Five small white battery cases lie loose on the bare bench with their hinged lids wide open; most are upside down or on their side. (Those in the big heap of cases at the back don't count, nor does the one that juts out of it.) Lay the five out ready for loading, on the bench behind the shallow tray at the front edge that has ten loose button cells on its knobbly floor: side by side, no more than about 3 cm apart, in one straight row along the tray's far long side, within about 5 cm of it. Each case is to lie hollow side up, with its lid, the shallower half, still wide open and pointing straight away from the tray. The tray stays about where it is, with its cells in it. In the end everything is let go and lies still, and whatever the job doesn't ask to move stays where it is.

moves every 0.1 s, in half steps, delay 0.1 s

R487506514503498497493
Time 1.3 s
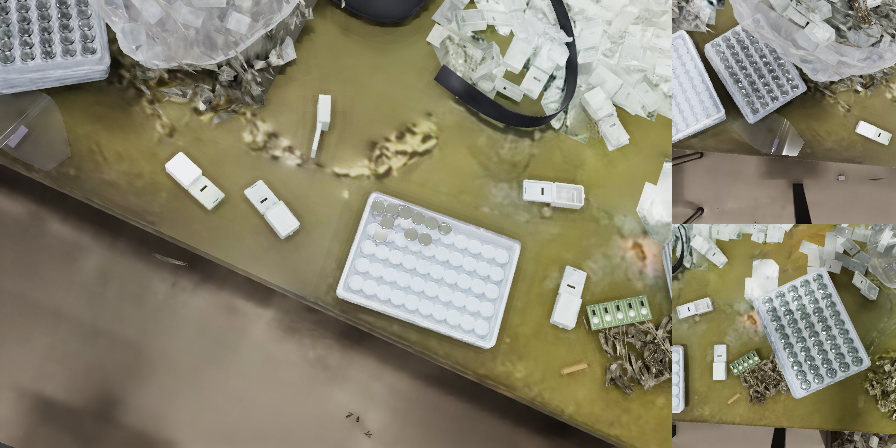C569 R594596288516586548594501467093 L463596331514588545595501469093

R472512528505498495493
R443528550507496496486
R424530564511496495486
R401552580512498499486
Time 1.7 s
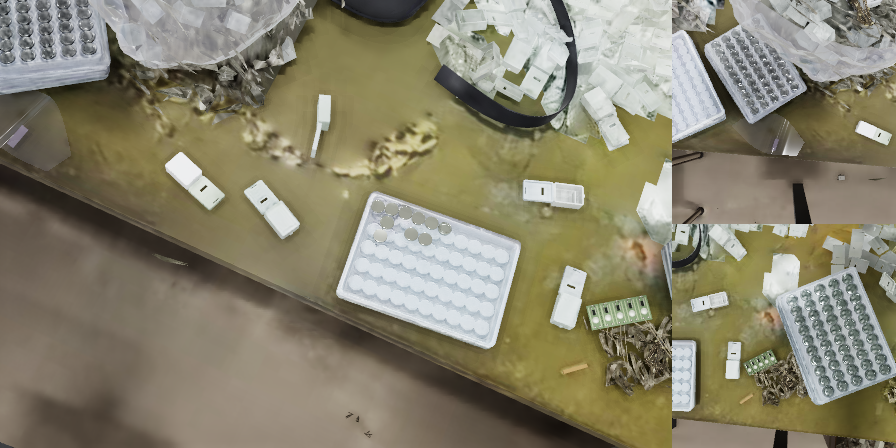C569 R585603295511588547597501475076 L463596331514588545595501469093

R388572594509502502486
R369590601510504506486
R358598606510508508486
R354610607508510508486
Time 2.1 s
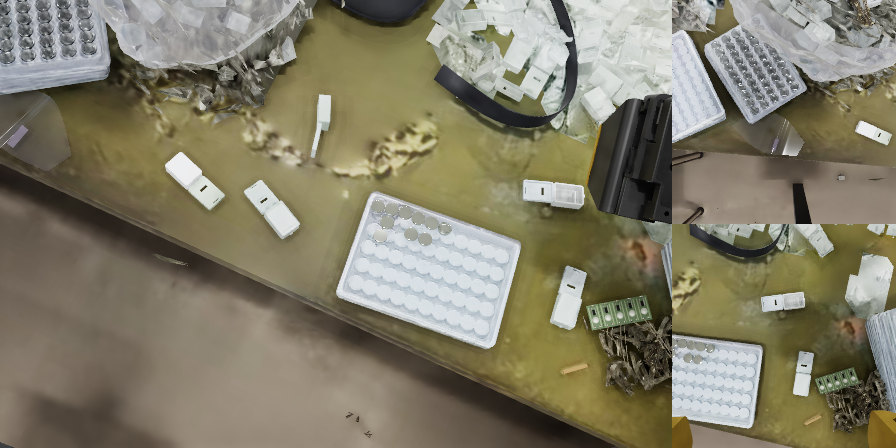C569 R561619307505589545599502485056 L463596331514588545595501469093

R353612609508510508486
R360604613508512508486
R365594616510512508486
R383586605507512504490
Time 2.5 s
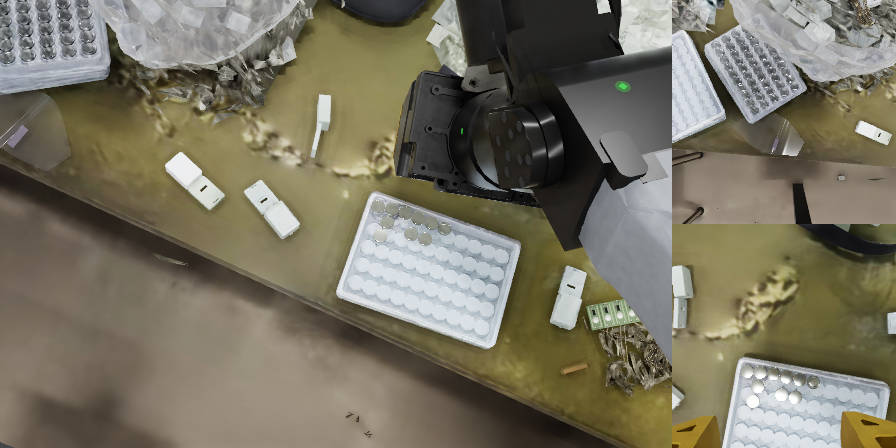C569 R536642320502592539599503488035 L463596331514588545595501469093

R394572600509510502500
R417556584509508502500
R435550569506508500500
R459536550506508498500
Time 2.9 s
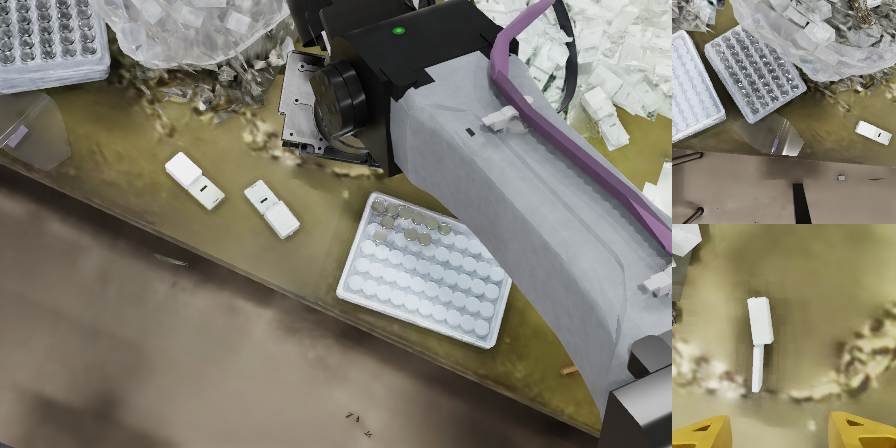C569 R521656331502593537599503488031 L463596331514588545595501469093

R473524540503508497500
R489506528505508497500
R499496521503508497500
R502488506502504499500
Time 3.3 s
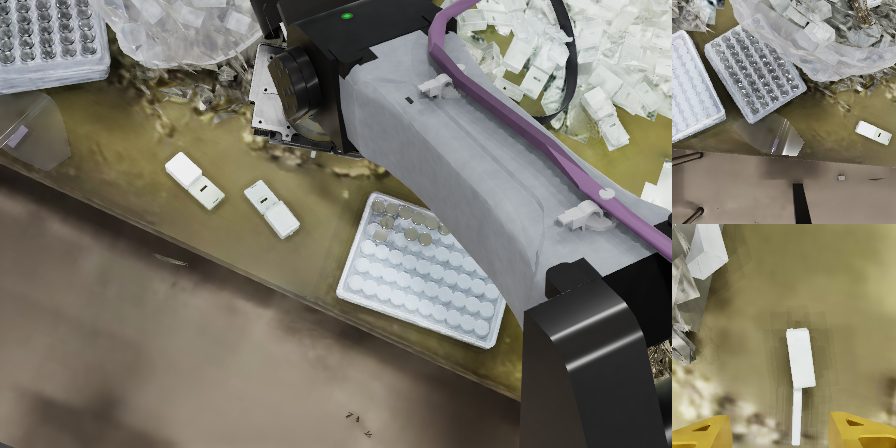C569 R518660334502593537599503487031 L463596331514588545595501469093

R500484500501502502500
R501486498
R501486498
R499486498
R499486498
R499486498
R499486498
R499486498
R499486498
R500486500
R500486500
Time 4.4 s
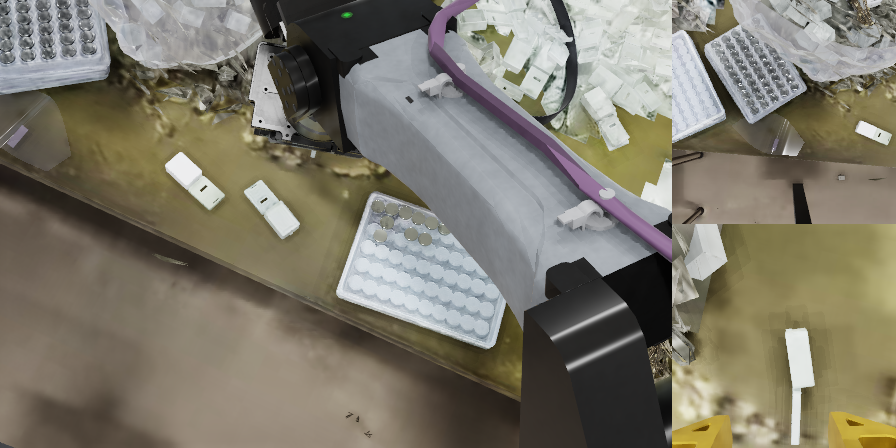C569 R518660334503593536599502486031 L463596331514588545595501469093

R499486502
R499486502
R499486502
R503510489494506500500
R509534473484510496500
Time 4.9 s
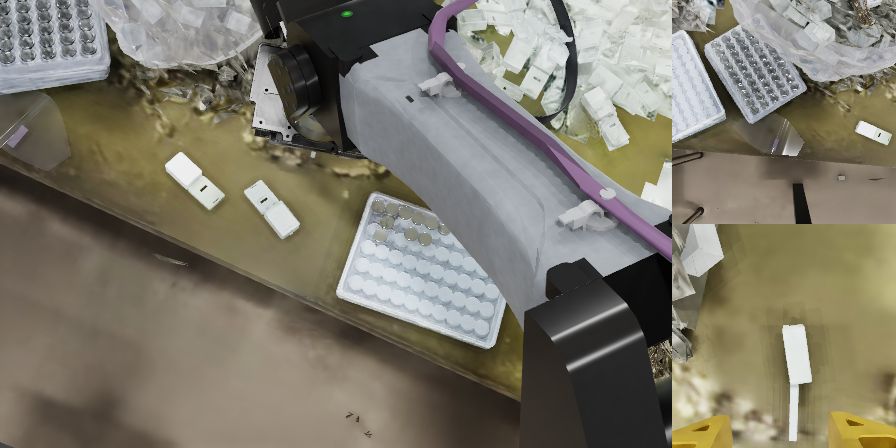C569 R519660333503593536599502485031 L463596331514588545595501469093

R511550470480512495500
R511564470478510493500
R509574473477506492500
R508578475479504491500
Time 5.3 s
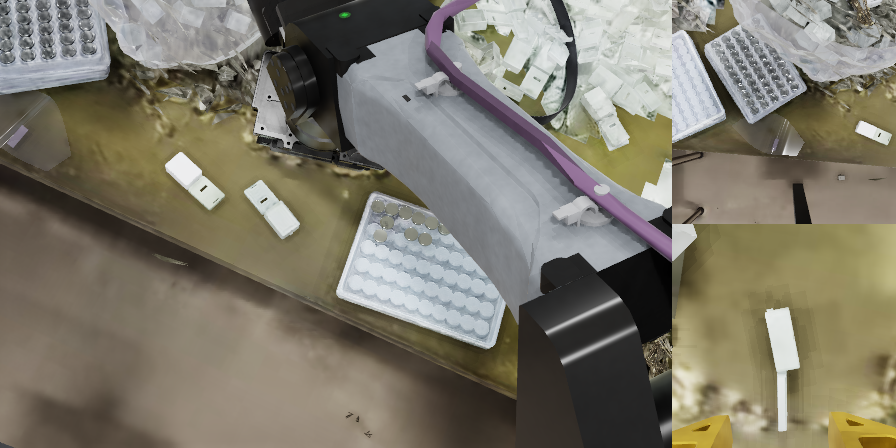C569 R520664331506595530598500481031 L463596331514588545595501469093

R508570477481502491500
R507562480483502492500
R507554480484500494500
R507550480486500493500
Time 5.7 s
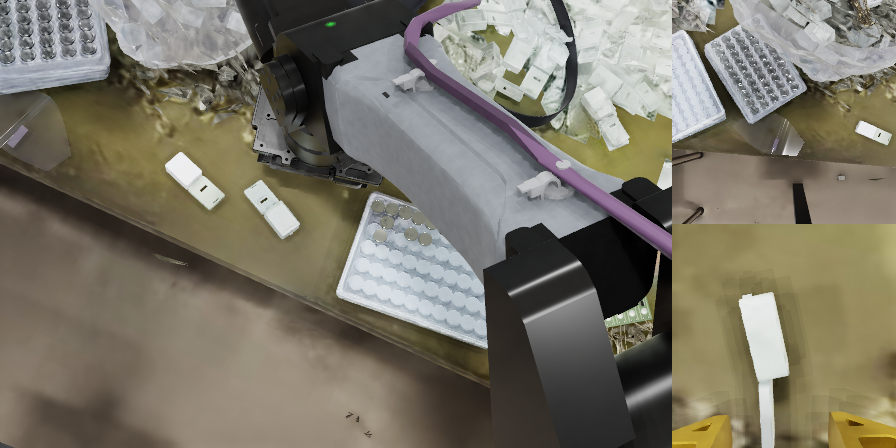C569 R520670330508596526598497480031 L463596331514588545595501469093

R506542482488500493493
R506540482488500495493
R506540482488500495486
R506540482488500493486
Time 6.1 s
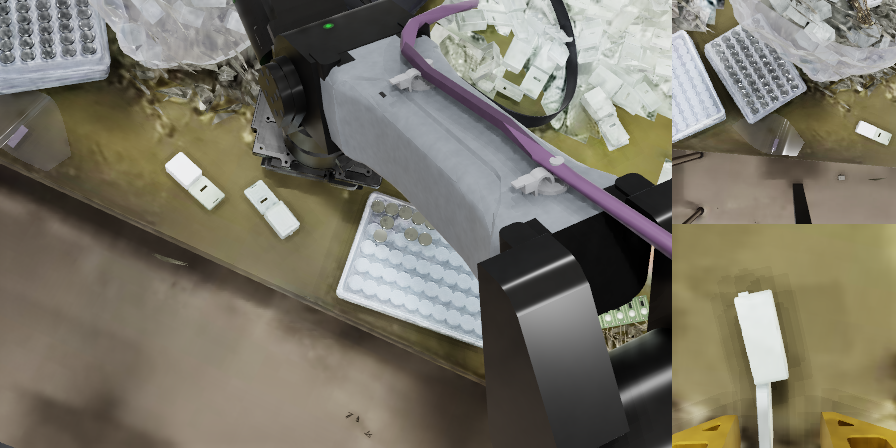C569 R520670330508596525598498480020 L463596331514588545595501469093

R506540482488500493488
R506540482488500493492
R508540481488500493494
R508540481488500493500
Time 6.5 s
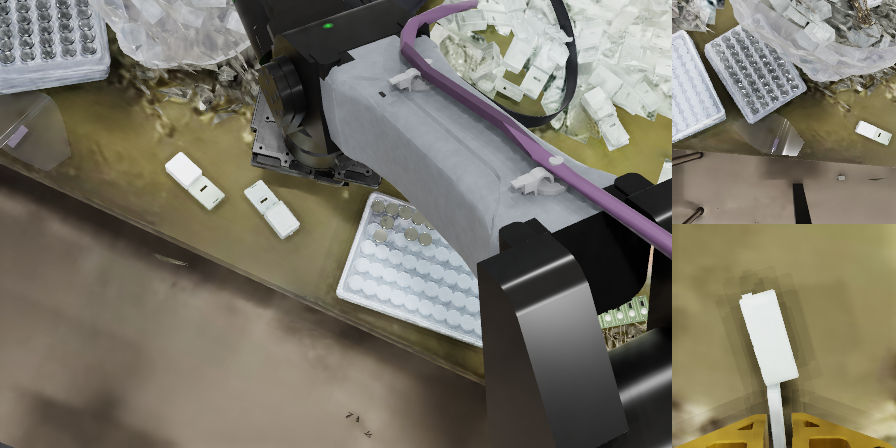C569 R520670330508596525598498480002 L463596331514588545595501469093

R508538481488500493500
R508538481488500493500
R508538481488500493500
R507524486493500496500
R503510489495500497500
R502496491499500498500
R501486496502500499500
R502454501509498502500
R504420509516496506500
R501404504513490511500 L511502501508514506493
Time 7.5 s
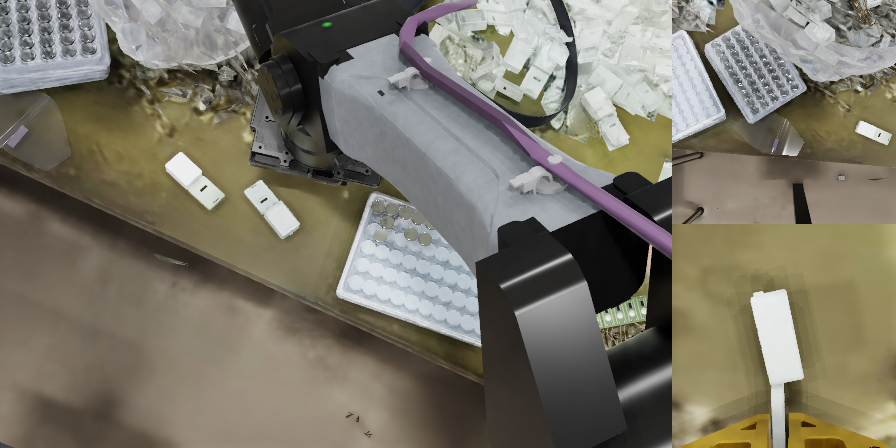C569 R520669329508596525598498480002 L463596331514588545595501469093

R496390501510484516500 L520502505516526514493
R494418470483464523500 L540508502527548524486
R500450446460446527500 L556502502539564529486
R498440422450422544500 L573504493551582536486
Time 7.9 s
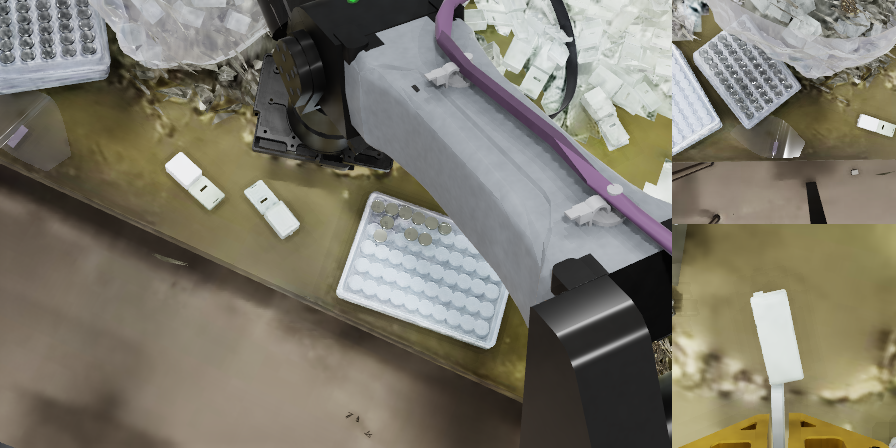C569 R519659328497598521599505490002 L469600329516587546587509451075

R491420403446404564500 L583506493559594542486
R477400407463394588500 L594514488567606549486
R467384414479390607500 L600516486573612551486
R466390418503402613500 L603518483578612552486
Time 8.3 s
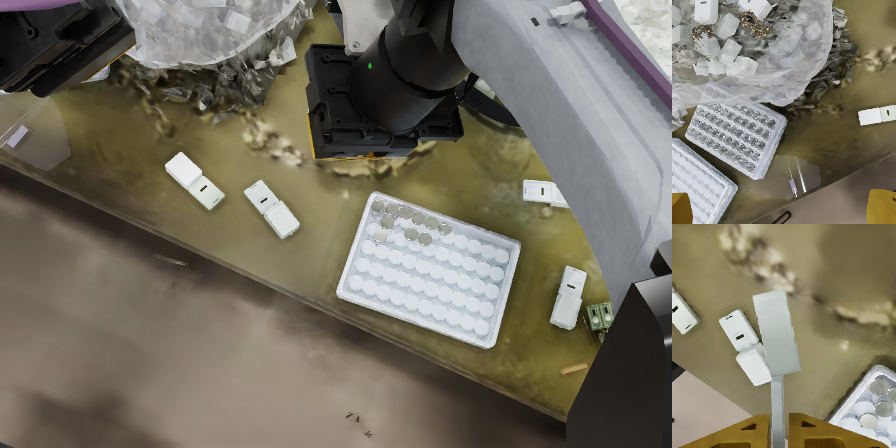C569 R521647319462592494589538527002 L484608323527580553545539419055

R466390424522414614500 L603516481584610550486
R469410436530434600500 L597514483583602546487
R474424447536450583500 L589512485581594541492
R477442461532466558500 L574508491575580534500
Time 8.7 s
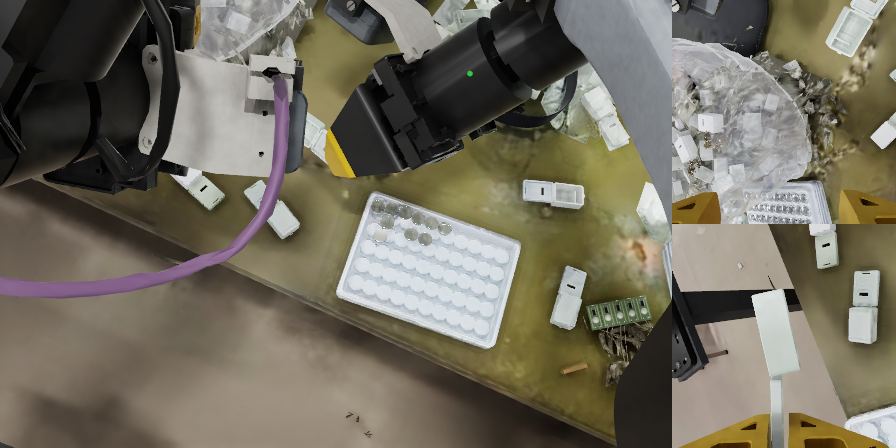C569 R519639313430569480550567555002 L499618315541571557483567428037

R484452469527478538500 L564506493567570528500
R488456476520486522500 L547502498554552523500
R491462482514492513500 L535500499544540517500
R493464483509496510500 L518494504530524511500
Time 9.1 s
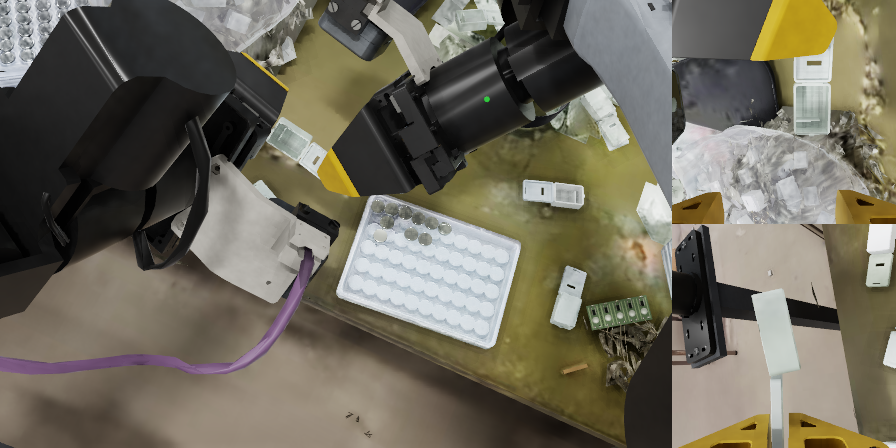C569 R518637311425563479539567564002 L507624312549566557452575455036

R494466485507498511500 L505496505520514507500
R497478497512496505500 L501494504509506502500
R498490509518496499500 L499498502501502502500
R498490509516496500500
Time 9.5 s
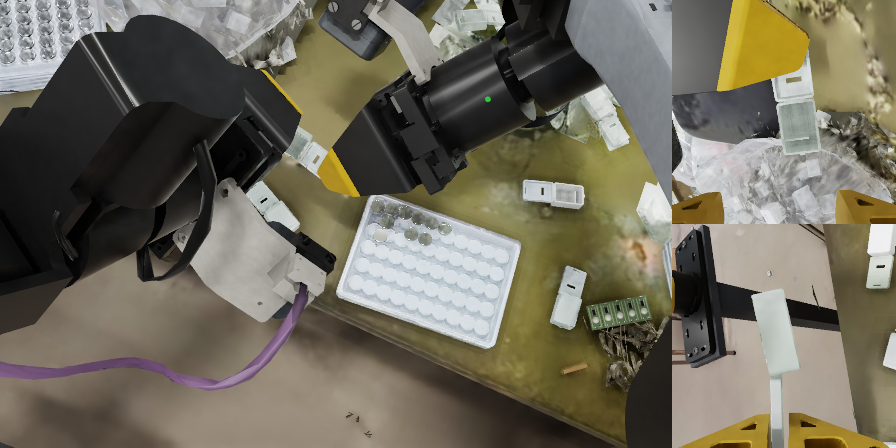C569 R518637311426564479539566564002 L507626312549566557446575461036

R498488509516496500500
R497484503513496503500 L500496500
R494482502511496503500 L500494500
R494480502512496505500 L500494500
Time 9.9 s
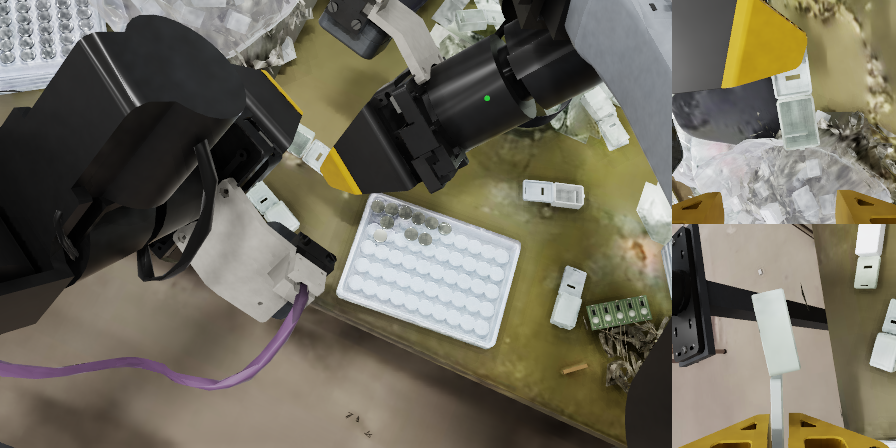C569 R518638312427565481540564565002 L507626312549566557446574461036

R494480502512496505500 L500494500
R494480502512496505500 L500494500
R494480502512496505500 L500494500
R494480502512496505500 L500494500
R494480502512498505500 L500494500
R494482502509498504500 L502494501
R494482500507498504500 L502494501
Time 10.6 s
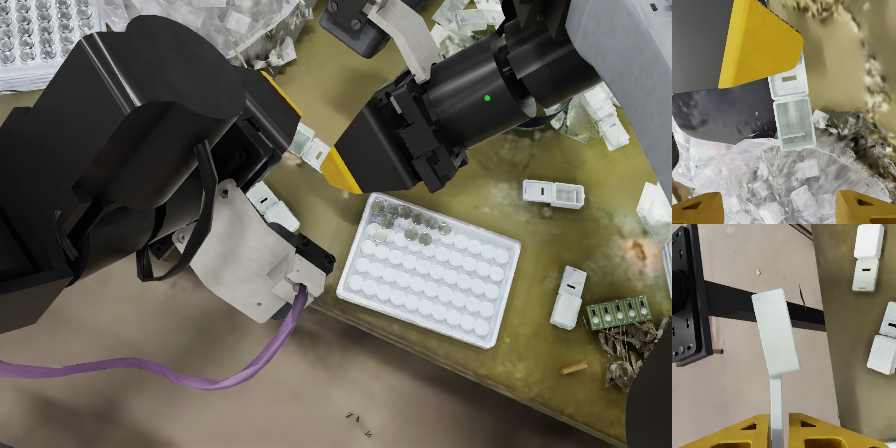C569 R518638312427565482539563567002 L507626312549566557446574461036

R495486497505498503500 L501496502
R495486497
R496486499
R498486499
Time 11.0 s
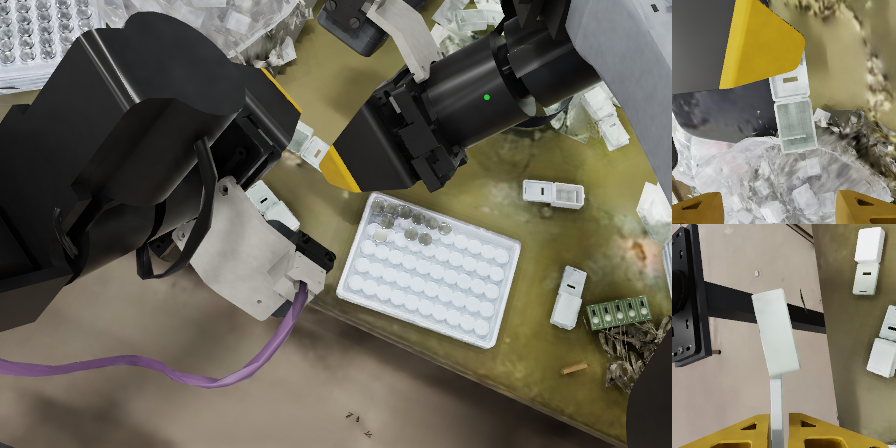C569 R518638312427565482539562568002 L507626312549566557446574461036

R498486499
R498486499
R498486499
R498486499
R498486499
R498488499
R498492499
R498496499
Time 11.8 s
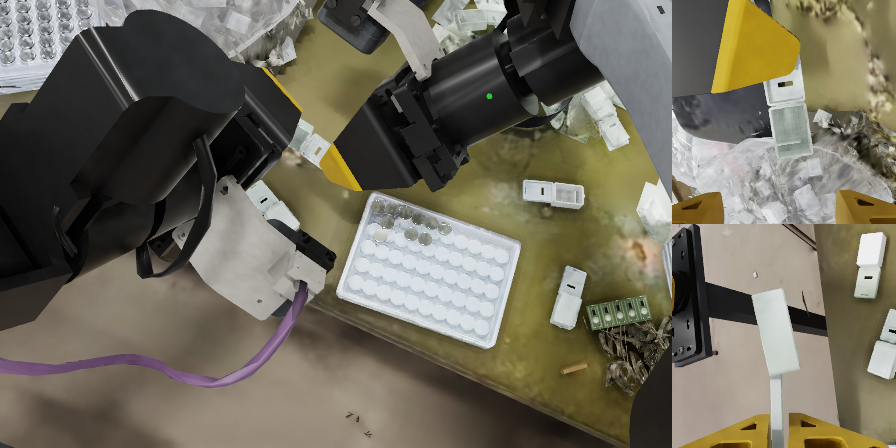C569 R518636312427566483538561569002 L507625312549566557446574461036

hold
hold
R481482499498500515500 L487518489494500510500
R464466497497500528500 L471538477487500520500
R452466490497496528500 L465536486486496518500
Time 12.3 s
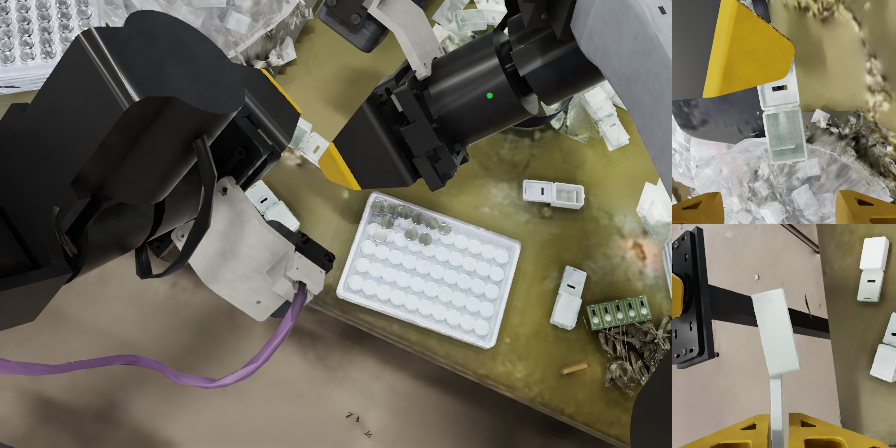C569 R516635312424562483536563569002 L506627311547568556444572459036

R448474483497492521500 L465528499489492513500
R448484476497488513500 L471516508494490508500
R452490473498488509500 L478508510497492505500
R469494483497492505500 L486506504
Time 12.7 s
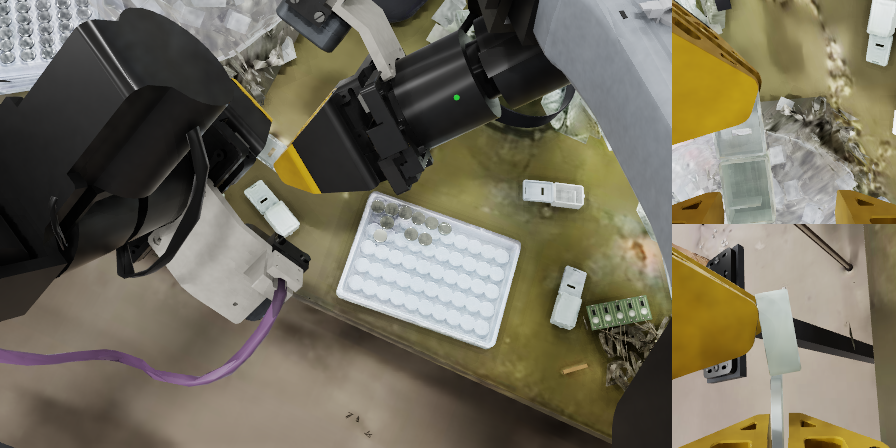C569 R508632308421556477526566571002 L501630312541573555443568454036

R483496492 L492504502
R496498499 L498504499
L498504499
L498504499499500502493
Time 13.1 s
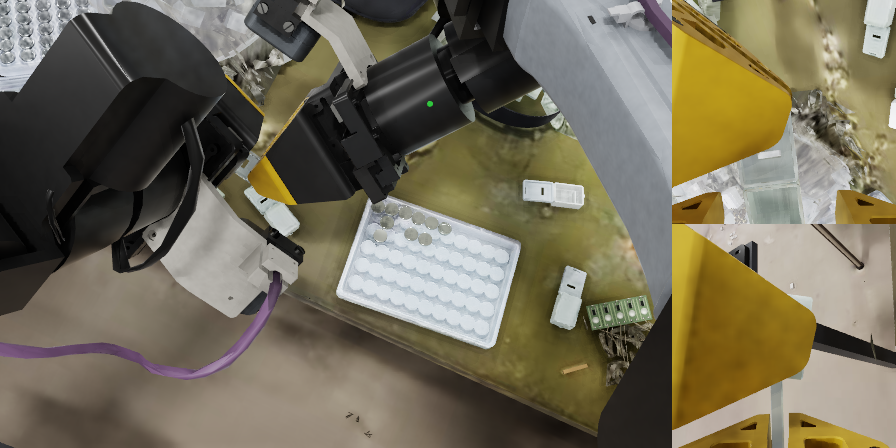C569 R506632307421556475524566571002 L501630312540573555443567453036

L498504499499500502493
L497504497499500502486
L499504496499500502486
L497504497499500502486
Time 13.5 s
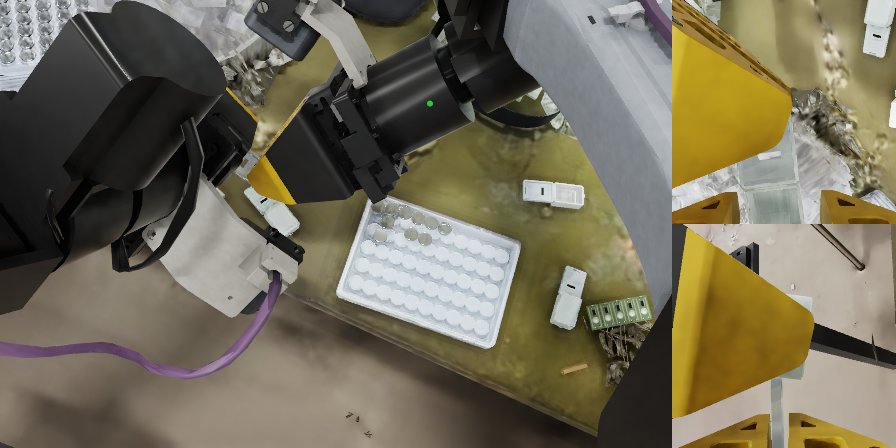C569 R505631307421555475524566571002 L501629312540573556443567453020

L497506497499500502489
L497506497499500502493
L499506496499500502493
L499508496499500502493
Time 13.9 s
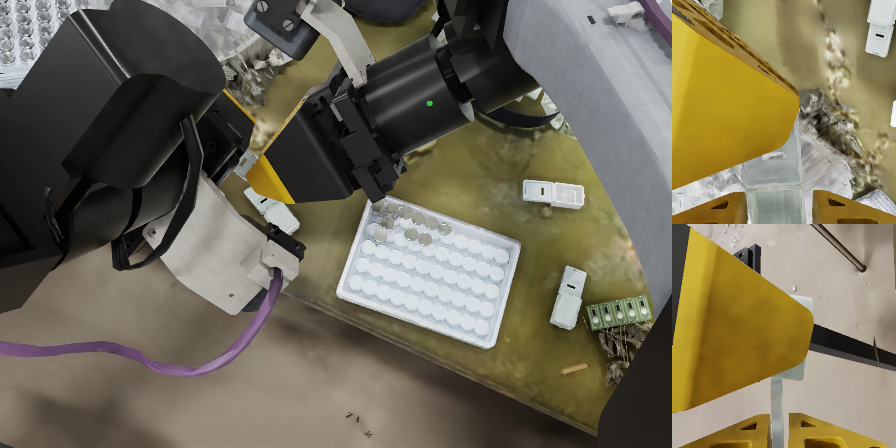C569 R505631307420555475524566571002 L501629312540573556443568453019

L497508497
L497508497
L497508497
R505502503500502500540 L499508496
R510502506500502500540 L499508496
R520504505498502494529 L497510495499502504492
R533506506497502490506 L497510497499502504493
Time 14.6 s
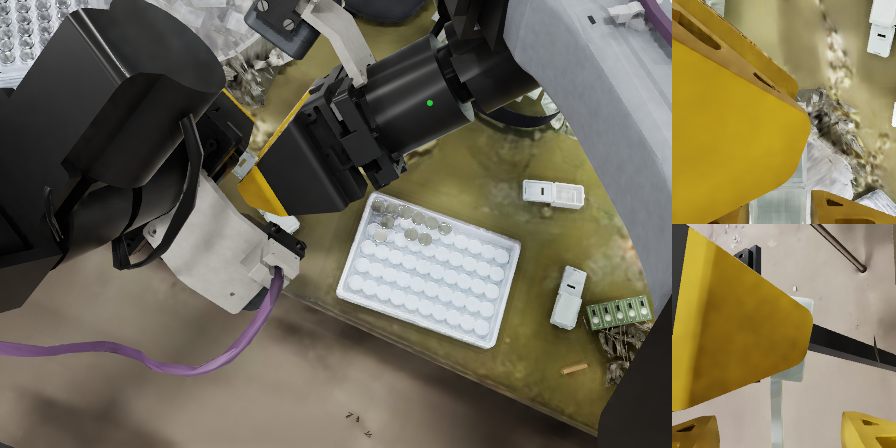C569 R506631307420555476524566571043 L501629313541572556444568453018

R554494515499502488500 L497510497499502504493
R570486523503502487500 L497510495
R581488508505504472500 L500504500500500500490
R583504486501504458500 L504498507503498497490
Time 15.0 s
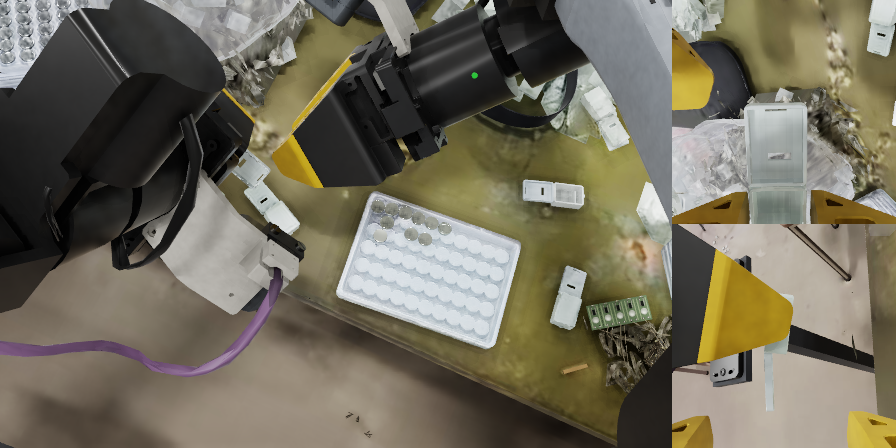C569 R514625313420557483529562573045 L501629313541572556443568453018

R595510460501518434500 L500502515500488494490
R612494446509534415500 L496506524498480492490
R638466426516564403493 L512502528491468480490
R661454429527588398493 L531496531486458469490
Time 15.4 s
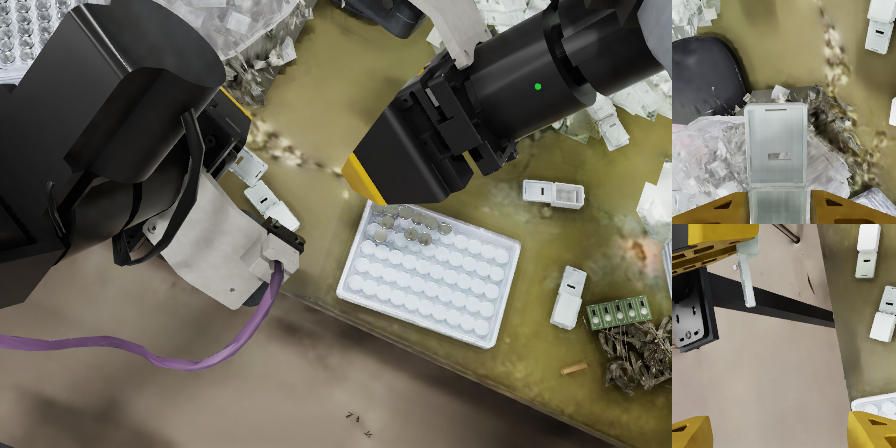C569 R526621304440580495555546570044 L500631314538574555446567448018

R664450432534610408493 L555504529476444457490
R661450437541620421500 L572512529468432449490
R638460449541612444500 L584532528456414441490
R616464461539600461500 L589544530448398437490
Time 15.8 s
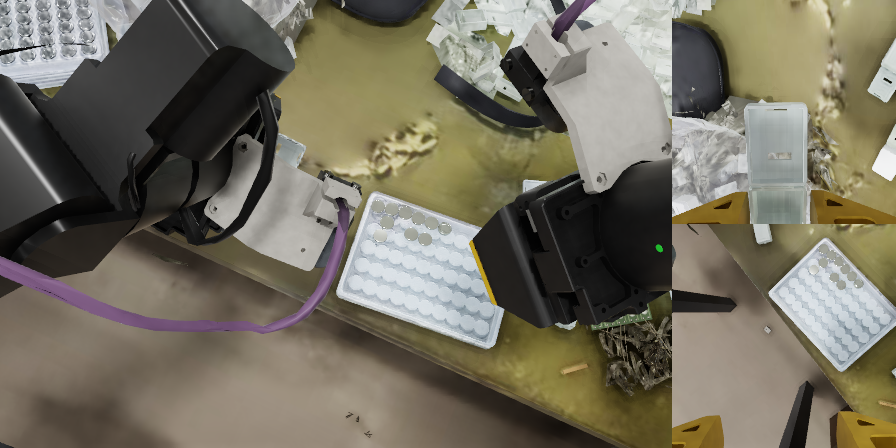C569 R547608287479592534592507537037 L508635316535578551473561425018

R579480485529570476500 L592554534444380436490
R552492501519548485500 L594562533442368437490
R529504517510526491500 L584570528444360446490
R515510525504514493500 L572576522447358456490
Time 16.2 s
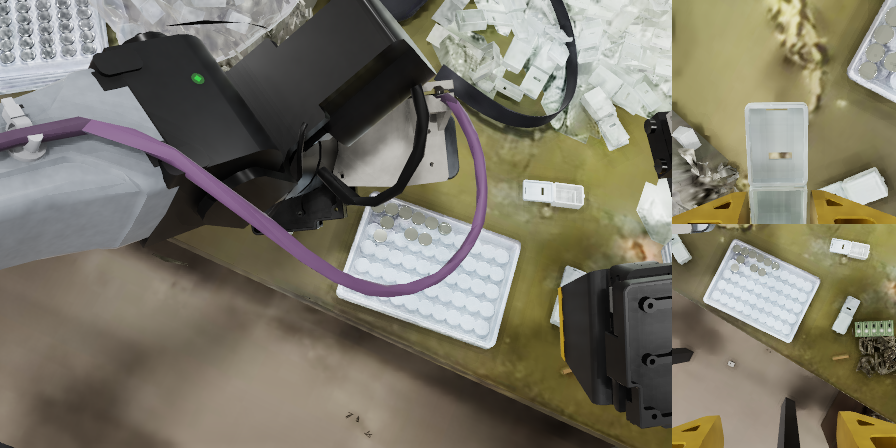C569 R553604281493588546599501513037 L522647321527587542533533412018

R513508526504508491500 L563572519455364464490
R513508526504506491500 L549570514462372473490
R513508526506506490500 L536562509470388481490
R513508526506506490500 L526556505476404488490
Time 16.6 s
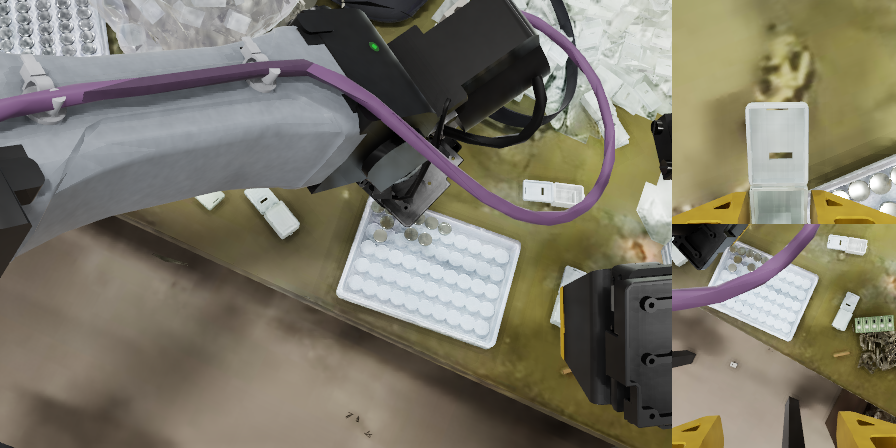C569 R553604281493589546599502512037 L535657325519592536582505443018

R513508527506506490500 L513544503484426494490
R513508526506506490500 L505538503489446499490
R513508526506506490500 L493528498495466503490
R513508526504506491500 L489522497500482508490
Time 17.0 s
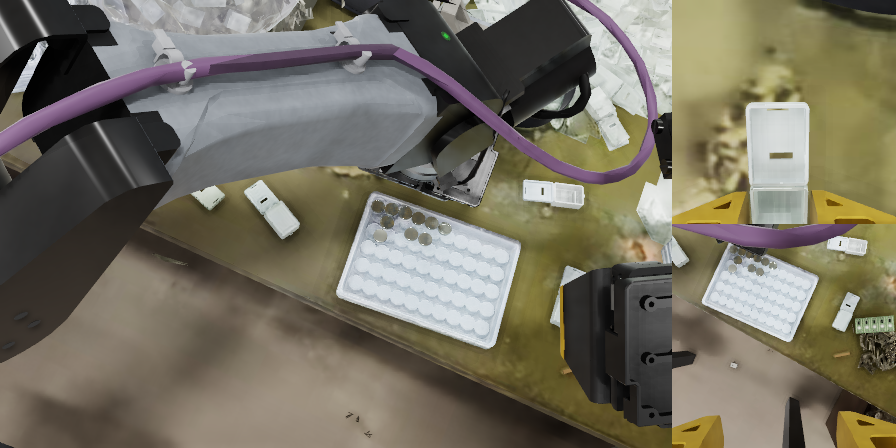C569 R553605281493588546599502512037 L540661327515593533595495469018

R508516516496500491500 L492512494501494504490
R502524508488496493500 L502506493502500499490
R502522508488496493500 L502506493
R504518507490496492500 L500506494
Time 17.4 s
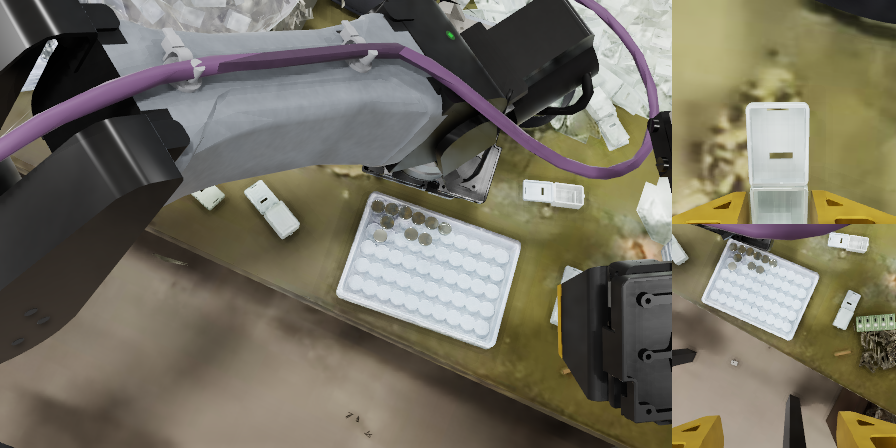C569 R553606281493590543599502512037 L540661326515593533595495470018

R506512509494498491500 L500506494
R509508510497498490500 L500506494
R509508512499498490500 L500506494
R509506512500498492500 L500506494
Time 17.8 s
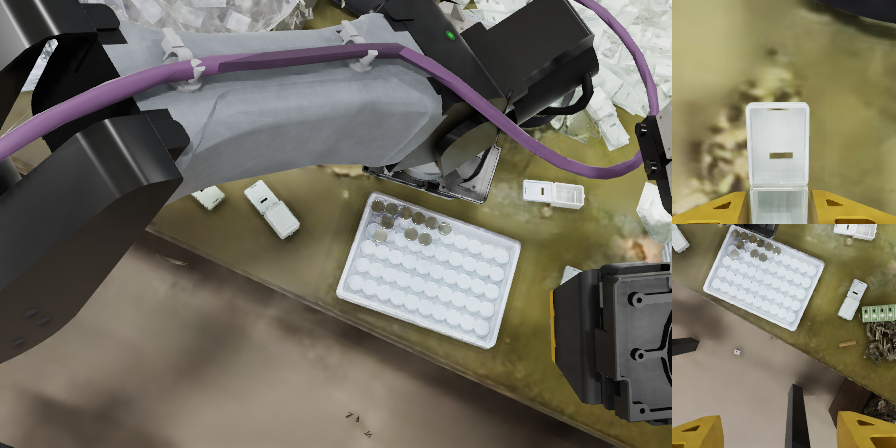C569 R553607281492591541599503512037 L540661326516593533595495470018

R509506512500498492500 L500506494
R509506512500498492500 L497506495
R509506512499498490500 L493506498
R509506512499498490500 L494506500
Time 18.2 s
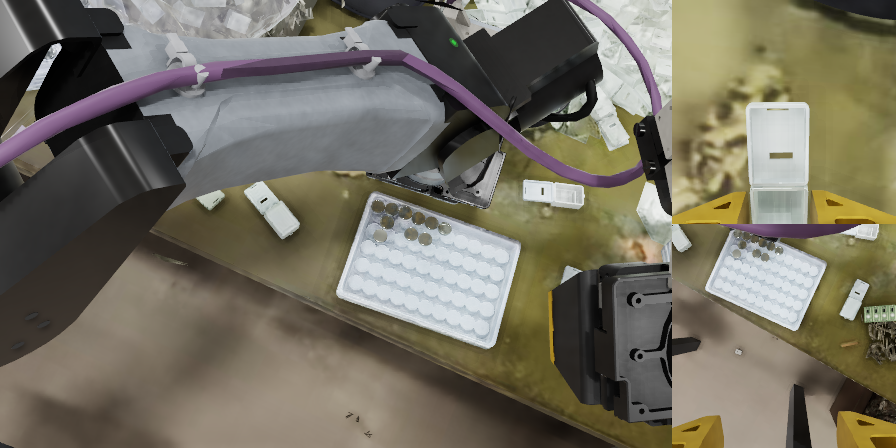C569 R553607281492591541599503513037 L541661326516593533595494469018

R511506511499500490500 L494504500
R511504511500500492500 L494504500
R511504511500500492500 L494504500
R511504511500500492500 L494504500
R523512533514512492493 L489516505499498504490
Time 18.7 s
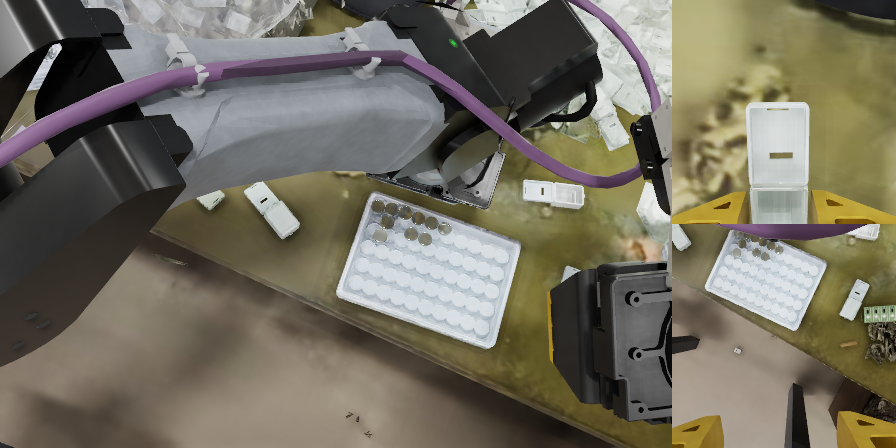C569 R553607281492591541599503513037 L541661326516593533595494469018

R535520555527524493493 L486526510496496507490
R551552582535536493500 L484538508494496510490
R564568601544546493500 L483552505493496512490
R574600617544554495500 L482558503491498515490
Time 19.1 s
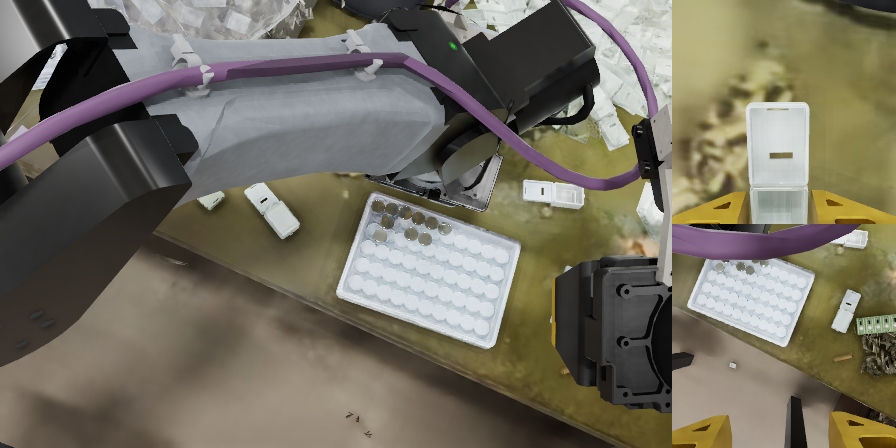C569 R557617286497588547600502504031 L540664325515594532595496469018

R581620628544558495500 L482556501491498515490
R581626619544560495500 L482550501491498513490
R577620610544558495500 L482546501493498512490
R566606586536552495500 L484538502494498510490
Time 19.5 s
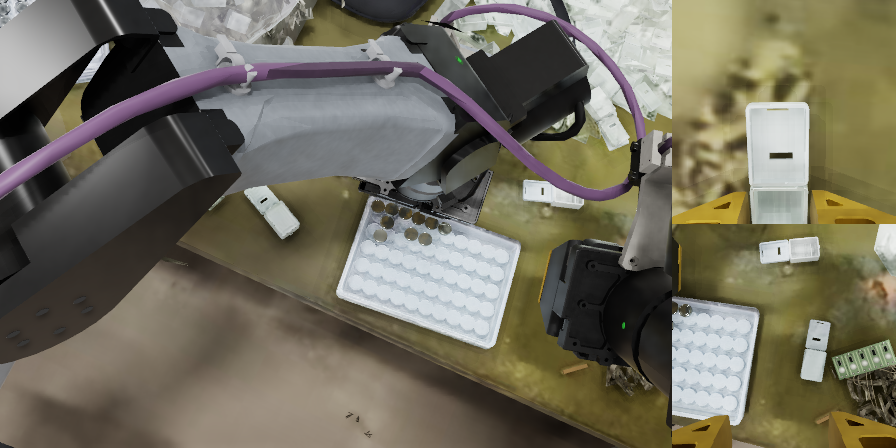C569 R566644296510585551598501480031 L539669325510595530595499470018

R559592567528546497500 L484536502494498510490
R544566542517534495500 L486522504496498507514
R532552519507526496500 L491508506499498502506
R522528505503518495500 L494494508500498500500
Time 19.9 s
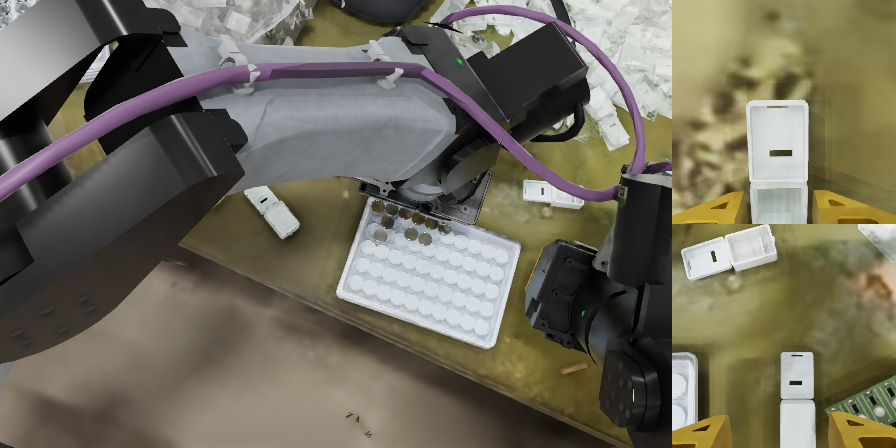C569 R570659300516585551594502467031 L539669325510595530595499470027

R519516493498512494500 L497480511503498495500
R517510493500510494500 L504446514507496488500
R517508493500510492500 L509414518511496480500
R517510493500510492500 L487420512510502485500
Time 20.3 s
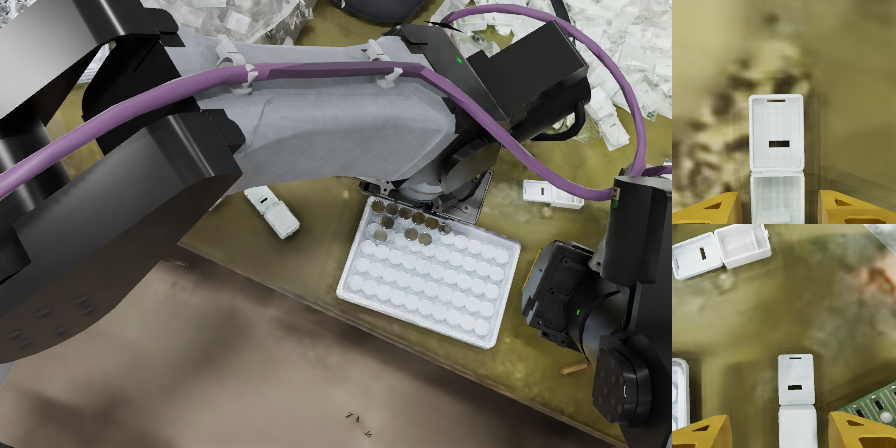C569 R570660300516585550594502465031 L540666325513594531595497469023

R519510493500510492500 L463442501506508492500
R519508493500510494500 L412464480498518507500
R519510493500510494500 L378474462490528515500
R517510493500510494500 L350454449490538515513
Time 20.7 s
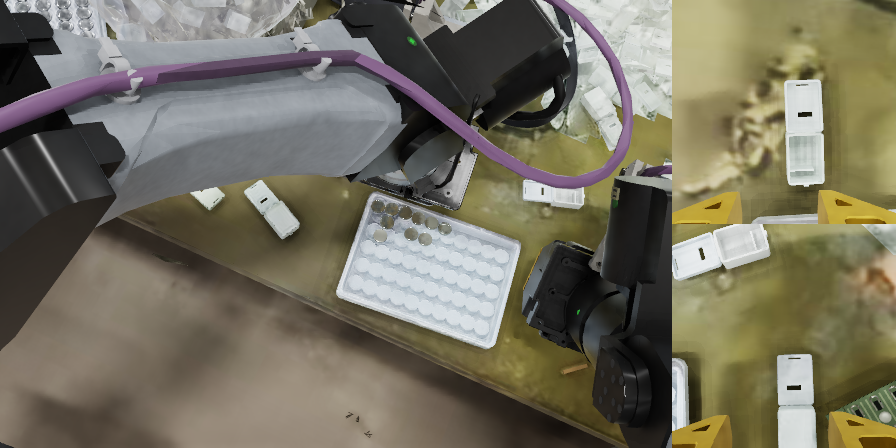C569 R570660300517585550594502465031 L530659323516593532594496465023

R517510493500510494500 L334434436489546513513
R517510493500510494500 L334428428490550511507
R517510493500510494500 L341432422492552508500
R517510493500510494500 L371448428494550508500
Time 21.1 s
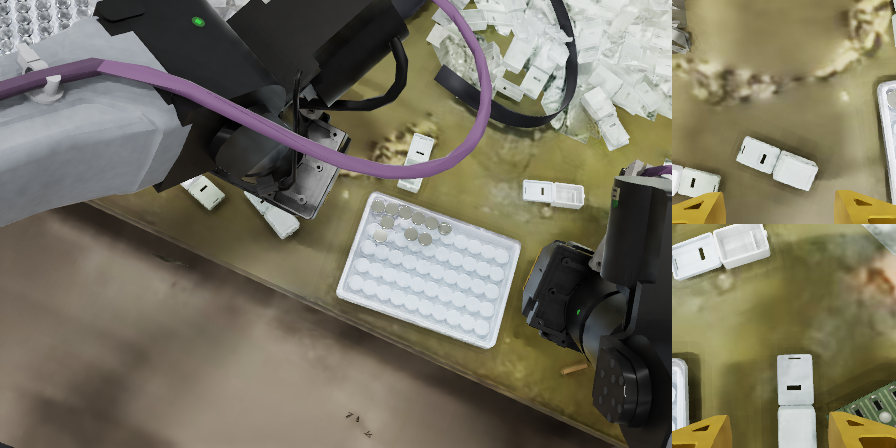C569 R570660300517585550594502465031 L506645317521593531587497450035

R515506496500508494500 L398460434496546507500
R513500501503506495500 L442476451498536507500
R507498504503504497500 L470490464497528505500
R495494505503498503500 L498494484499518502500
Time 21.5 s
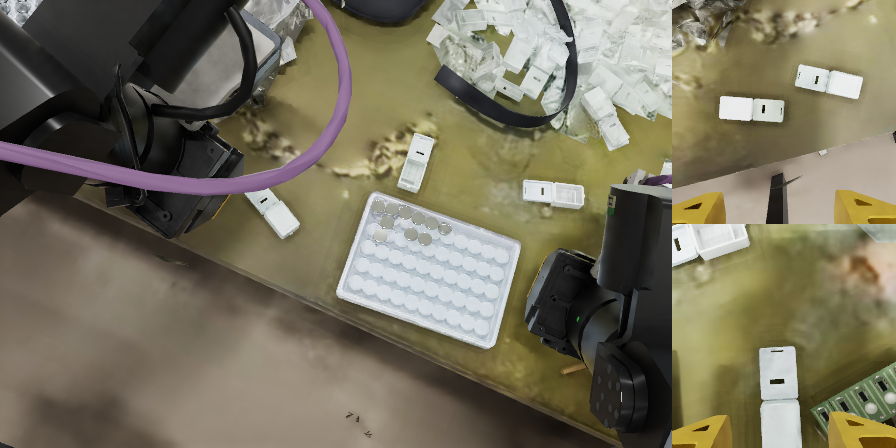C569 R572661299520585549593500462031 L495638312526591532578500437035

R483488507502492508500 L512494499500508500500
R483488507502492508500 L511496501
R483488507502492508500 L509496502
R487488506502492506500 L507494502
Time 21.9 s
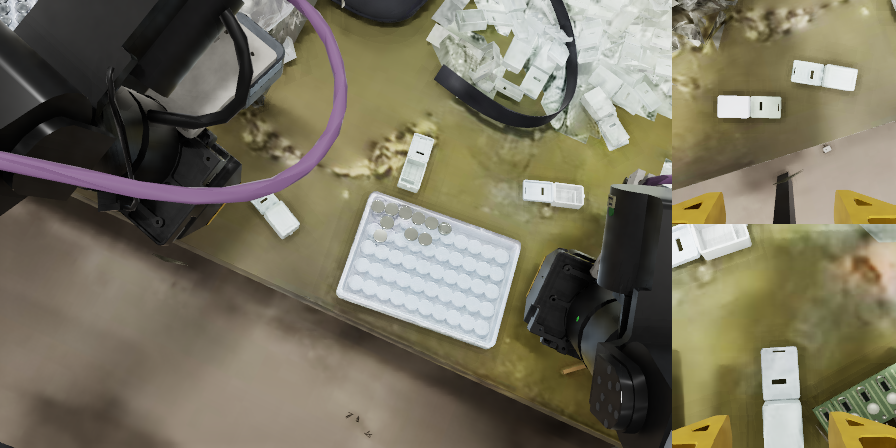C569 R571661299519585549593501463031 L495638312526591531576500435035

R487488506502494506500 L507492502
R489488505501494504500 L507492502
R489488505501494504500 L507492502
R489488505501494504500 L507492502
R489488505501494504500 L507492502
R489488505501494504500 L507492502
R489488505501494504500 L507492502
R489488505501494504500 L505494503
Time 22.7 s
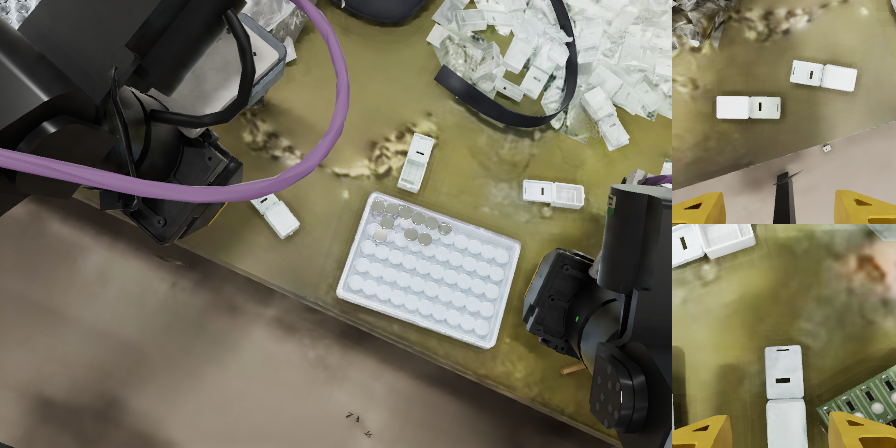C569 R571661299518585549593501463031 L495637312526591531576500435035

R489488505501494504500 L504496501
R491488506503494503500 L504498499
R494486508503496503500 L502498499
R496486509 L502496499
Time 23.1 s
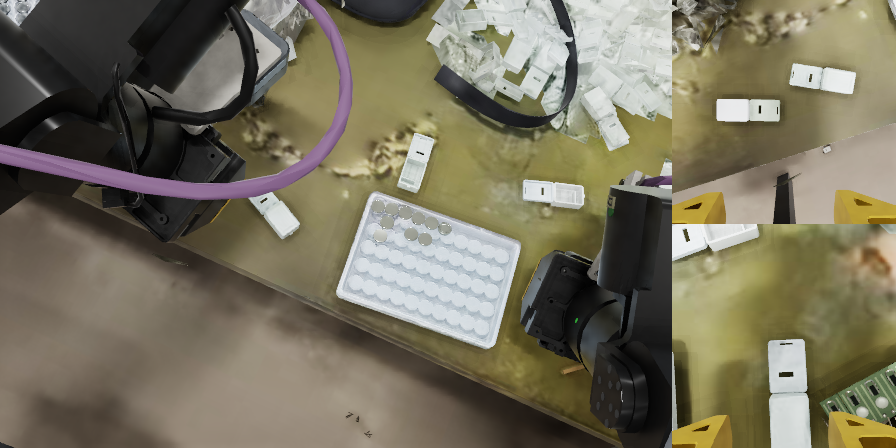C569 R570662299517586548593502464031 L495637312526591531576500435035

R498488507
R500488506 L502496499
R500490506
R500490506
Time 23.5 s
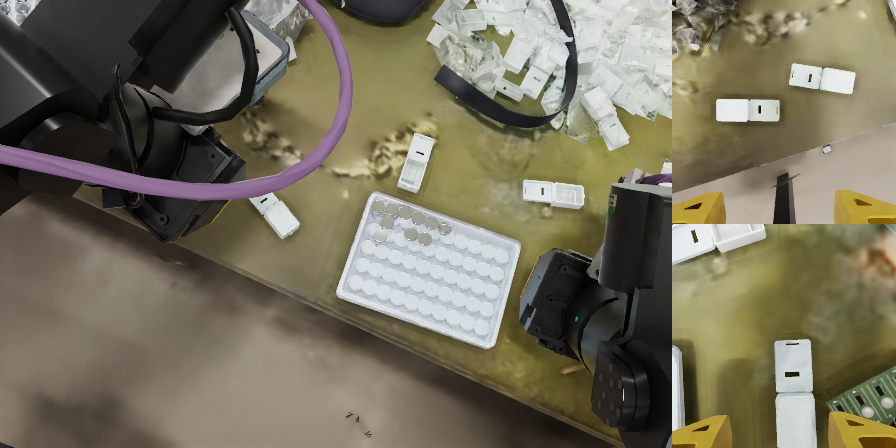C569 R570661299516586548593503464031 L495637312526591531576500435035

R500490506 L502496501
R500490506 L502496501
R500490506
R500490506
R500488506
R500490506
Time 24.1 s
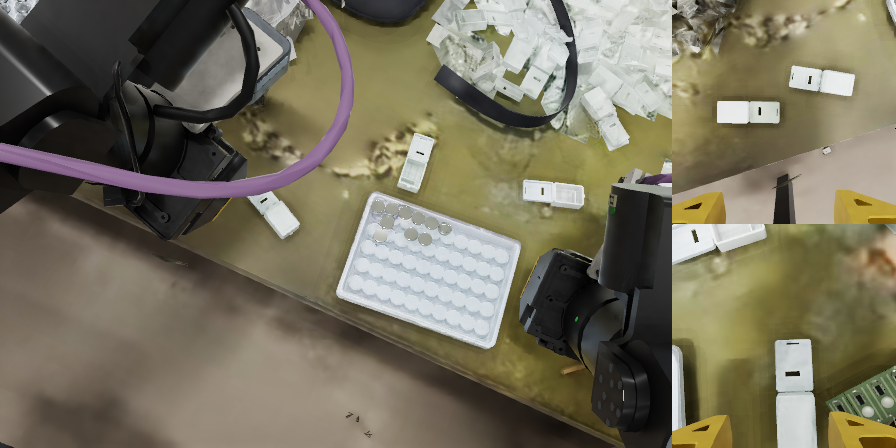C569 R570661299516586549593503464031 L496637312527591532576500435035

R500492506
R501496504
R501496502
R501496502
R501496502
R501496504
R501496504
R501498504
hold
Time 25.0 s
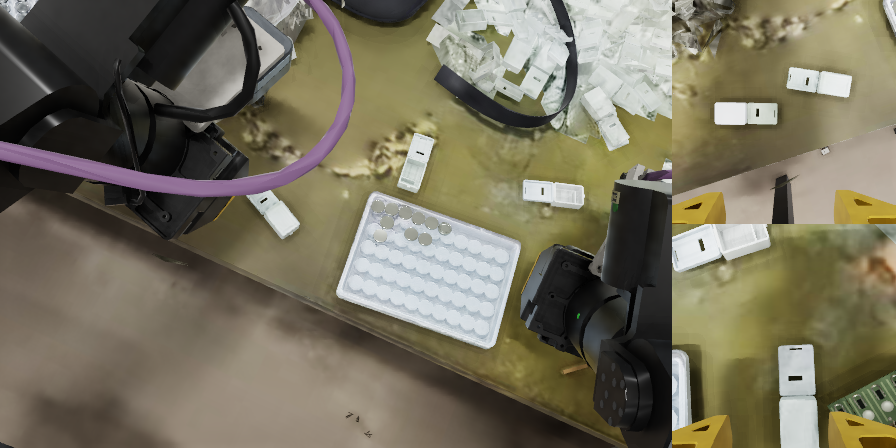C569 R570660300516586549593503465031 L496637312527591531576500435035

hold
R503512497496500499500 L513494503497490480506
R504524493490502501500 L527486509493480458506
R505538488484502500500 L545468515484466430500
R504552482480502501500 L559452520478458409500
R503554481478502502500 L573432518467456389500
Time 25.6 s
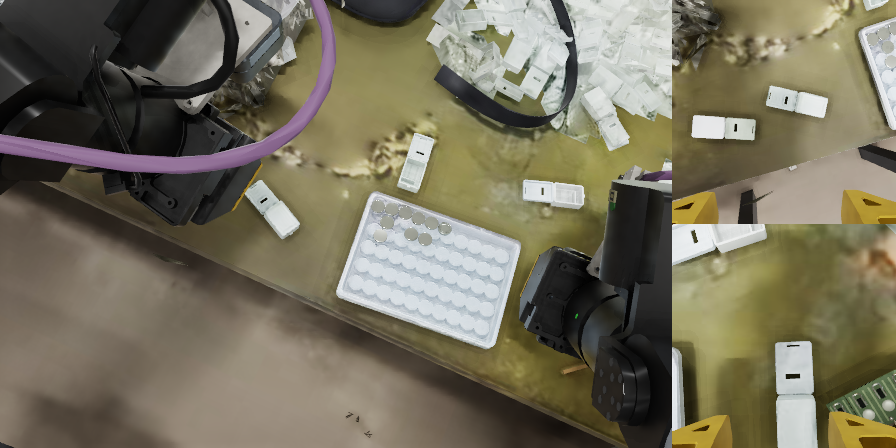C569 R570663299516588545593502464031 L499634314544585530581477446041

R503550481480502501500 L583416515456460373500
R503542481482502501500 L586410511441470369500
R502536483484502500500 L584408507430482368500
R502534483485502500500 L580408496425500379500
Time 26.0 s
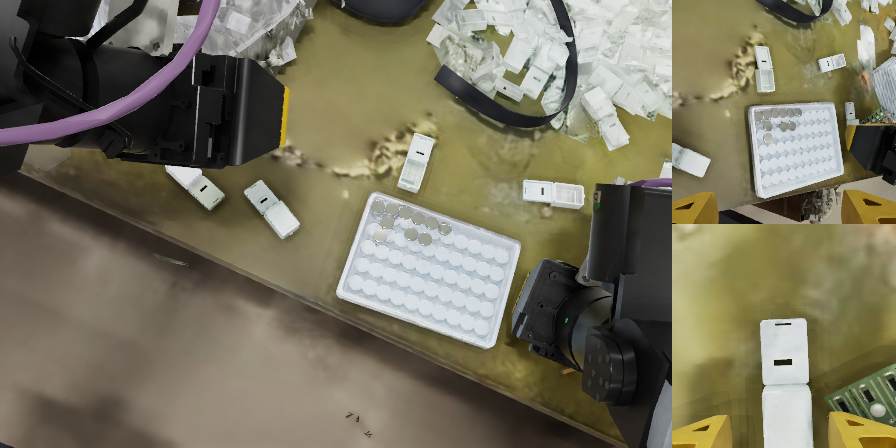C569 R570668297515591539593500464031 L509626317579556526561424477041

R501534481485500500500 L573412485423514390500
R501532481486500502500 L561426482425524412500
R501532481486500502500 L548440479430528430500
R501532481486502502500 L539458482438526452500
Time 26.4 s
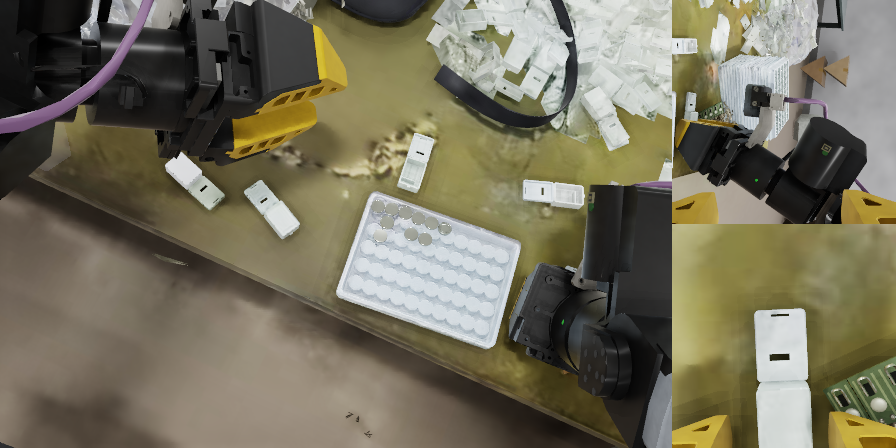C569 R570670297515592537593499464031 L519620316597522506521403513041

R501532479485502500500 L530476482444524467500
R501522481490502501493 L522480490460516482500
R500514485494500500493 L516484498470510489500
R501508487496500501486 L510488497482504494500
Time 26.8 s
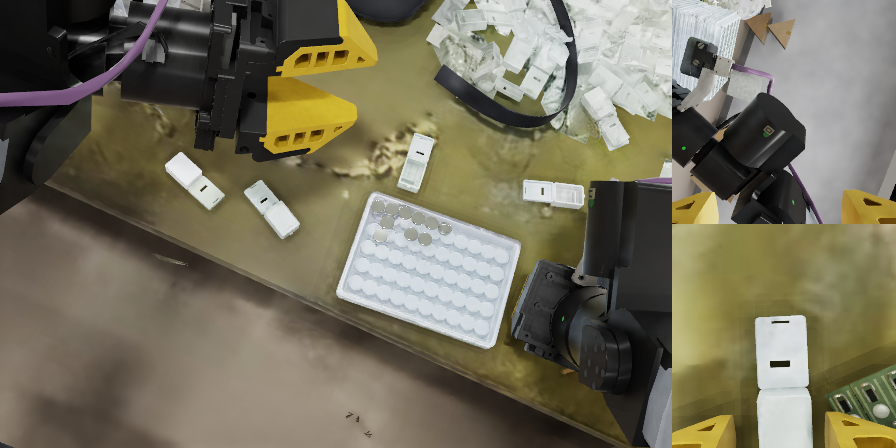C569 R570670297515592537593499464025 L523619317599511496512408537041

R501504489498500501486 L506492498491502498500
R502476499510502499489 L503492497
R503448510522502498492 L503492497
R494434516528502505493 L503494495
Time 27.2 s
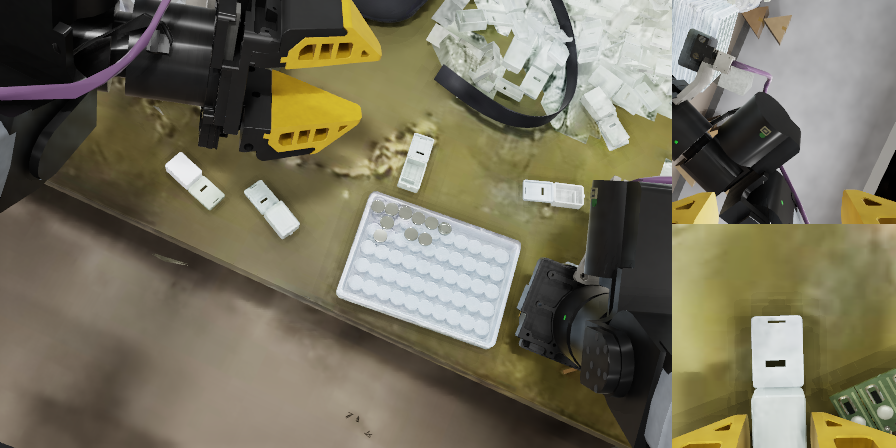C569 R570666298515589542593501464018 L523618317599511496512409540041

R483440515528500513493 L503496495
R468462513525504531490 L503496495
R456474514526510545490 L503496495
R435456519533516572490 L503496495
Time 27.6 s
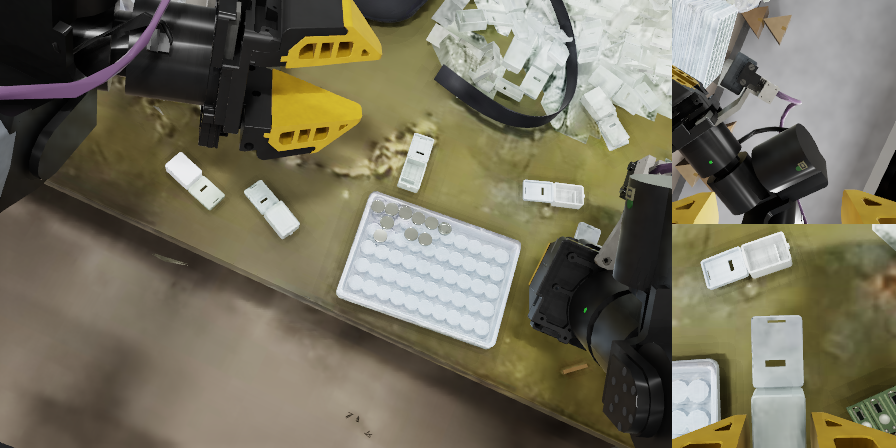C569 R567655302508582556593515465018 L523618317599511496512409540041

R416434526541520595490 L503496495
R396398529546514620490 L503496495
R384372531548508636490 L501496496
R372366523534492644490 L501496498
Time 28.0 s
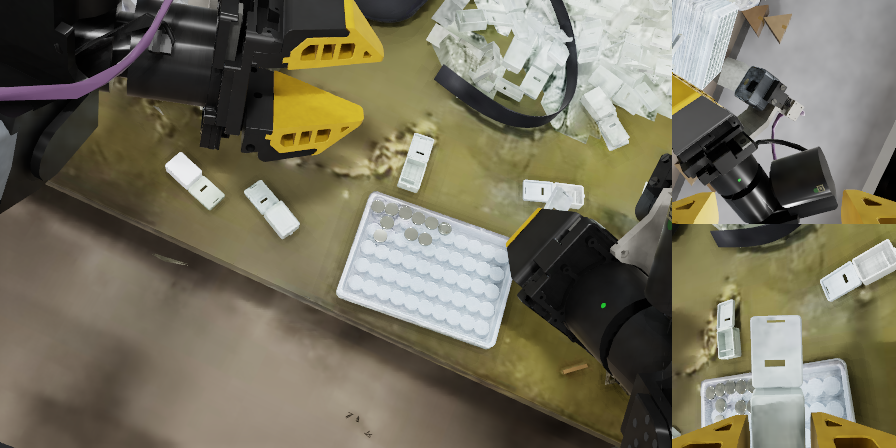C569 R555642305477564574570563467018 L523618317599511495512410541041

R365366515520476648490
R373362511509462636490
R384360506502454624490
R403390503491454600490
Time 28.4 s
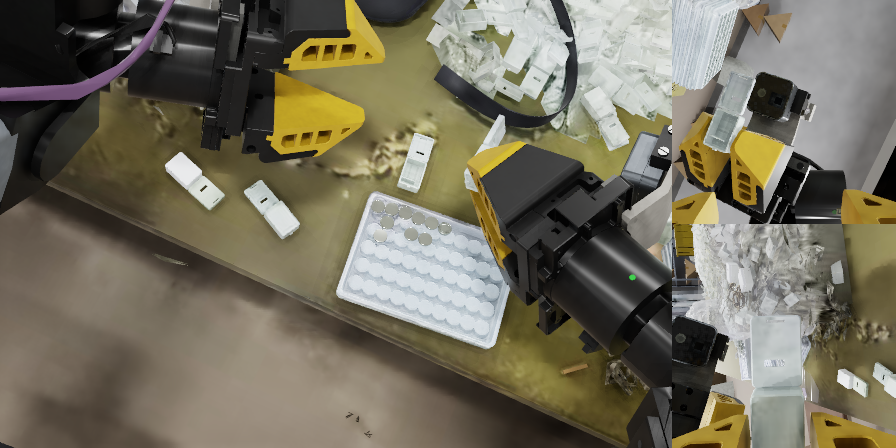C569 R538624309439529574517596477018 L523618317599511495512410542041

R416412502484456581490
R441438503482466558490
R459454509482476542490
R477474508488488524490
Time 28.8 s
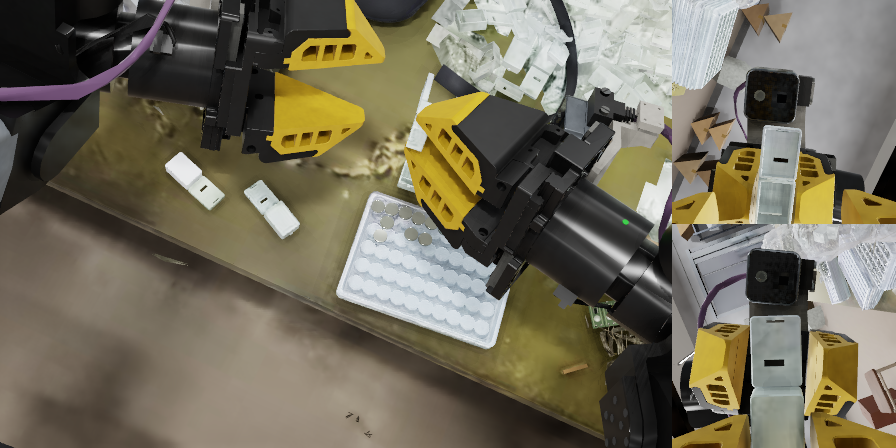C569 R529616311422513562489594467018 L523618317599511495512410542041

R487492507491494513490
R502508506491502506490 L496502501500498500500
R510518506488510503490 L494510502497496503500
R510518506490508501490 L494510502497496503500
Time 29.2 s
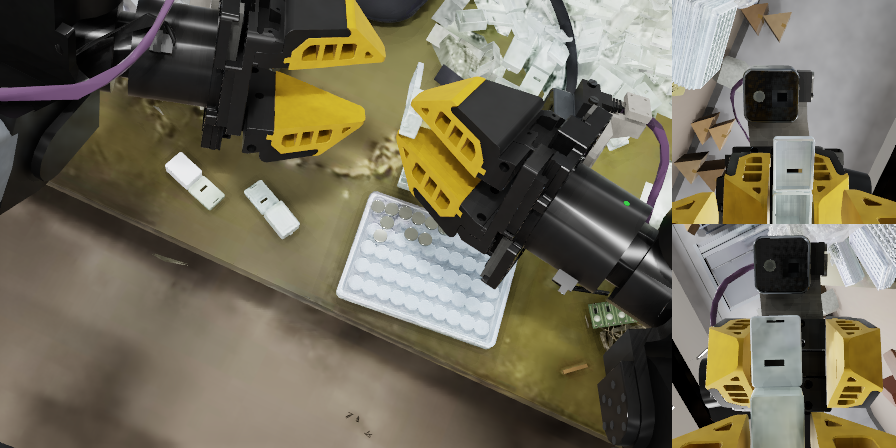C569 R528615311421512560485592463018 L523618317599511495512410541041

R507518504490508501490 L494510502497496503500
R505514503494506502490 L494510502497496503500
R503508503496506501490 L494510502497496503500
R503506503 L494510502497496503500
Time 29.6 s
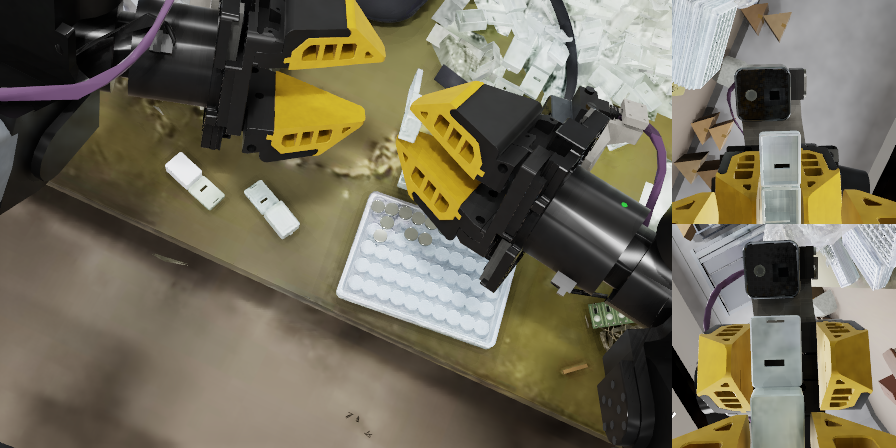C569 R528617311422514561485591460018 L523618317599511495512410541041

R503506503 L494510502497496503500
R505506503 L496510499
R505506503 L496510499
R502506501 L498510499
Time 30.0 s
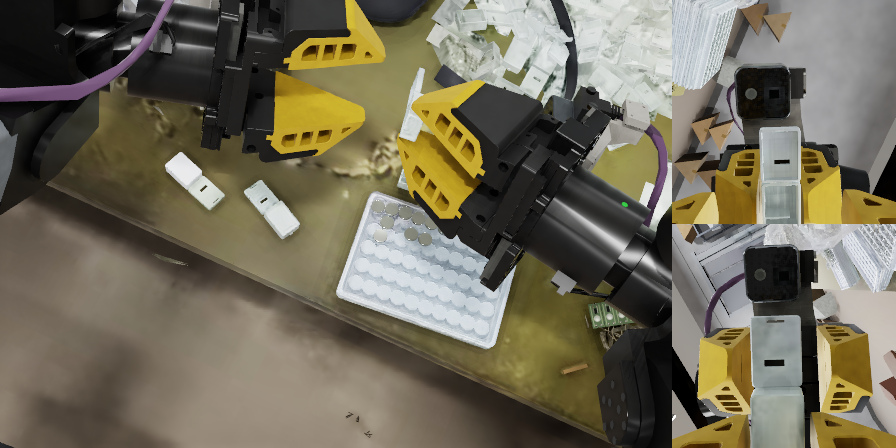C569 R529617311422514561485590460018 L523618317599511495512409541041

R502506501 L498510499
R502506501 L498510499
R502506501 L498510499
R502506501 L498512499
R502506501 L498512501
R502506499 L498510501
R502506499 L498506501
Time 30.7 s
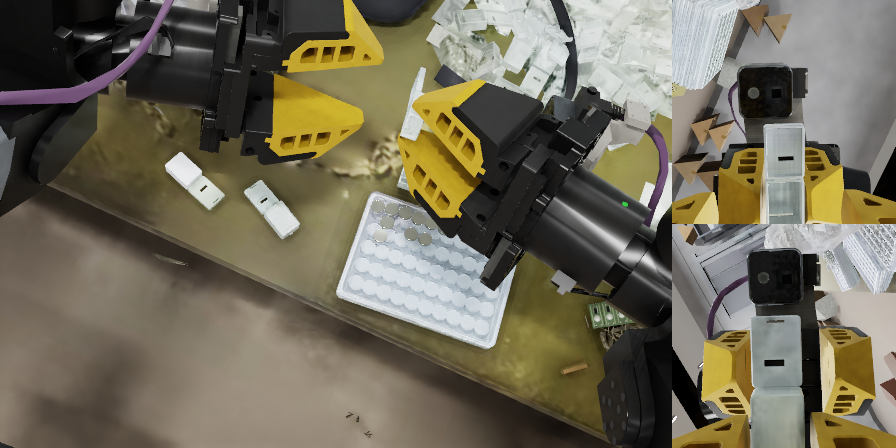C569 R529617311422514561485590460018 L523618316599511495512410541041

R502506499 L498506501
R502506499 L498506501
R502506499 L498506501
R502506499 L498506501
R500506500 L498506501
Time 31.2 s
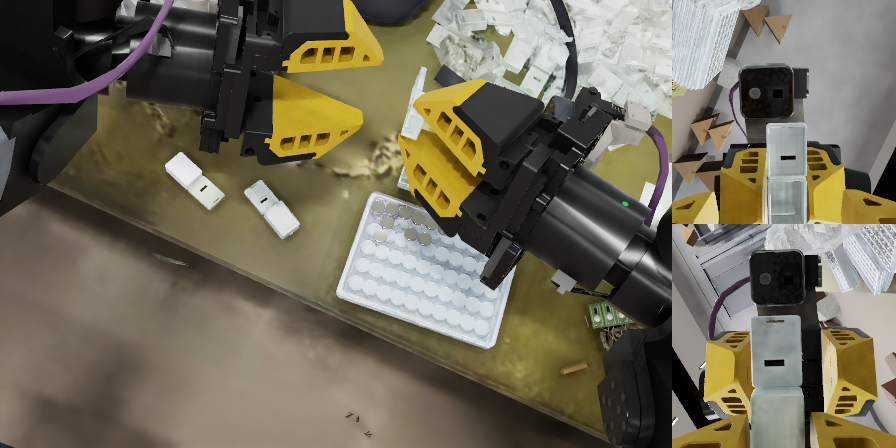C569 R529617312423514562484590460018 L523618316599511495512410542041

R499506498 L498504501
R499504498
hold
hold
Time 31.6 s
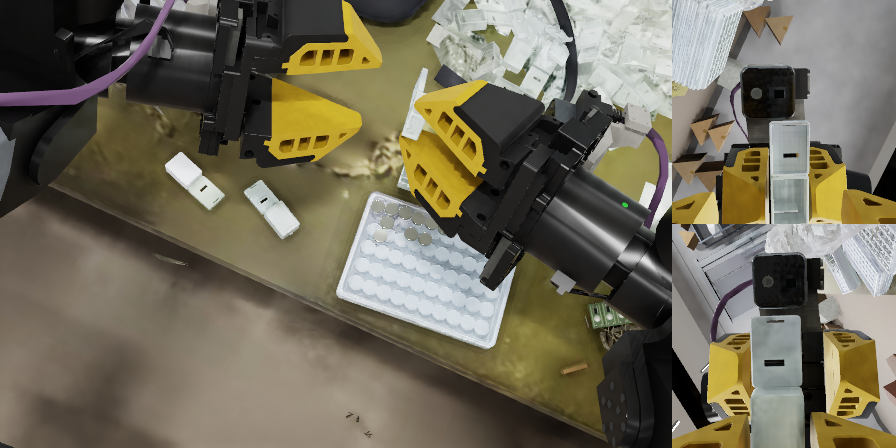C569 R529617312423514562484590459018 L523619316599512495513411543041

hold
hold
hold
hold
hold
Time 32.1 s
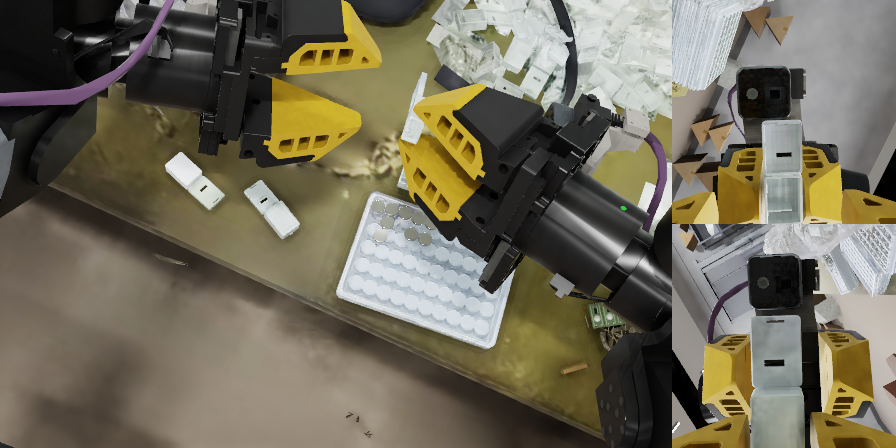C569 R529618311423515562483590459018 L523619316599512496513410542041

hold
R484496496502494499490 L506506490494502502500
R468496490500490500490 L510514483491506504500
R454496483500484500490 L513512478491508504500
R447496481500482500490 L516508475492510502500
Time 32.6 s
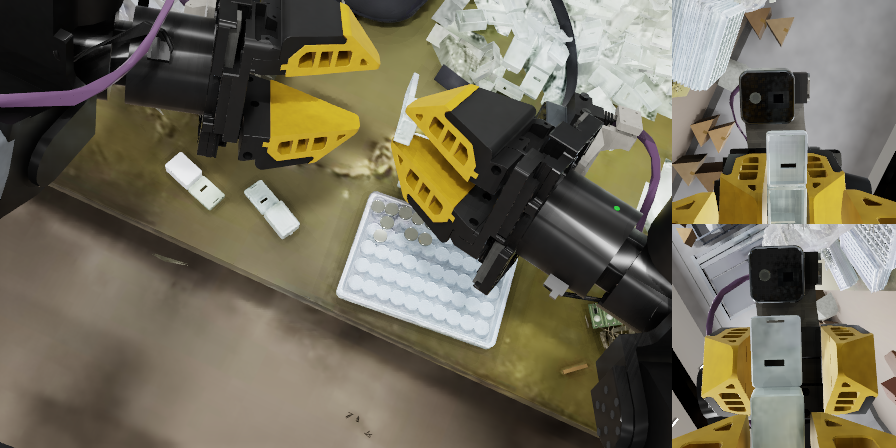C569 R526618310421514559485590459018 L523620316599513495514412545041

R463496485500488500490 L515504477496508501500
R477496492500492500490 L510502485496506501500
R489496497 L508502490
R494498500 L506500492
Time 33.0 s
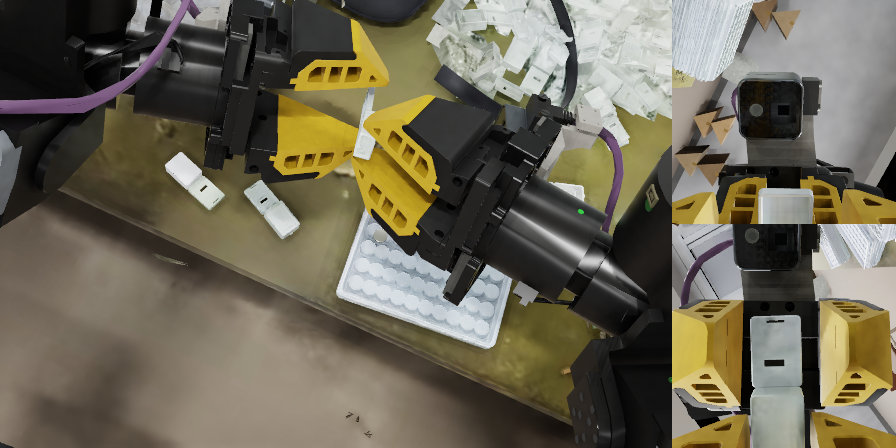C569 R522618308418514556487590458018 L524621314599513493515412545041

R494498500 L506500492498504501493
R494498500 L506500492498504501493
R494496500 L506498492498504501486
R494496500 L506498492500504500486
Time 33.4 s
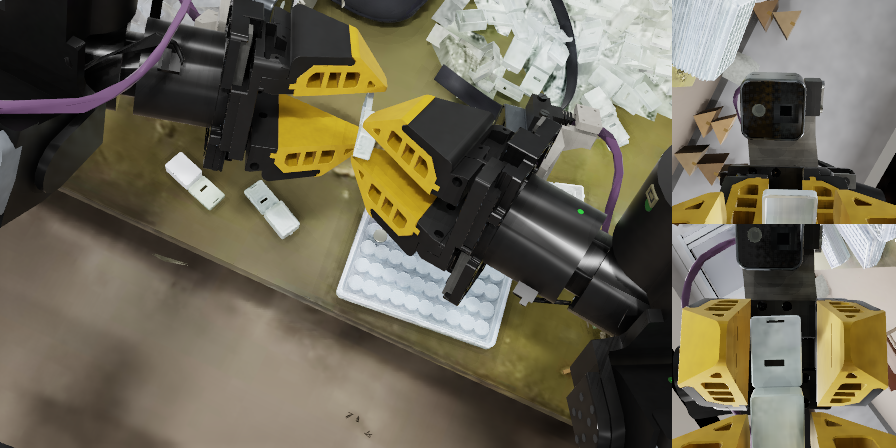C569 R521618308418514555487590458018 L524621314599514492516413546030

R496498499 L506498492499504498486
R496496501 L507496494499504498486
R496496501 L506498492499504498490
R496494501 L506498492498504499493
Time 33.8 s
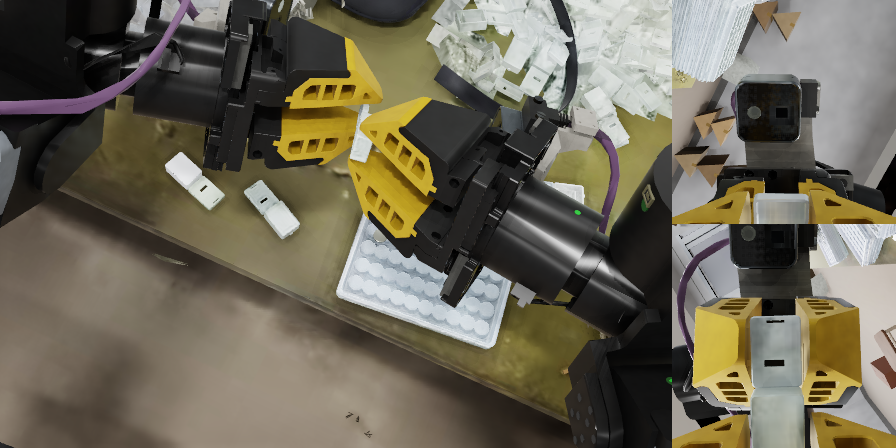C569 R521618308418515555487589457018 L524621314599514493515412545017

R496494501 L506498492498504499494
R498494501 L506498492498504499494
R496494501 L506498492
R496494501 L506498492
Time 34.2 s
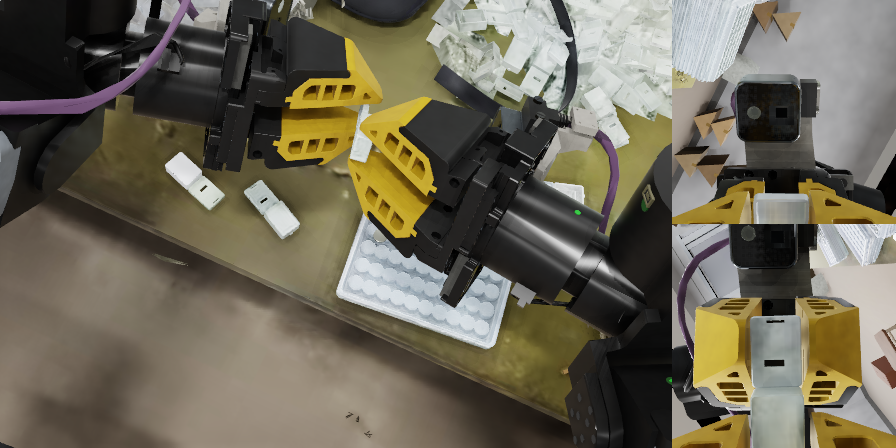C569 R521618308418515555487589457018 L524621314599514493515412545017

R496494501 L506498492
R496494501 L506498492
R496494501504498499520 L506498492
R496494501504498499520 L506498492
R496494501502498499515 L504498493
R499494502 L497498505
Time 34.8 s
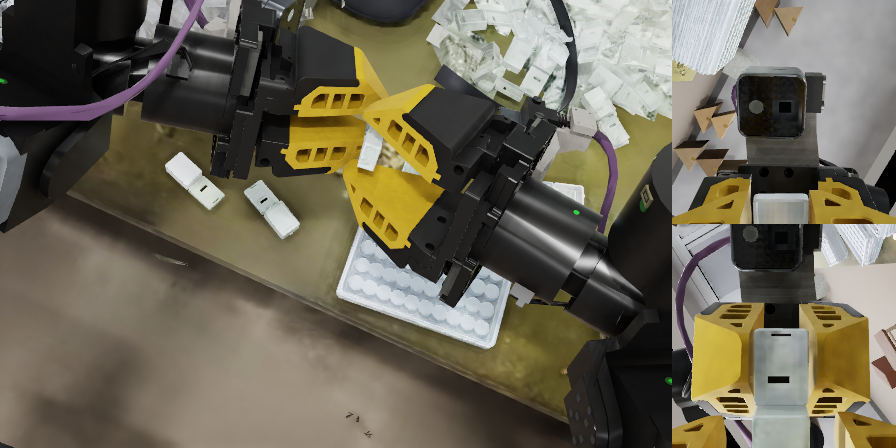C569 R521618308418515555487589457036 L526621312599514490516413547016

R499494502 L494500508
R499494502 L494500508
R506494507504502499500 L490500515504496499490
R513494509502504499500 L487500520504494499490
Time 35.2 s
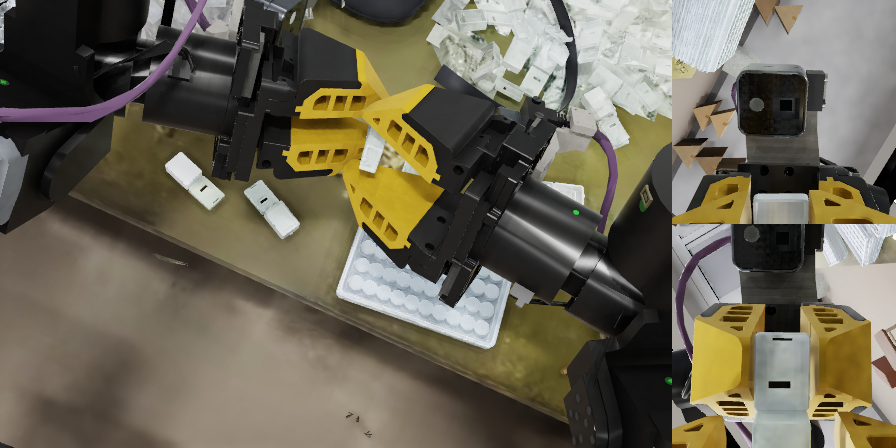C569 R521618308418515555487589457036 L526621312599514490516414547016

R529494515502510499500 L477502531502490501490
R542494520502514499500 L469506539501486502490
R554514517500518494500 L460502537502480506490
R556532510496520486500 L460498527503476512490
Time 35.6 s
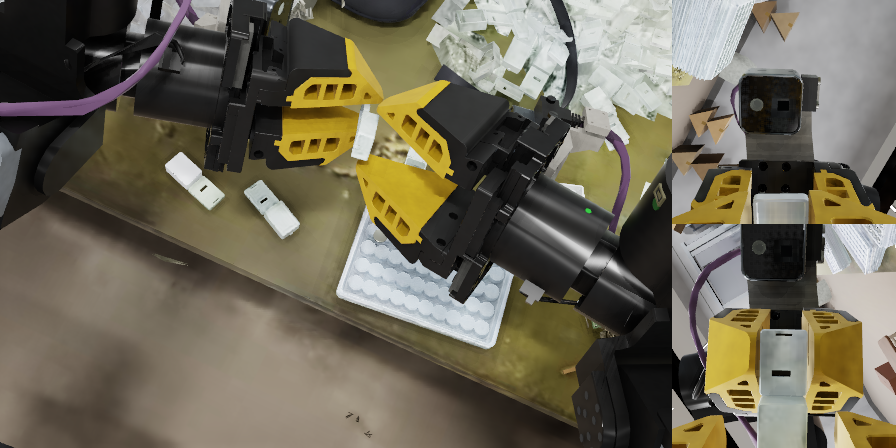C569 R525618310421515559485589457036 L523621315599514495514414549016

R548542495497518472500 L469510494505478528490
R542552485493518458500 L477526469505478542490
R548576463489514435500 L479562468511480565490
R560594447486512415500 L481588474518484584490
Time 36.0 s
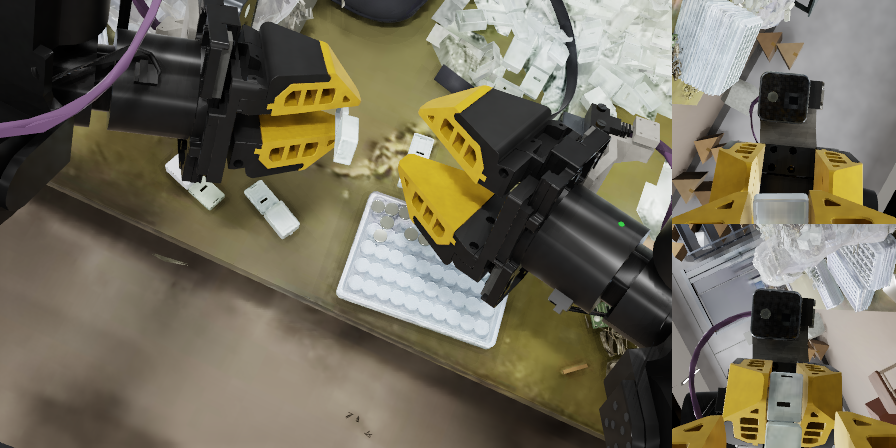C569 R531621308429525566496592461036 L521621310596526502522415547016

R572598427487500390500 L476602504538492604490
R581594415489486371500 L471606524551504617490
R588592411483464356500 L473612553561524629490
R593592407475448349500 L471622572563540636490
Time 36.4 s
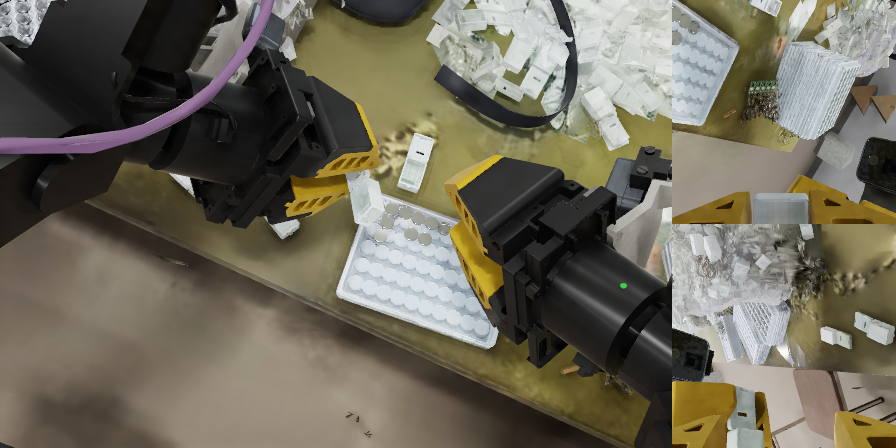C569 R541629300453557567545581462036 L525632309575565509561426529016

R589578414469432353500 L473628588559554636490
R584566420465422360500 L474624596551566631490
R576550436463422382500 L478612599539566616490
R567538449465426398500 L480600596529564602490
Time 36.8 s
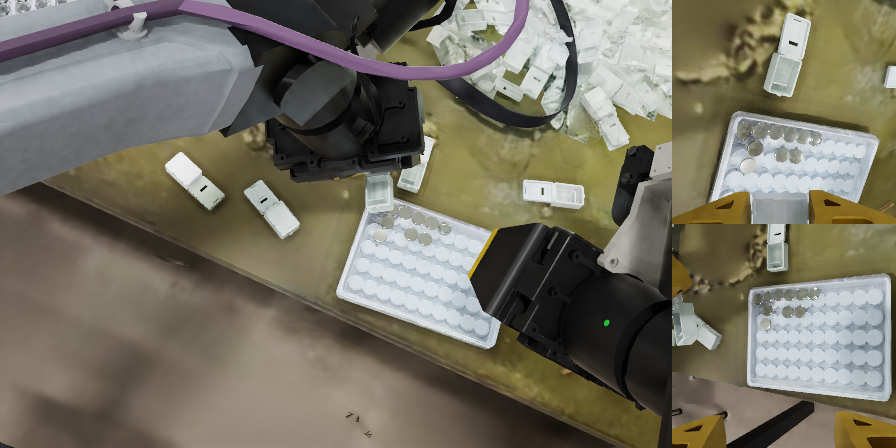C569 R551636293482584551593531481036 L531652323531594514595470493016

R552530463468440426500 L479578578518552578490
R536522472473450445500 L479560561511542559490
R524514481481468468500 L474532536504526538490
R511506489487480483500 L475514521502514522490
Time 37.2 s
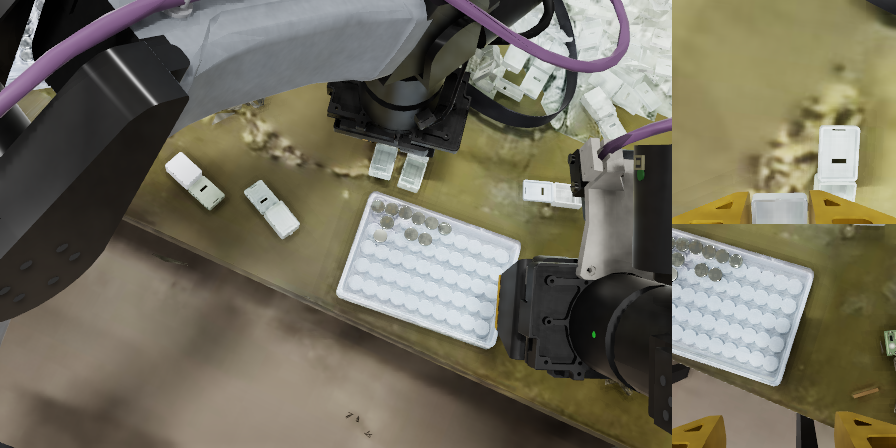C569 R557639291497591541600501504036 L534663333510598518596496472016

R505498497495492495500 L481498515500506508490
R502492501500500500500 L492490519502500499490
R502492501 L490490517
R502494499 L490490517
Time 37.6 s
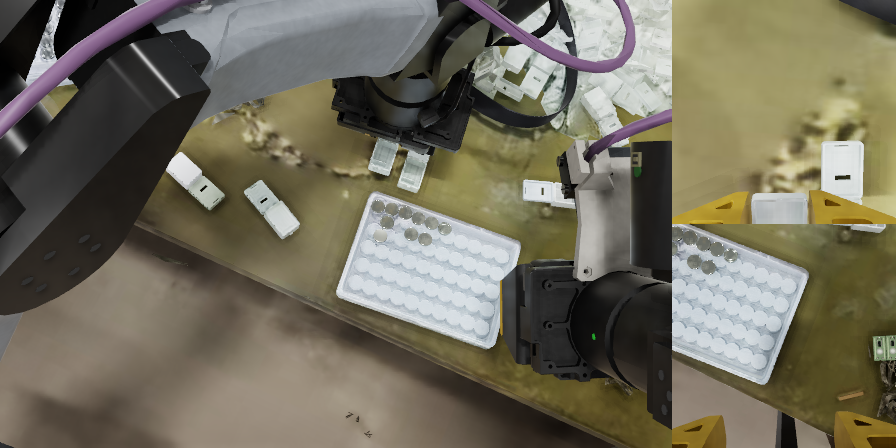C569 R557638291498591541600499507036 L535663333510598519595496470016

R502494499 L488492516
R502494499 L488492516
R502494499 L488492516
R502494499 L486492516
R502494499 L486492516
R502494499 L486492516
L487492514
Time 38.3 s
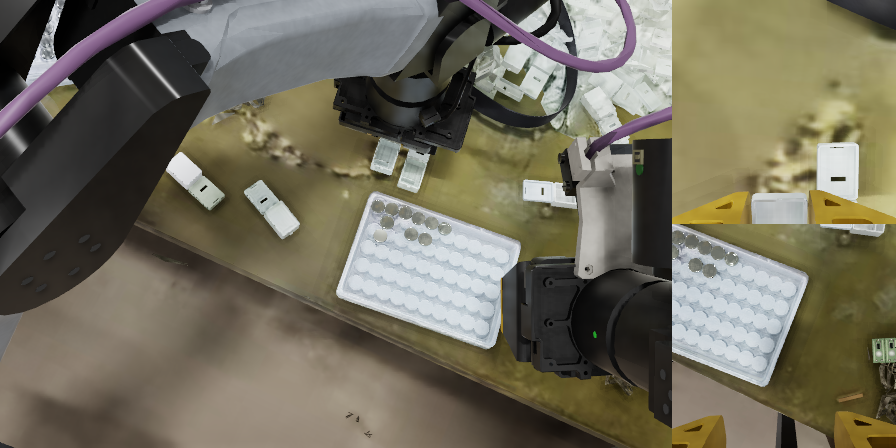C569 R557637292498591542600499507036 L535663333511598519595495470016

R501502496 L485492514
R500504494 L489492511
R500504494 L489492511
R500504494 L489492511
R500504494 L489492511
R502504493 L489492511
R502504493 L490492511
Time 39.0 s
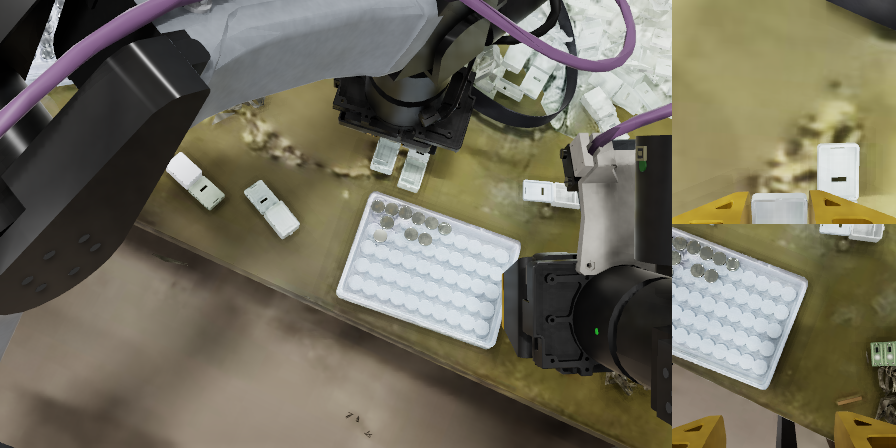C569 R557637292498591542600499507036 L535663334511598519595495470016

R500504494 L492492508
R500504494 L492496502
R500504494 L491498498
R500504494 L491498498
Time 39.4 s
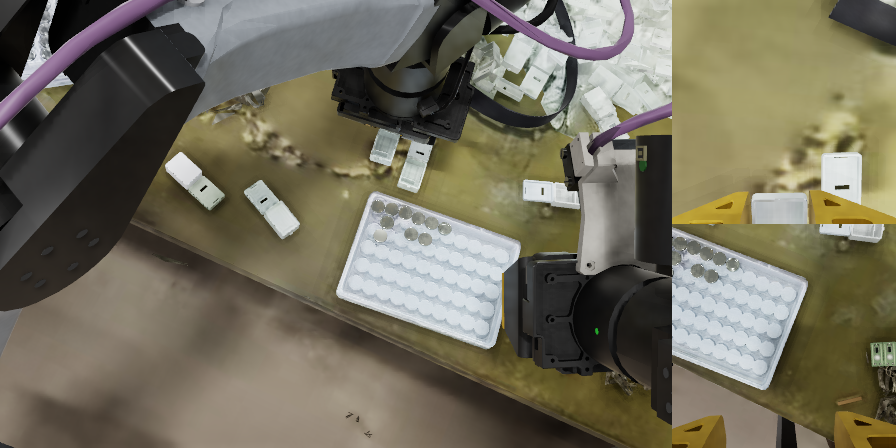C569 R557637292498591542600499507036 L535662335511597519595495470016

R500504494 L491498498
R500504494 L491498498
R500506494 L491498498
R501506496 L493498498
R499504498 L494498500
R499504498 L494498500
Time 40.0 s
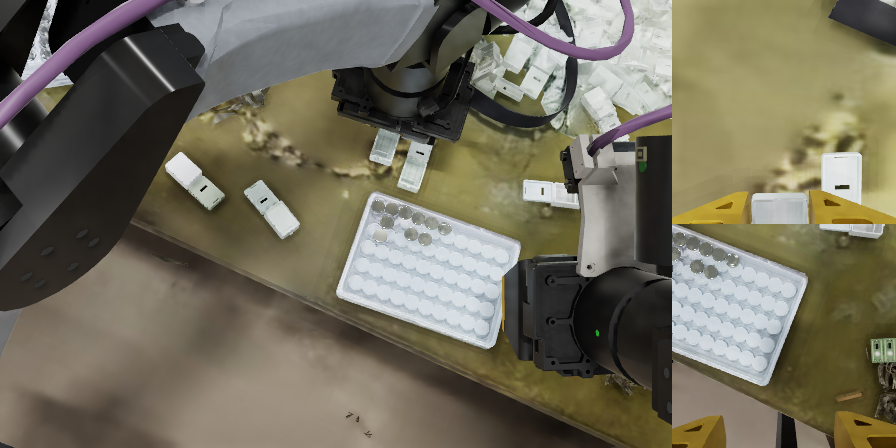C569 R557637291498591541600499507036 L535662335511597519595495470016

R499504498 L494498500
L494498500
L494498500
L494498500
L494498500
L494500500
L494500500
L494502500
L496500499
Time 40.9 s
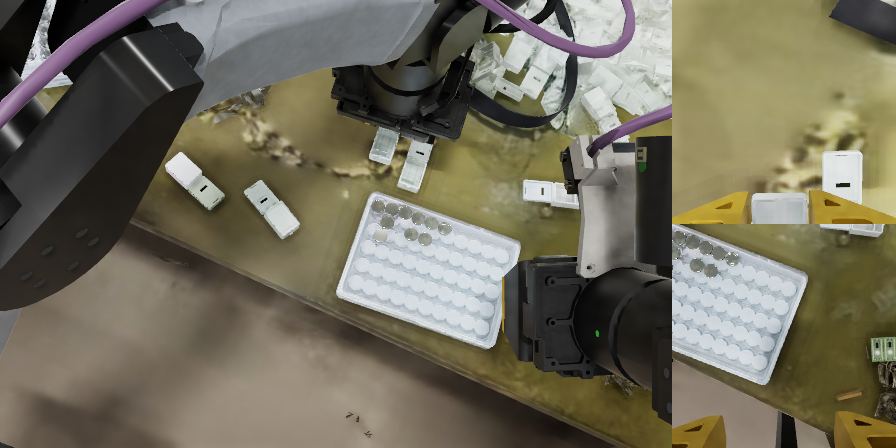C569 R557637291498591541600499507036 L534662335511598519595495470016

L496500499
L496500499
hold
R500500500 L489514507497498503490
L481526515495494505490
L480538511494494508490
L484552502490496511490
L487564491489500513490
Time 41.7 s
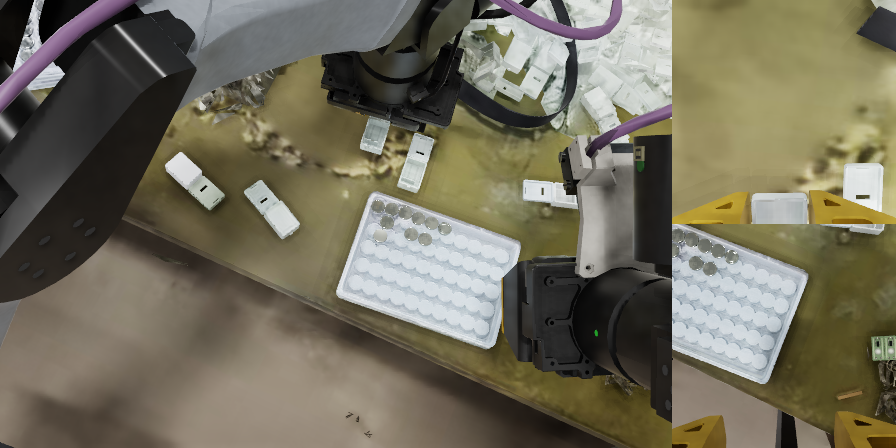C569 R557637291498591541600499507036 L532663337510598519596496472016

L488568487487500514490
L488560487489500513490
L488556487489500511490
L491546488490500511490
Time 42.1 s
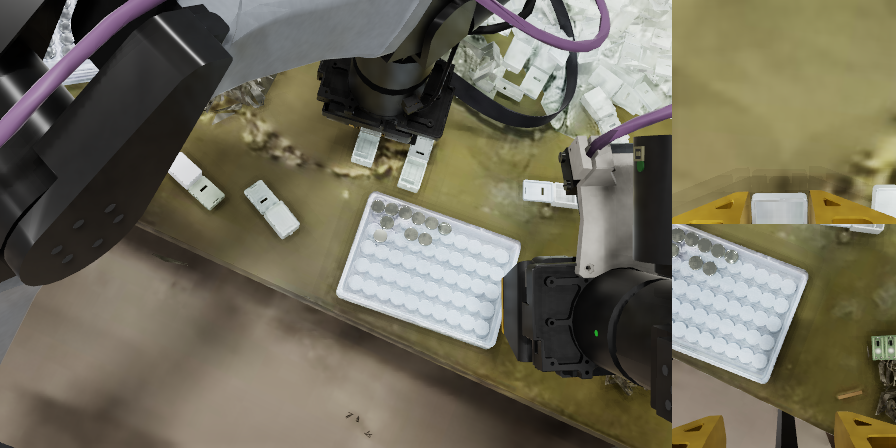C569 R557637291498591541600499507036 L531669337505599515596499473016

L491540488492500508490
L496518493495500503514
L499502496498500501508
R504504524503486497500 L501488498501500498505
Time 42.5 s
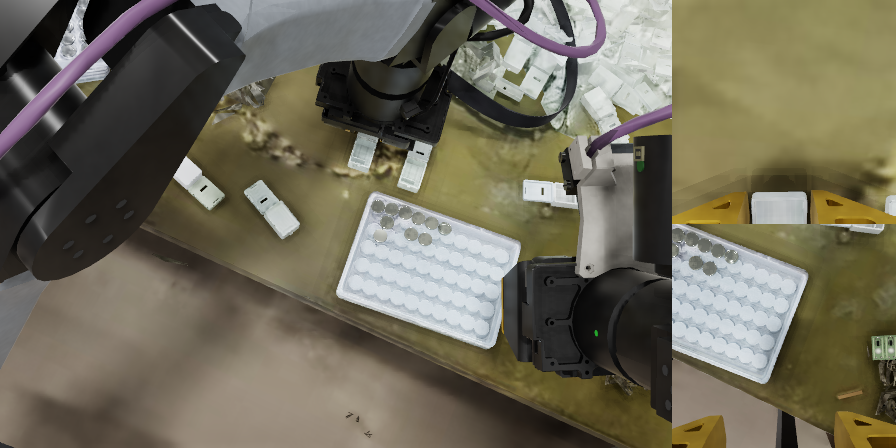C569 R557637291498591541600499507036 L531670336505599514596500473026

R510510547502472493500 L504476499505500495500
R522526569499442482500 L509444504510500489500
R528534584497418474500 L515414510516500481500
R533550584490388470500 L502422501516504481500
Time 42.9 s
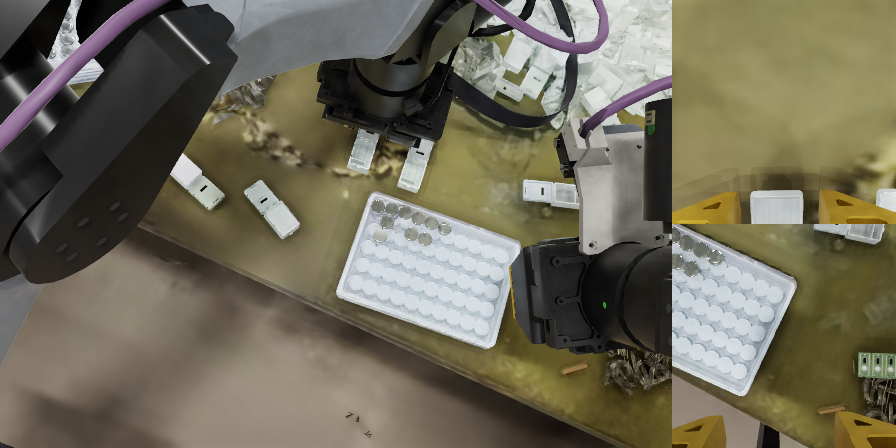C569 R561642298498594534597494523036 L532665337508598517596497472024

R534562580482368470500 L491446490512510484500
R534570580479354476500 L453466465508520492500
R531574577477348483500 L431476450507526494500
R523566564479358491500 L400462425507536496512
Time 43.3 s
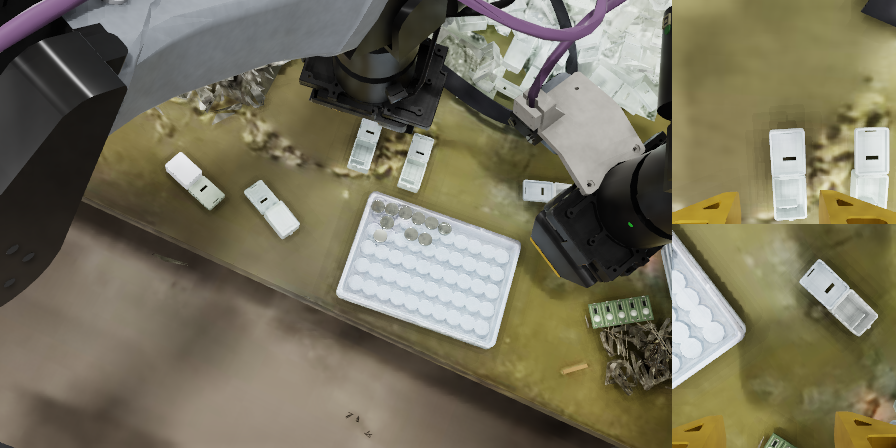C569 R568653313494598519566489575036 L524657332512597521594496466024

R517562549479370497500 L383442411509544494512
R506548530484396502500 L382434405513548493507
R501538518485420506500 L383436403513550494500
R493526498489448507500 L405454413512544497500
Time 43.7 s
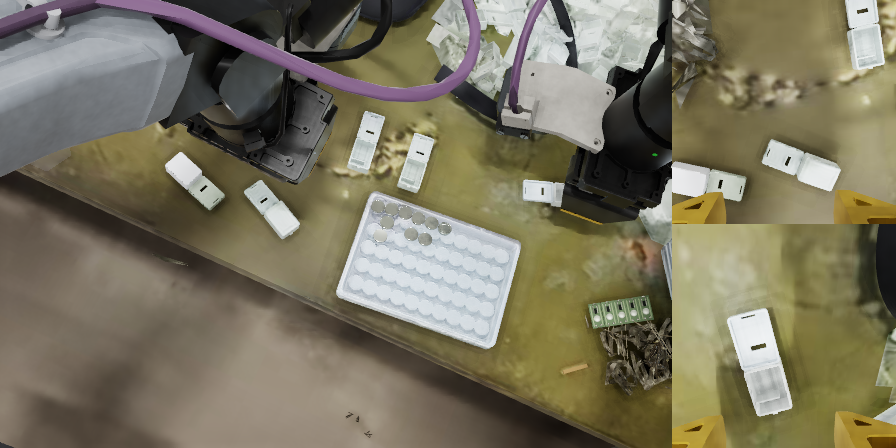C569 R572661325491599509520493598036 L504644320520594527586496449035

R489518490491470506500 L422468423508540500500
R488514478491484506500 L455488448504530501500
R488512478492490508500 L479500466502522499500
R493502487496492501500 L502508485500514500500
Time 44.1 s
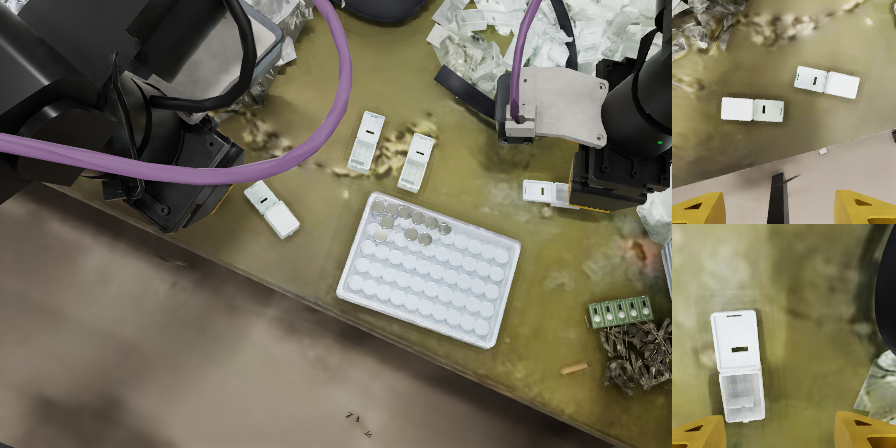C569 R572662326491599508510493599036 L494636312526591532577500437035

R497490497503492495500 L514510498500508500500
R497490497501492496500 L516510500
R501490496501492496500 L513510501
R501490496501492498500 L513508501
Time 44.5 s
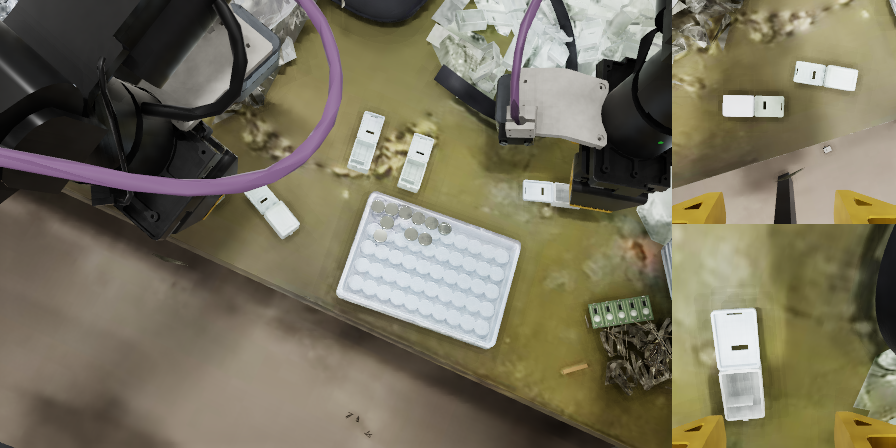C569 R572662326491599508510492599036 L494636312526591532576500435035

R498490494501492498500 L515508500
R498490494501494498500 L515508500
R498490494501494498500 L515508500
R498490494501494498500 L515508500
R498490494501494498500 L515508500
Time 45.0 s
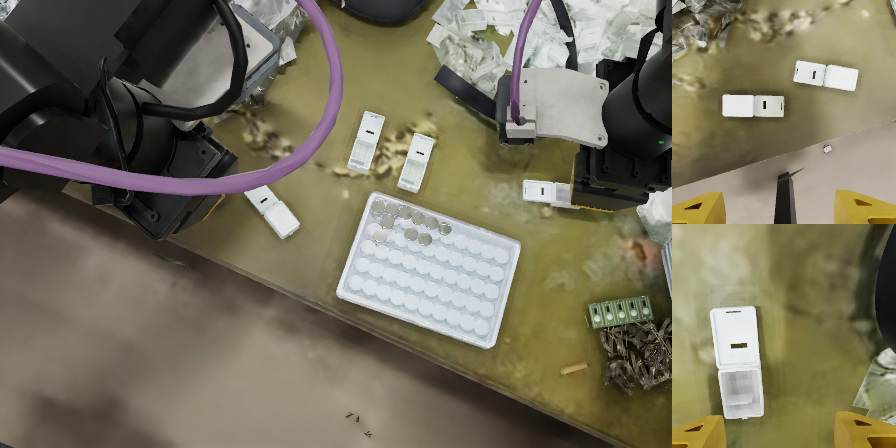C569 R572662326492599508510492599036 L494636312526591531576500435035

R498490494501494498500 L513506501
R498490494501494498500 L509504504
R498492494502494499500 L507502504
R497492495 L507502504
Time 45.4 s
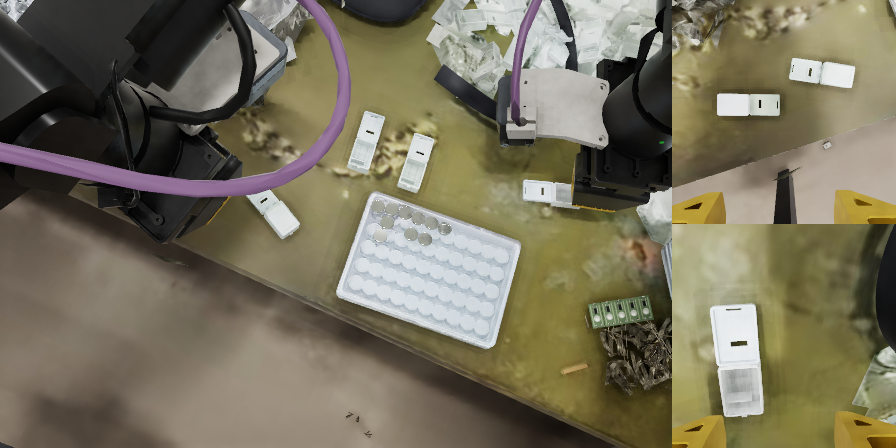C569 R572662326492599509509492599036 L495637311526592530576500435035

R497494495 L507500504
R497500495 L507500504
R496502493 L507500504
R496500493 L507502504
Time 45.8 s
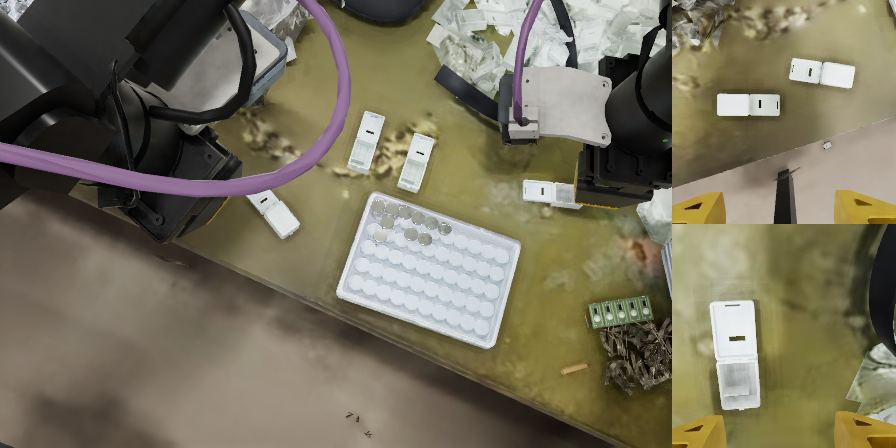C569 R572661326492599510508491599036 L495637312526592531576500435035

R496500493 L507502504
R496500493 L507502504
R496502493 L505502503
R496502493 L505502503
R496502493 L505502503
R496502493 L505502503
R496502493 L505502503
R496502493 L505502503
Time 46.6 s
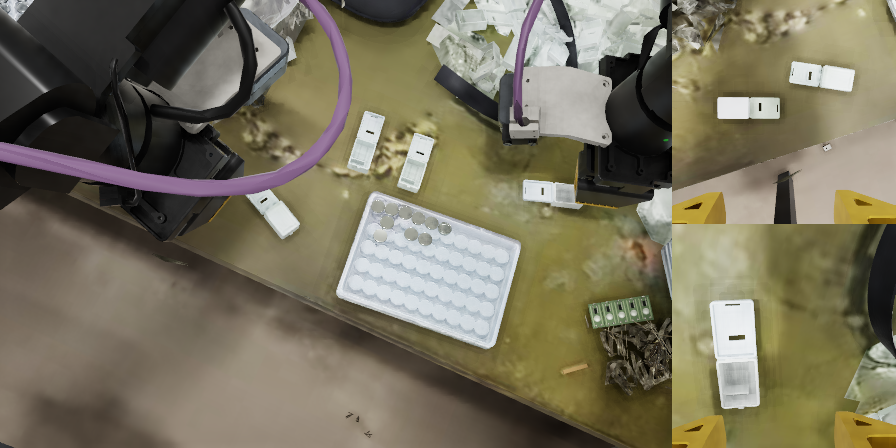C569 R572660326492599510507491599036 L495637312526591531576500435035

R496504493 L504502501
R496504493
R496504493
R496504493 L501504498
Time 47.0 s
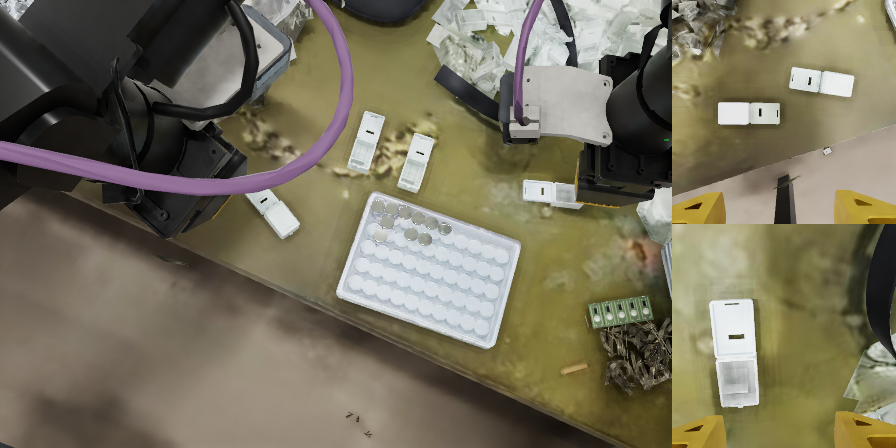C569 R572660326492599510507490599036 L496636312527591532576500435035

R496504493 L499504498
R495518481488500501500 L502508514506510507500
R494532469478500504500 L501512529514522515500
R493546467474500505500 L498524538518544528500
R495562464470500504500 L492532541521564540500
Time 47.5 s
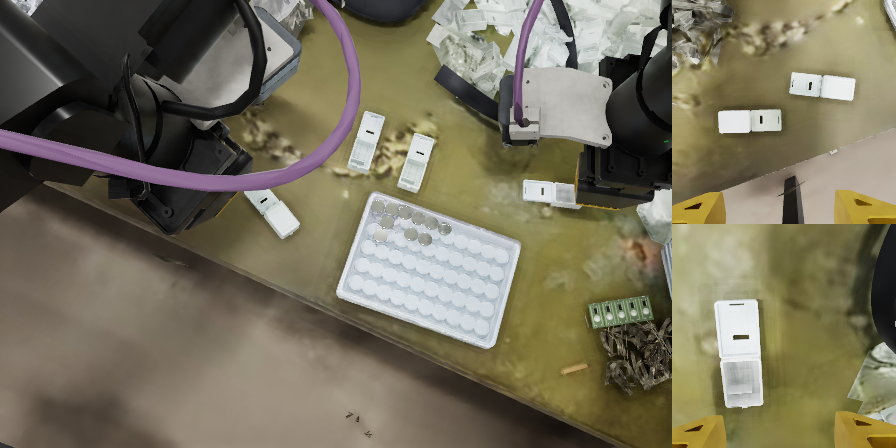C569 R572660325492599508507492599036 L497638314526591531569505428035

R493574465470500504500 L485540545523588554500
R493580465468500504500 L483544552525604562500
R493570467472500503500 L479550555520620567500
R493564467474500505500 L479552555516630568500
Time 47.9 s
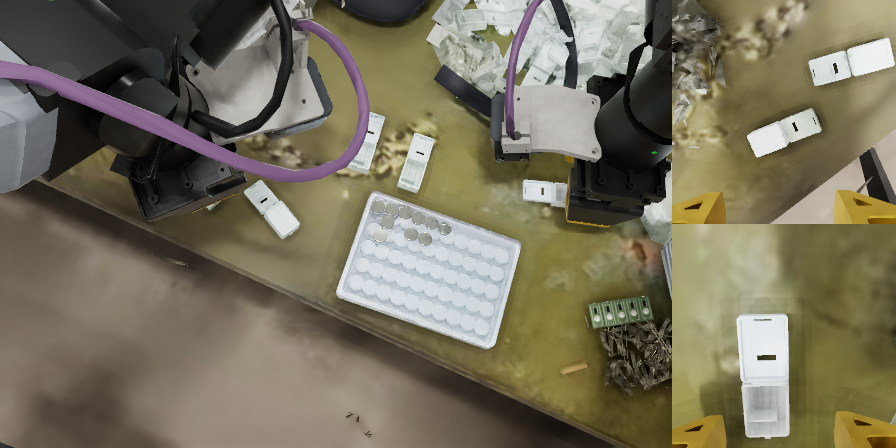C569 R572667323491600500507500600036 L496648319515595527525523406035

R496558468474500505500 L481548553511630563500
R493556467474500505500 L482544548505626559500
R494552469476500504500 L484534541501608549500
R494546470478500504500 L484528533497594542500
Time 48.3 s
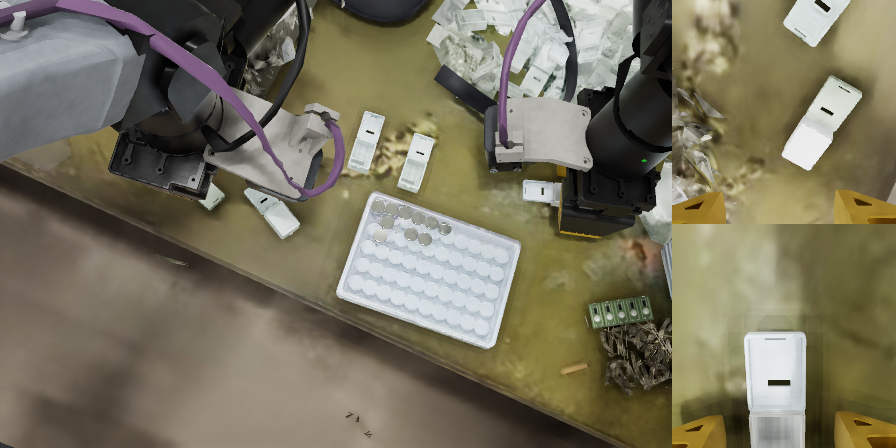C569 R572670322490599497507503600036 L495658325503598522461521411035

R494544470478500504493 L486516524496568532500
R494544470478500504493 L486510516496548524500
R495532474482500503486 L486502510498526515500
R496518478486500502486 L487496506499510511500
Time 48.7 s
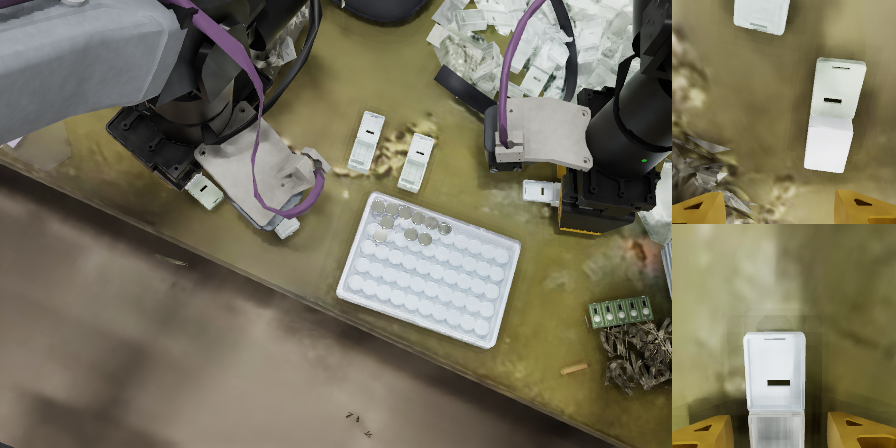C569 R572670322490599497507503600026 L495661327498598520435514426035

R497504482492500502486 L487494506500502506500
R497488488496500501491 L487494506500500506500
R500458506510500499492 L486494504500498506500
R502428522524500496493 L486494504500498506500
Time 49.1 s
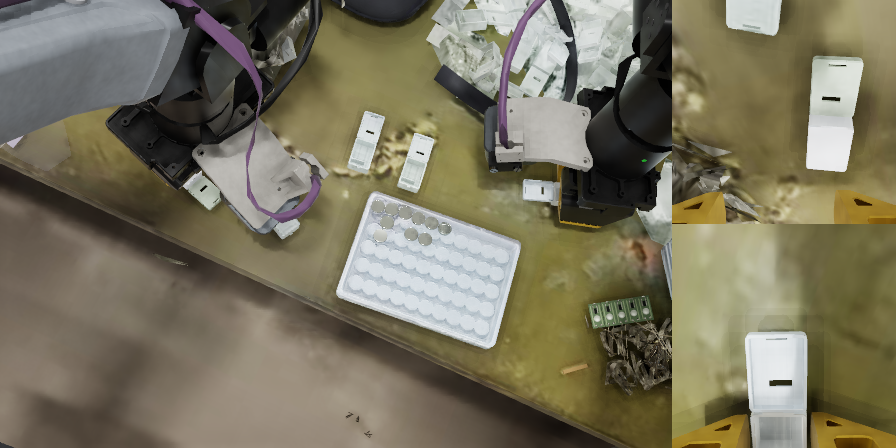C569 R572669323490600498507502600018 L495661327498598520433514427035

R497438513519510495493 L486494504500498506500
R491468498509520496490 L486496504500498506500
R479506491499542498490 L486494504500498506500
R471526491494560500490 L486494504500498506500
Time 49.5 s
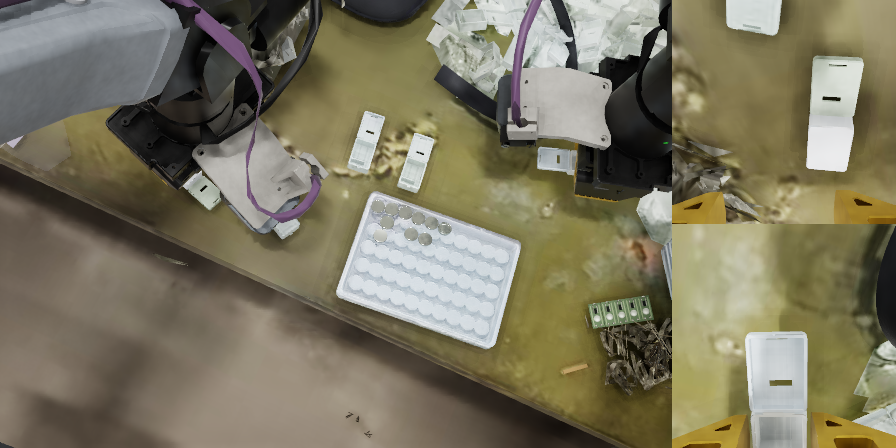C569 R570660324493599508512493599018 L495661327498598520433514427035

R461522502496588501490 L486496504500498506500
R456512512502610501490 L486496504500498506500
R450510513505632503490 L486494504500498506500
R447508512507648504490 L484496502498498507500
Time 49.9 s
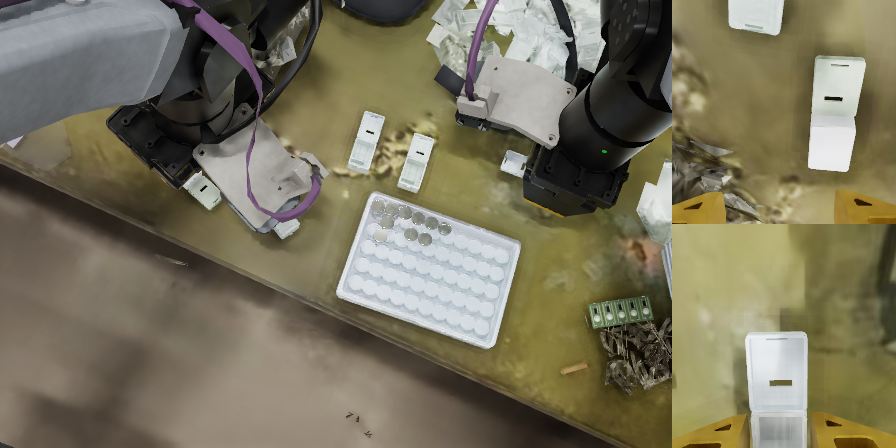C569 R563663323496600507551496586018 L495661328499598520433514427035

R448506514510658508490 L484496502498498507500
R450506513511662510490 L484496502498498507500
R457506511513656509490 L486496502498498507500
R464506512513648509490 L486496502498498507500
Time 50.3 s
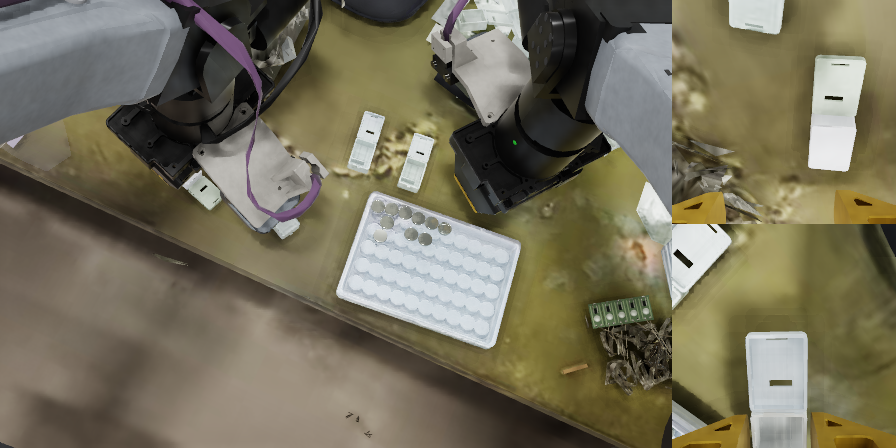C569 R553664322500600510594497533018 L495661328499598520434514427035

R474506511513626509490 L486496504500498506500
R482504511512608507490 L488498501498500507500
R495502512509580504490 L487498499498500507500
R501500510509560502490 L487498499498500507500
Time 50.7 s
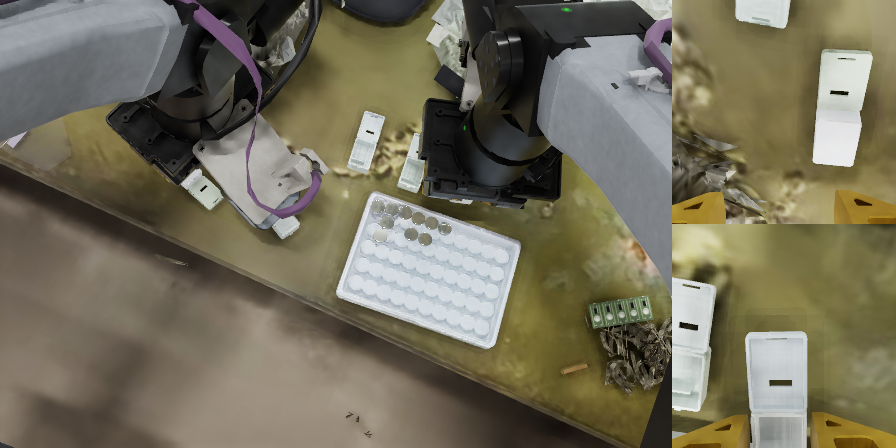C569 R549665321502599511598500482018 L495661328499598521434515427035

R505500511506536500490 L487498499498498507500
R509500510506520498490 L487498499498498507500
R504492514506510500490 L488494495497500505500
R498484517507504502490 L491490490497500503500
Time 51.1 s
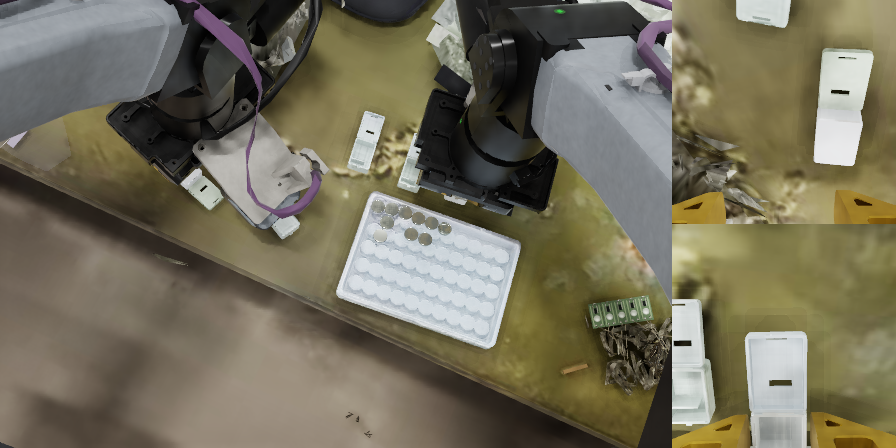C569 R549665321503599511596501471018 L495661328499598521434515427035

R498484517507504502490 L491490490
R499484519507504502490 L491492490
R499486519507504502490 L491490490
R499486519507504502490 L491492490
R499486519507504502490 L489490490
R499486519507504502490 L489490490
R499486519507504502490 L489490490
R499488519507504502490 L489492490
R500490515 L489490490
R500496508 L491492490
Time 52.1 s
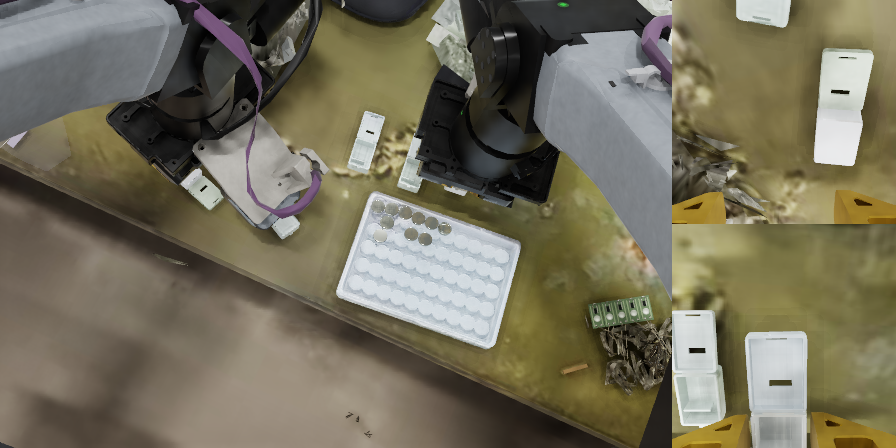C569 R548663323502599514596502471018 L495661328499598521434515427035

R501498504 L491492490
R501498504 L491492490
R501498504 L489492490
R501498504 L489492490
R501498504 L492492492
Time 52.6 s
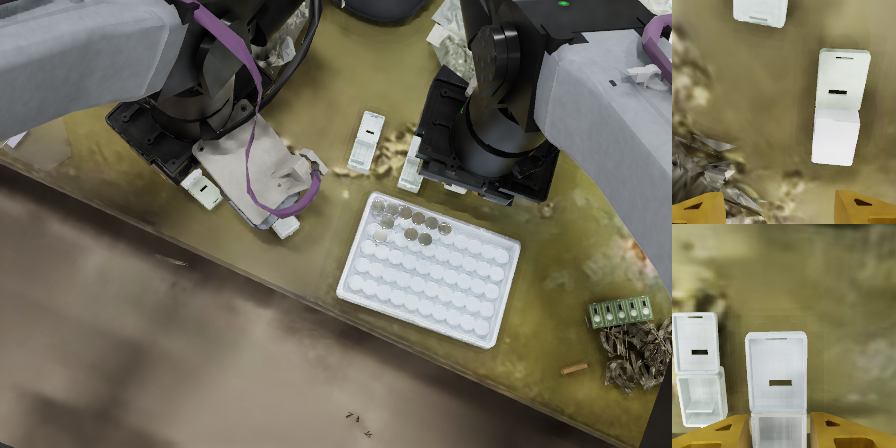C569 R548663323502599514596502471018 L495661328498598520433514427035

R501498504 L494492493
R499498504 L494490493
R499498504 L494490493
L494490493
L495490495
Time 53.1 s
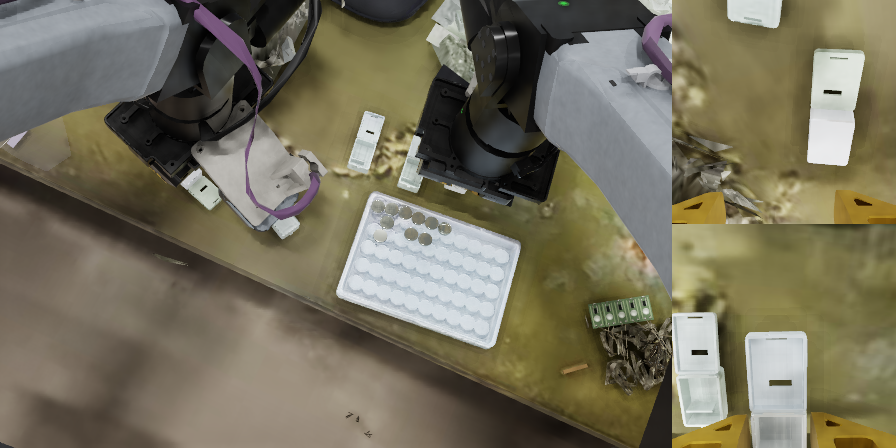C569 R548663323502599514595502470018 L495661328498598520433514427035

L495490495
L495492495
L497492497
L497492497
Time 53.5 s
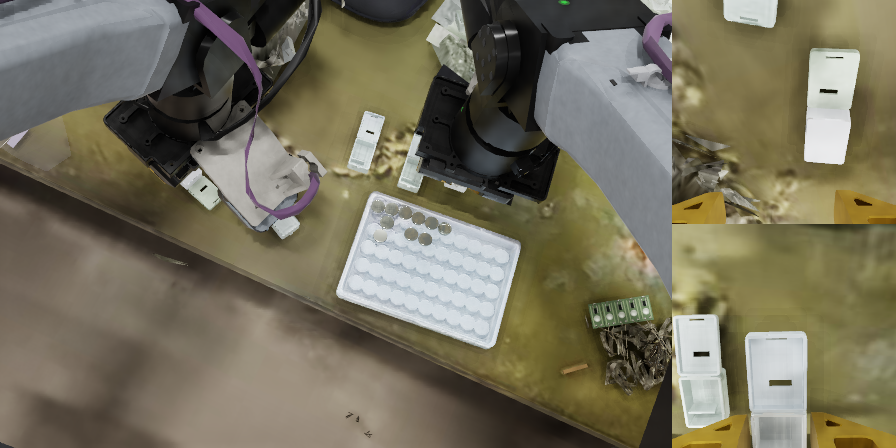C569 R548663323502599514595502470018 L494661328498598520433513427035

L497492497
L495492497
L495492497
L497494497
L498494499
L498496499
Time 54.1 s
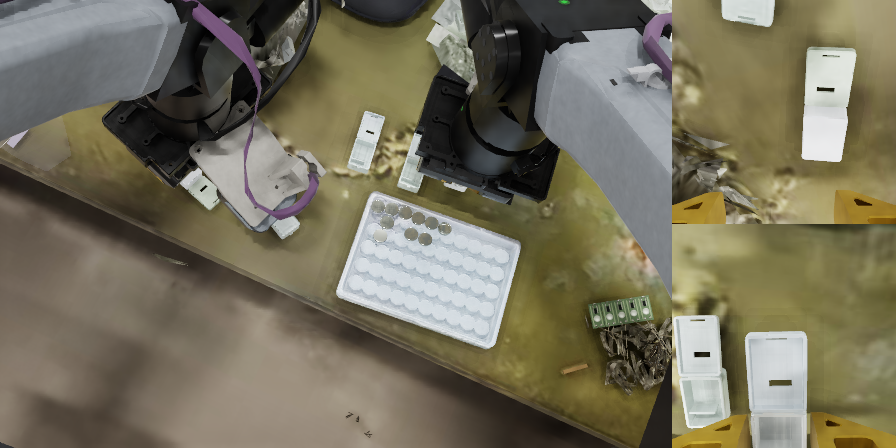C569 R548663323502599514595502470018 L494660327497598519433513427035

L498496499
L498496499
L498494499
L498494499
L498496499
L498496501
L498496499
L498496501
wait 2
R500522494494500500490 L499510496497502503500
R501544489487500499490 L502524491493502506500
R502556485483500498490 L498538486488502509500
R503566481479500497490 L492550484483502513500
R502568477479500497490 L489558482481500515500
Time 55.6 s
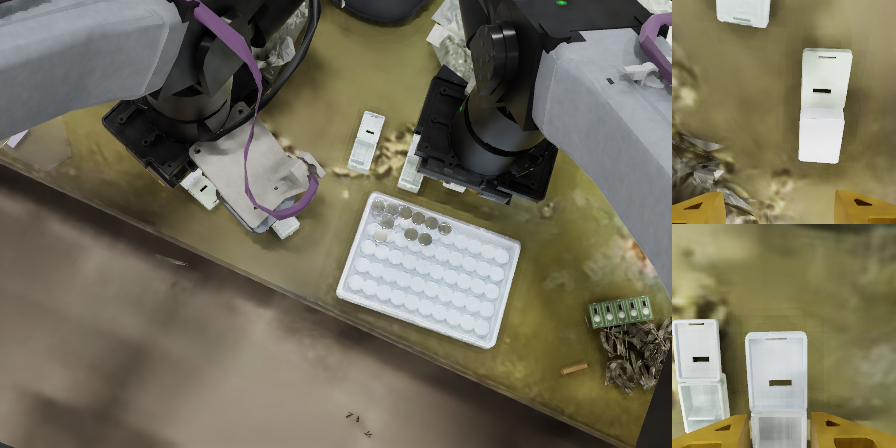C569 R548666323503599512595501470018 L494662327496598517433510426035

R503560479481500497490 L489554480481500515500
R503550481483500498490 L489544482485500512500
R503546481485500498490 L492538484486500510500
R503528487489500499514 L490536484486500510500
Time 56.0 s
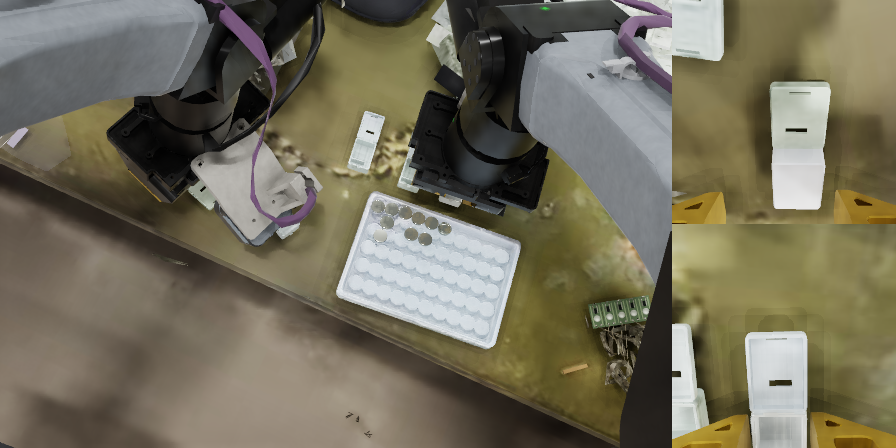C569 R548670322503600508595499470018 L493667325491599511433502426035

R502510491496500499507 L489538482487500512500
R501498496500500500500 L489536482487500512500
R499486498502500499500 L489534482486500510500
R499458504511500501500 L490528484488500509500
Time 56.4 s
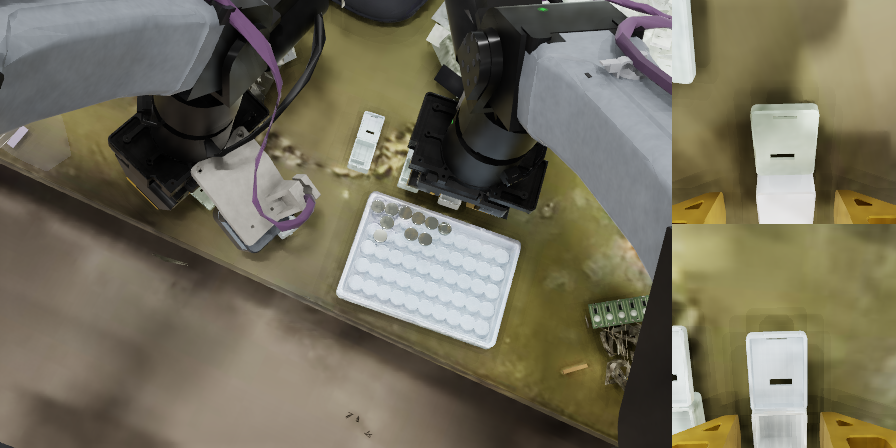C569 R548670322503600508595499470025 L492670325489599508433499426035

R499434511519500503500 L489528482490502509500
R499438511518500504500 L489530482490500509493
R499458504511500501500 L489530482490500509493
R499490498 L492520486493500506486
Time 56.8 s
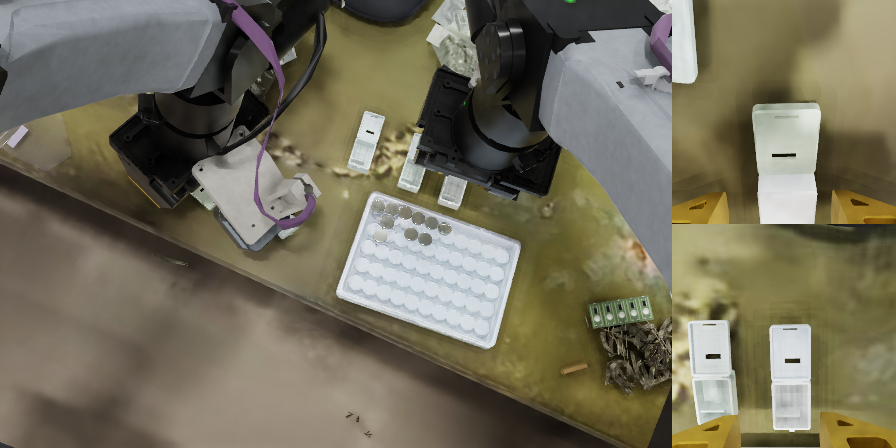C569 R548659325502598519595504470025 L492670325489599508433498426029

R500506494 L495508489497500503486
R496506501506508513500 L498494494502500499486
R490504509513514526500 L504480499507500494491
R474476519530526552500 L510450508517500487492
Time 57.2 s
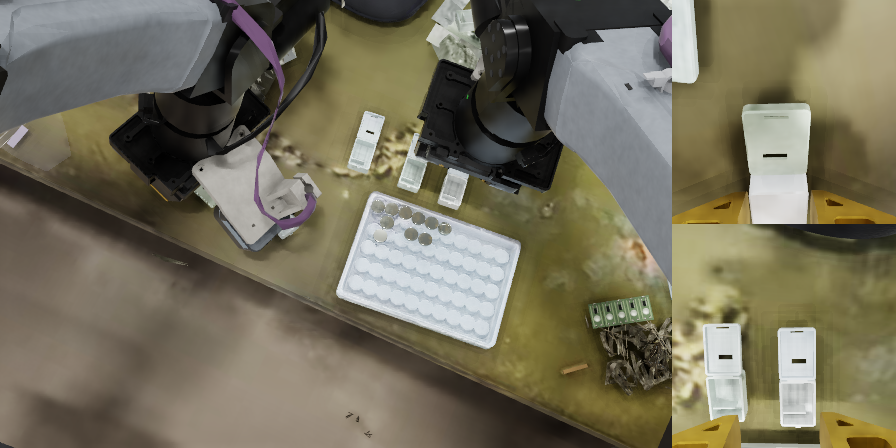C569 R547659326498598521594509468025 L493669325490599509433500426018

R461448525544538573500 L514426515524500481493
R446402524558542601518 L509446502516492481493
R432364526566540623518 L500476485504486482490
R425338505563522638510 L501498479494474479490
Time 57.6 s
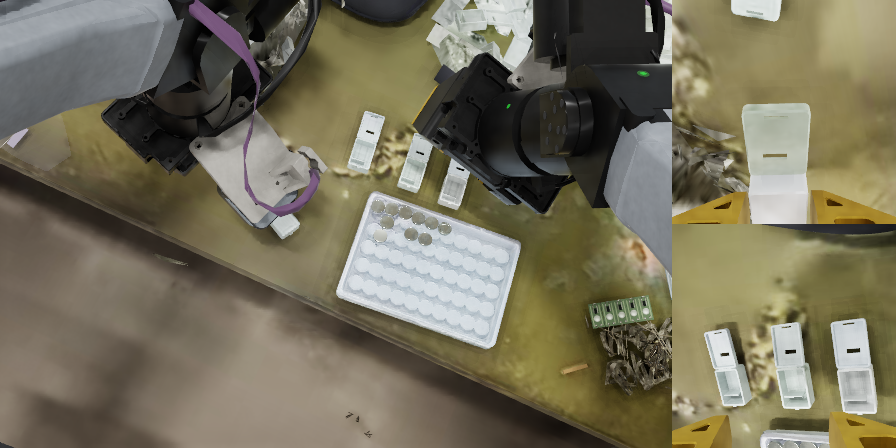C569 R543649326469583547573552456041 L495657328500598522434516426018

R420322488562504647500 L508504475490464472490
R419332461548480636500 L517492477489450457490
R422342440539462624500 L526480481490438447490
R431382442523452602500 L534468481485424434490
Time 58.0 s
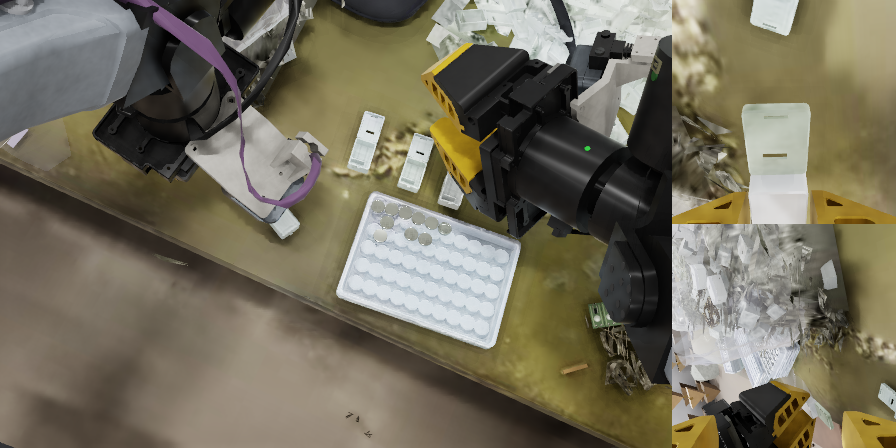C569 R534629322432535565519593470041 L495655324510598519453521415018

R440420444507448581500 L541458483482416422490
R455442464497454559500 L550448485472408410490
R468464480490464540500 L555438488463404400490
R482488488486478524500 L561428490451404391490
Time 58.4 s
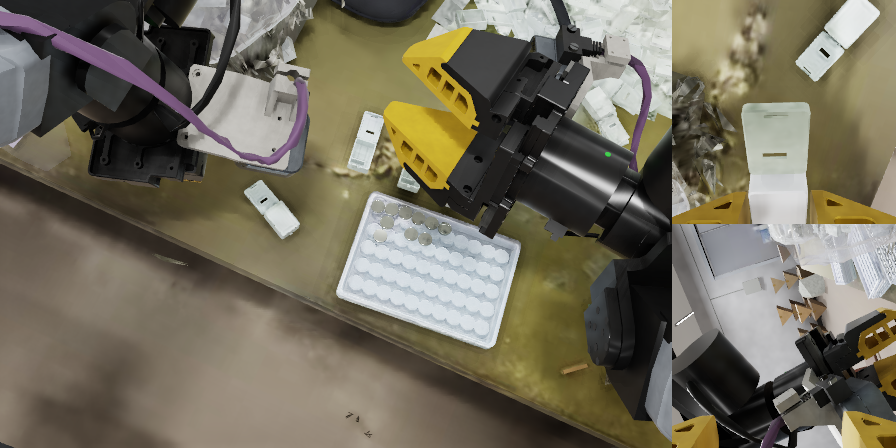C569 R526618318414506550490595471041 L497647321536591521502522402018

R491502496486488516500 L563420489441408385490
R497512503487494507500 L565412487428418383490
R500520506490498503500 L564404485420428378490
R499516504 L560400484411444383490
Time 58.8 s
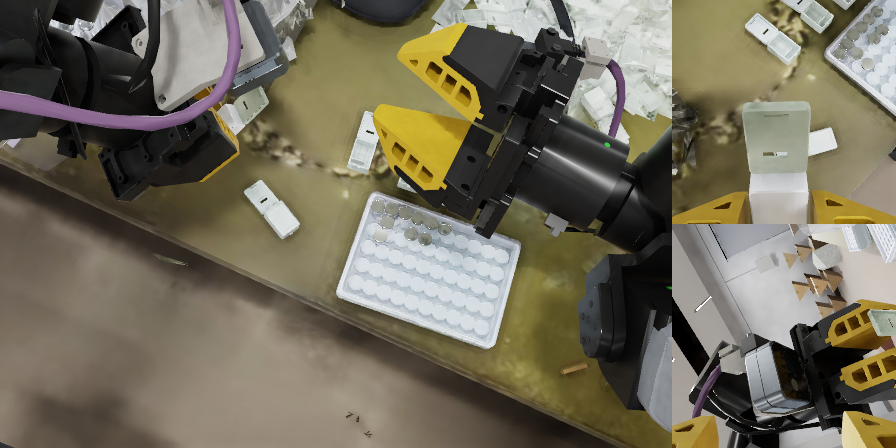C569 R526617318412504547486592465041 L502636318568570523548480415018

R499516504 L557400481406458386490
R499518504 L554408484399474398490
R499516504 L551422480395488408490
R499516504 L544426480399500421490
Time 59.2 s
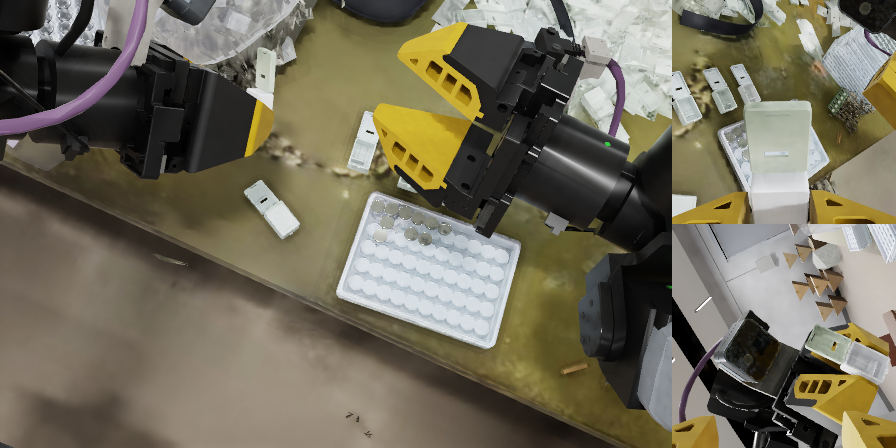C569 R526617318412504547486593465041 L508626316591539515542423451018

R499518504 L538436480402510433490
R499518504 L534442479410518447490
R499516504 L531450477416524456490
R499518504 L525460479425526468490
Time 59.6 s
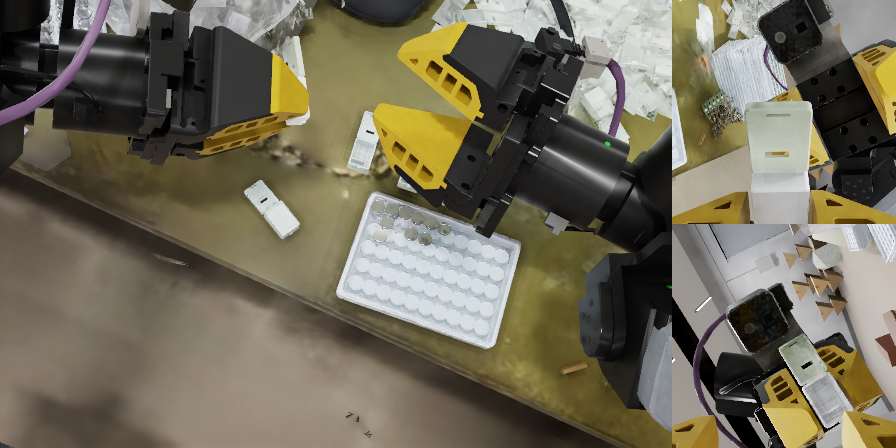C569 R526617318412504547486592465041 L514619314599517501517402496018

R499518504 L522472480432526477490
R499516504 L519468487446524483490
R501518504 L518466491456522489490
R501516504 L515476494467518492490
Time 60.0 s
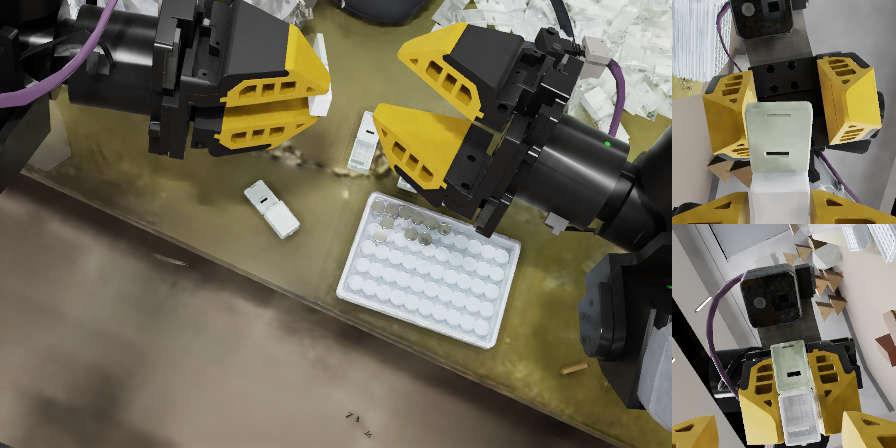C569 R526617318412504547486592465041 L516616313599507490510405529018

R499516504 L512482497474514495490
R499516504 L510488497484510496490
R499516504 L508492498491508496490
R498520501490500501500 L506498498498504499490
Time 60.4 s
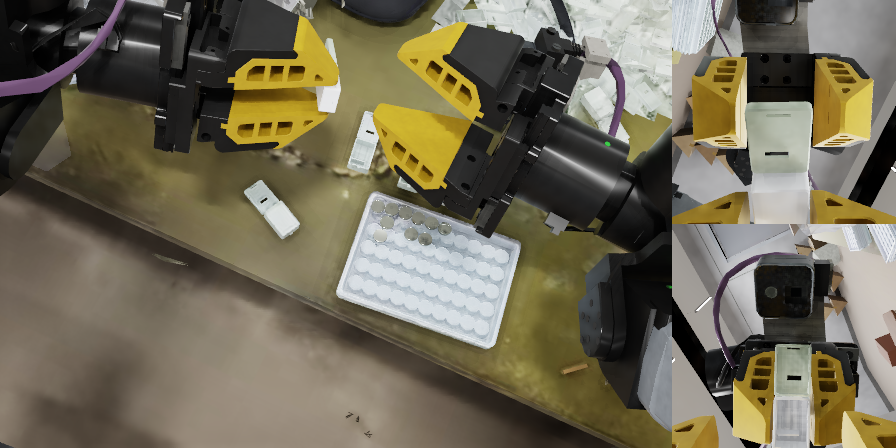C569 R526617318412504547486592465041 L517615314599505486510410543018

R495522495486502502500 L504504499500502500490
R495520497486502502500 L504504499
R498518499490502501500 L504504499
R497514497494502500500
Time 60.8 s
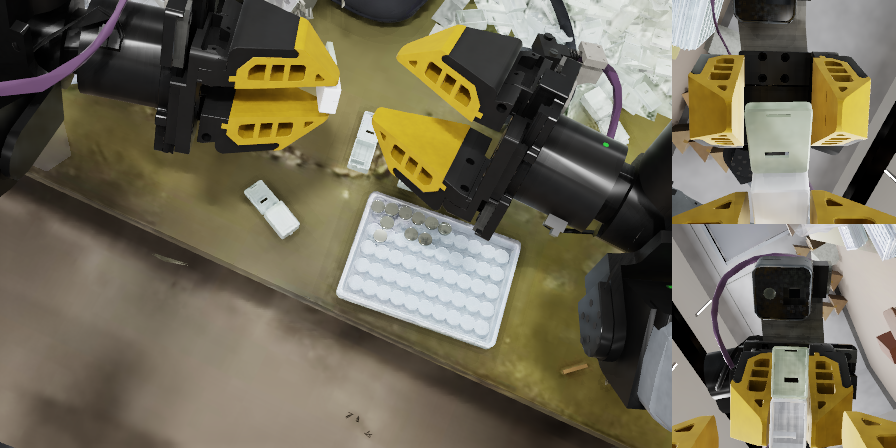C569 R526619318412505547485591461041 L517616313599505486511411545018

R497512497
R497512497 L504500501506502498490
R497510497 L504500501506502498490
R497510497
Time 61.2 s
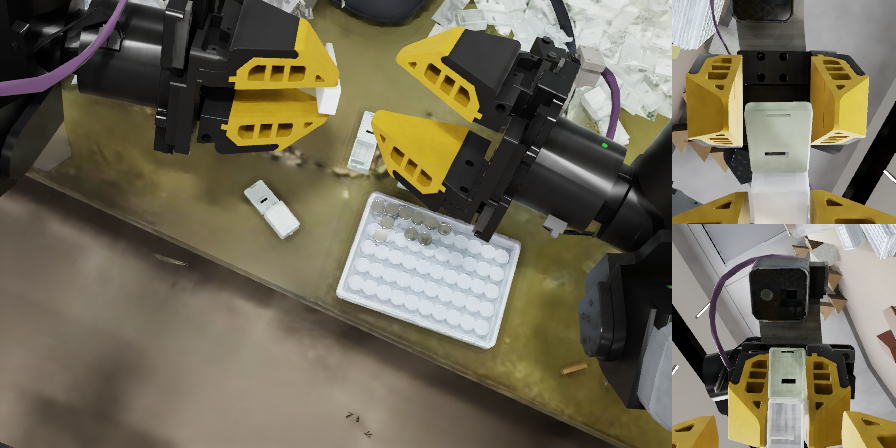C569 R526619317412506547485590460041 L517616313599505486511411545018

R497510497
R497510497
R497510497
R497510497
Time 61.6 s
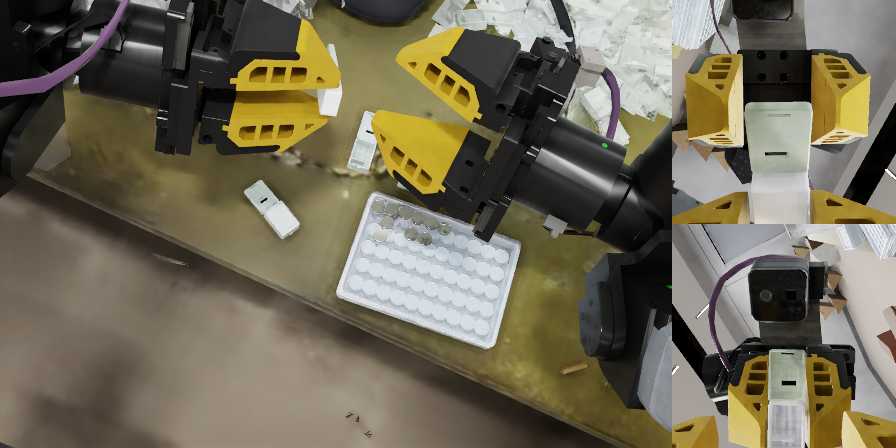C569 R526619318412506547485590460041 L517616313599505486511411544018

R499510496
R499510496
R499508498 L500496500
R499506498 L500496500
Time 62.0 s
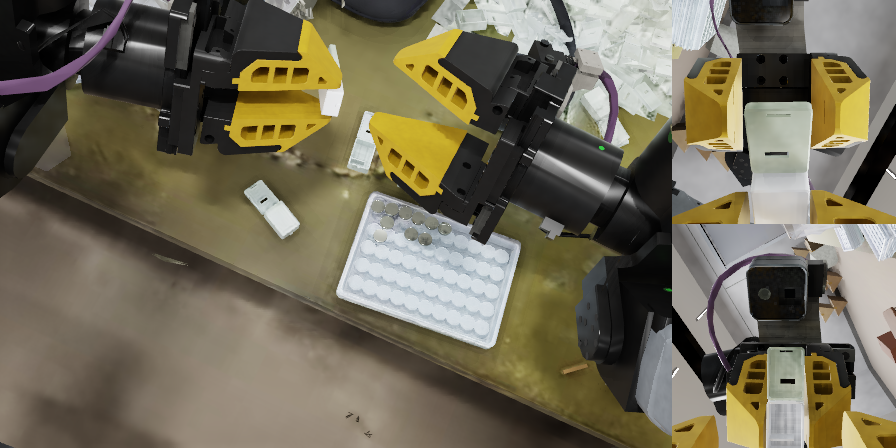C569 R525619317412506547485590460041 L518616314599505486511411544018

R499506498
R499506498
R499506498
R499506498
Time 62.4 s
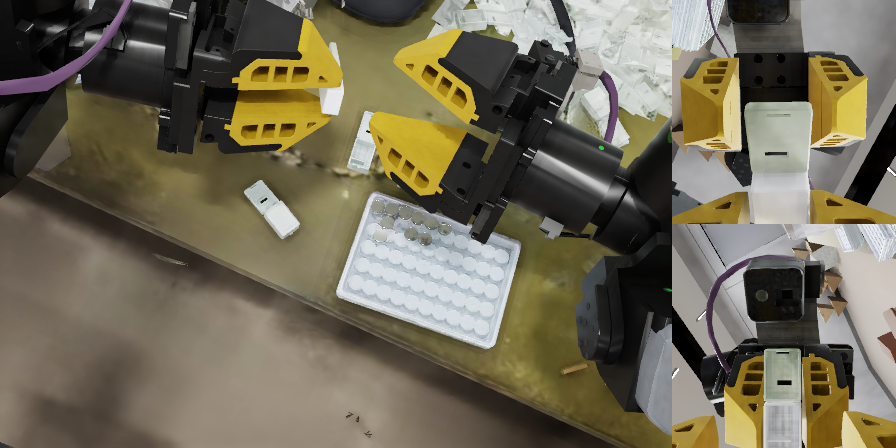C569 R525619317412506547485590460041 L518616314599505486511411543018

R499506498
R499504498
hold
hold
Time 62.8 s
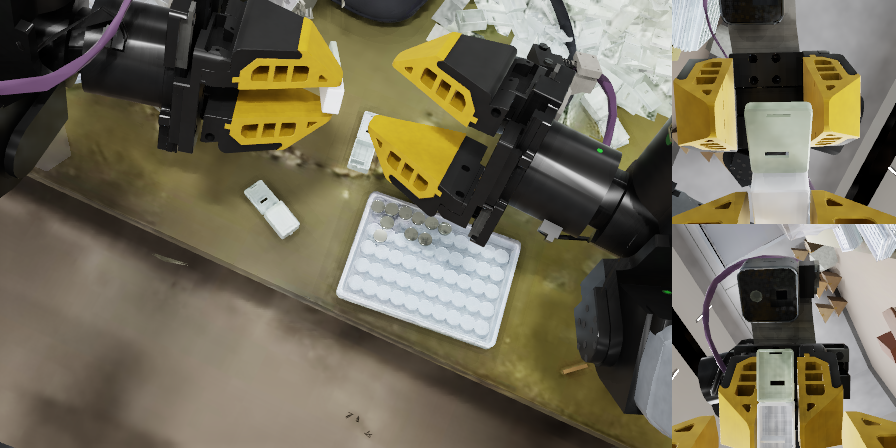C569 R525620317412507547485590459041 L518616314599505486511410543018

hold
R493500496500498500500 L508502490498504501490
R484500494500496500500 L515506479496508501490
R474500488500492500500 L522506467496512501490
R470498487500490500500 L524506465496514501490
R479498489500492500500 L518506473494510502490
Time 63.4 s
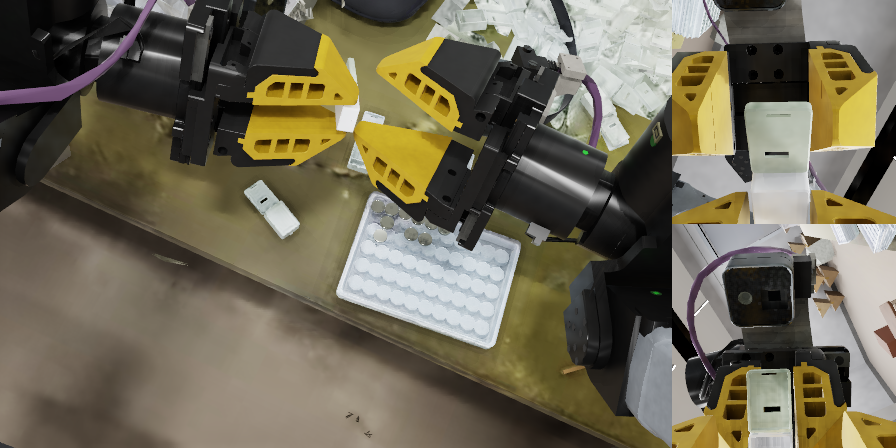C569 R522620316410507544486590458041 L521616309598505479513410541018

R486498493 L510506483495506503490
R495498497 L504506493495502503490
L501508496495500503490
R500498500502500499493 L499508498493500504490
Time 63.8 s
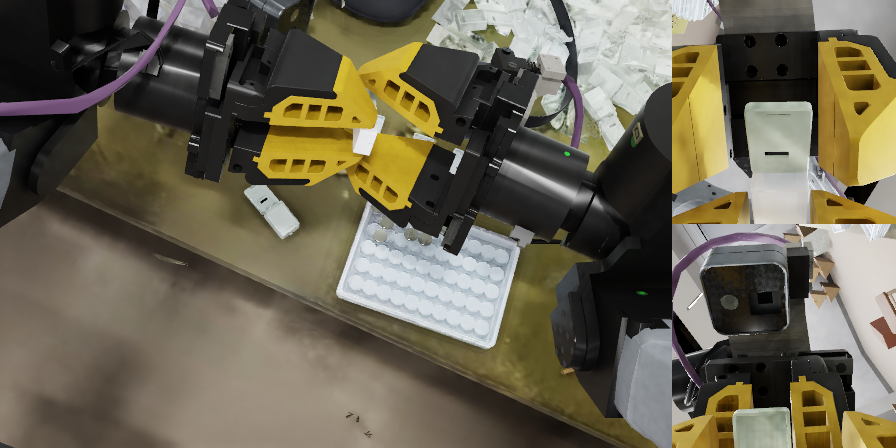C569 R520620315410507542487590458041 L522615307597505476514410540018

R500498500502500499493 L498508501493500504490
R500498500502500499486 L498508501493500504490
R500498500502500499486 L498508501493500504490
R500498500502500499486 L498508499493498504490
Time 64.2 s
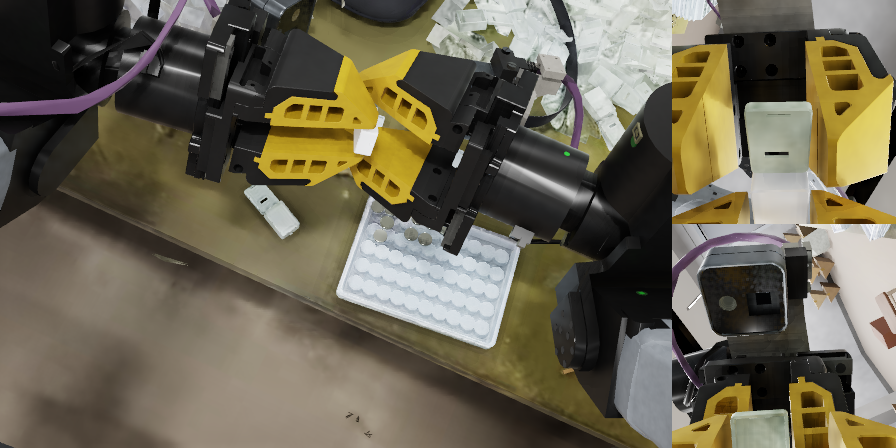C569 R520620315410507543487590458025 L522616307597505476515410540018

R499498498500498500486 L498506499492500502490
R499500498500498500489 L498506501494500502490
R499502498500498500493 L498504501
R499502498500498500494 L498504501
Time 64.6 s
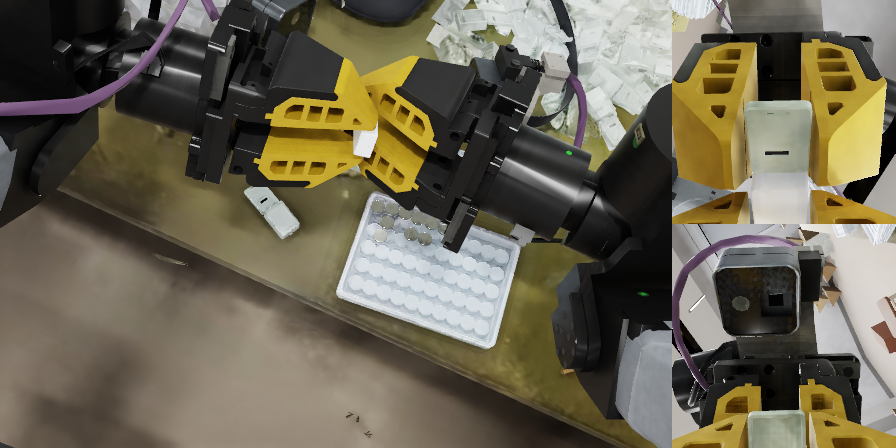C569 R520620315410507544487590459017 L522616307597505476515410541018

R499502498500498500494 L498504501
L498504501
L498504501
L498504501
L498504501
L498504501496498501520
L498504501496498501520
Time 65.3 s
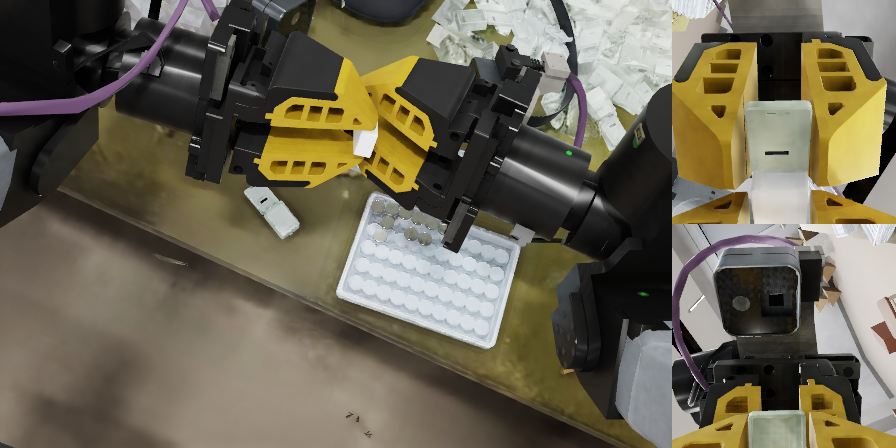C569 R520620315410507544487590459017 L522616307597505476515410542021

L498506501496500501514
L498506499
L498506499
L498504499
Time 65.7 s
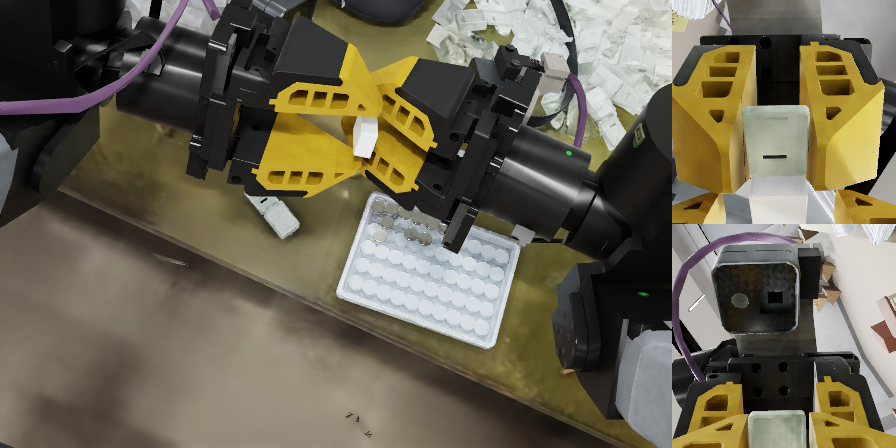C569 R520620315410507543487590459017 L523616307597505476515410542036

R507502502498502501490 L495504503497496503500
R514502507 L490504511497494503500
R531502515498510501490 L483504521497490503500
R544502519500514500490 L475504531496486501500
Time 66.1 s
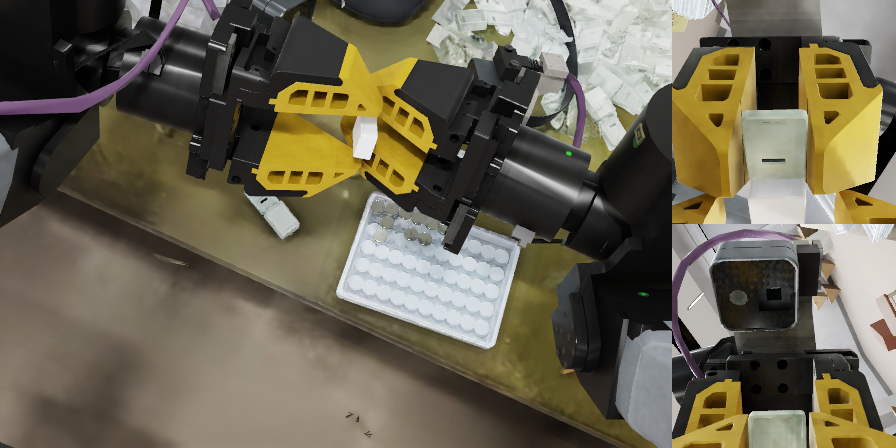C569 R521620315410507543487590459017 L522616308597505477514410542036

R556518524495522497490 L475504531496486501500
R560536523492526494490 L479504524496488501500
R553562519489530480490 L487504512496494501500
R548580518487536468490 L491504506496496501500
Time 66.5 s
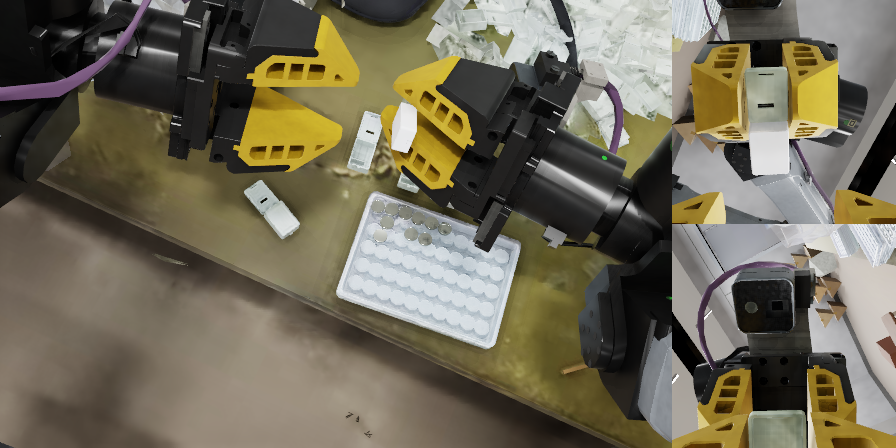C569 R528623317414510551485589458017 L519616312598505483512410542036

R555592519489540443490 L494506502
R567596518492544423490 L496504501
R584620505486534392490 L496506501
R600642496478524369490 L496506501
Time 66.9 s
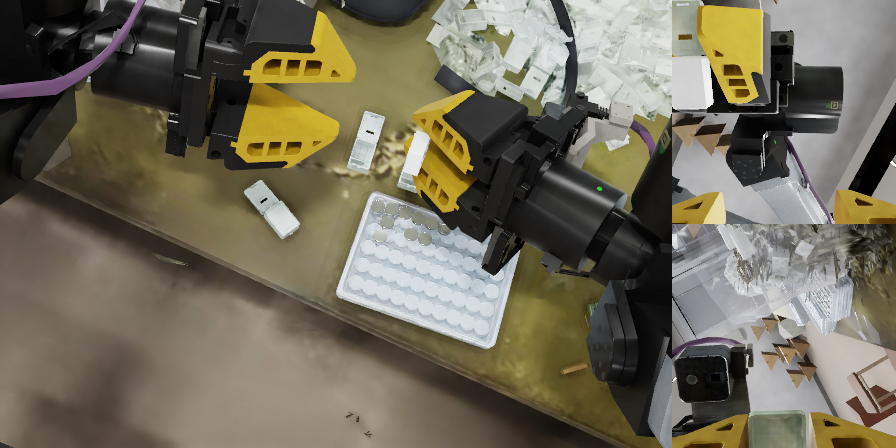C569 R536638318431536563503588453017 L519616312598505483512410542036

R608634492475500349490 L496506501
R612618487470480338490 L496506501
R612600493464460342490 L496506501
R611590496458450350490 L496506501
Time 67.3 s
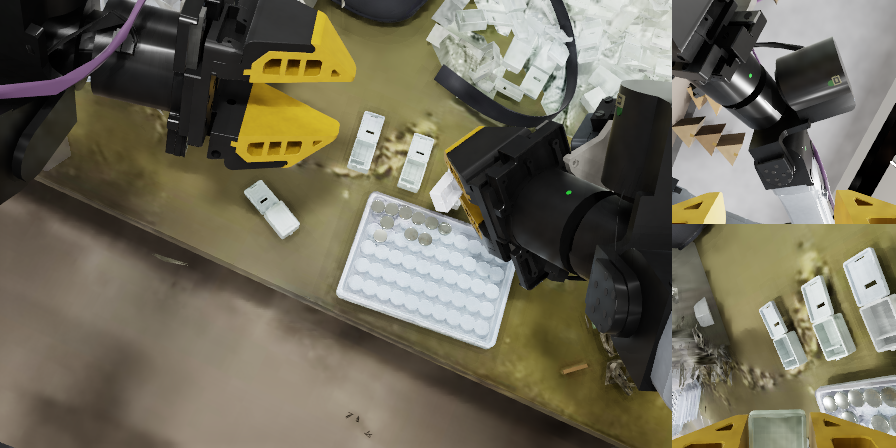C569 R547654319469577555560561448017 L519616312599505483511410543036

R599574501456448371490 L496506499
R586560506457448391490 L498506499
R567540511466458420490 L498506499
R552526515476468442490 L497506497
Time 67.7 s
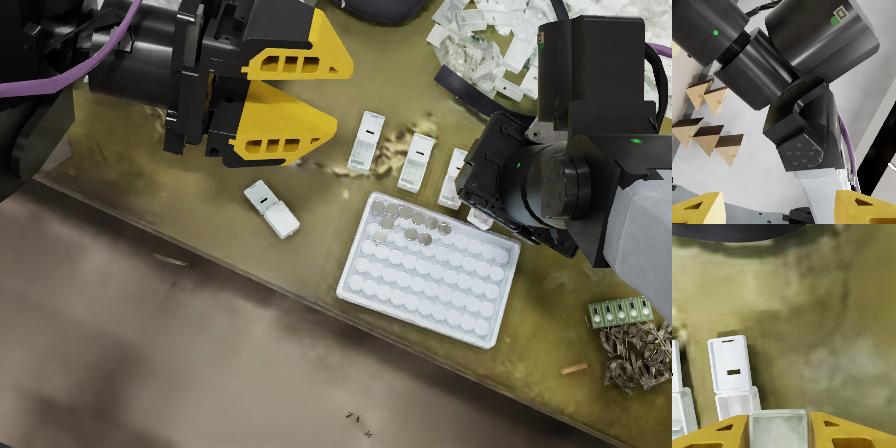C569 R557665322502593536592512463017 L519616313599505484511411543036

R533510514487482466490 L499506496
R521502515495492481490 L499506496
R511486518506498490490 L500506494
R506474521513502494490 L504504491499502502500
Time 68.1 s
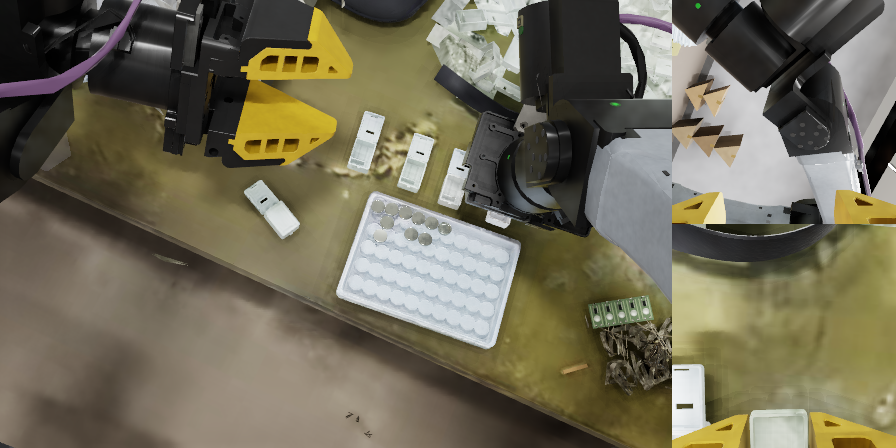C569 R559666323508594533596502471017 L518616313599505484511411543036

R506474521512504497490 L504504491
R506476521511504495490 L502504493
R507476517509504496490 L501504496
R507476517509504496490 L501504496
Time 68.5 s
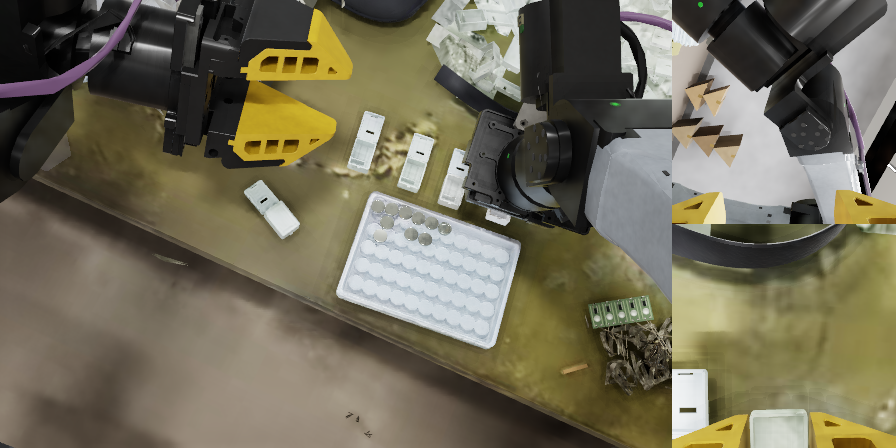C569 R559666324508594534596502471017 L518616313599505484511411544036

R507476517509504496490 L501504496
R507476517509504496490 L501504496
R507476517509504496490 L501502496
R507476517509504496490 L501500496
R507478517509504496490 L501498496
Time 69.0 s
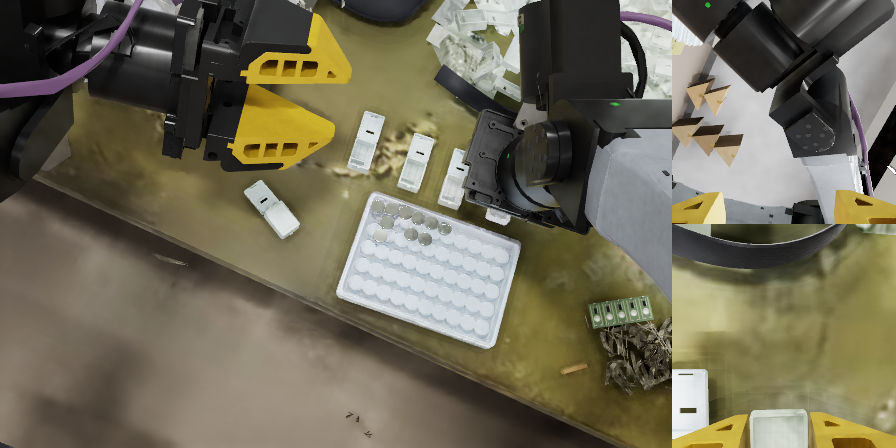C569 R559666324508594534596502471017 L518617313599506484512411545036

R506478515509502496490 L501496498
R504482514507502496490 L501494498
R503484512506502498490 L501494498
R503488510 L501494498
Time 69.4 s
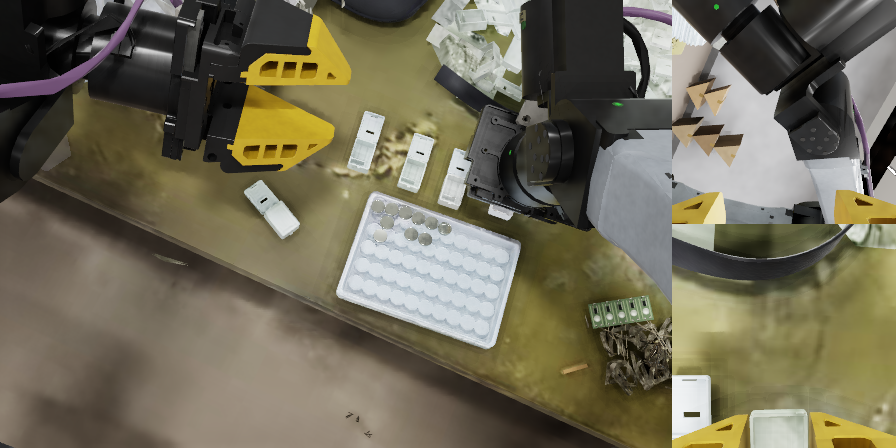C569 R559665325509593536596502471017 L518617312599506484513412545036

R503488510 L501494498
R503488510 L501494498
R503488510 L501494498
R503488510 L501494498
R503488510 L501494498
R504490507
R503494503
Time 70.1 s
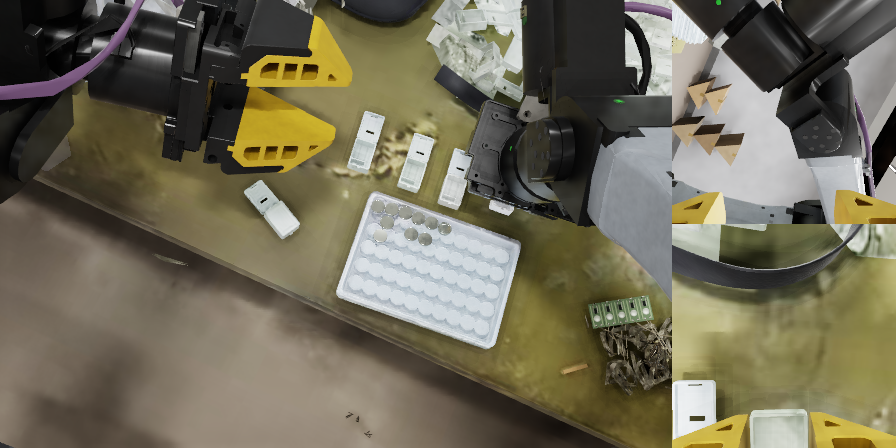C569 R559663326509592537596502470017 L518616312598506483512411544036

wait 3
R504510507
R508522514 L499500498
R507536511498502501490
R507550502492502500490
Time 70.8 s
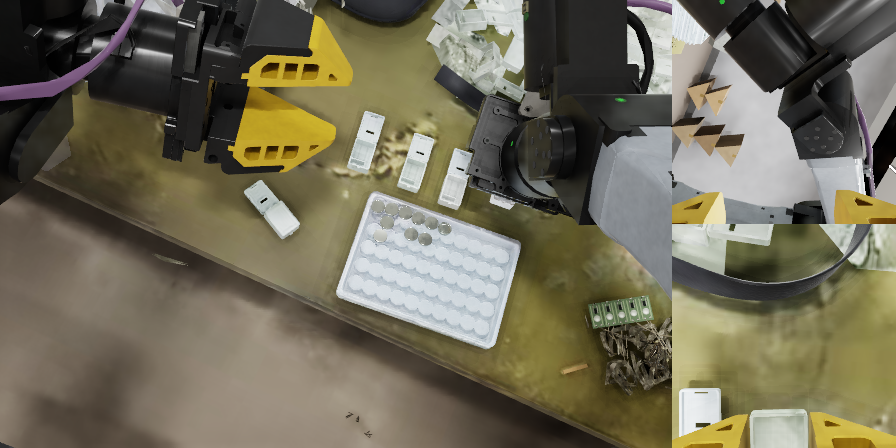C569 R559663327509591540595503470017 L518616312599506484512411544036

R506564492485500500490
R506572484479500499490
R506568482481500499490
R506562482481500499490
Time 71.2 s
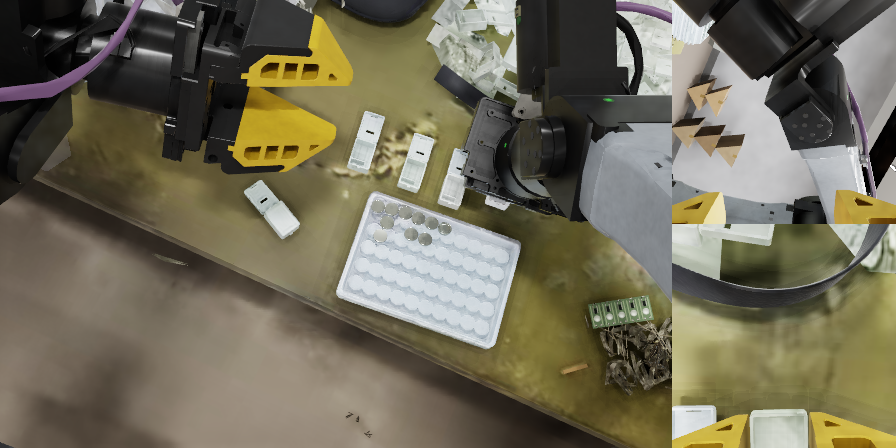C569 R559668327510593536595502470017 L518616312599506484512411544036

R506552484485500500490
R504546484485500500490
R506528490492500500514
R505512495496500501508
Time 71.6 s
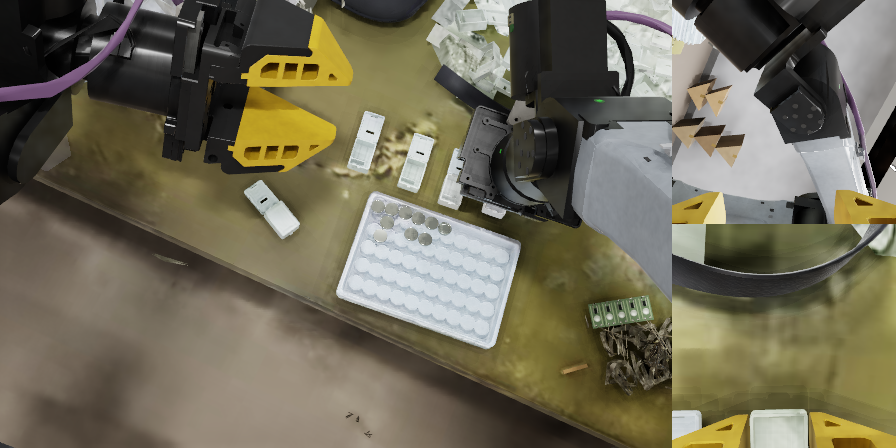C569 R559670327510593535595501470018 L518616312599506484512411544036

R504500499500500500505 L501522502489492511500
R504486501504500501500 L502540506476482521500
R504460499509500502500 L494576502462468545500
R503436497513500501500 L487606497451458565500
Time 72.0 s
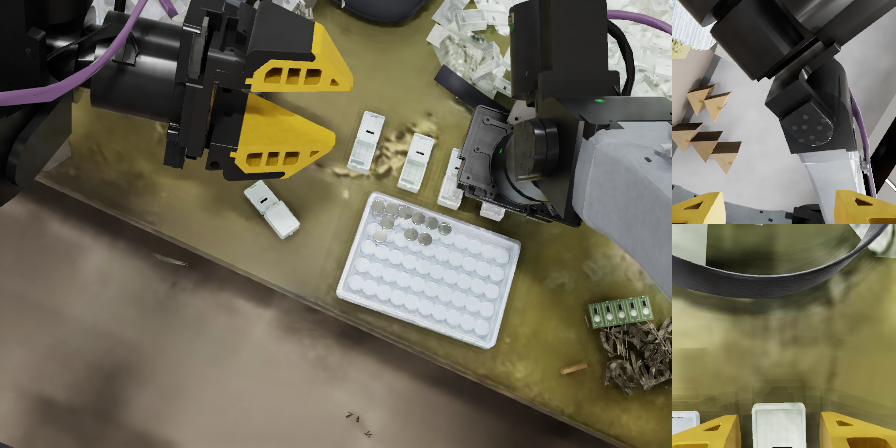C569 R559668327510593537595502470025 L519620312599512490516416552036

R496444476505496503500 L472638487451454596500
R487468452493492504500 L458658482455454619500
R487480410476484504500 L443646488477458640500
R484480376466478503500 L427632497495462652500
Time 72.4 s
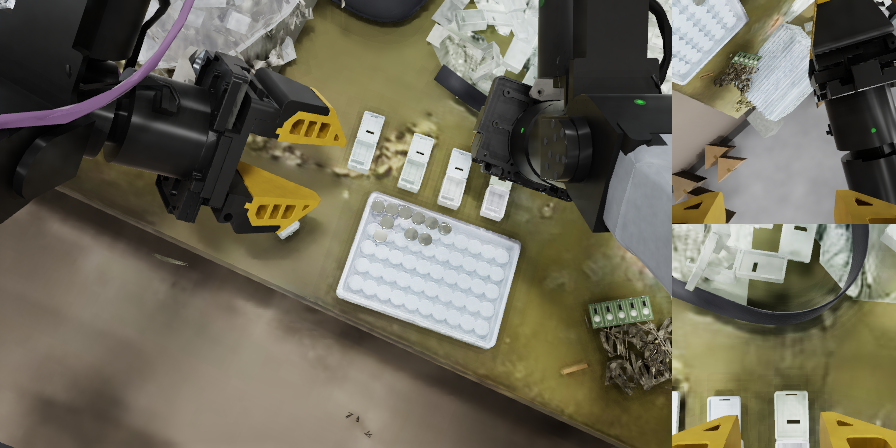C569 R559655327509589545596505471025 L518638308583556501539442572036

R479444342463468501512 L427610515518474655500
R474412325463460501512 L430594533534484652500
R472394307465454501507 L441578542540492636500
R471390297463450501500 L449564549542498619500
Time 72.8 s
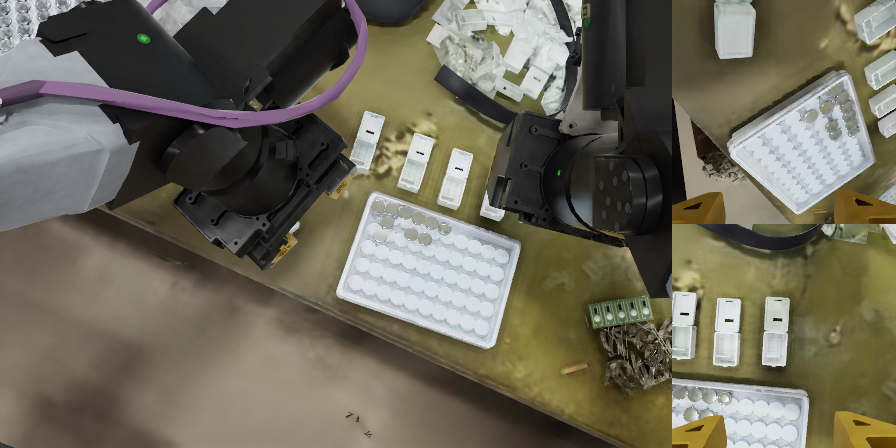C569 R558636308505591542599503484035 L516652308528595513569471567036

R473392313469452500500 L458552544534498590500
R475396327471454501500 L465542538526498568500
R478418361477460500500 L472528528515494542500
R480436392482464501500 L481518522506492523500
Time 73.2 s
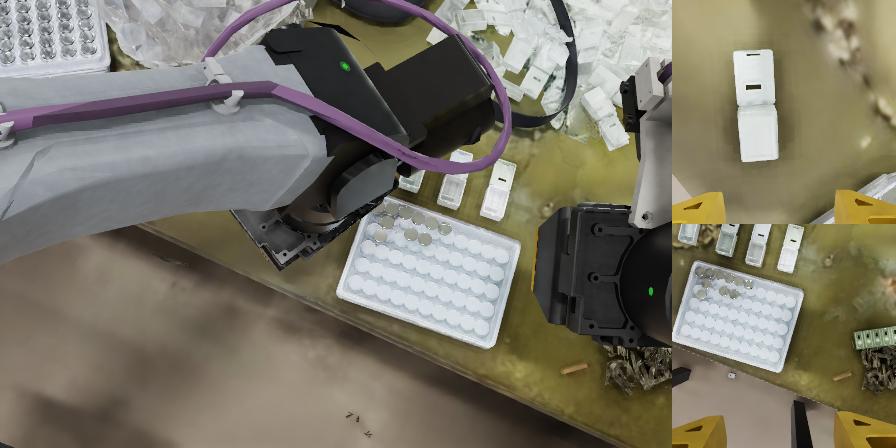C569 R555612287498590544600501503035 L515660313494597526578488561036

R482464432486472502500 L485508514501490512500
R484480463490480503500 L488506509498490509500
R491508490489488499500 L498502509499494502500
R496526509489492497500 L508498506497498497500
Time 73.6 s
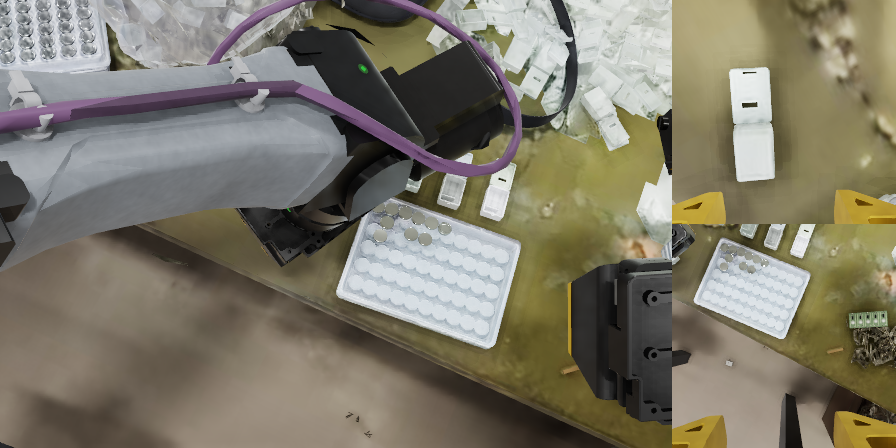C569 R554604281496589545599500510035 L515660314494596526578488562036

R496528509489494497500 L505500505
R496528507489494499500 L505500505
R496528507489494499500 L504500507
R496528507489494499500 L504498507
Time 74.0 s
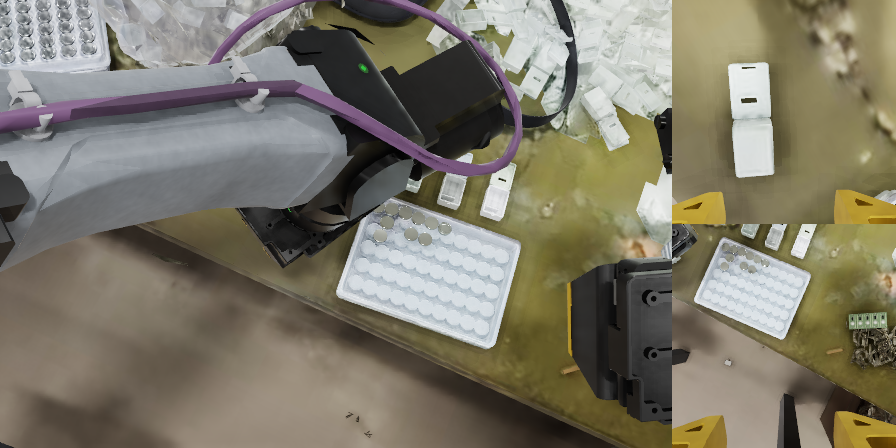C569 R554604281496589545599499511035 L515660313494597526578488562036

R495528505489494499500 L504498507
R495528505489494499500 L504498507
R495528505489494499500 L502498508
R495528505490496501500 L502498508
R496528507490496501500 L502500508
R495528505490496501500 L502500506
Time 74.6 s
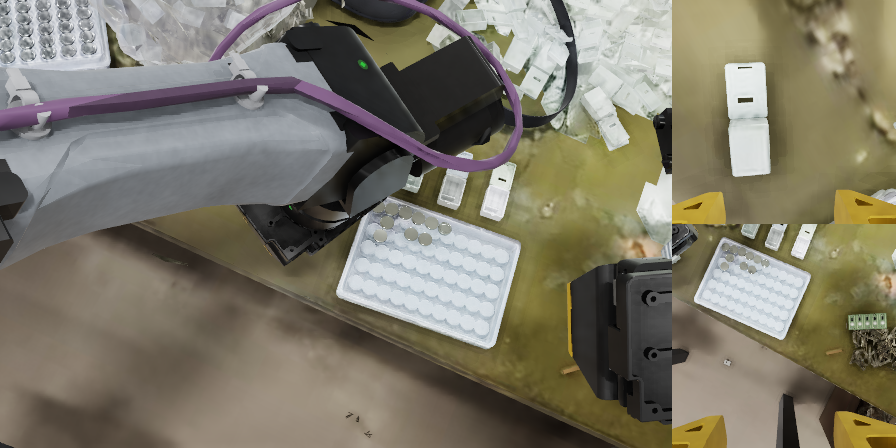C569 R554604281496589545599499511035 L515660314495597525577488562036

R495528505489496499500 L502500506
R495528505487496499500 L501502504
R495528505489496499500 L501502504
R495528505489496499500 L501502504
R495528505489496499500 L501502504
R495528505489496499500 L501502504
R495528505487496499500 L501502504
R495524505490496501500 L499504502
R497518503492496500500 L496506501
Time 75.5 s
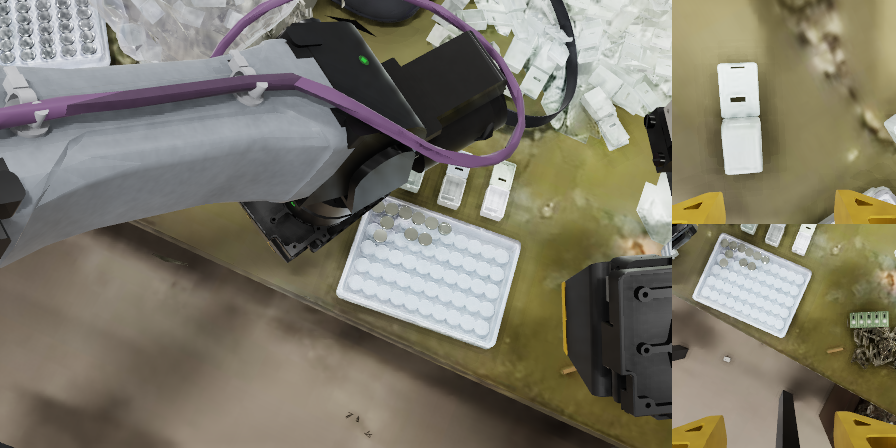C569 R554606282496590543599499512035 L516659314496596526577487562036

R496512501 L498506499
R496510499 L498506499
R496510499 L498506499
R498510499 L498506499
R498510499 L498506499
R496510499 L498506499
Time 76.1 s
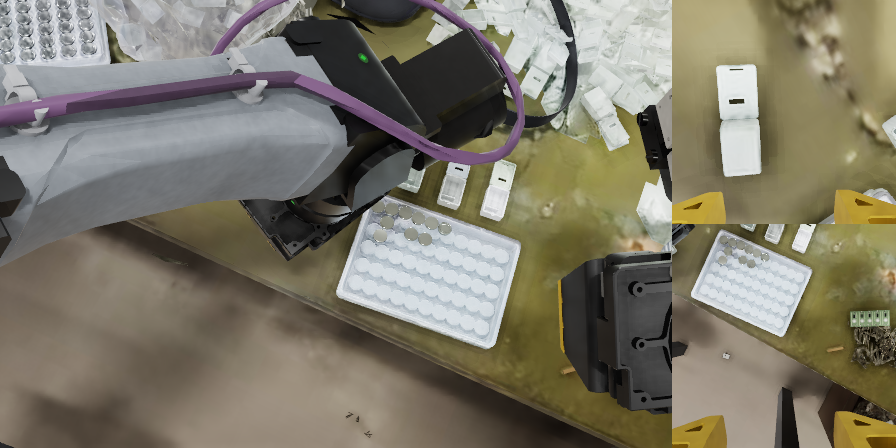C569 R554606282496590542599499512035 L516660314495597526577487562036

R498510499 L498504499
R498510499
R498510499
R498510499
R498506501498498501500 L492514502497498505500
R500500500500500500500 L485528506494496508500
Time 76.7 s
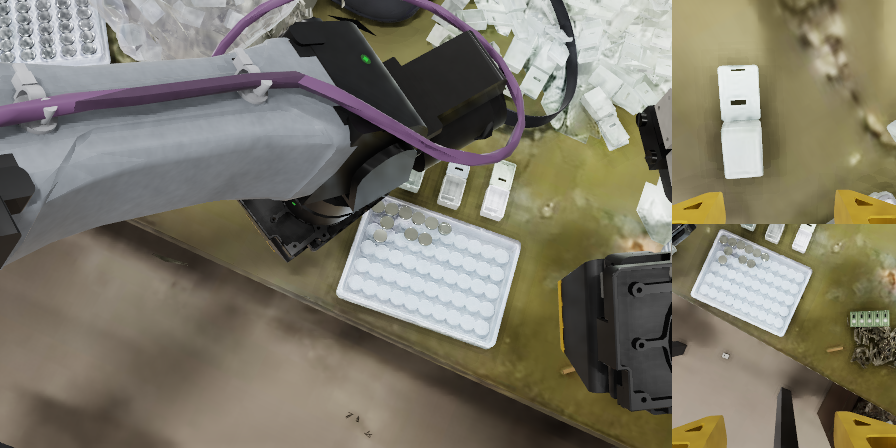C569 R554606282496591542599499513035 L516660314495597525577488563036

L482540501491496513500
L482544496491498515500
L487540491491500515500
L487538489491500513500
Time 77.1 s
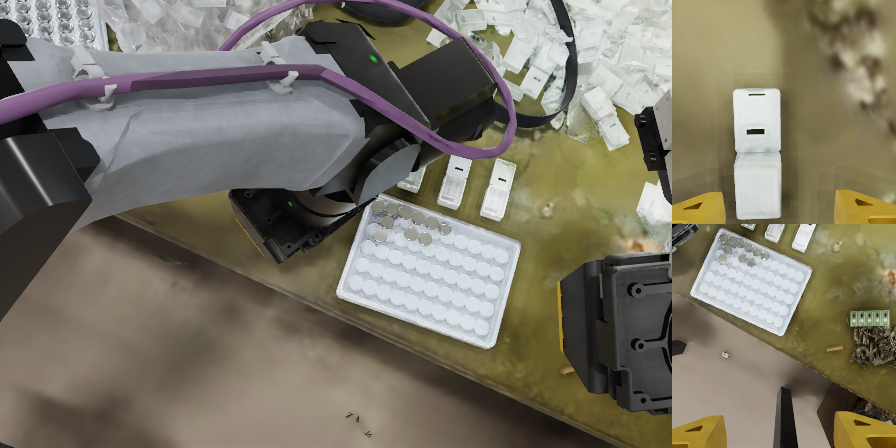C569 R554606282496591542599499513035 L513667315487597520576497565036

L489530490492500510500
L489522490494500508500
L489520490496500507500
L485526490494500510500
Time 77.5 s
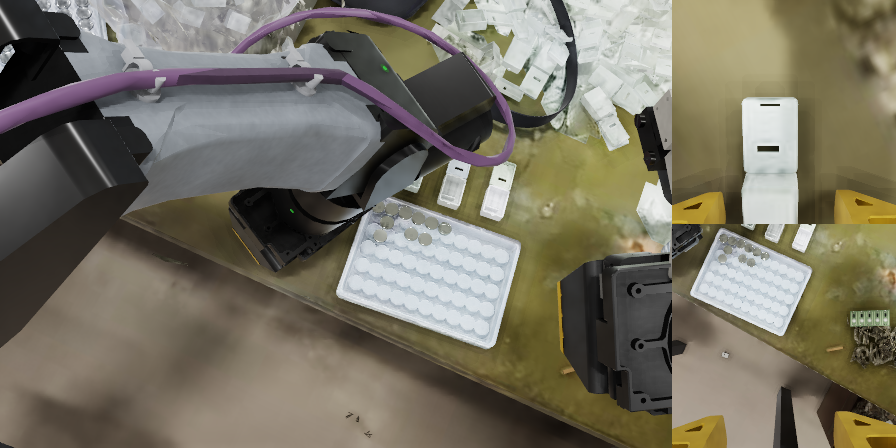C569 R554606282496591542599499513035 L513670314484597518576501565036

L484528488492500510500
L484530488493500512500
L484530488494500510493
L484530488494500510493
L482530486494500510486
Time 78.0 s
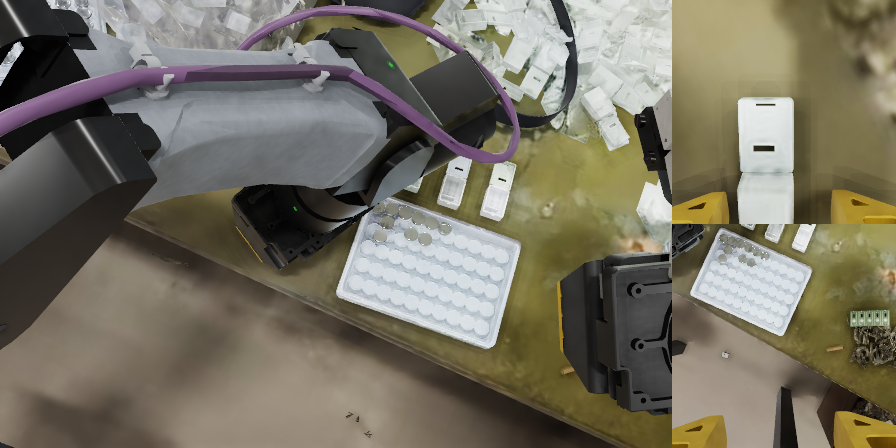C569 R554606282496591542599499513035 L513670315484597518576501565030

L479530485492500510486
L476530481493500512486
L472530479491500513491
L472530479491500513492
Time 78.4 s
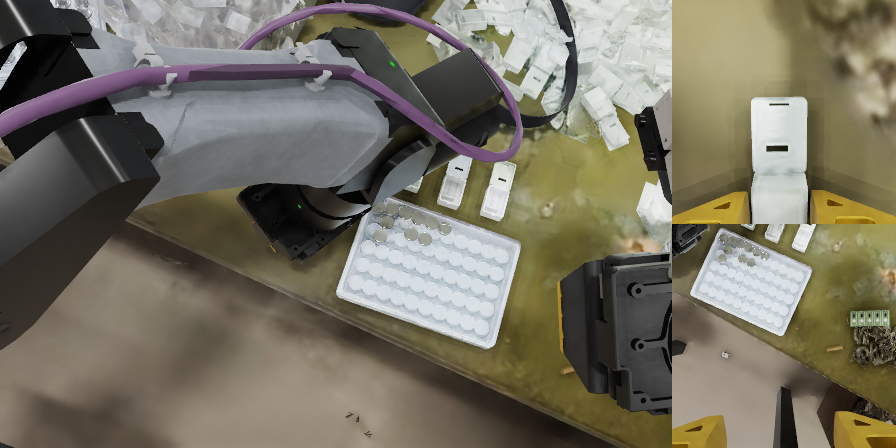C569 R554606282496591542599499513035 L514670315485597519576499565018

L472530479491500513493
L472530479491500513493
L476520479492500510490
L479508483495500505490
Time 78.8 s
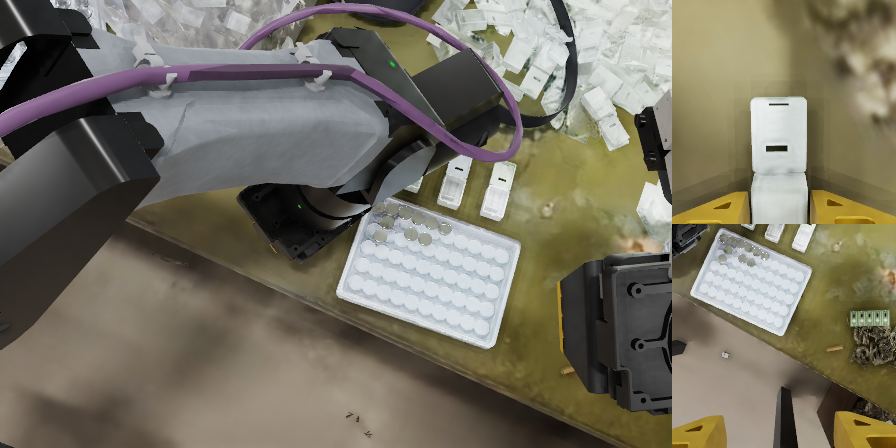C569 R554606282496591542599499513035 L514670315485597519576499565018

R485496523511508520507 L484494488498500501490
R472496545521516540507 L489480490501500496490
R456490568532526566500 L497450497509500485490
R446480578539534585500 L505420503514500476490
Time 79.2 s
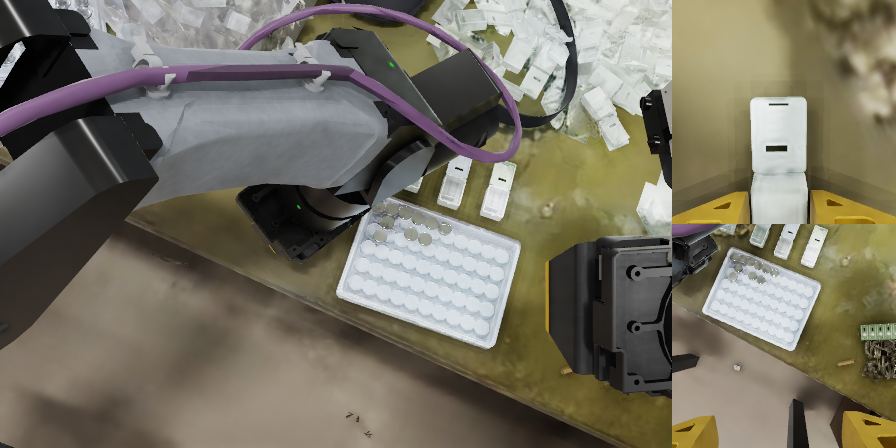C569 R552607286488587548599510507041 L513670315485597519576500565018

R432462586543534609500 L514420507511496464490
R423446591546532627500 L516436504503494458490
R417448592535520642500 L520444505490490439490
R410450590527508648500 L533438508482488416490
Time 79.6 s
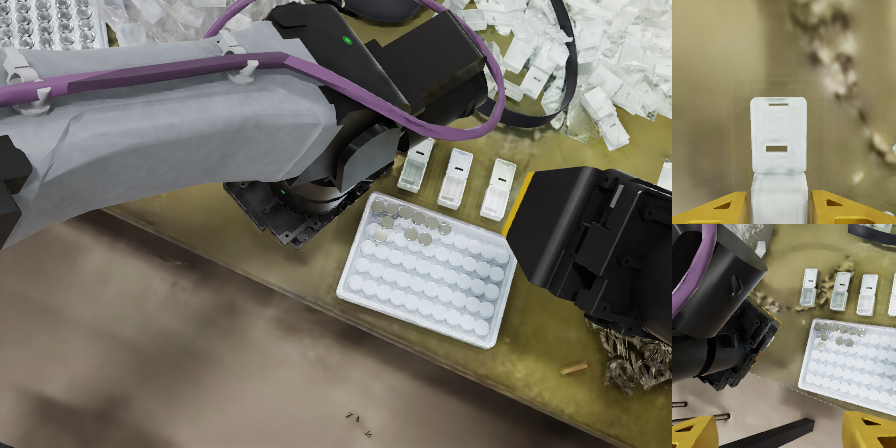C569 R544609298460563566581558493041 L514661315500598519572487568018

R410452573515490645500 L548388516487496379490
R411450555510476638500 L561342521496504352490
R418460540497466621500 L555302512515526337490
R423472529487458607500 L550276501534544330490
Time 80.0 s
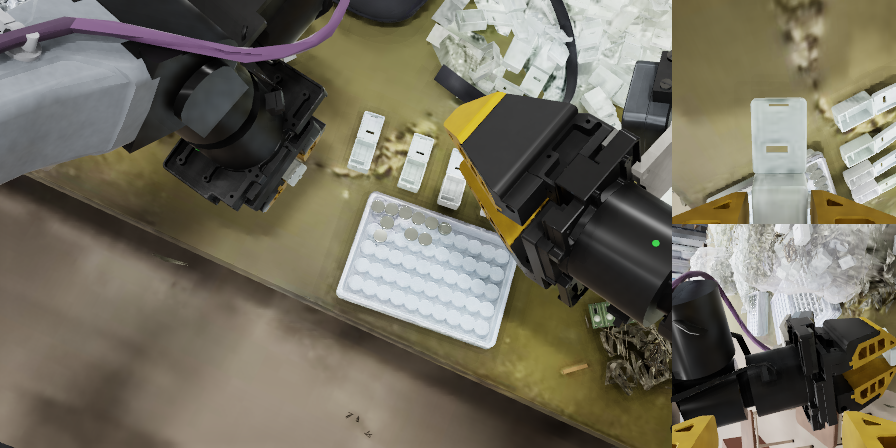C569 R533612308431528566528595490041 L513647319552584514546458578018

R434494524475460587500 L535284476554562345490
R444512517467462571500 L521290455569574360490
R458504515470470549500 L516328450572574390490
R474498517474478536500 L510360452573570415490
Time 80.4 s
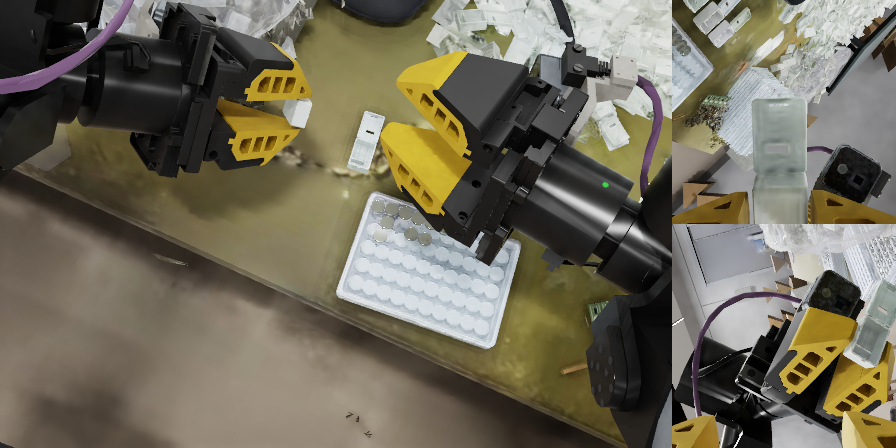C569 R525619315416510553493596471041 L513627318595531510518424562018

R484494508480488520500 L510396460559554441490
R489496507487494512500 L508428469543542460490
R492490502493496506500 L506454476527526476490
R494494502497496503500 L502472483515514488490
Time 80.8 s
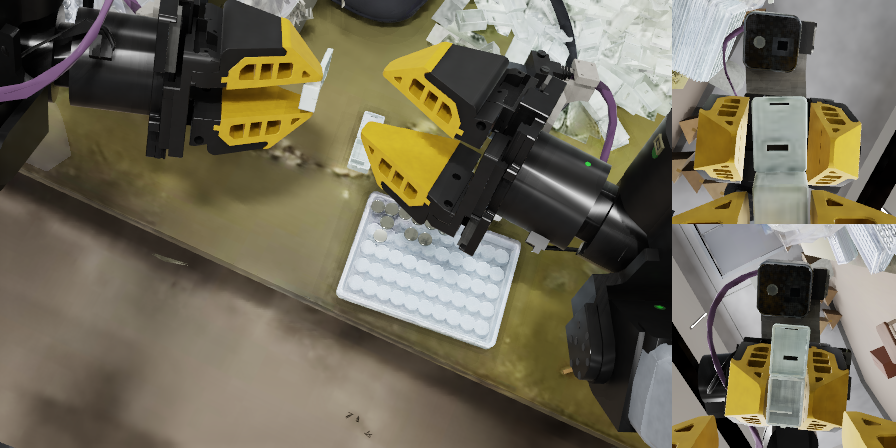C569 R524621316414508550487591462041 L515619316599509495511412547018

R496494501494500502500 L503476487511504495490
R498496501492504500500 L503476489510500497490
R498496501492504500500 L503476489510500497490
R498492501 L502476491510500497490
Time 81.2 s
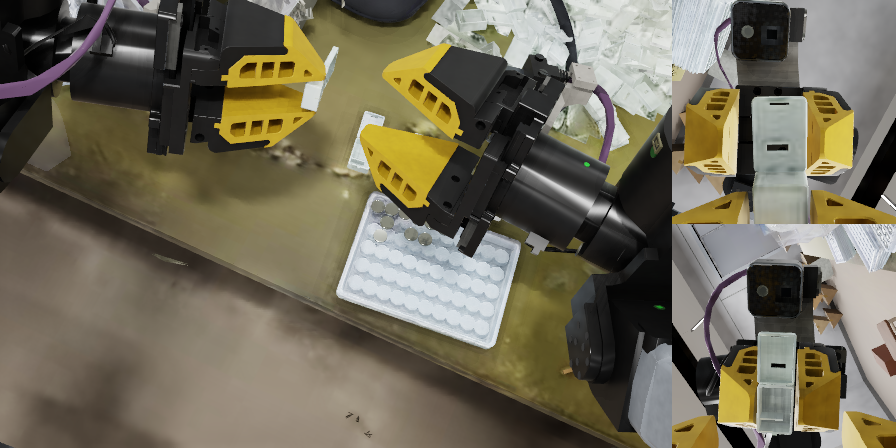C569 R524622316414510550486590459041 L515619316599509494511413548018

R498488501 L502474491512500497490
R498486501 L502472491514500496490
R498484501 L502470491515500496490
R498484501 L502468491515502496490
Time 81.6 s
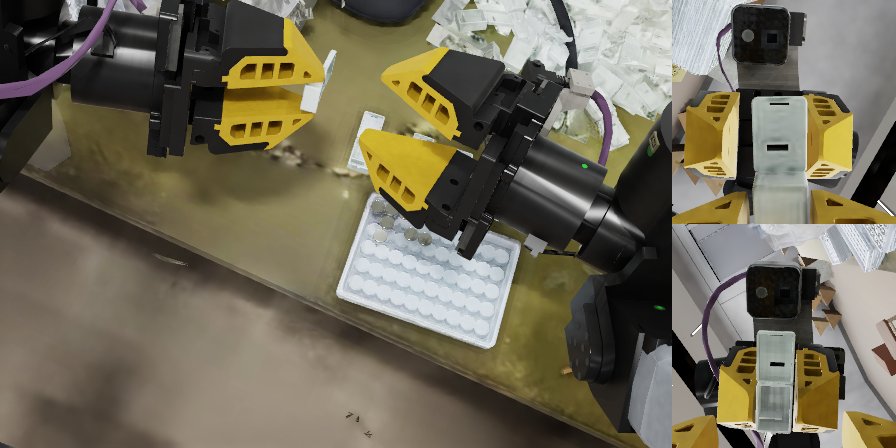C569 R524623316414511550486590458041 L515620316599510495511414550018

R498484501 L501468489517502495490
R498482501 L501466489517502495490
R498482501 L502464491519502493490
R498482501 L502464491519502493490
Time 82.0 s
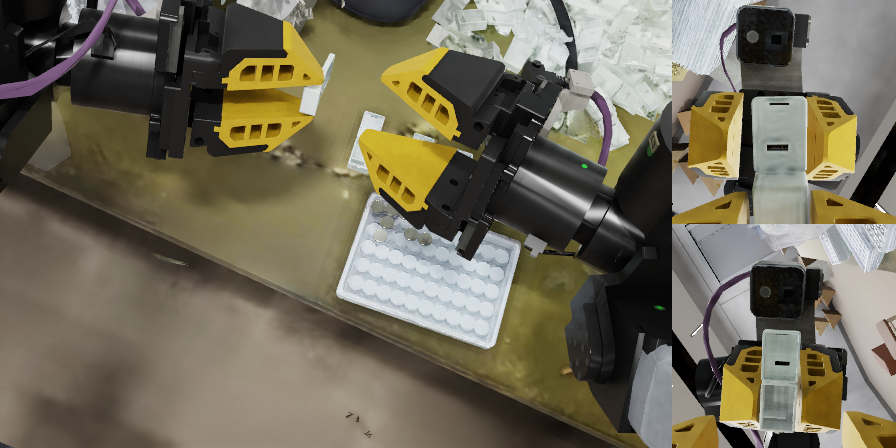C569 R524623316414511550486590458041 L515620316599510495512415551018

R498482501 L502464491519502493490
R498482501 L502464491519502493490
R499484502 L502464491519502493490
R499490502 L502464491519502493490
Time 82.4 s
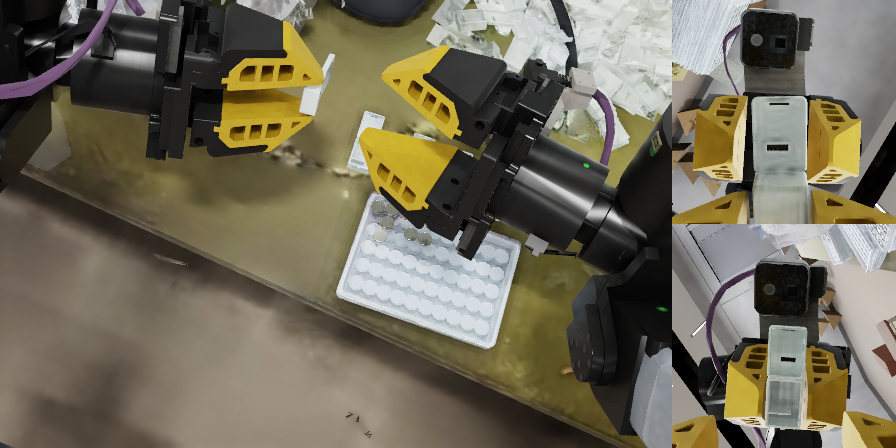C569 R524621316414510551486590459041 L515620316599510495512415551018

L502464491519502493490
L502468493519502493490
L503476495514502496490
L504488499508502498490
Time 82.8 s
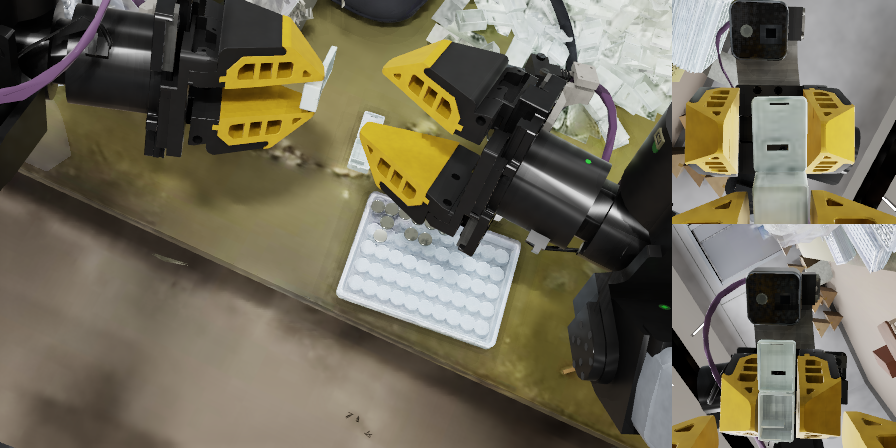C569 R524620316415510551486590459042 L515617315599509495510412545018

L502492499506502498490
L502492499
L502492499
L502492499
L502492499
L502492499
L502492499
L502494499
L500496500
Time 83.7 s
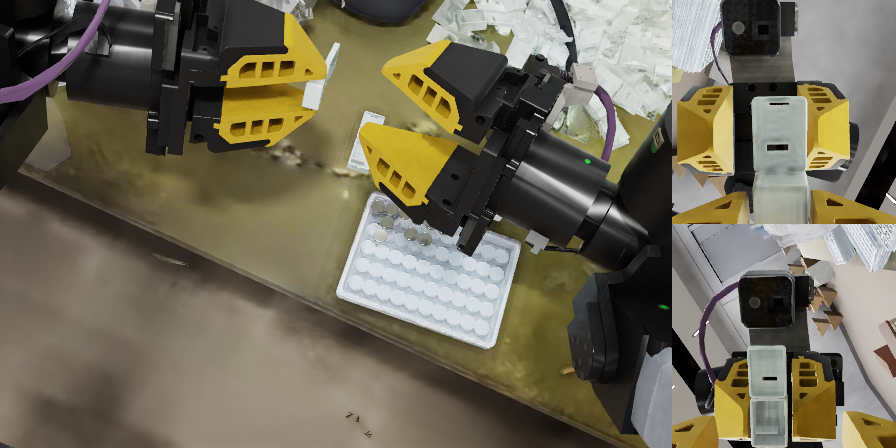C569 R524621316415510551486590458042 L515616315599508495510411544018

hold
hold
R493500498500498500500 L511500487500506500490
R488502495 L521502472500512500490
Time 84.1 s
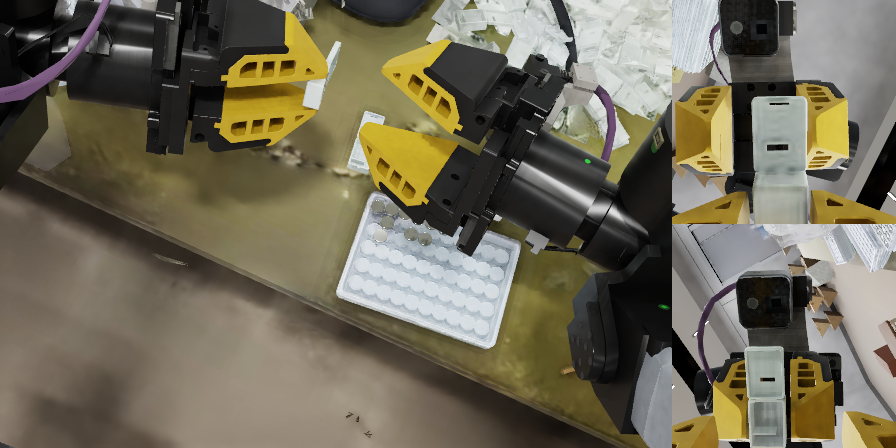C569 R524620316415510551486590458042 L516616315599508494510411544018

R483502492500494500500 L529502461500518500490
R483502490 L531500459500518500490
R488502493 L521500472500512500490
R492502494500496500500 L512502482498508501490
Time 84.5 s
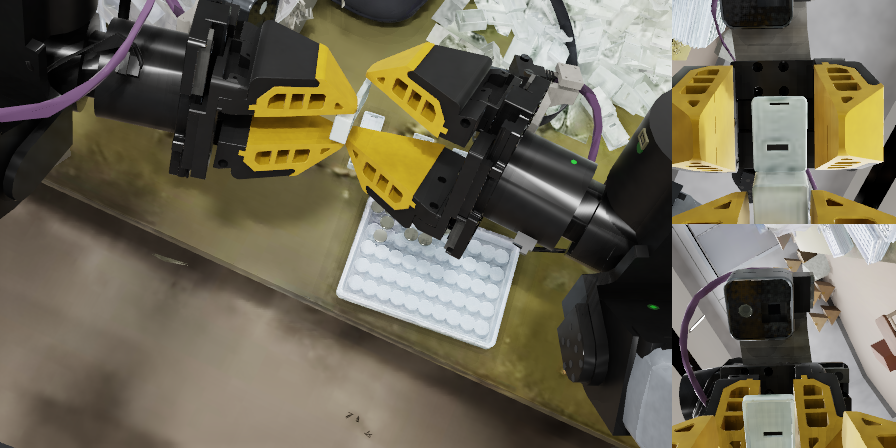C569 R521620315413510548487590458042 L521616308598508484515410542018

R497502497 L503502495
hold
R499502498500500500493
R499502498500500500493
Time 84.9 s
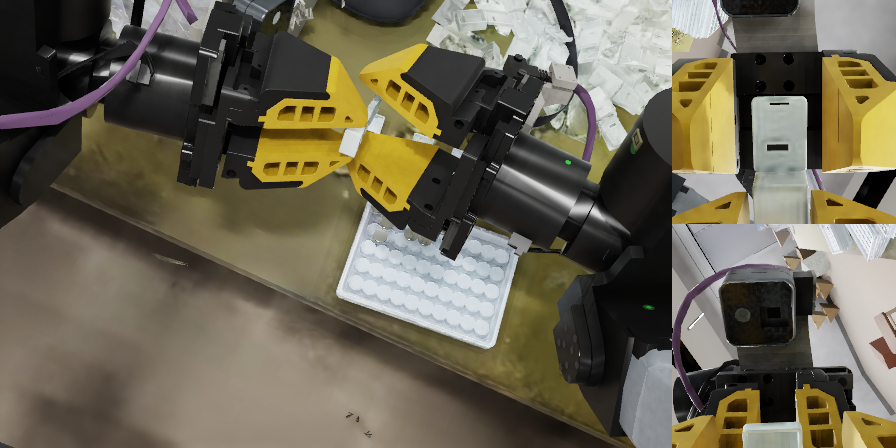C569 R521620315413510548487590458040 L521616307598508483515410542018

R499502498500500500486
R499502498500500500486
R499502498500500500486
R501502498500500500486
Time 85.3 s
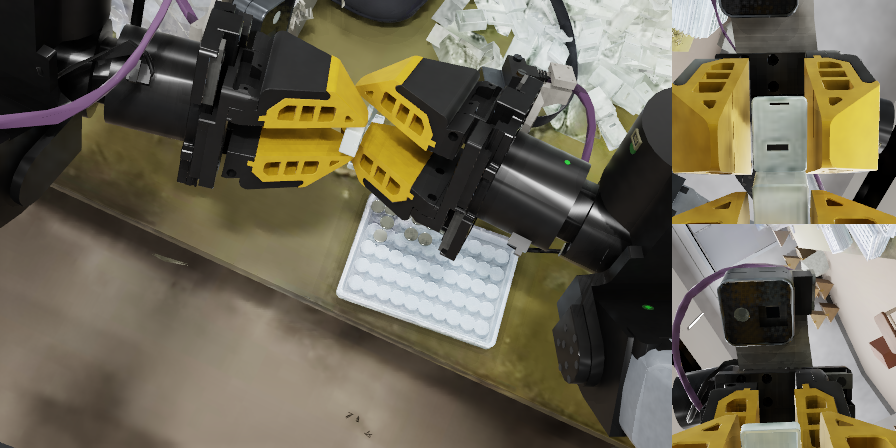C569 R520620315413510548487590458021 L521616307598508483515410542018

R501502498500500500489
R499506498500498500493
R499506498498498501494
R499506498498500501494
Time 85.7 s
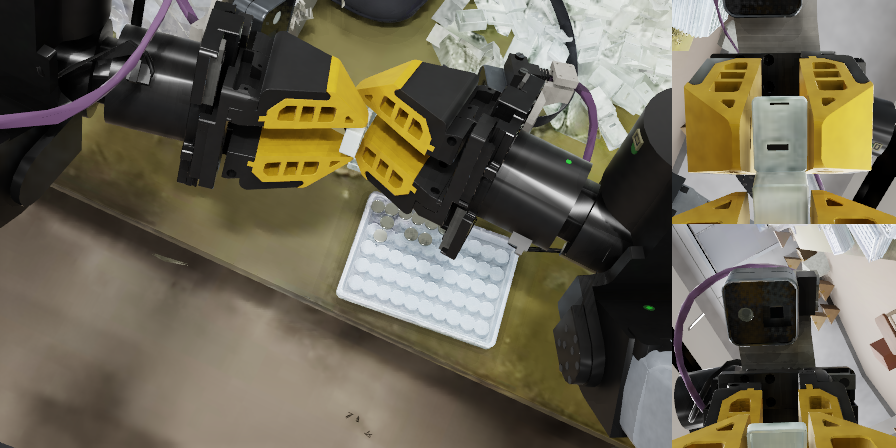C569 R521620315413510549487590458016 L521616307598508483515410542018

R500506500
R499506498
R499506498
R499506498
R499506498 L500502500500500500520
R499506498 L500502500500500500520
R499506498 L500502500500500500514
R499506498
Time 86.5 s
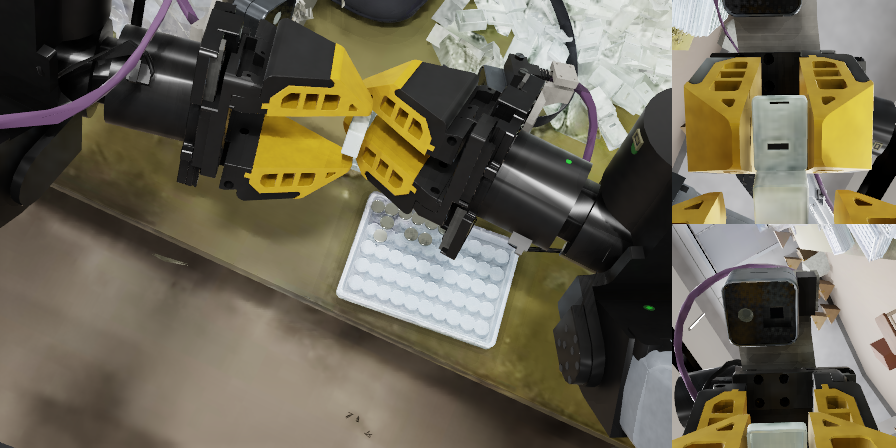C569 R521620315413510549487590458016 L521616307598508483515410542036

R499506498
R499506498
R509506502 L498502507500496500500
R516506506500504500490 L493502512
R532506512500510500490 L484502525500490500500
R546506517500514500490 L478502533500486500500
R560530517495520495490 L476500533500484500500
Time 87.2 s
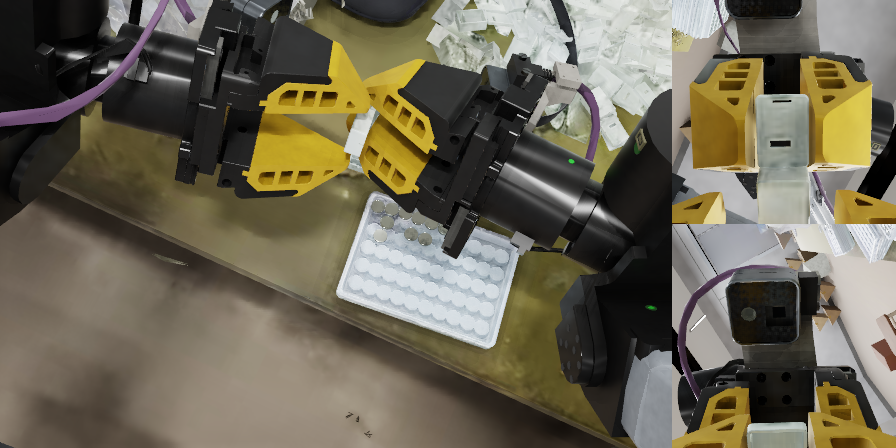C569 R523620316415510551486590458016 L520616309599508485514411543036

R564552514489524489490 L480500528500488500500
R561570511485526475490 L488500518500492500500
R558582509483530461490 L492500510
R571604496479530437490 L496500507
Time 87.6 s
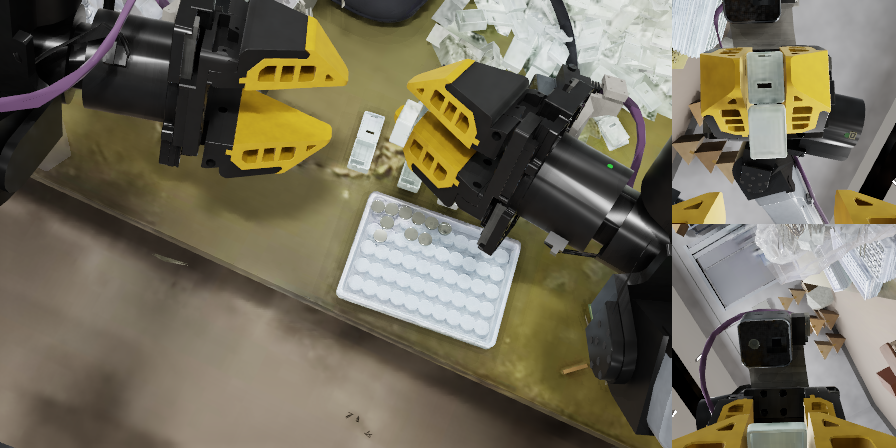C569 R531626319422519560487588455016 L518616312599508489512411543036

R587622483478528415490 L496500507
R608640469468514388490 L496500507
R620654460459498368490 L495500505
R623640455452470358490 L495500505
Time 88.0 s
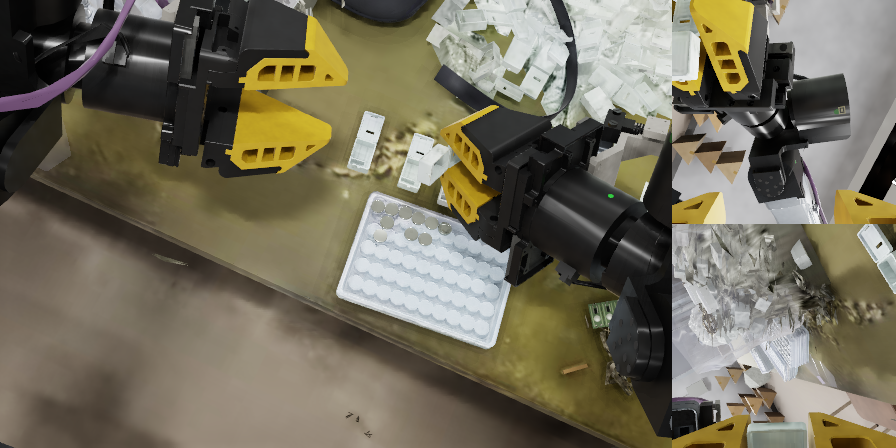C569 R543642318446555564520582446016 L518616312599508490512411543036

R624634451444448351490 L497500505
R618620454435430364490 L497500505
R609602457432420377490 L497500505
R591584468435420403490 L497500505
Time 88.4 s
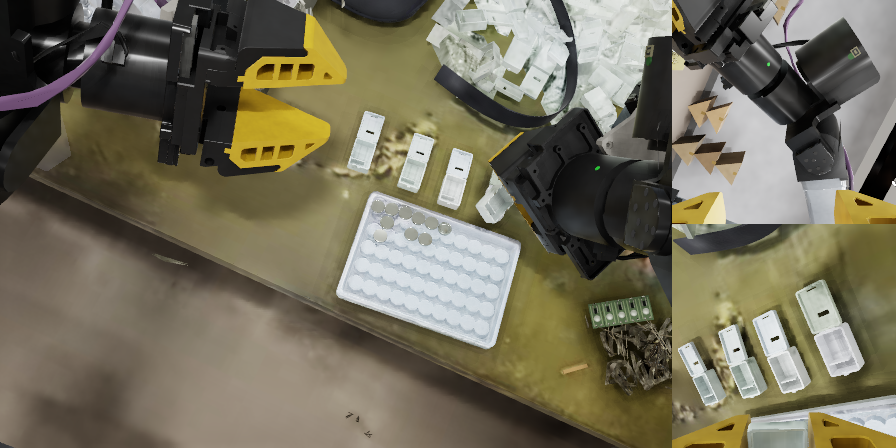C569 R559657318484591539574537444016 L518616312599508490512411543036

R578570475440426423490 L497500505
R556554483453442446490 L497500505
R539542490464456464490
R520526489476472481490
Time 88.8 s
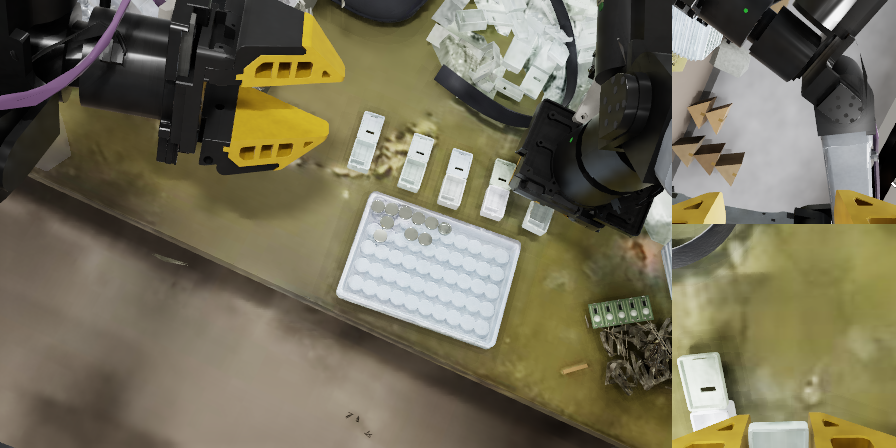C569 R568664321505598520594503465016 L517616313599508490512411543036

R510518491486484493490
R504498501498494499490
R504484514508500500490 L500500500
R503486512506500500490
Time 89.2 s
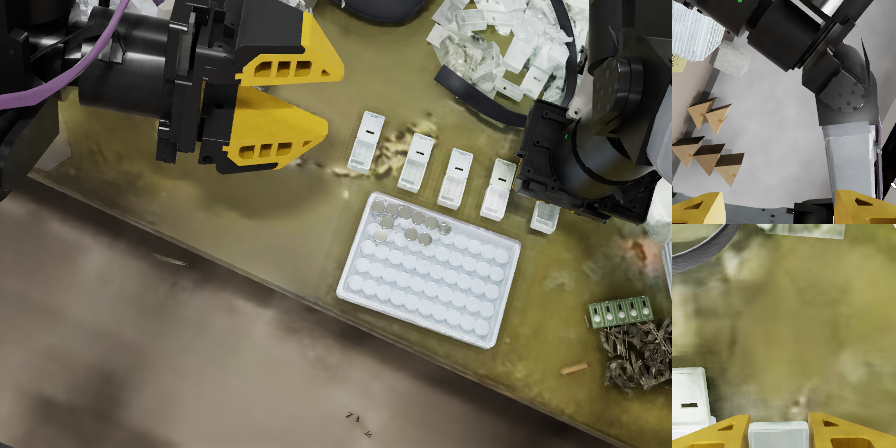C569 R568665322506598519595500469016 L517616313599508490512411543036

R504486509506500500490
R503488505
R503488503
R504488501
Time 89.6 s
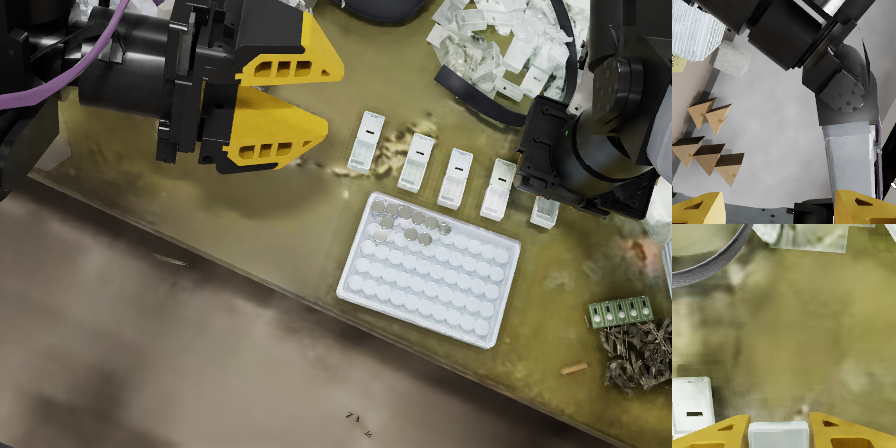C569 R568665323506598521595501469016 L517616313599508490512411543036

R504488499
R504488499
R504488499
R504488499
R504488499
R504490499
R502492499
R499496498
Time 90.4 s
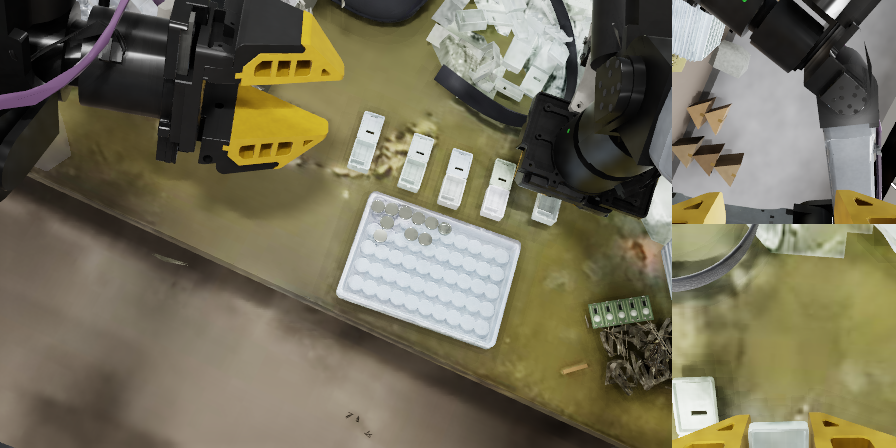C569 R568663323506597522595501469016 L517616313599508491512411543036

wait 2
R501514502
R500528506
R499540502494500500490
R499554496488500501490
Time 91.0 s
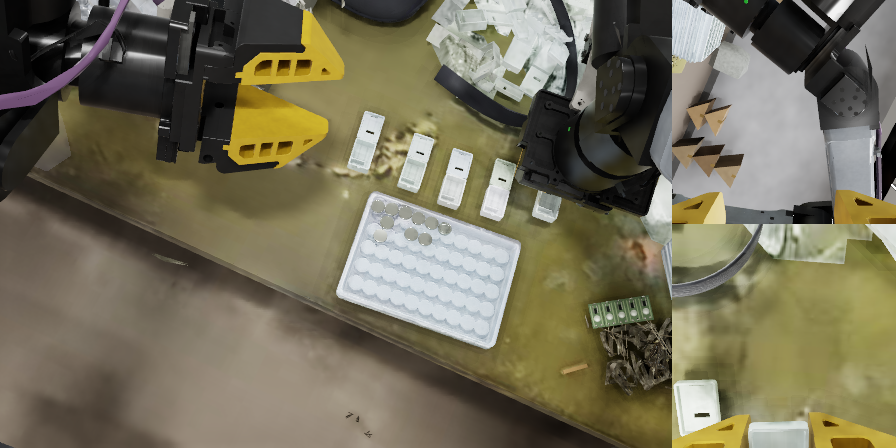C569 R568663325506597524595502469016 L517616313599508491511411543036

R500564485482500501490
R502570483480500501490
R499564482482500501490
R500558484484500500490
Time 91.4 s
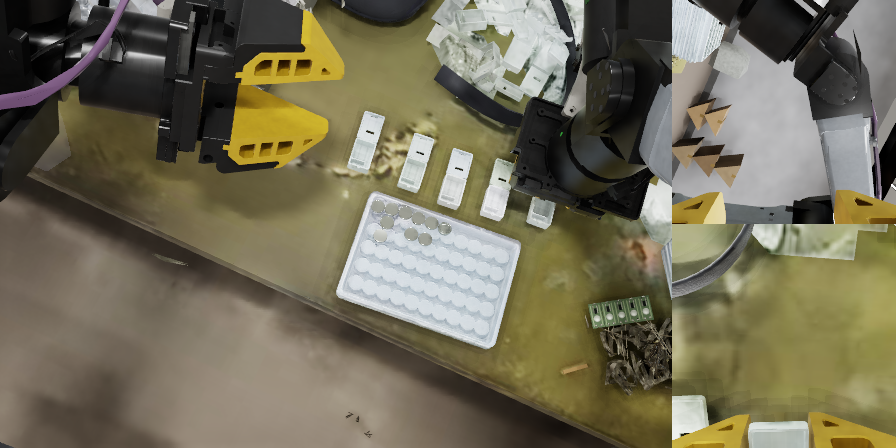C569 R568668324506598519595500469016 L517616313599508491511411543036

R500548485486500502490
R500544485486500502490
R502526491492500500514
R499510496496500501508
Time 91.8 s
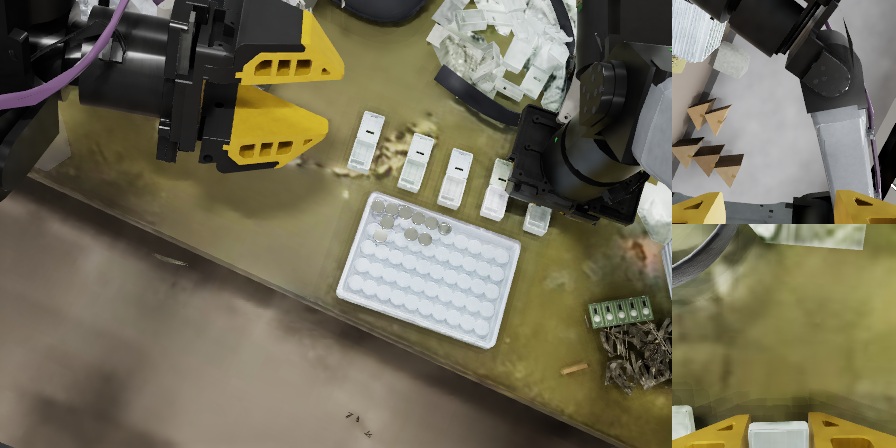C569 R568670323506598517595500469017 L517616313599508491511411543036

R500498500500500500506
R501486502504500501500
R501458502510500499500
R502432499515500500500
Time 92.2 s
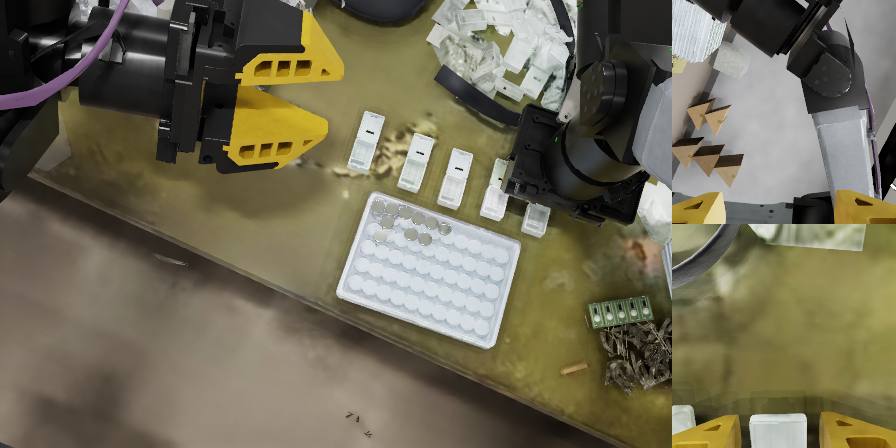C569 R568668324506598519595500469025 L517616313599508491512411543036

R491438480509494504500
R481460458498490507500
R470470419485482506500
R466472385477476506500
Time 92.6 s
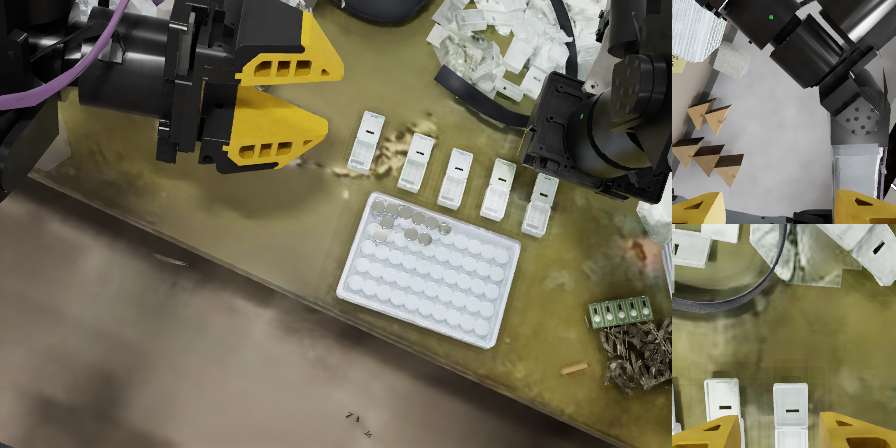C569 R568655324505595530596504471025 L517616313599508491511411543036

R457442352476466504536
R448412336480460503536
R445380330488454501520
R446368328490452501500
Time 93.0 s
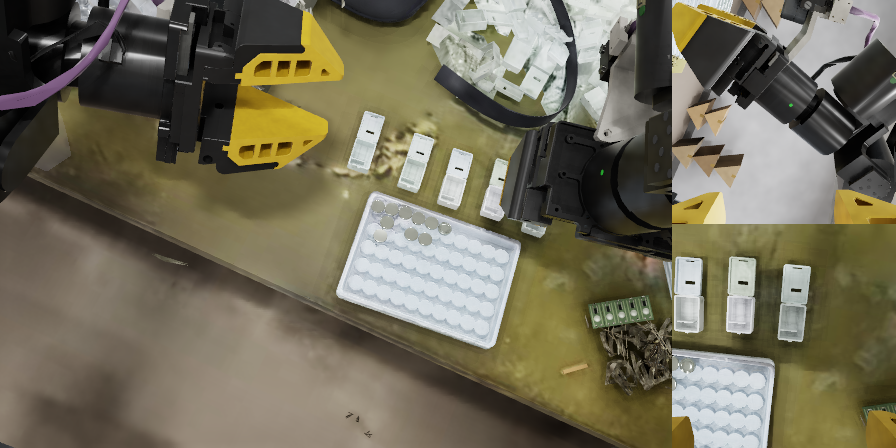C569 R561638305501595531599504486060 L517616313599508491511411543036

R453378337491454498500
R459384352493458498500
R467404384495464497500
R474422410498472499500
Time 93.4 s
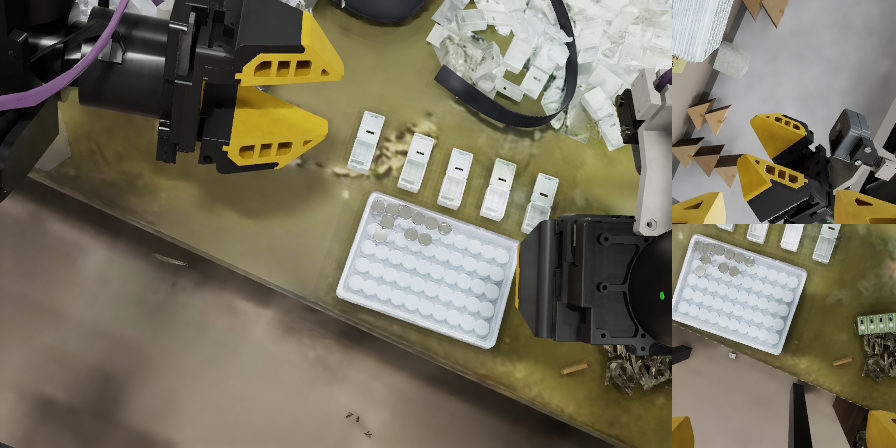C569 R555613285495592539600502507060 L517616313599508491511411543036

R488452447498482494500
R499472473500490492500
R504498499497496495500
R503512518497500497500
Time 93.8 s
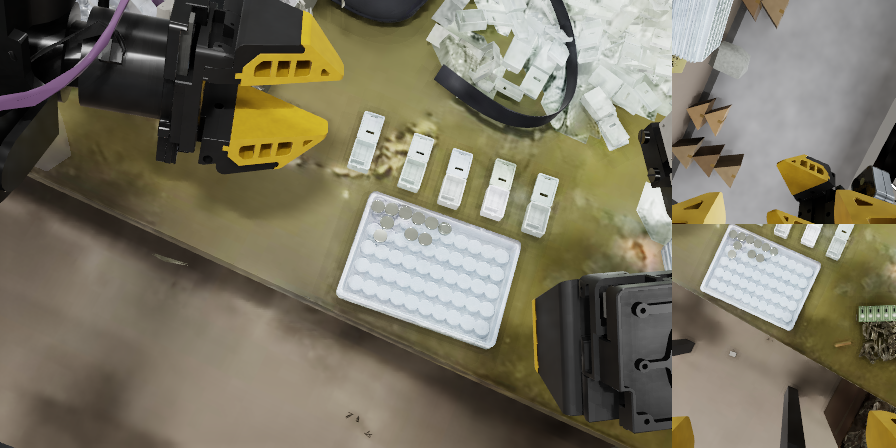C569 R553606280493590543599501513060 L517616313599508491511411543036

R503516518495500497500
R503516518495500495500
R503514518495500497500
R502514516
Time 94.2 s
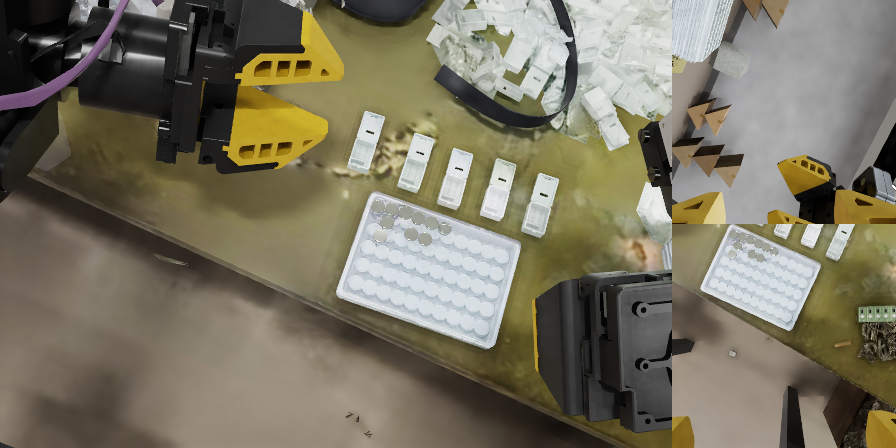C569 R553606280493590542599501513060 L517616313599508491511411543036

R502512516
R502512516
R502512516
R502512516
R502512516
R502512516
R502510514
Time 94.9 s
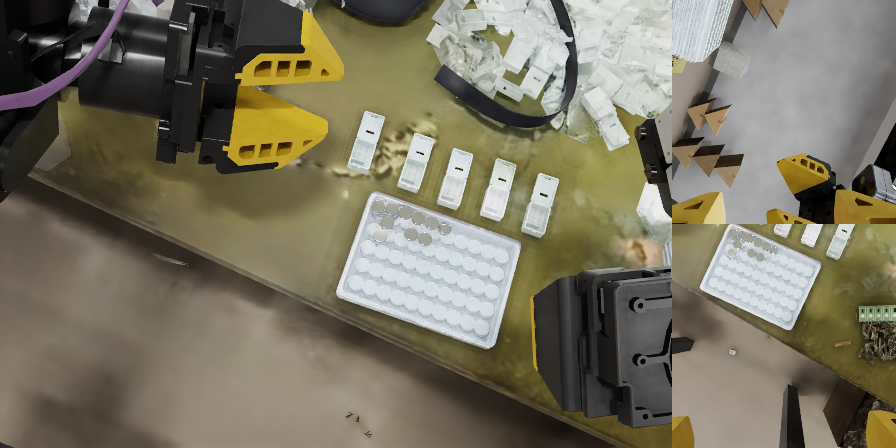C569 R553607281493591541599501514060 L517616313599508491511411543036

R502506508
R503504503
R502504501
R504504501
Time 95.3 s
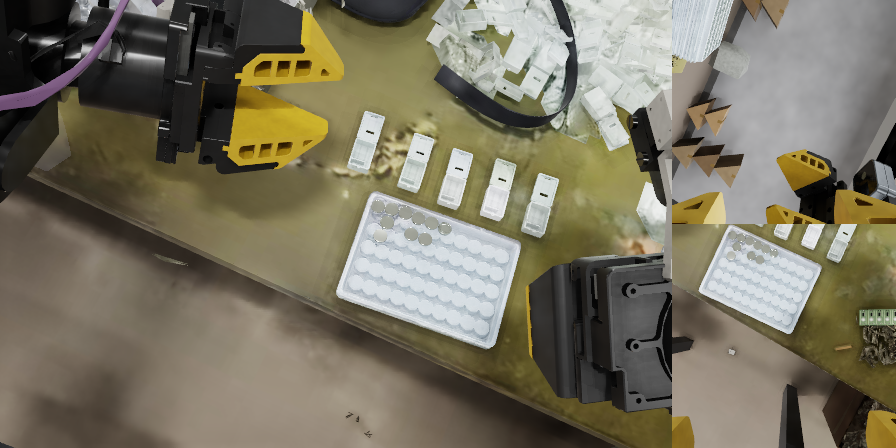C569 R553607282493591541599501514060 L517616313599508491511411543036

R504504501
R504504501
R502504499
R502504499
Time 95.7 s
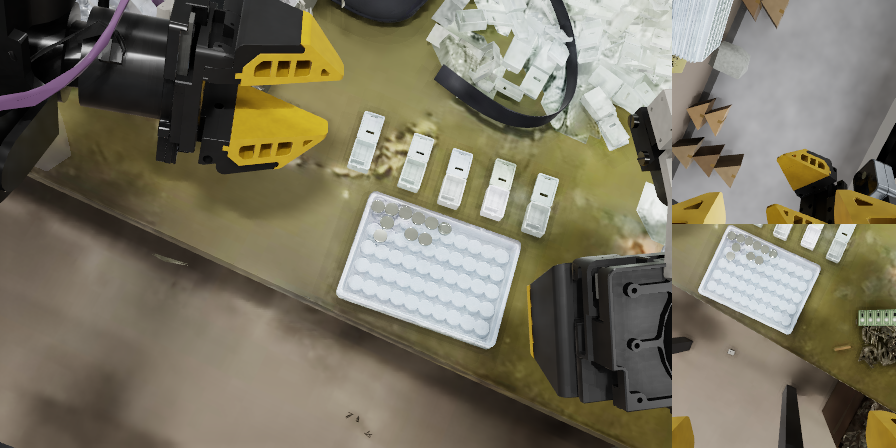C569 R553607282493591541599501514060 L517616313599508491511411543036

R502504499
R502504499
R502504499
R502504499
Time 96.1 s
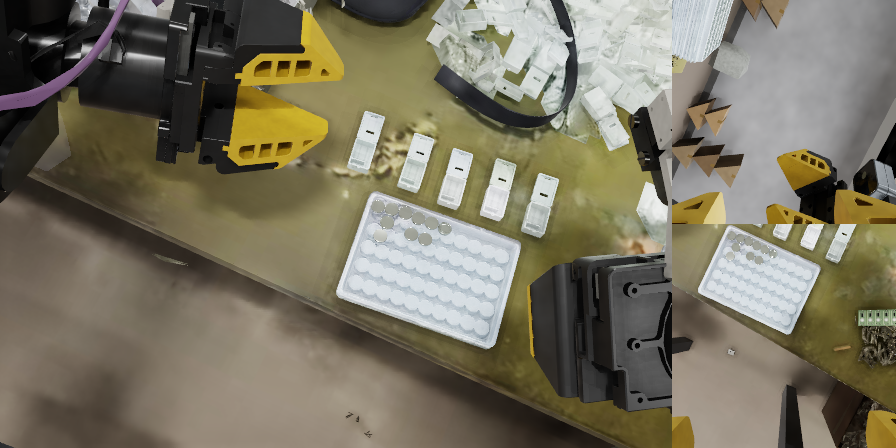C569 R553607282494591541599501514060 L517616313599508491511411543036

R502504499
R500504500
R500504500
R500504500
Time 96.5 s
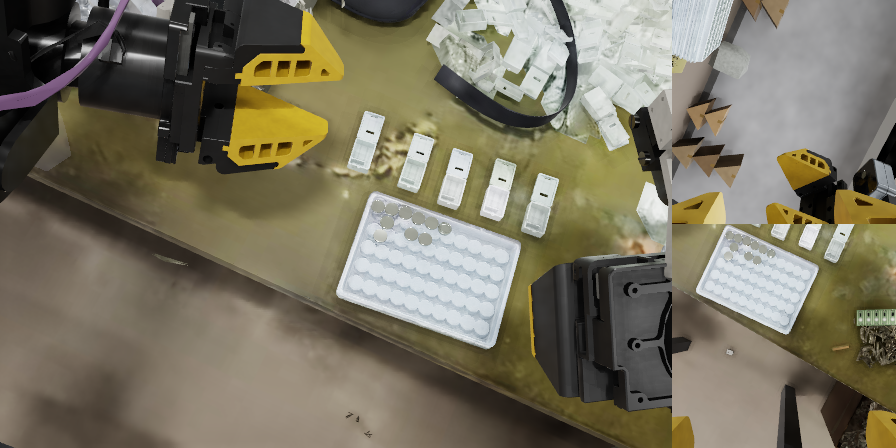C569 R553607282494591541599500514060 L517616313599508491511411543036

done
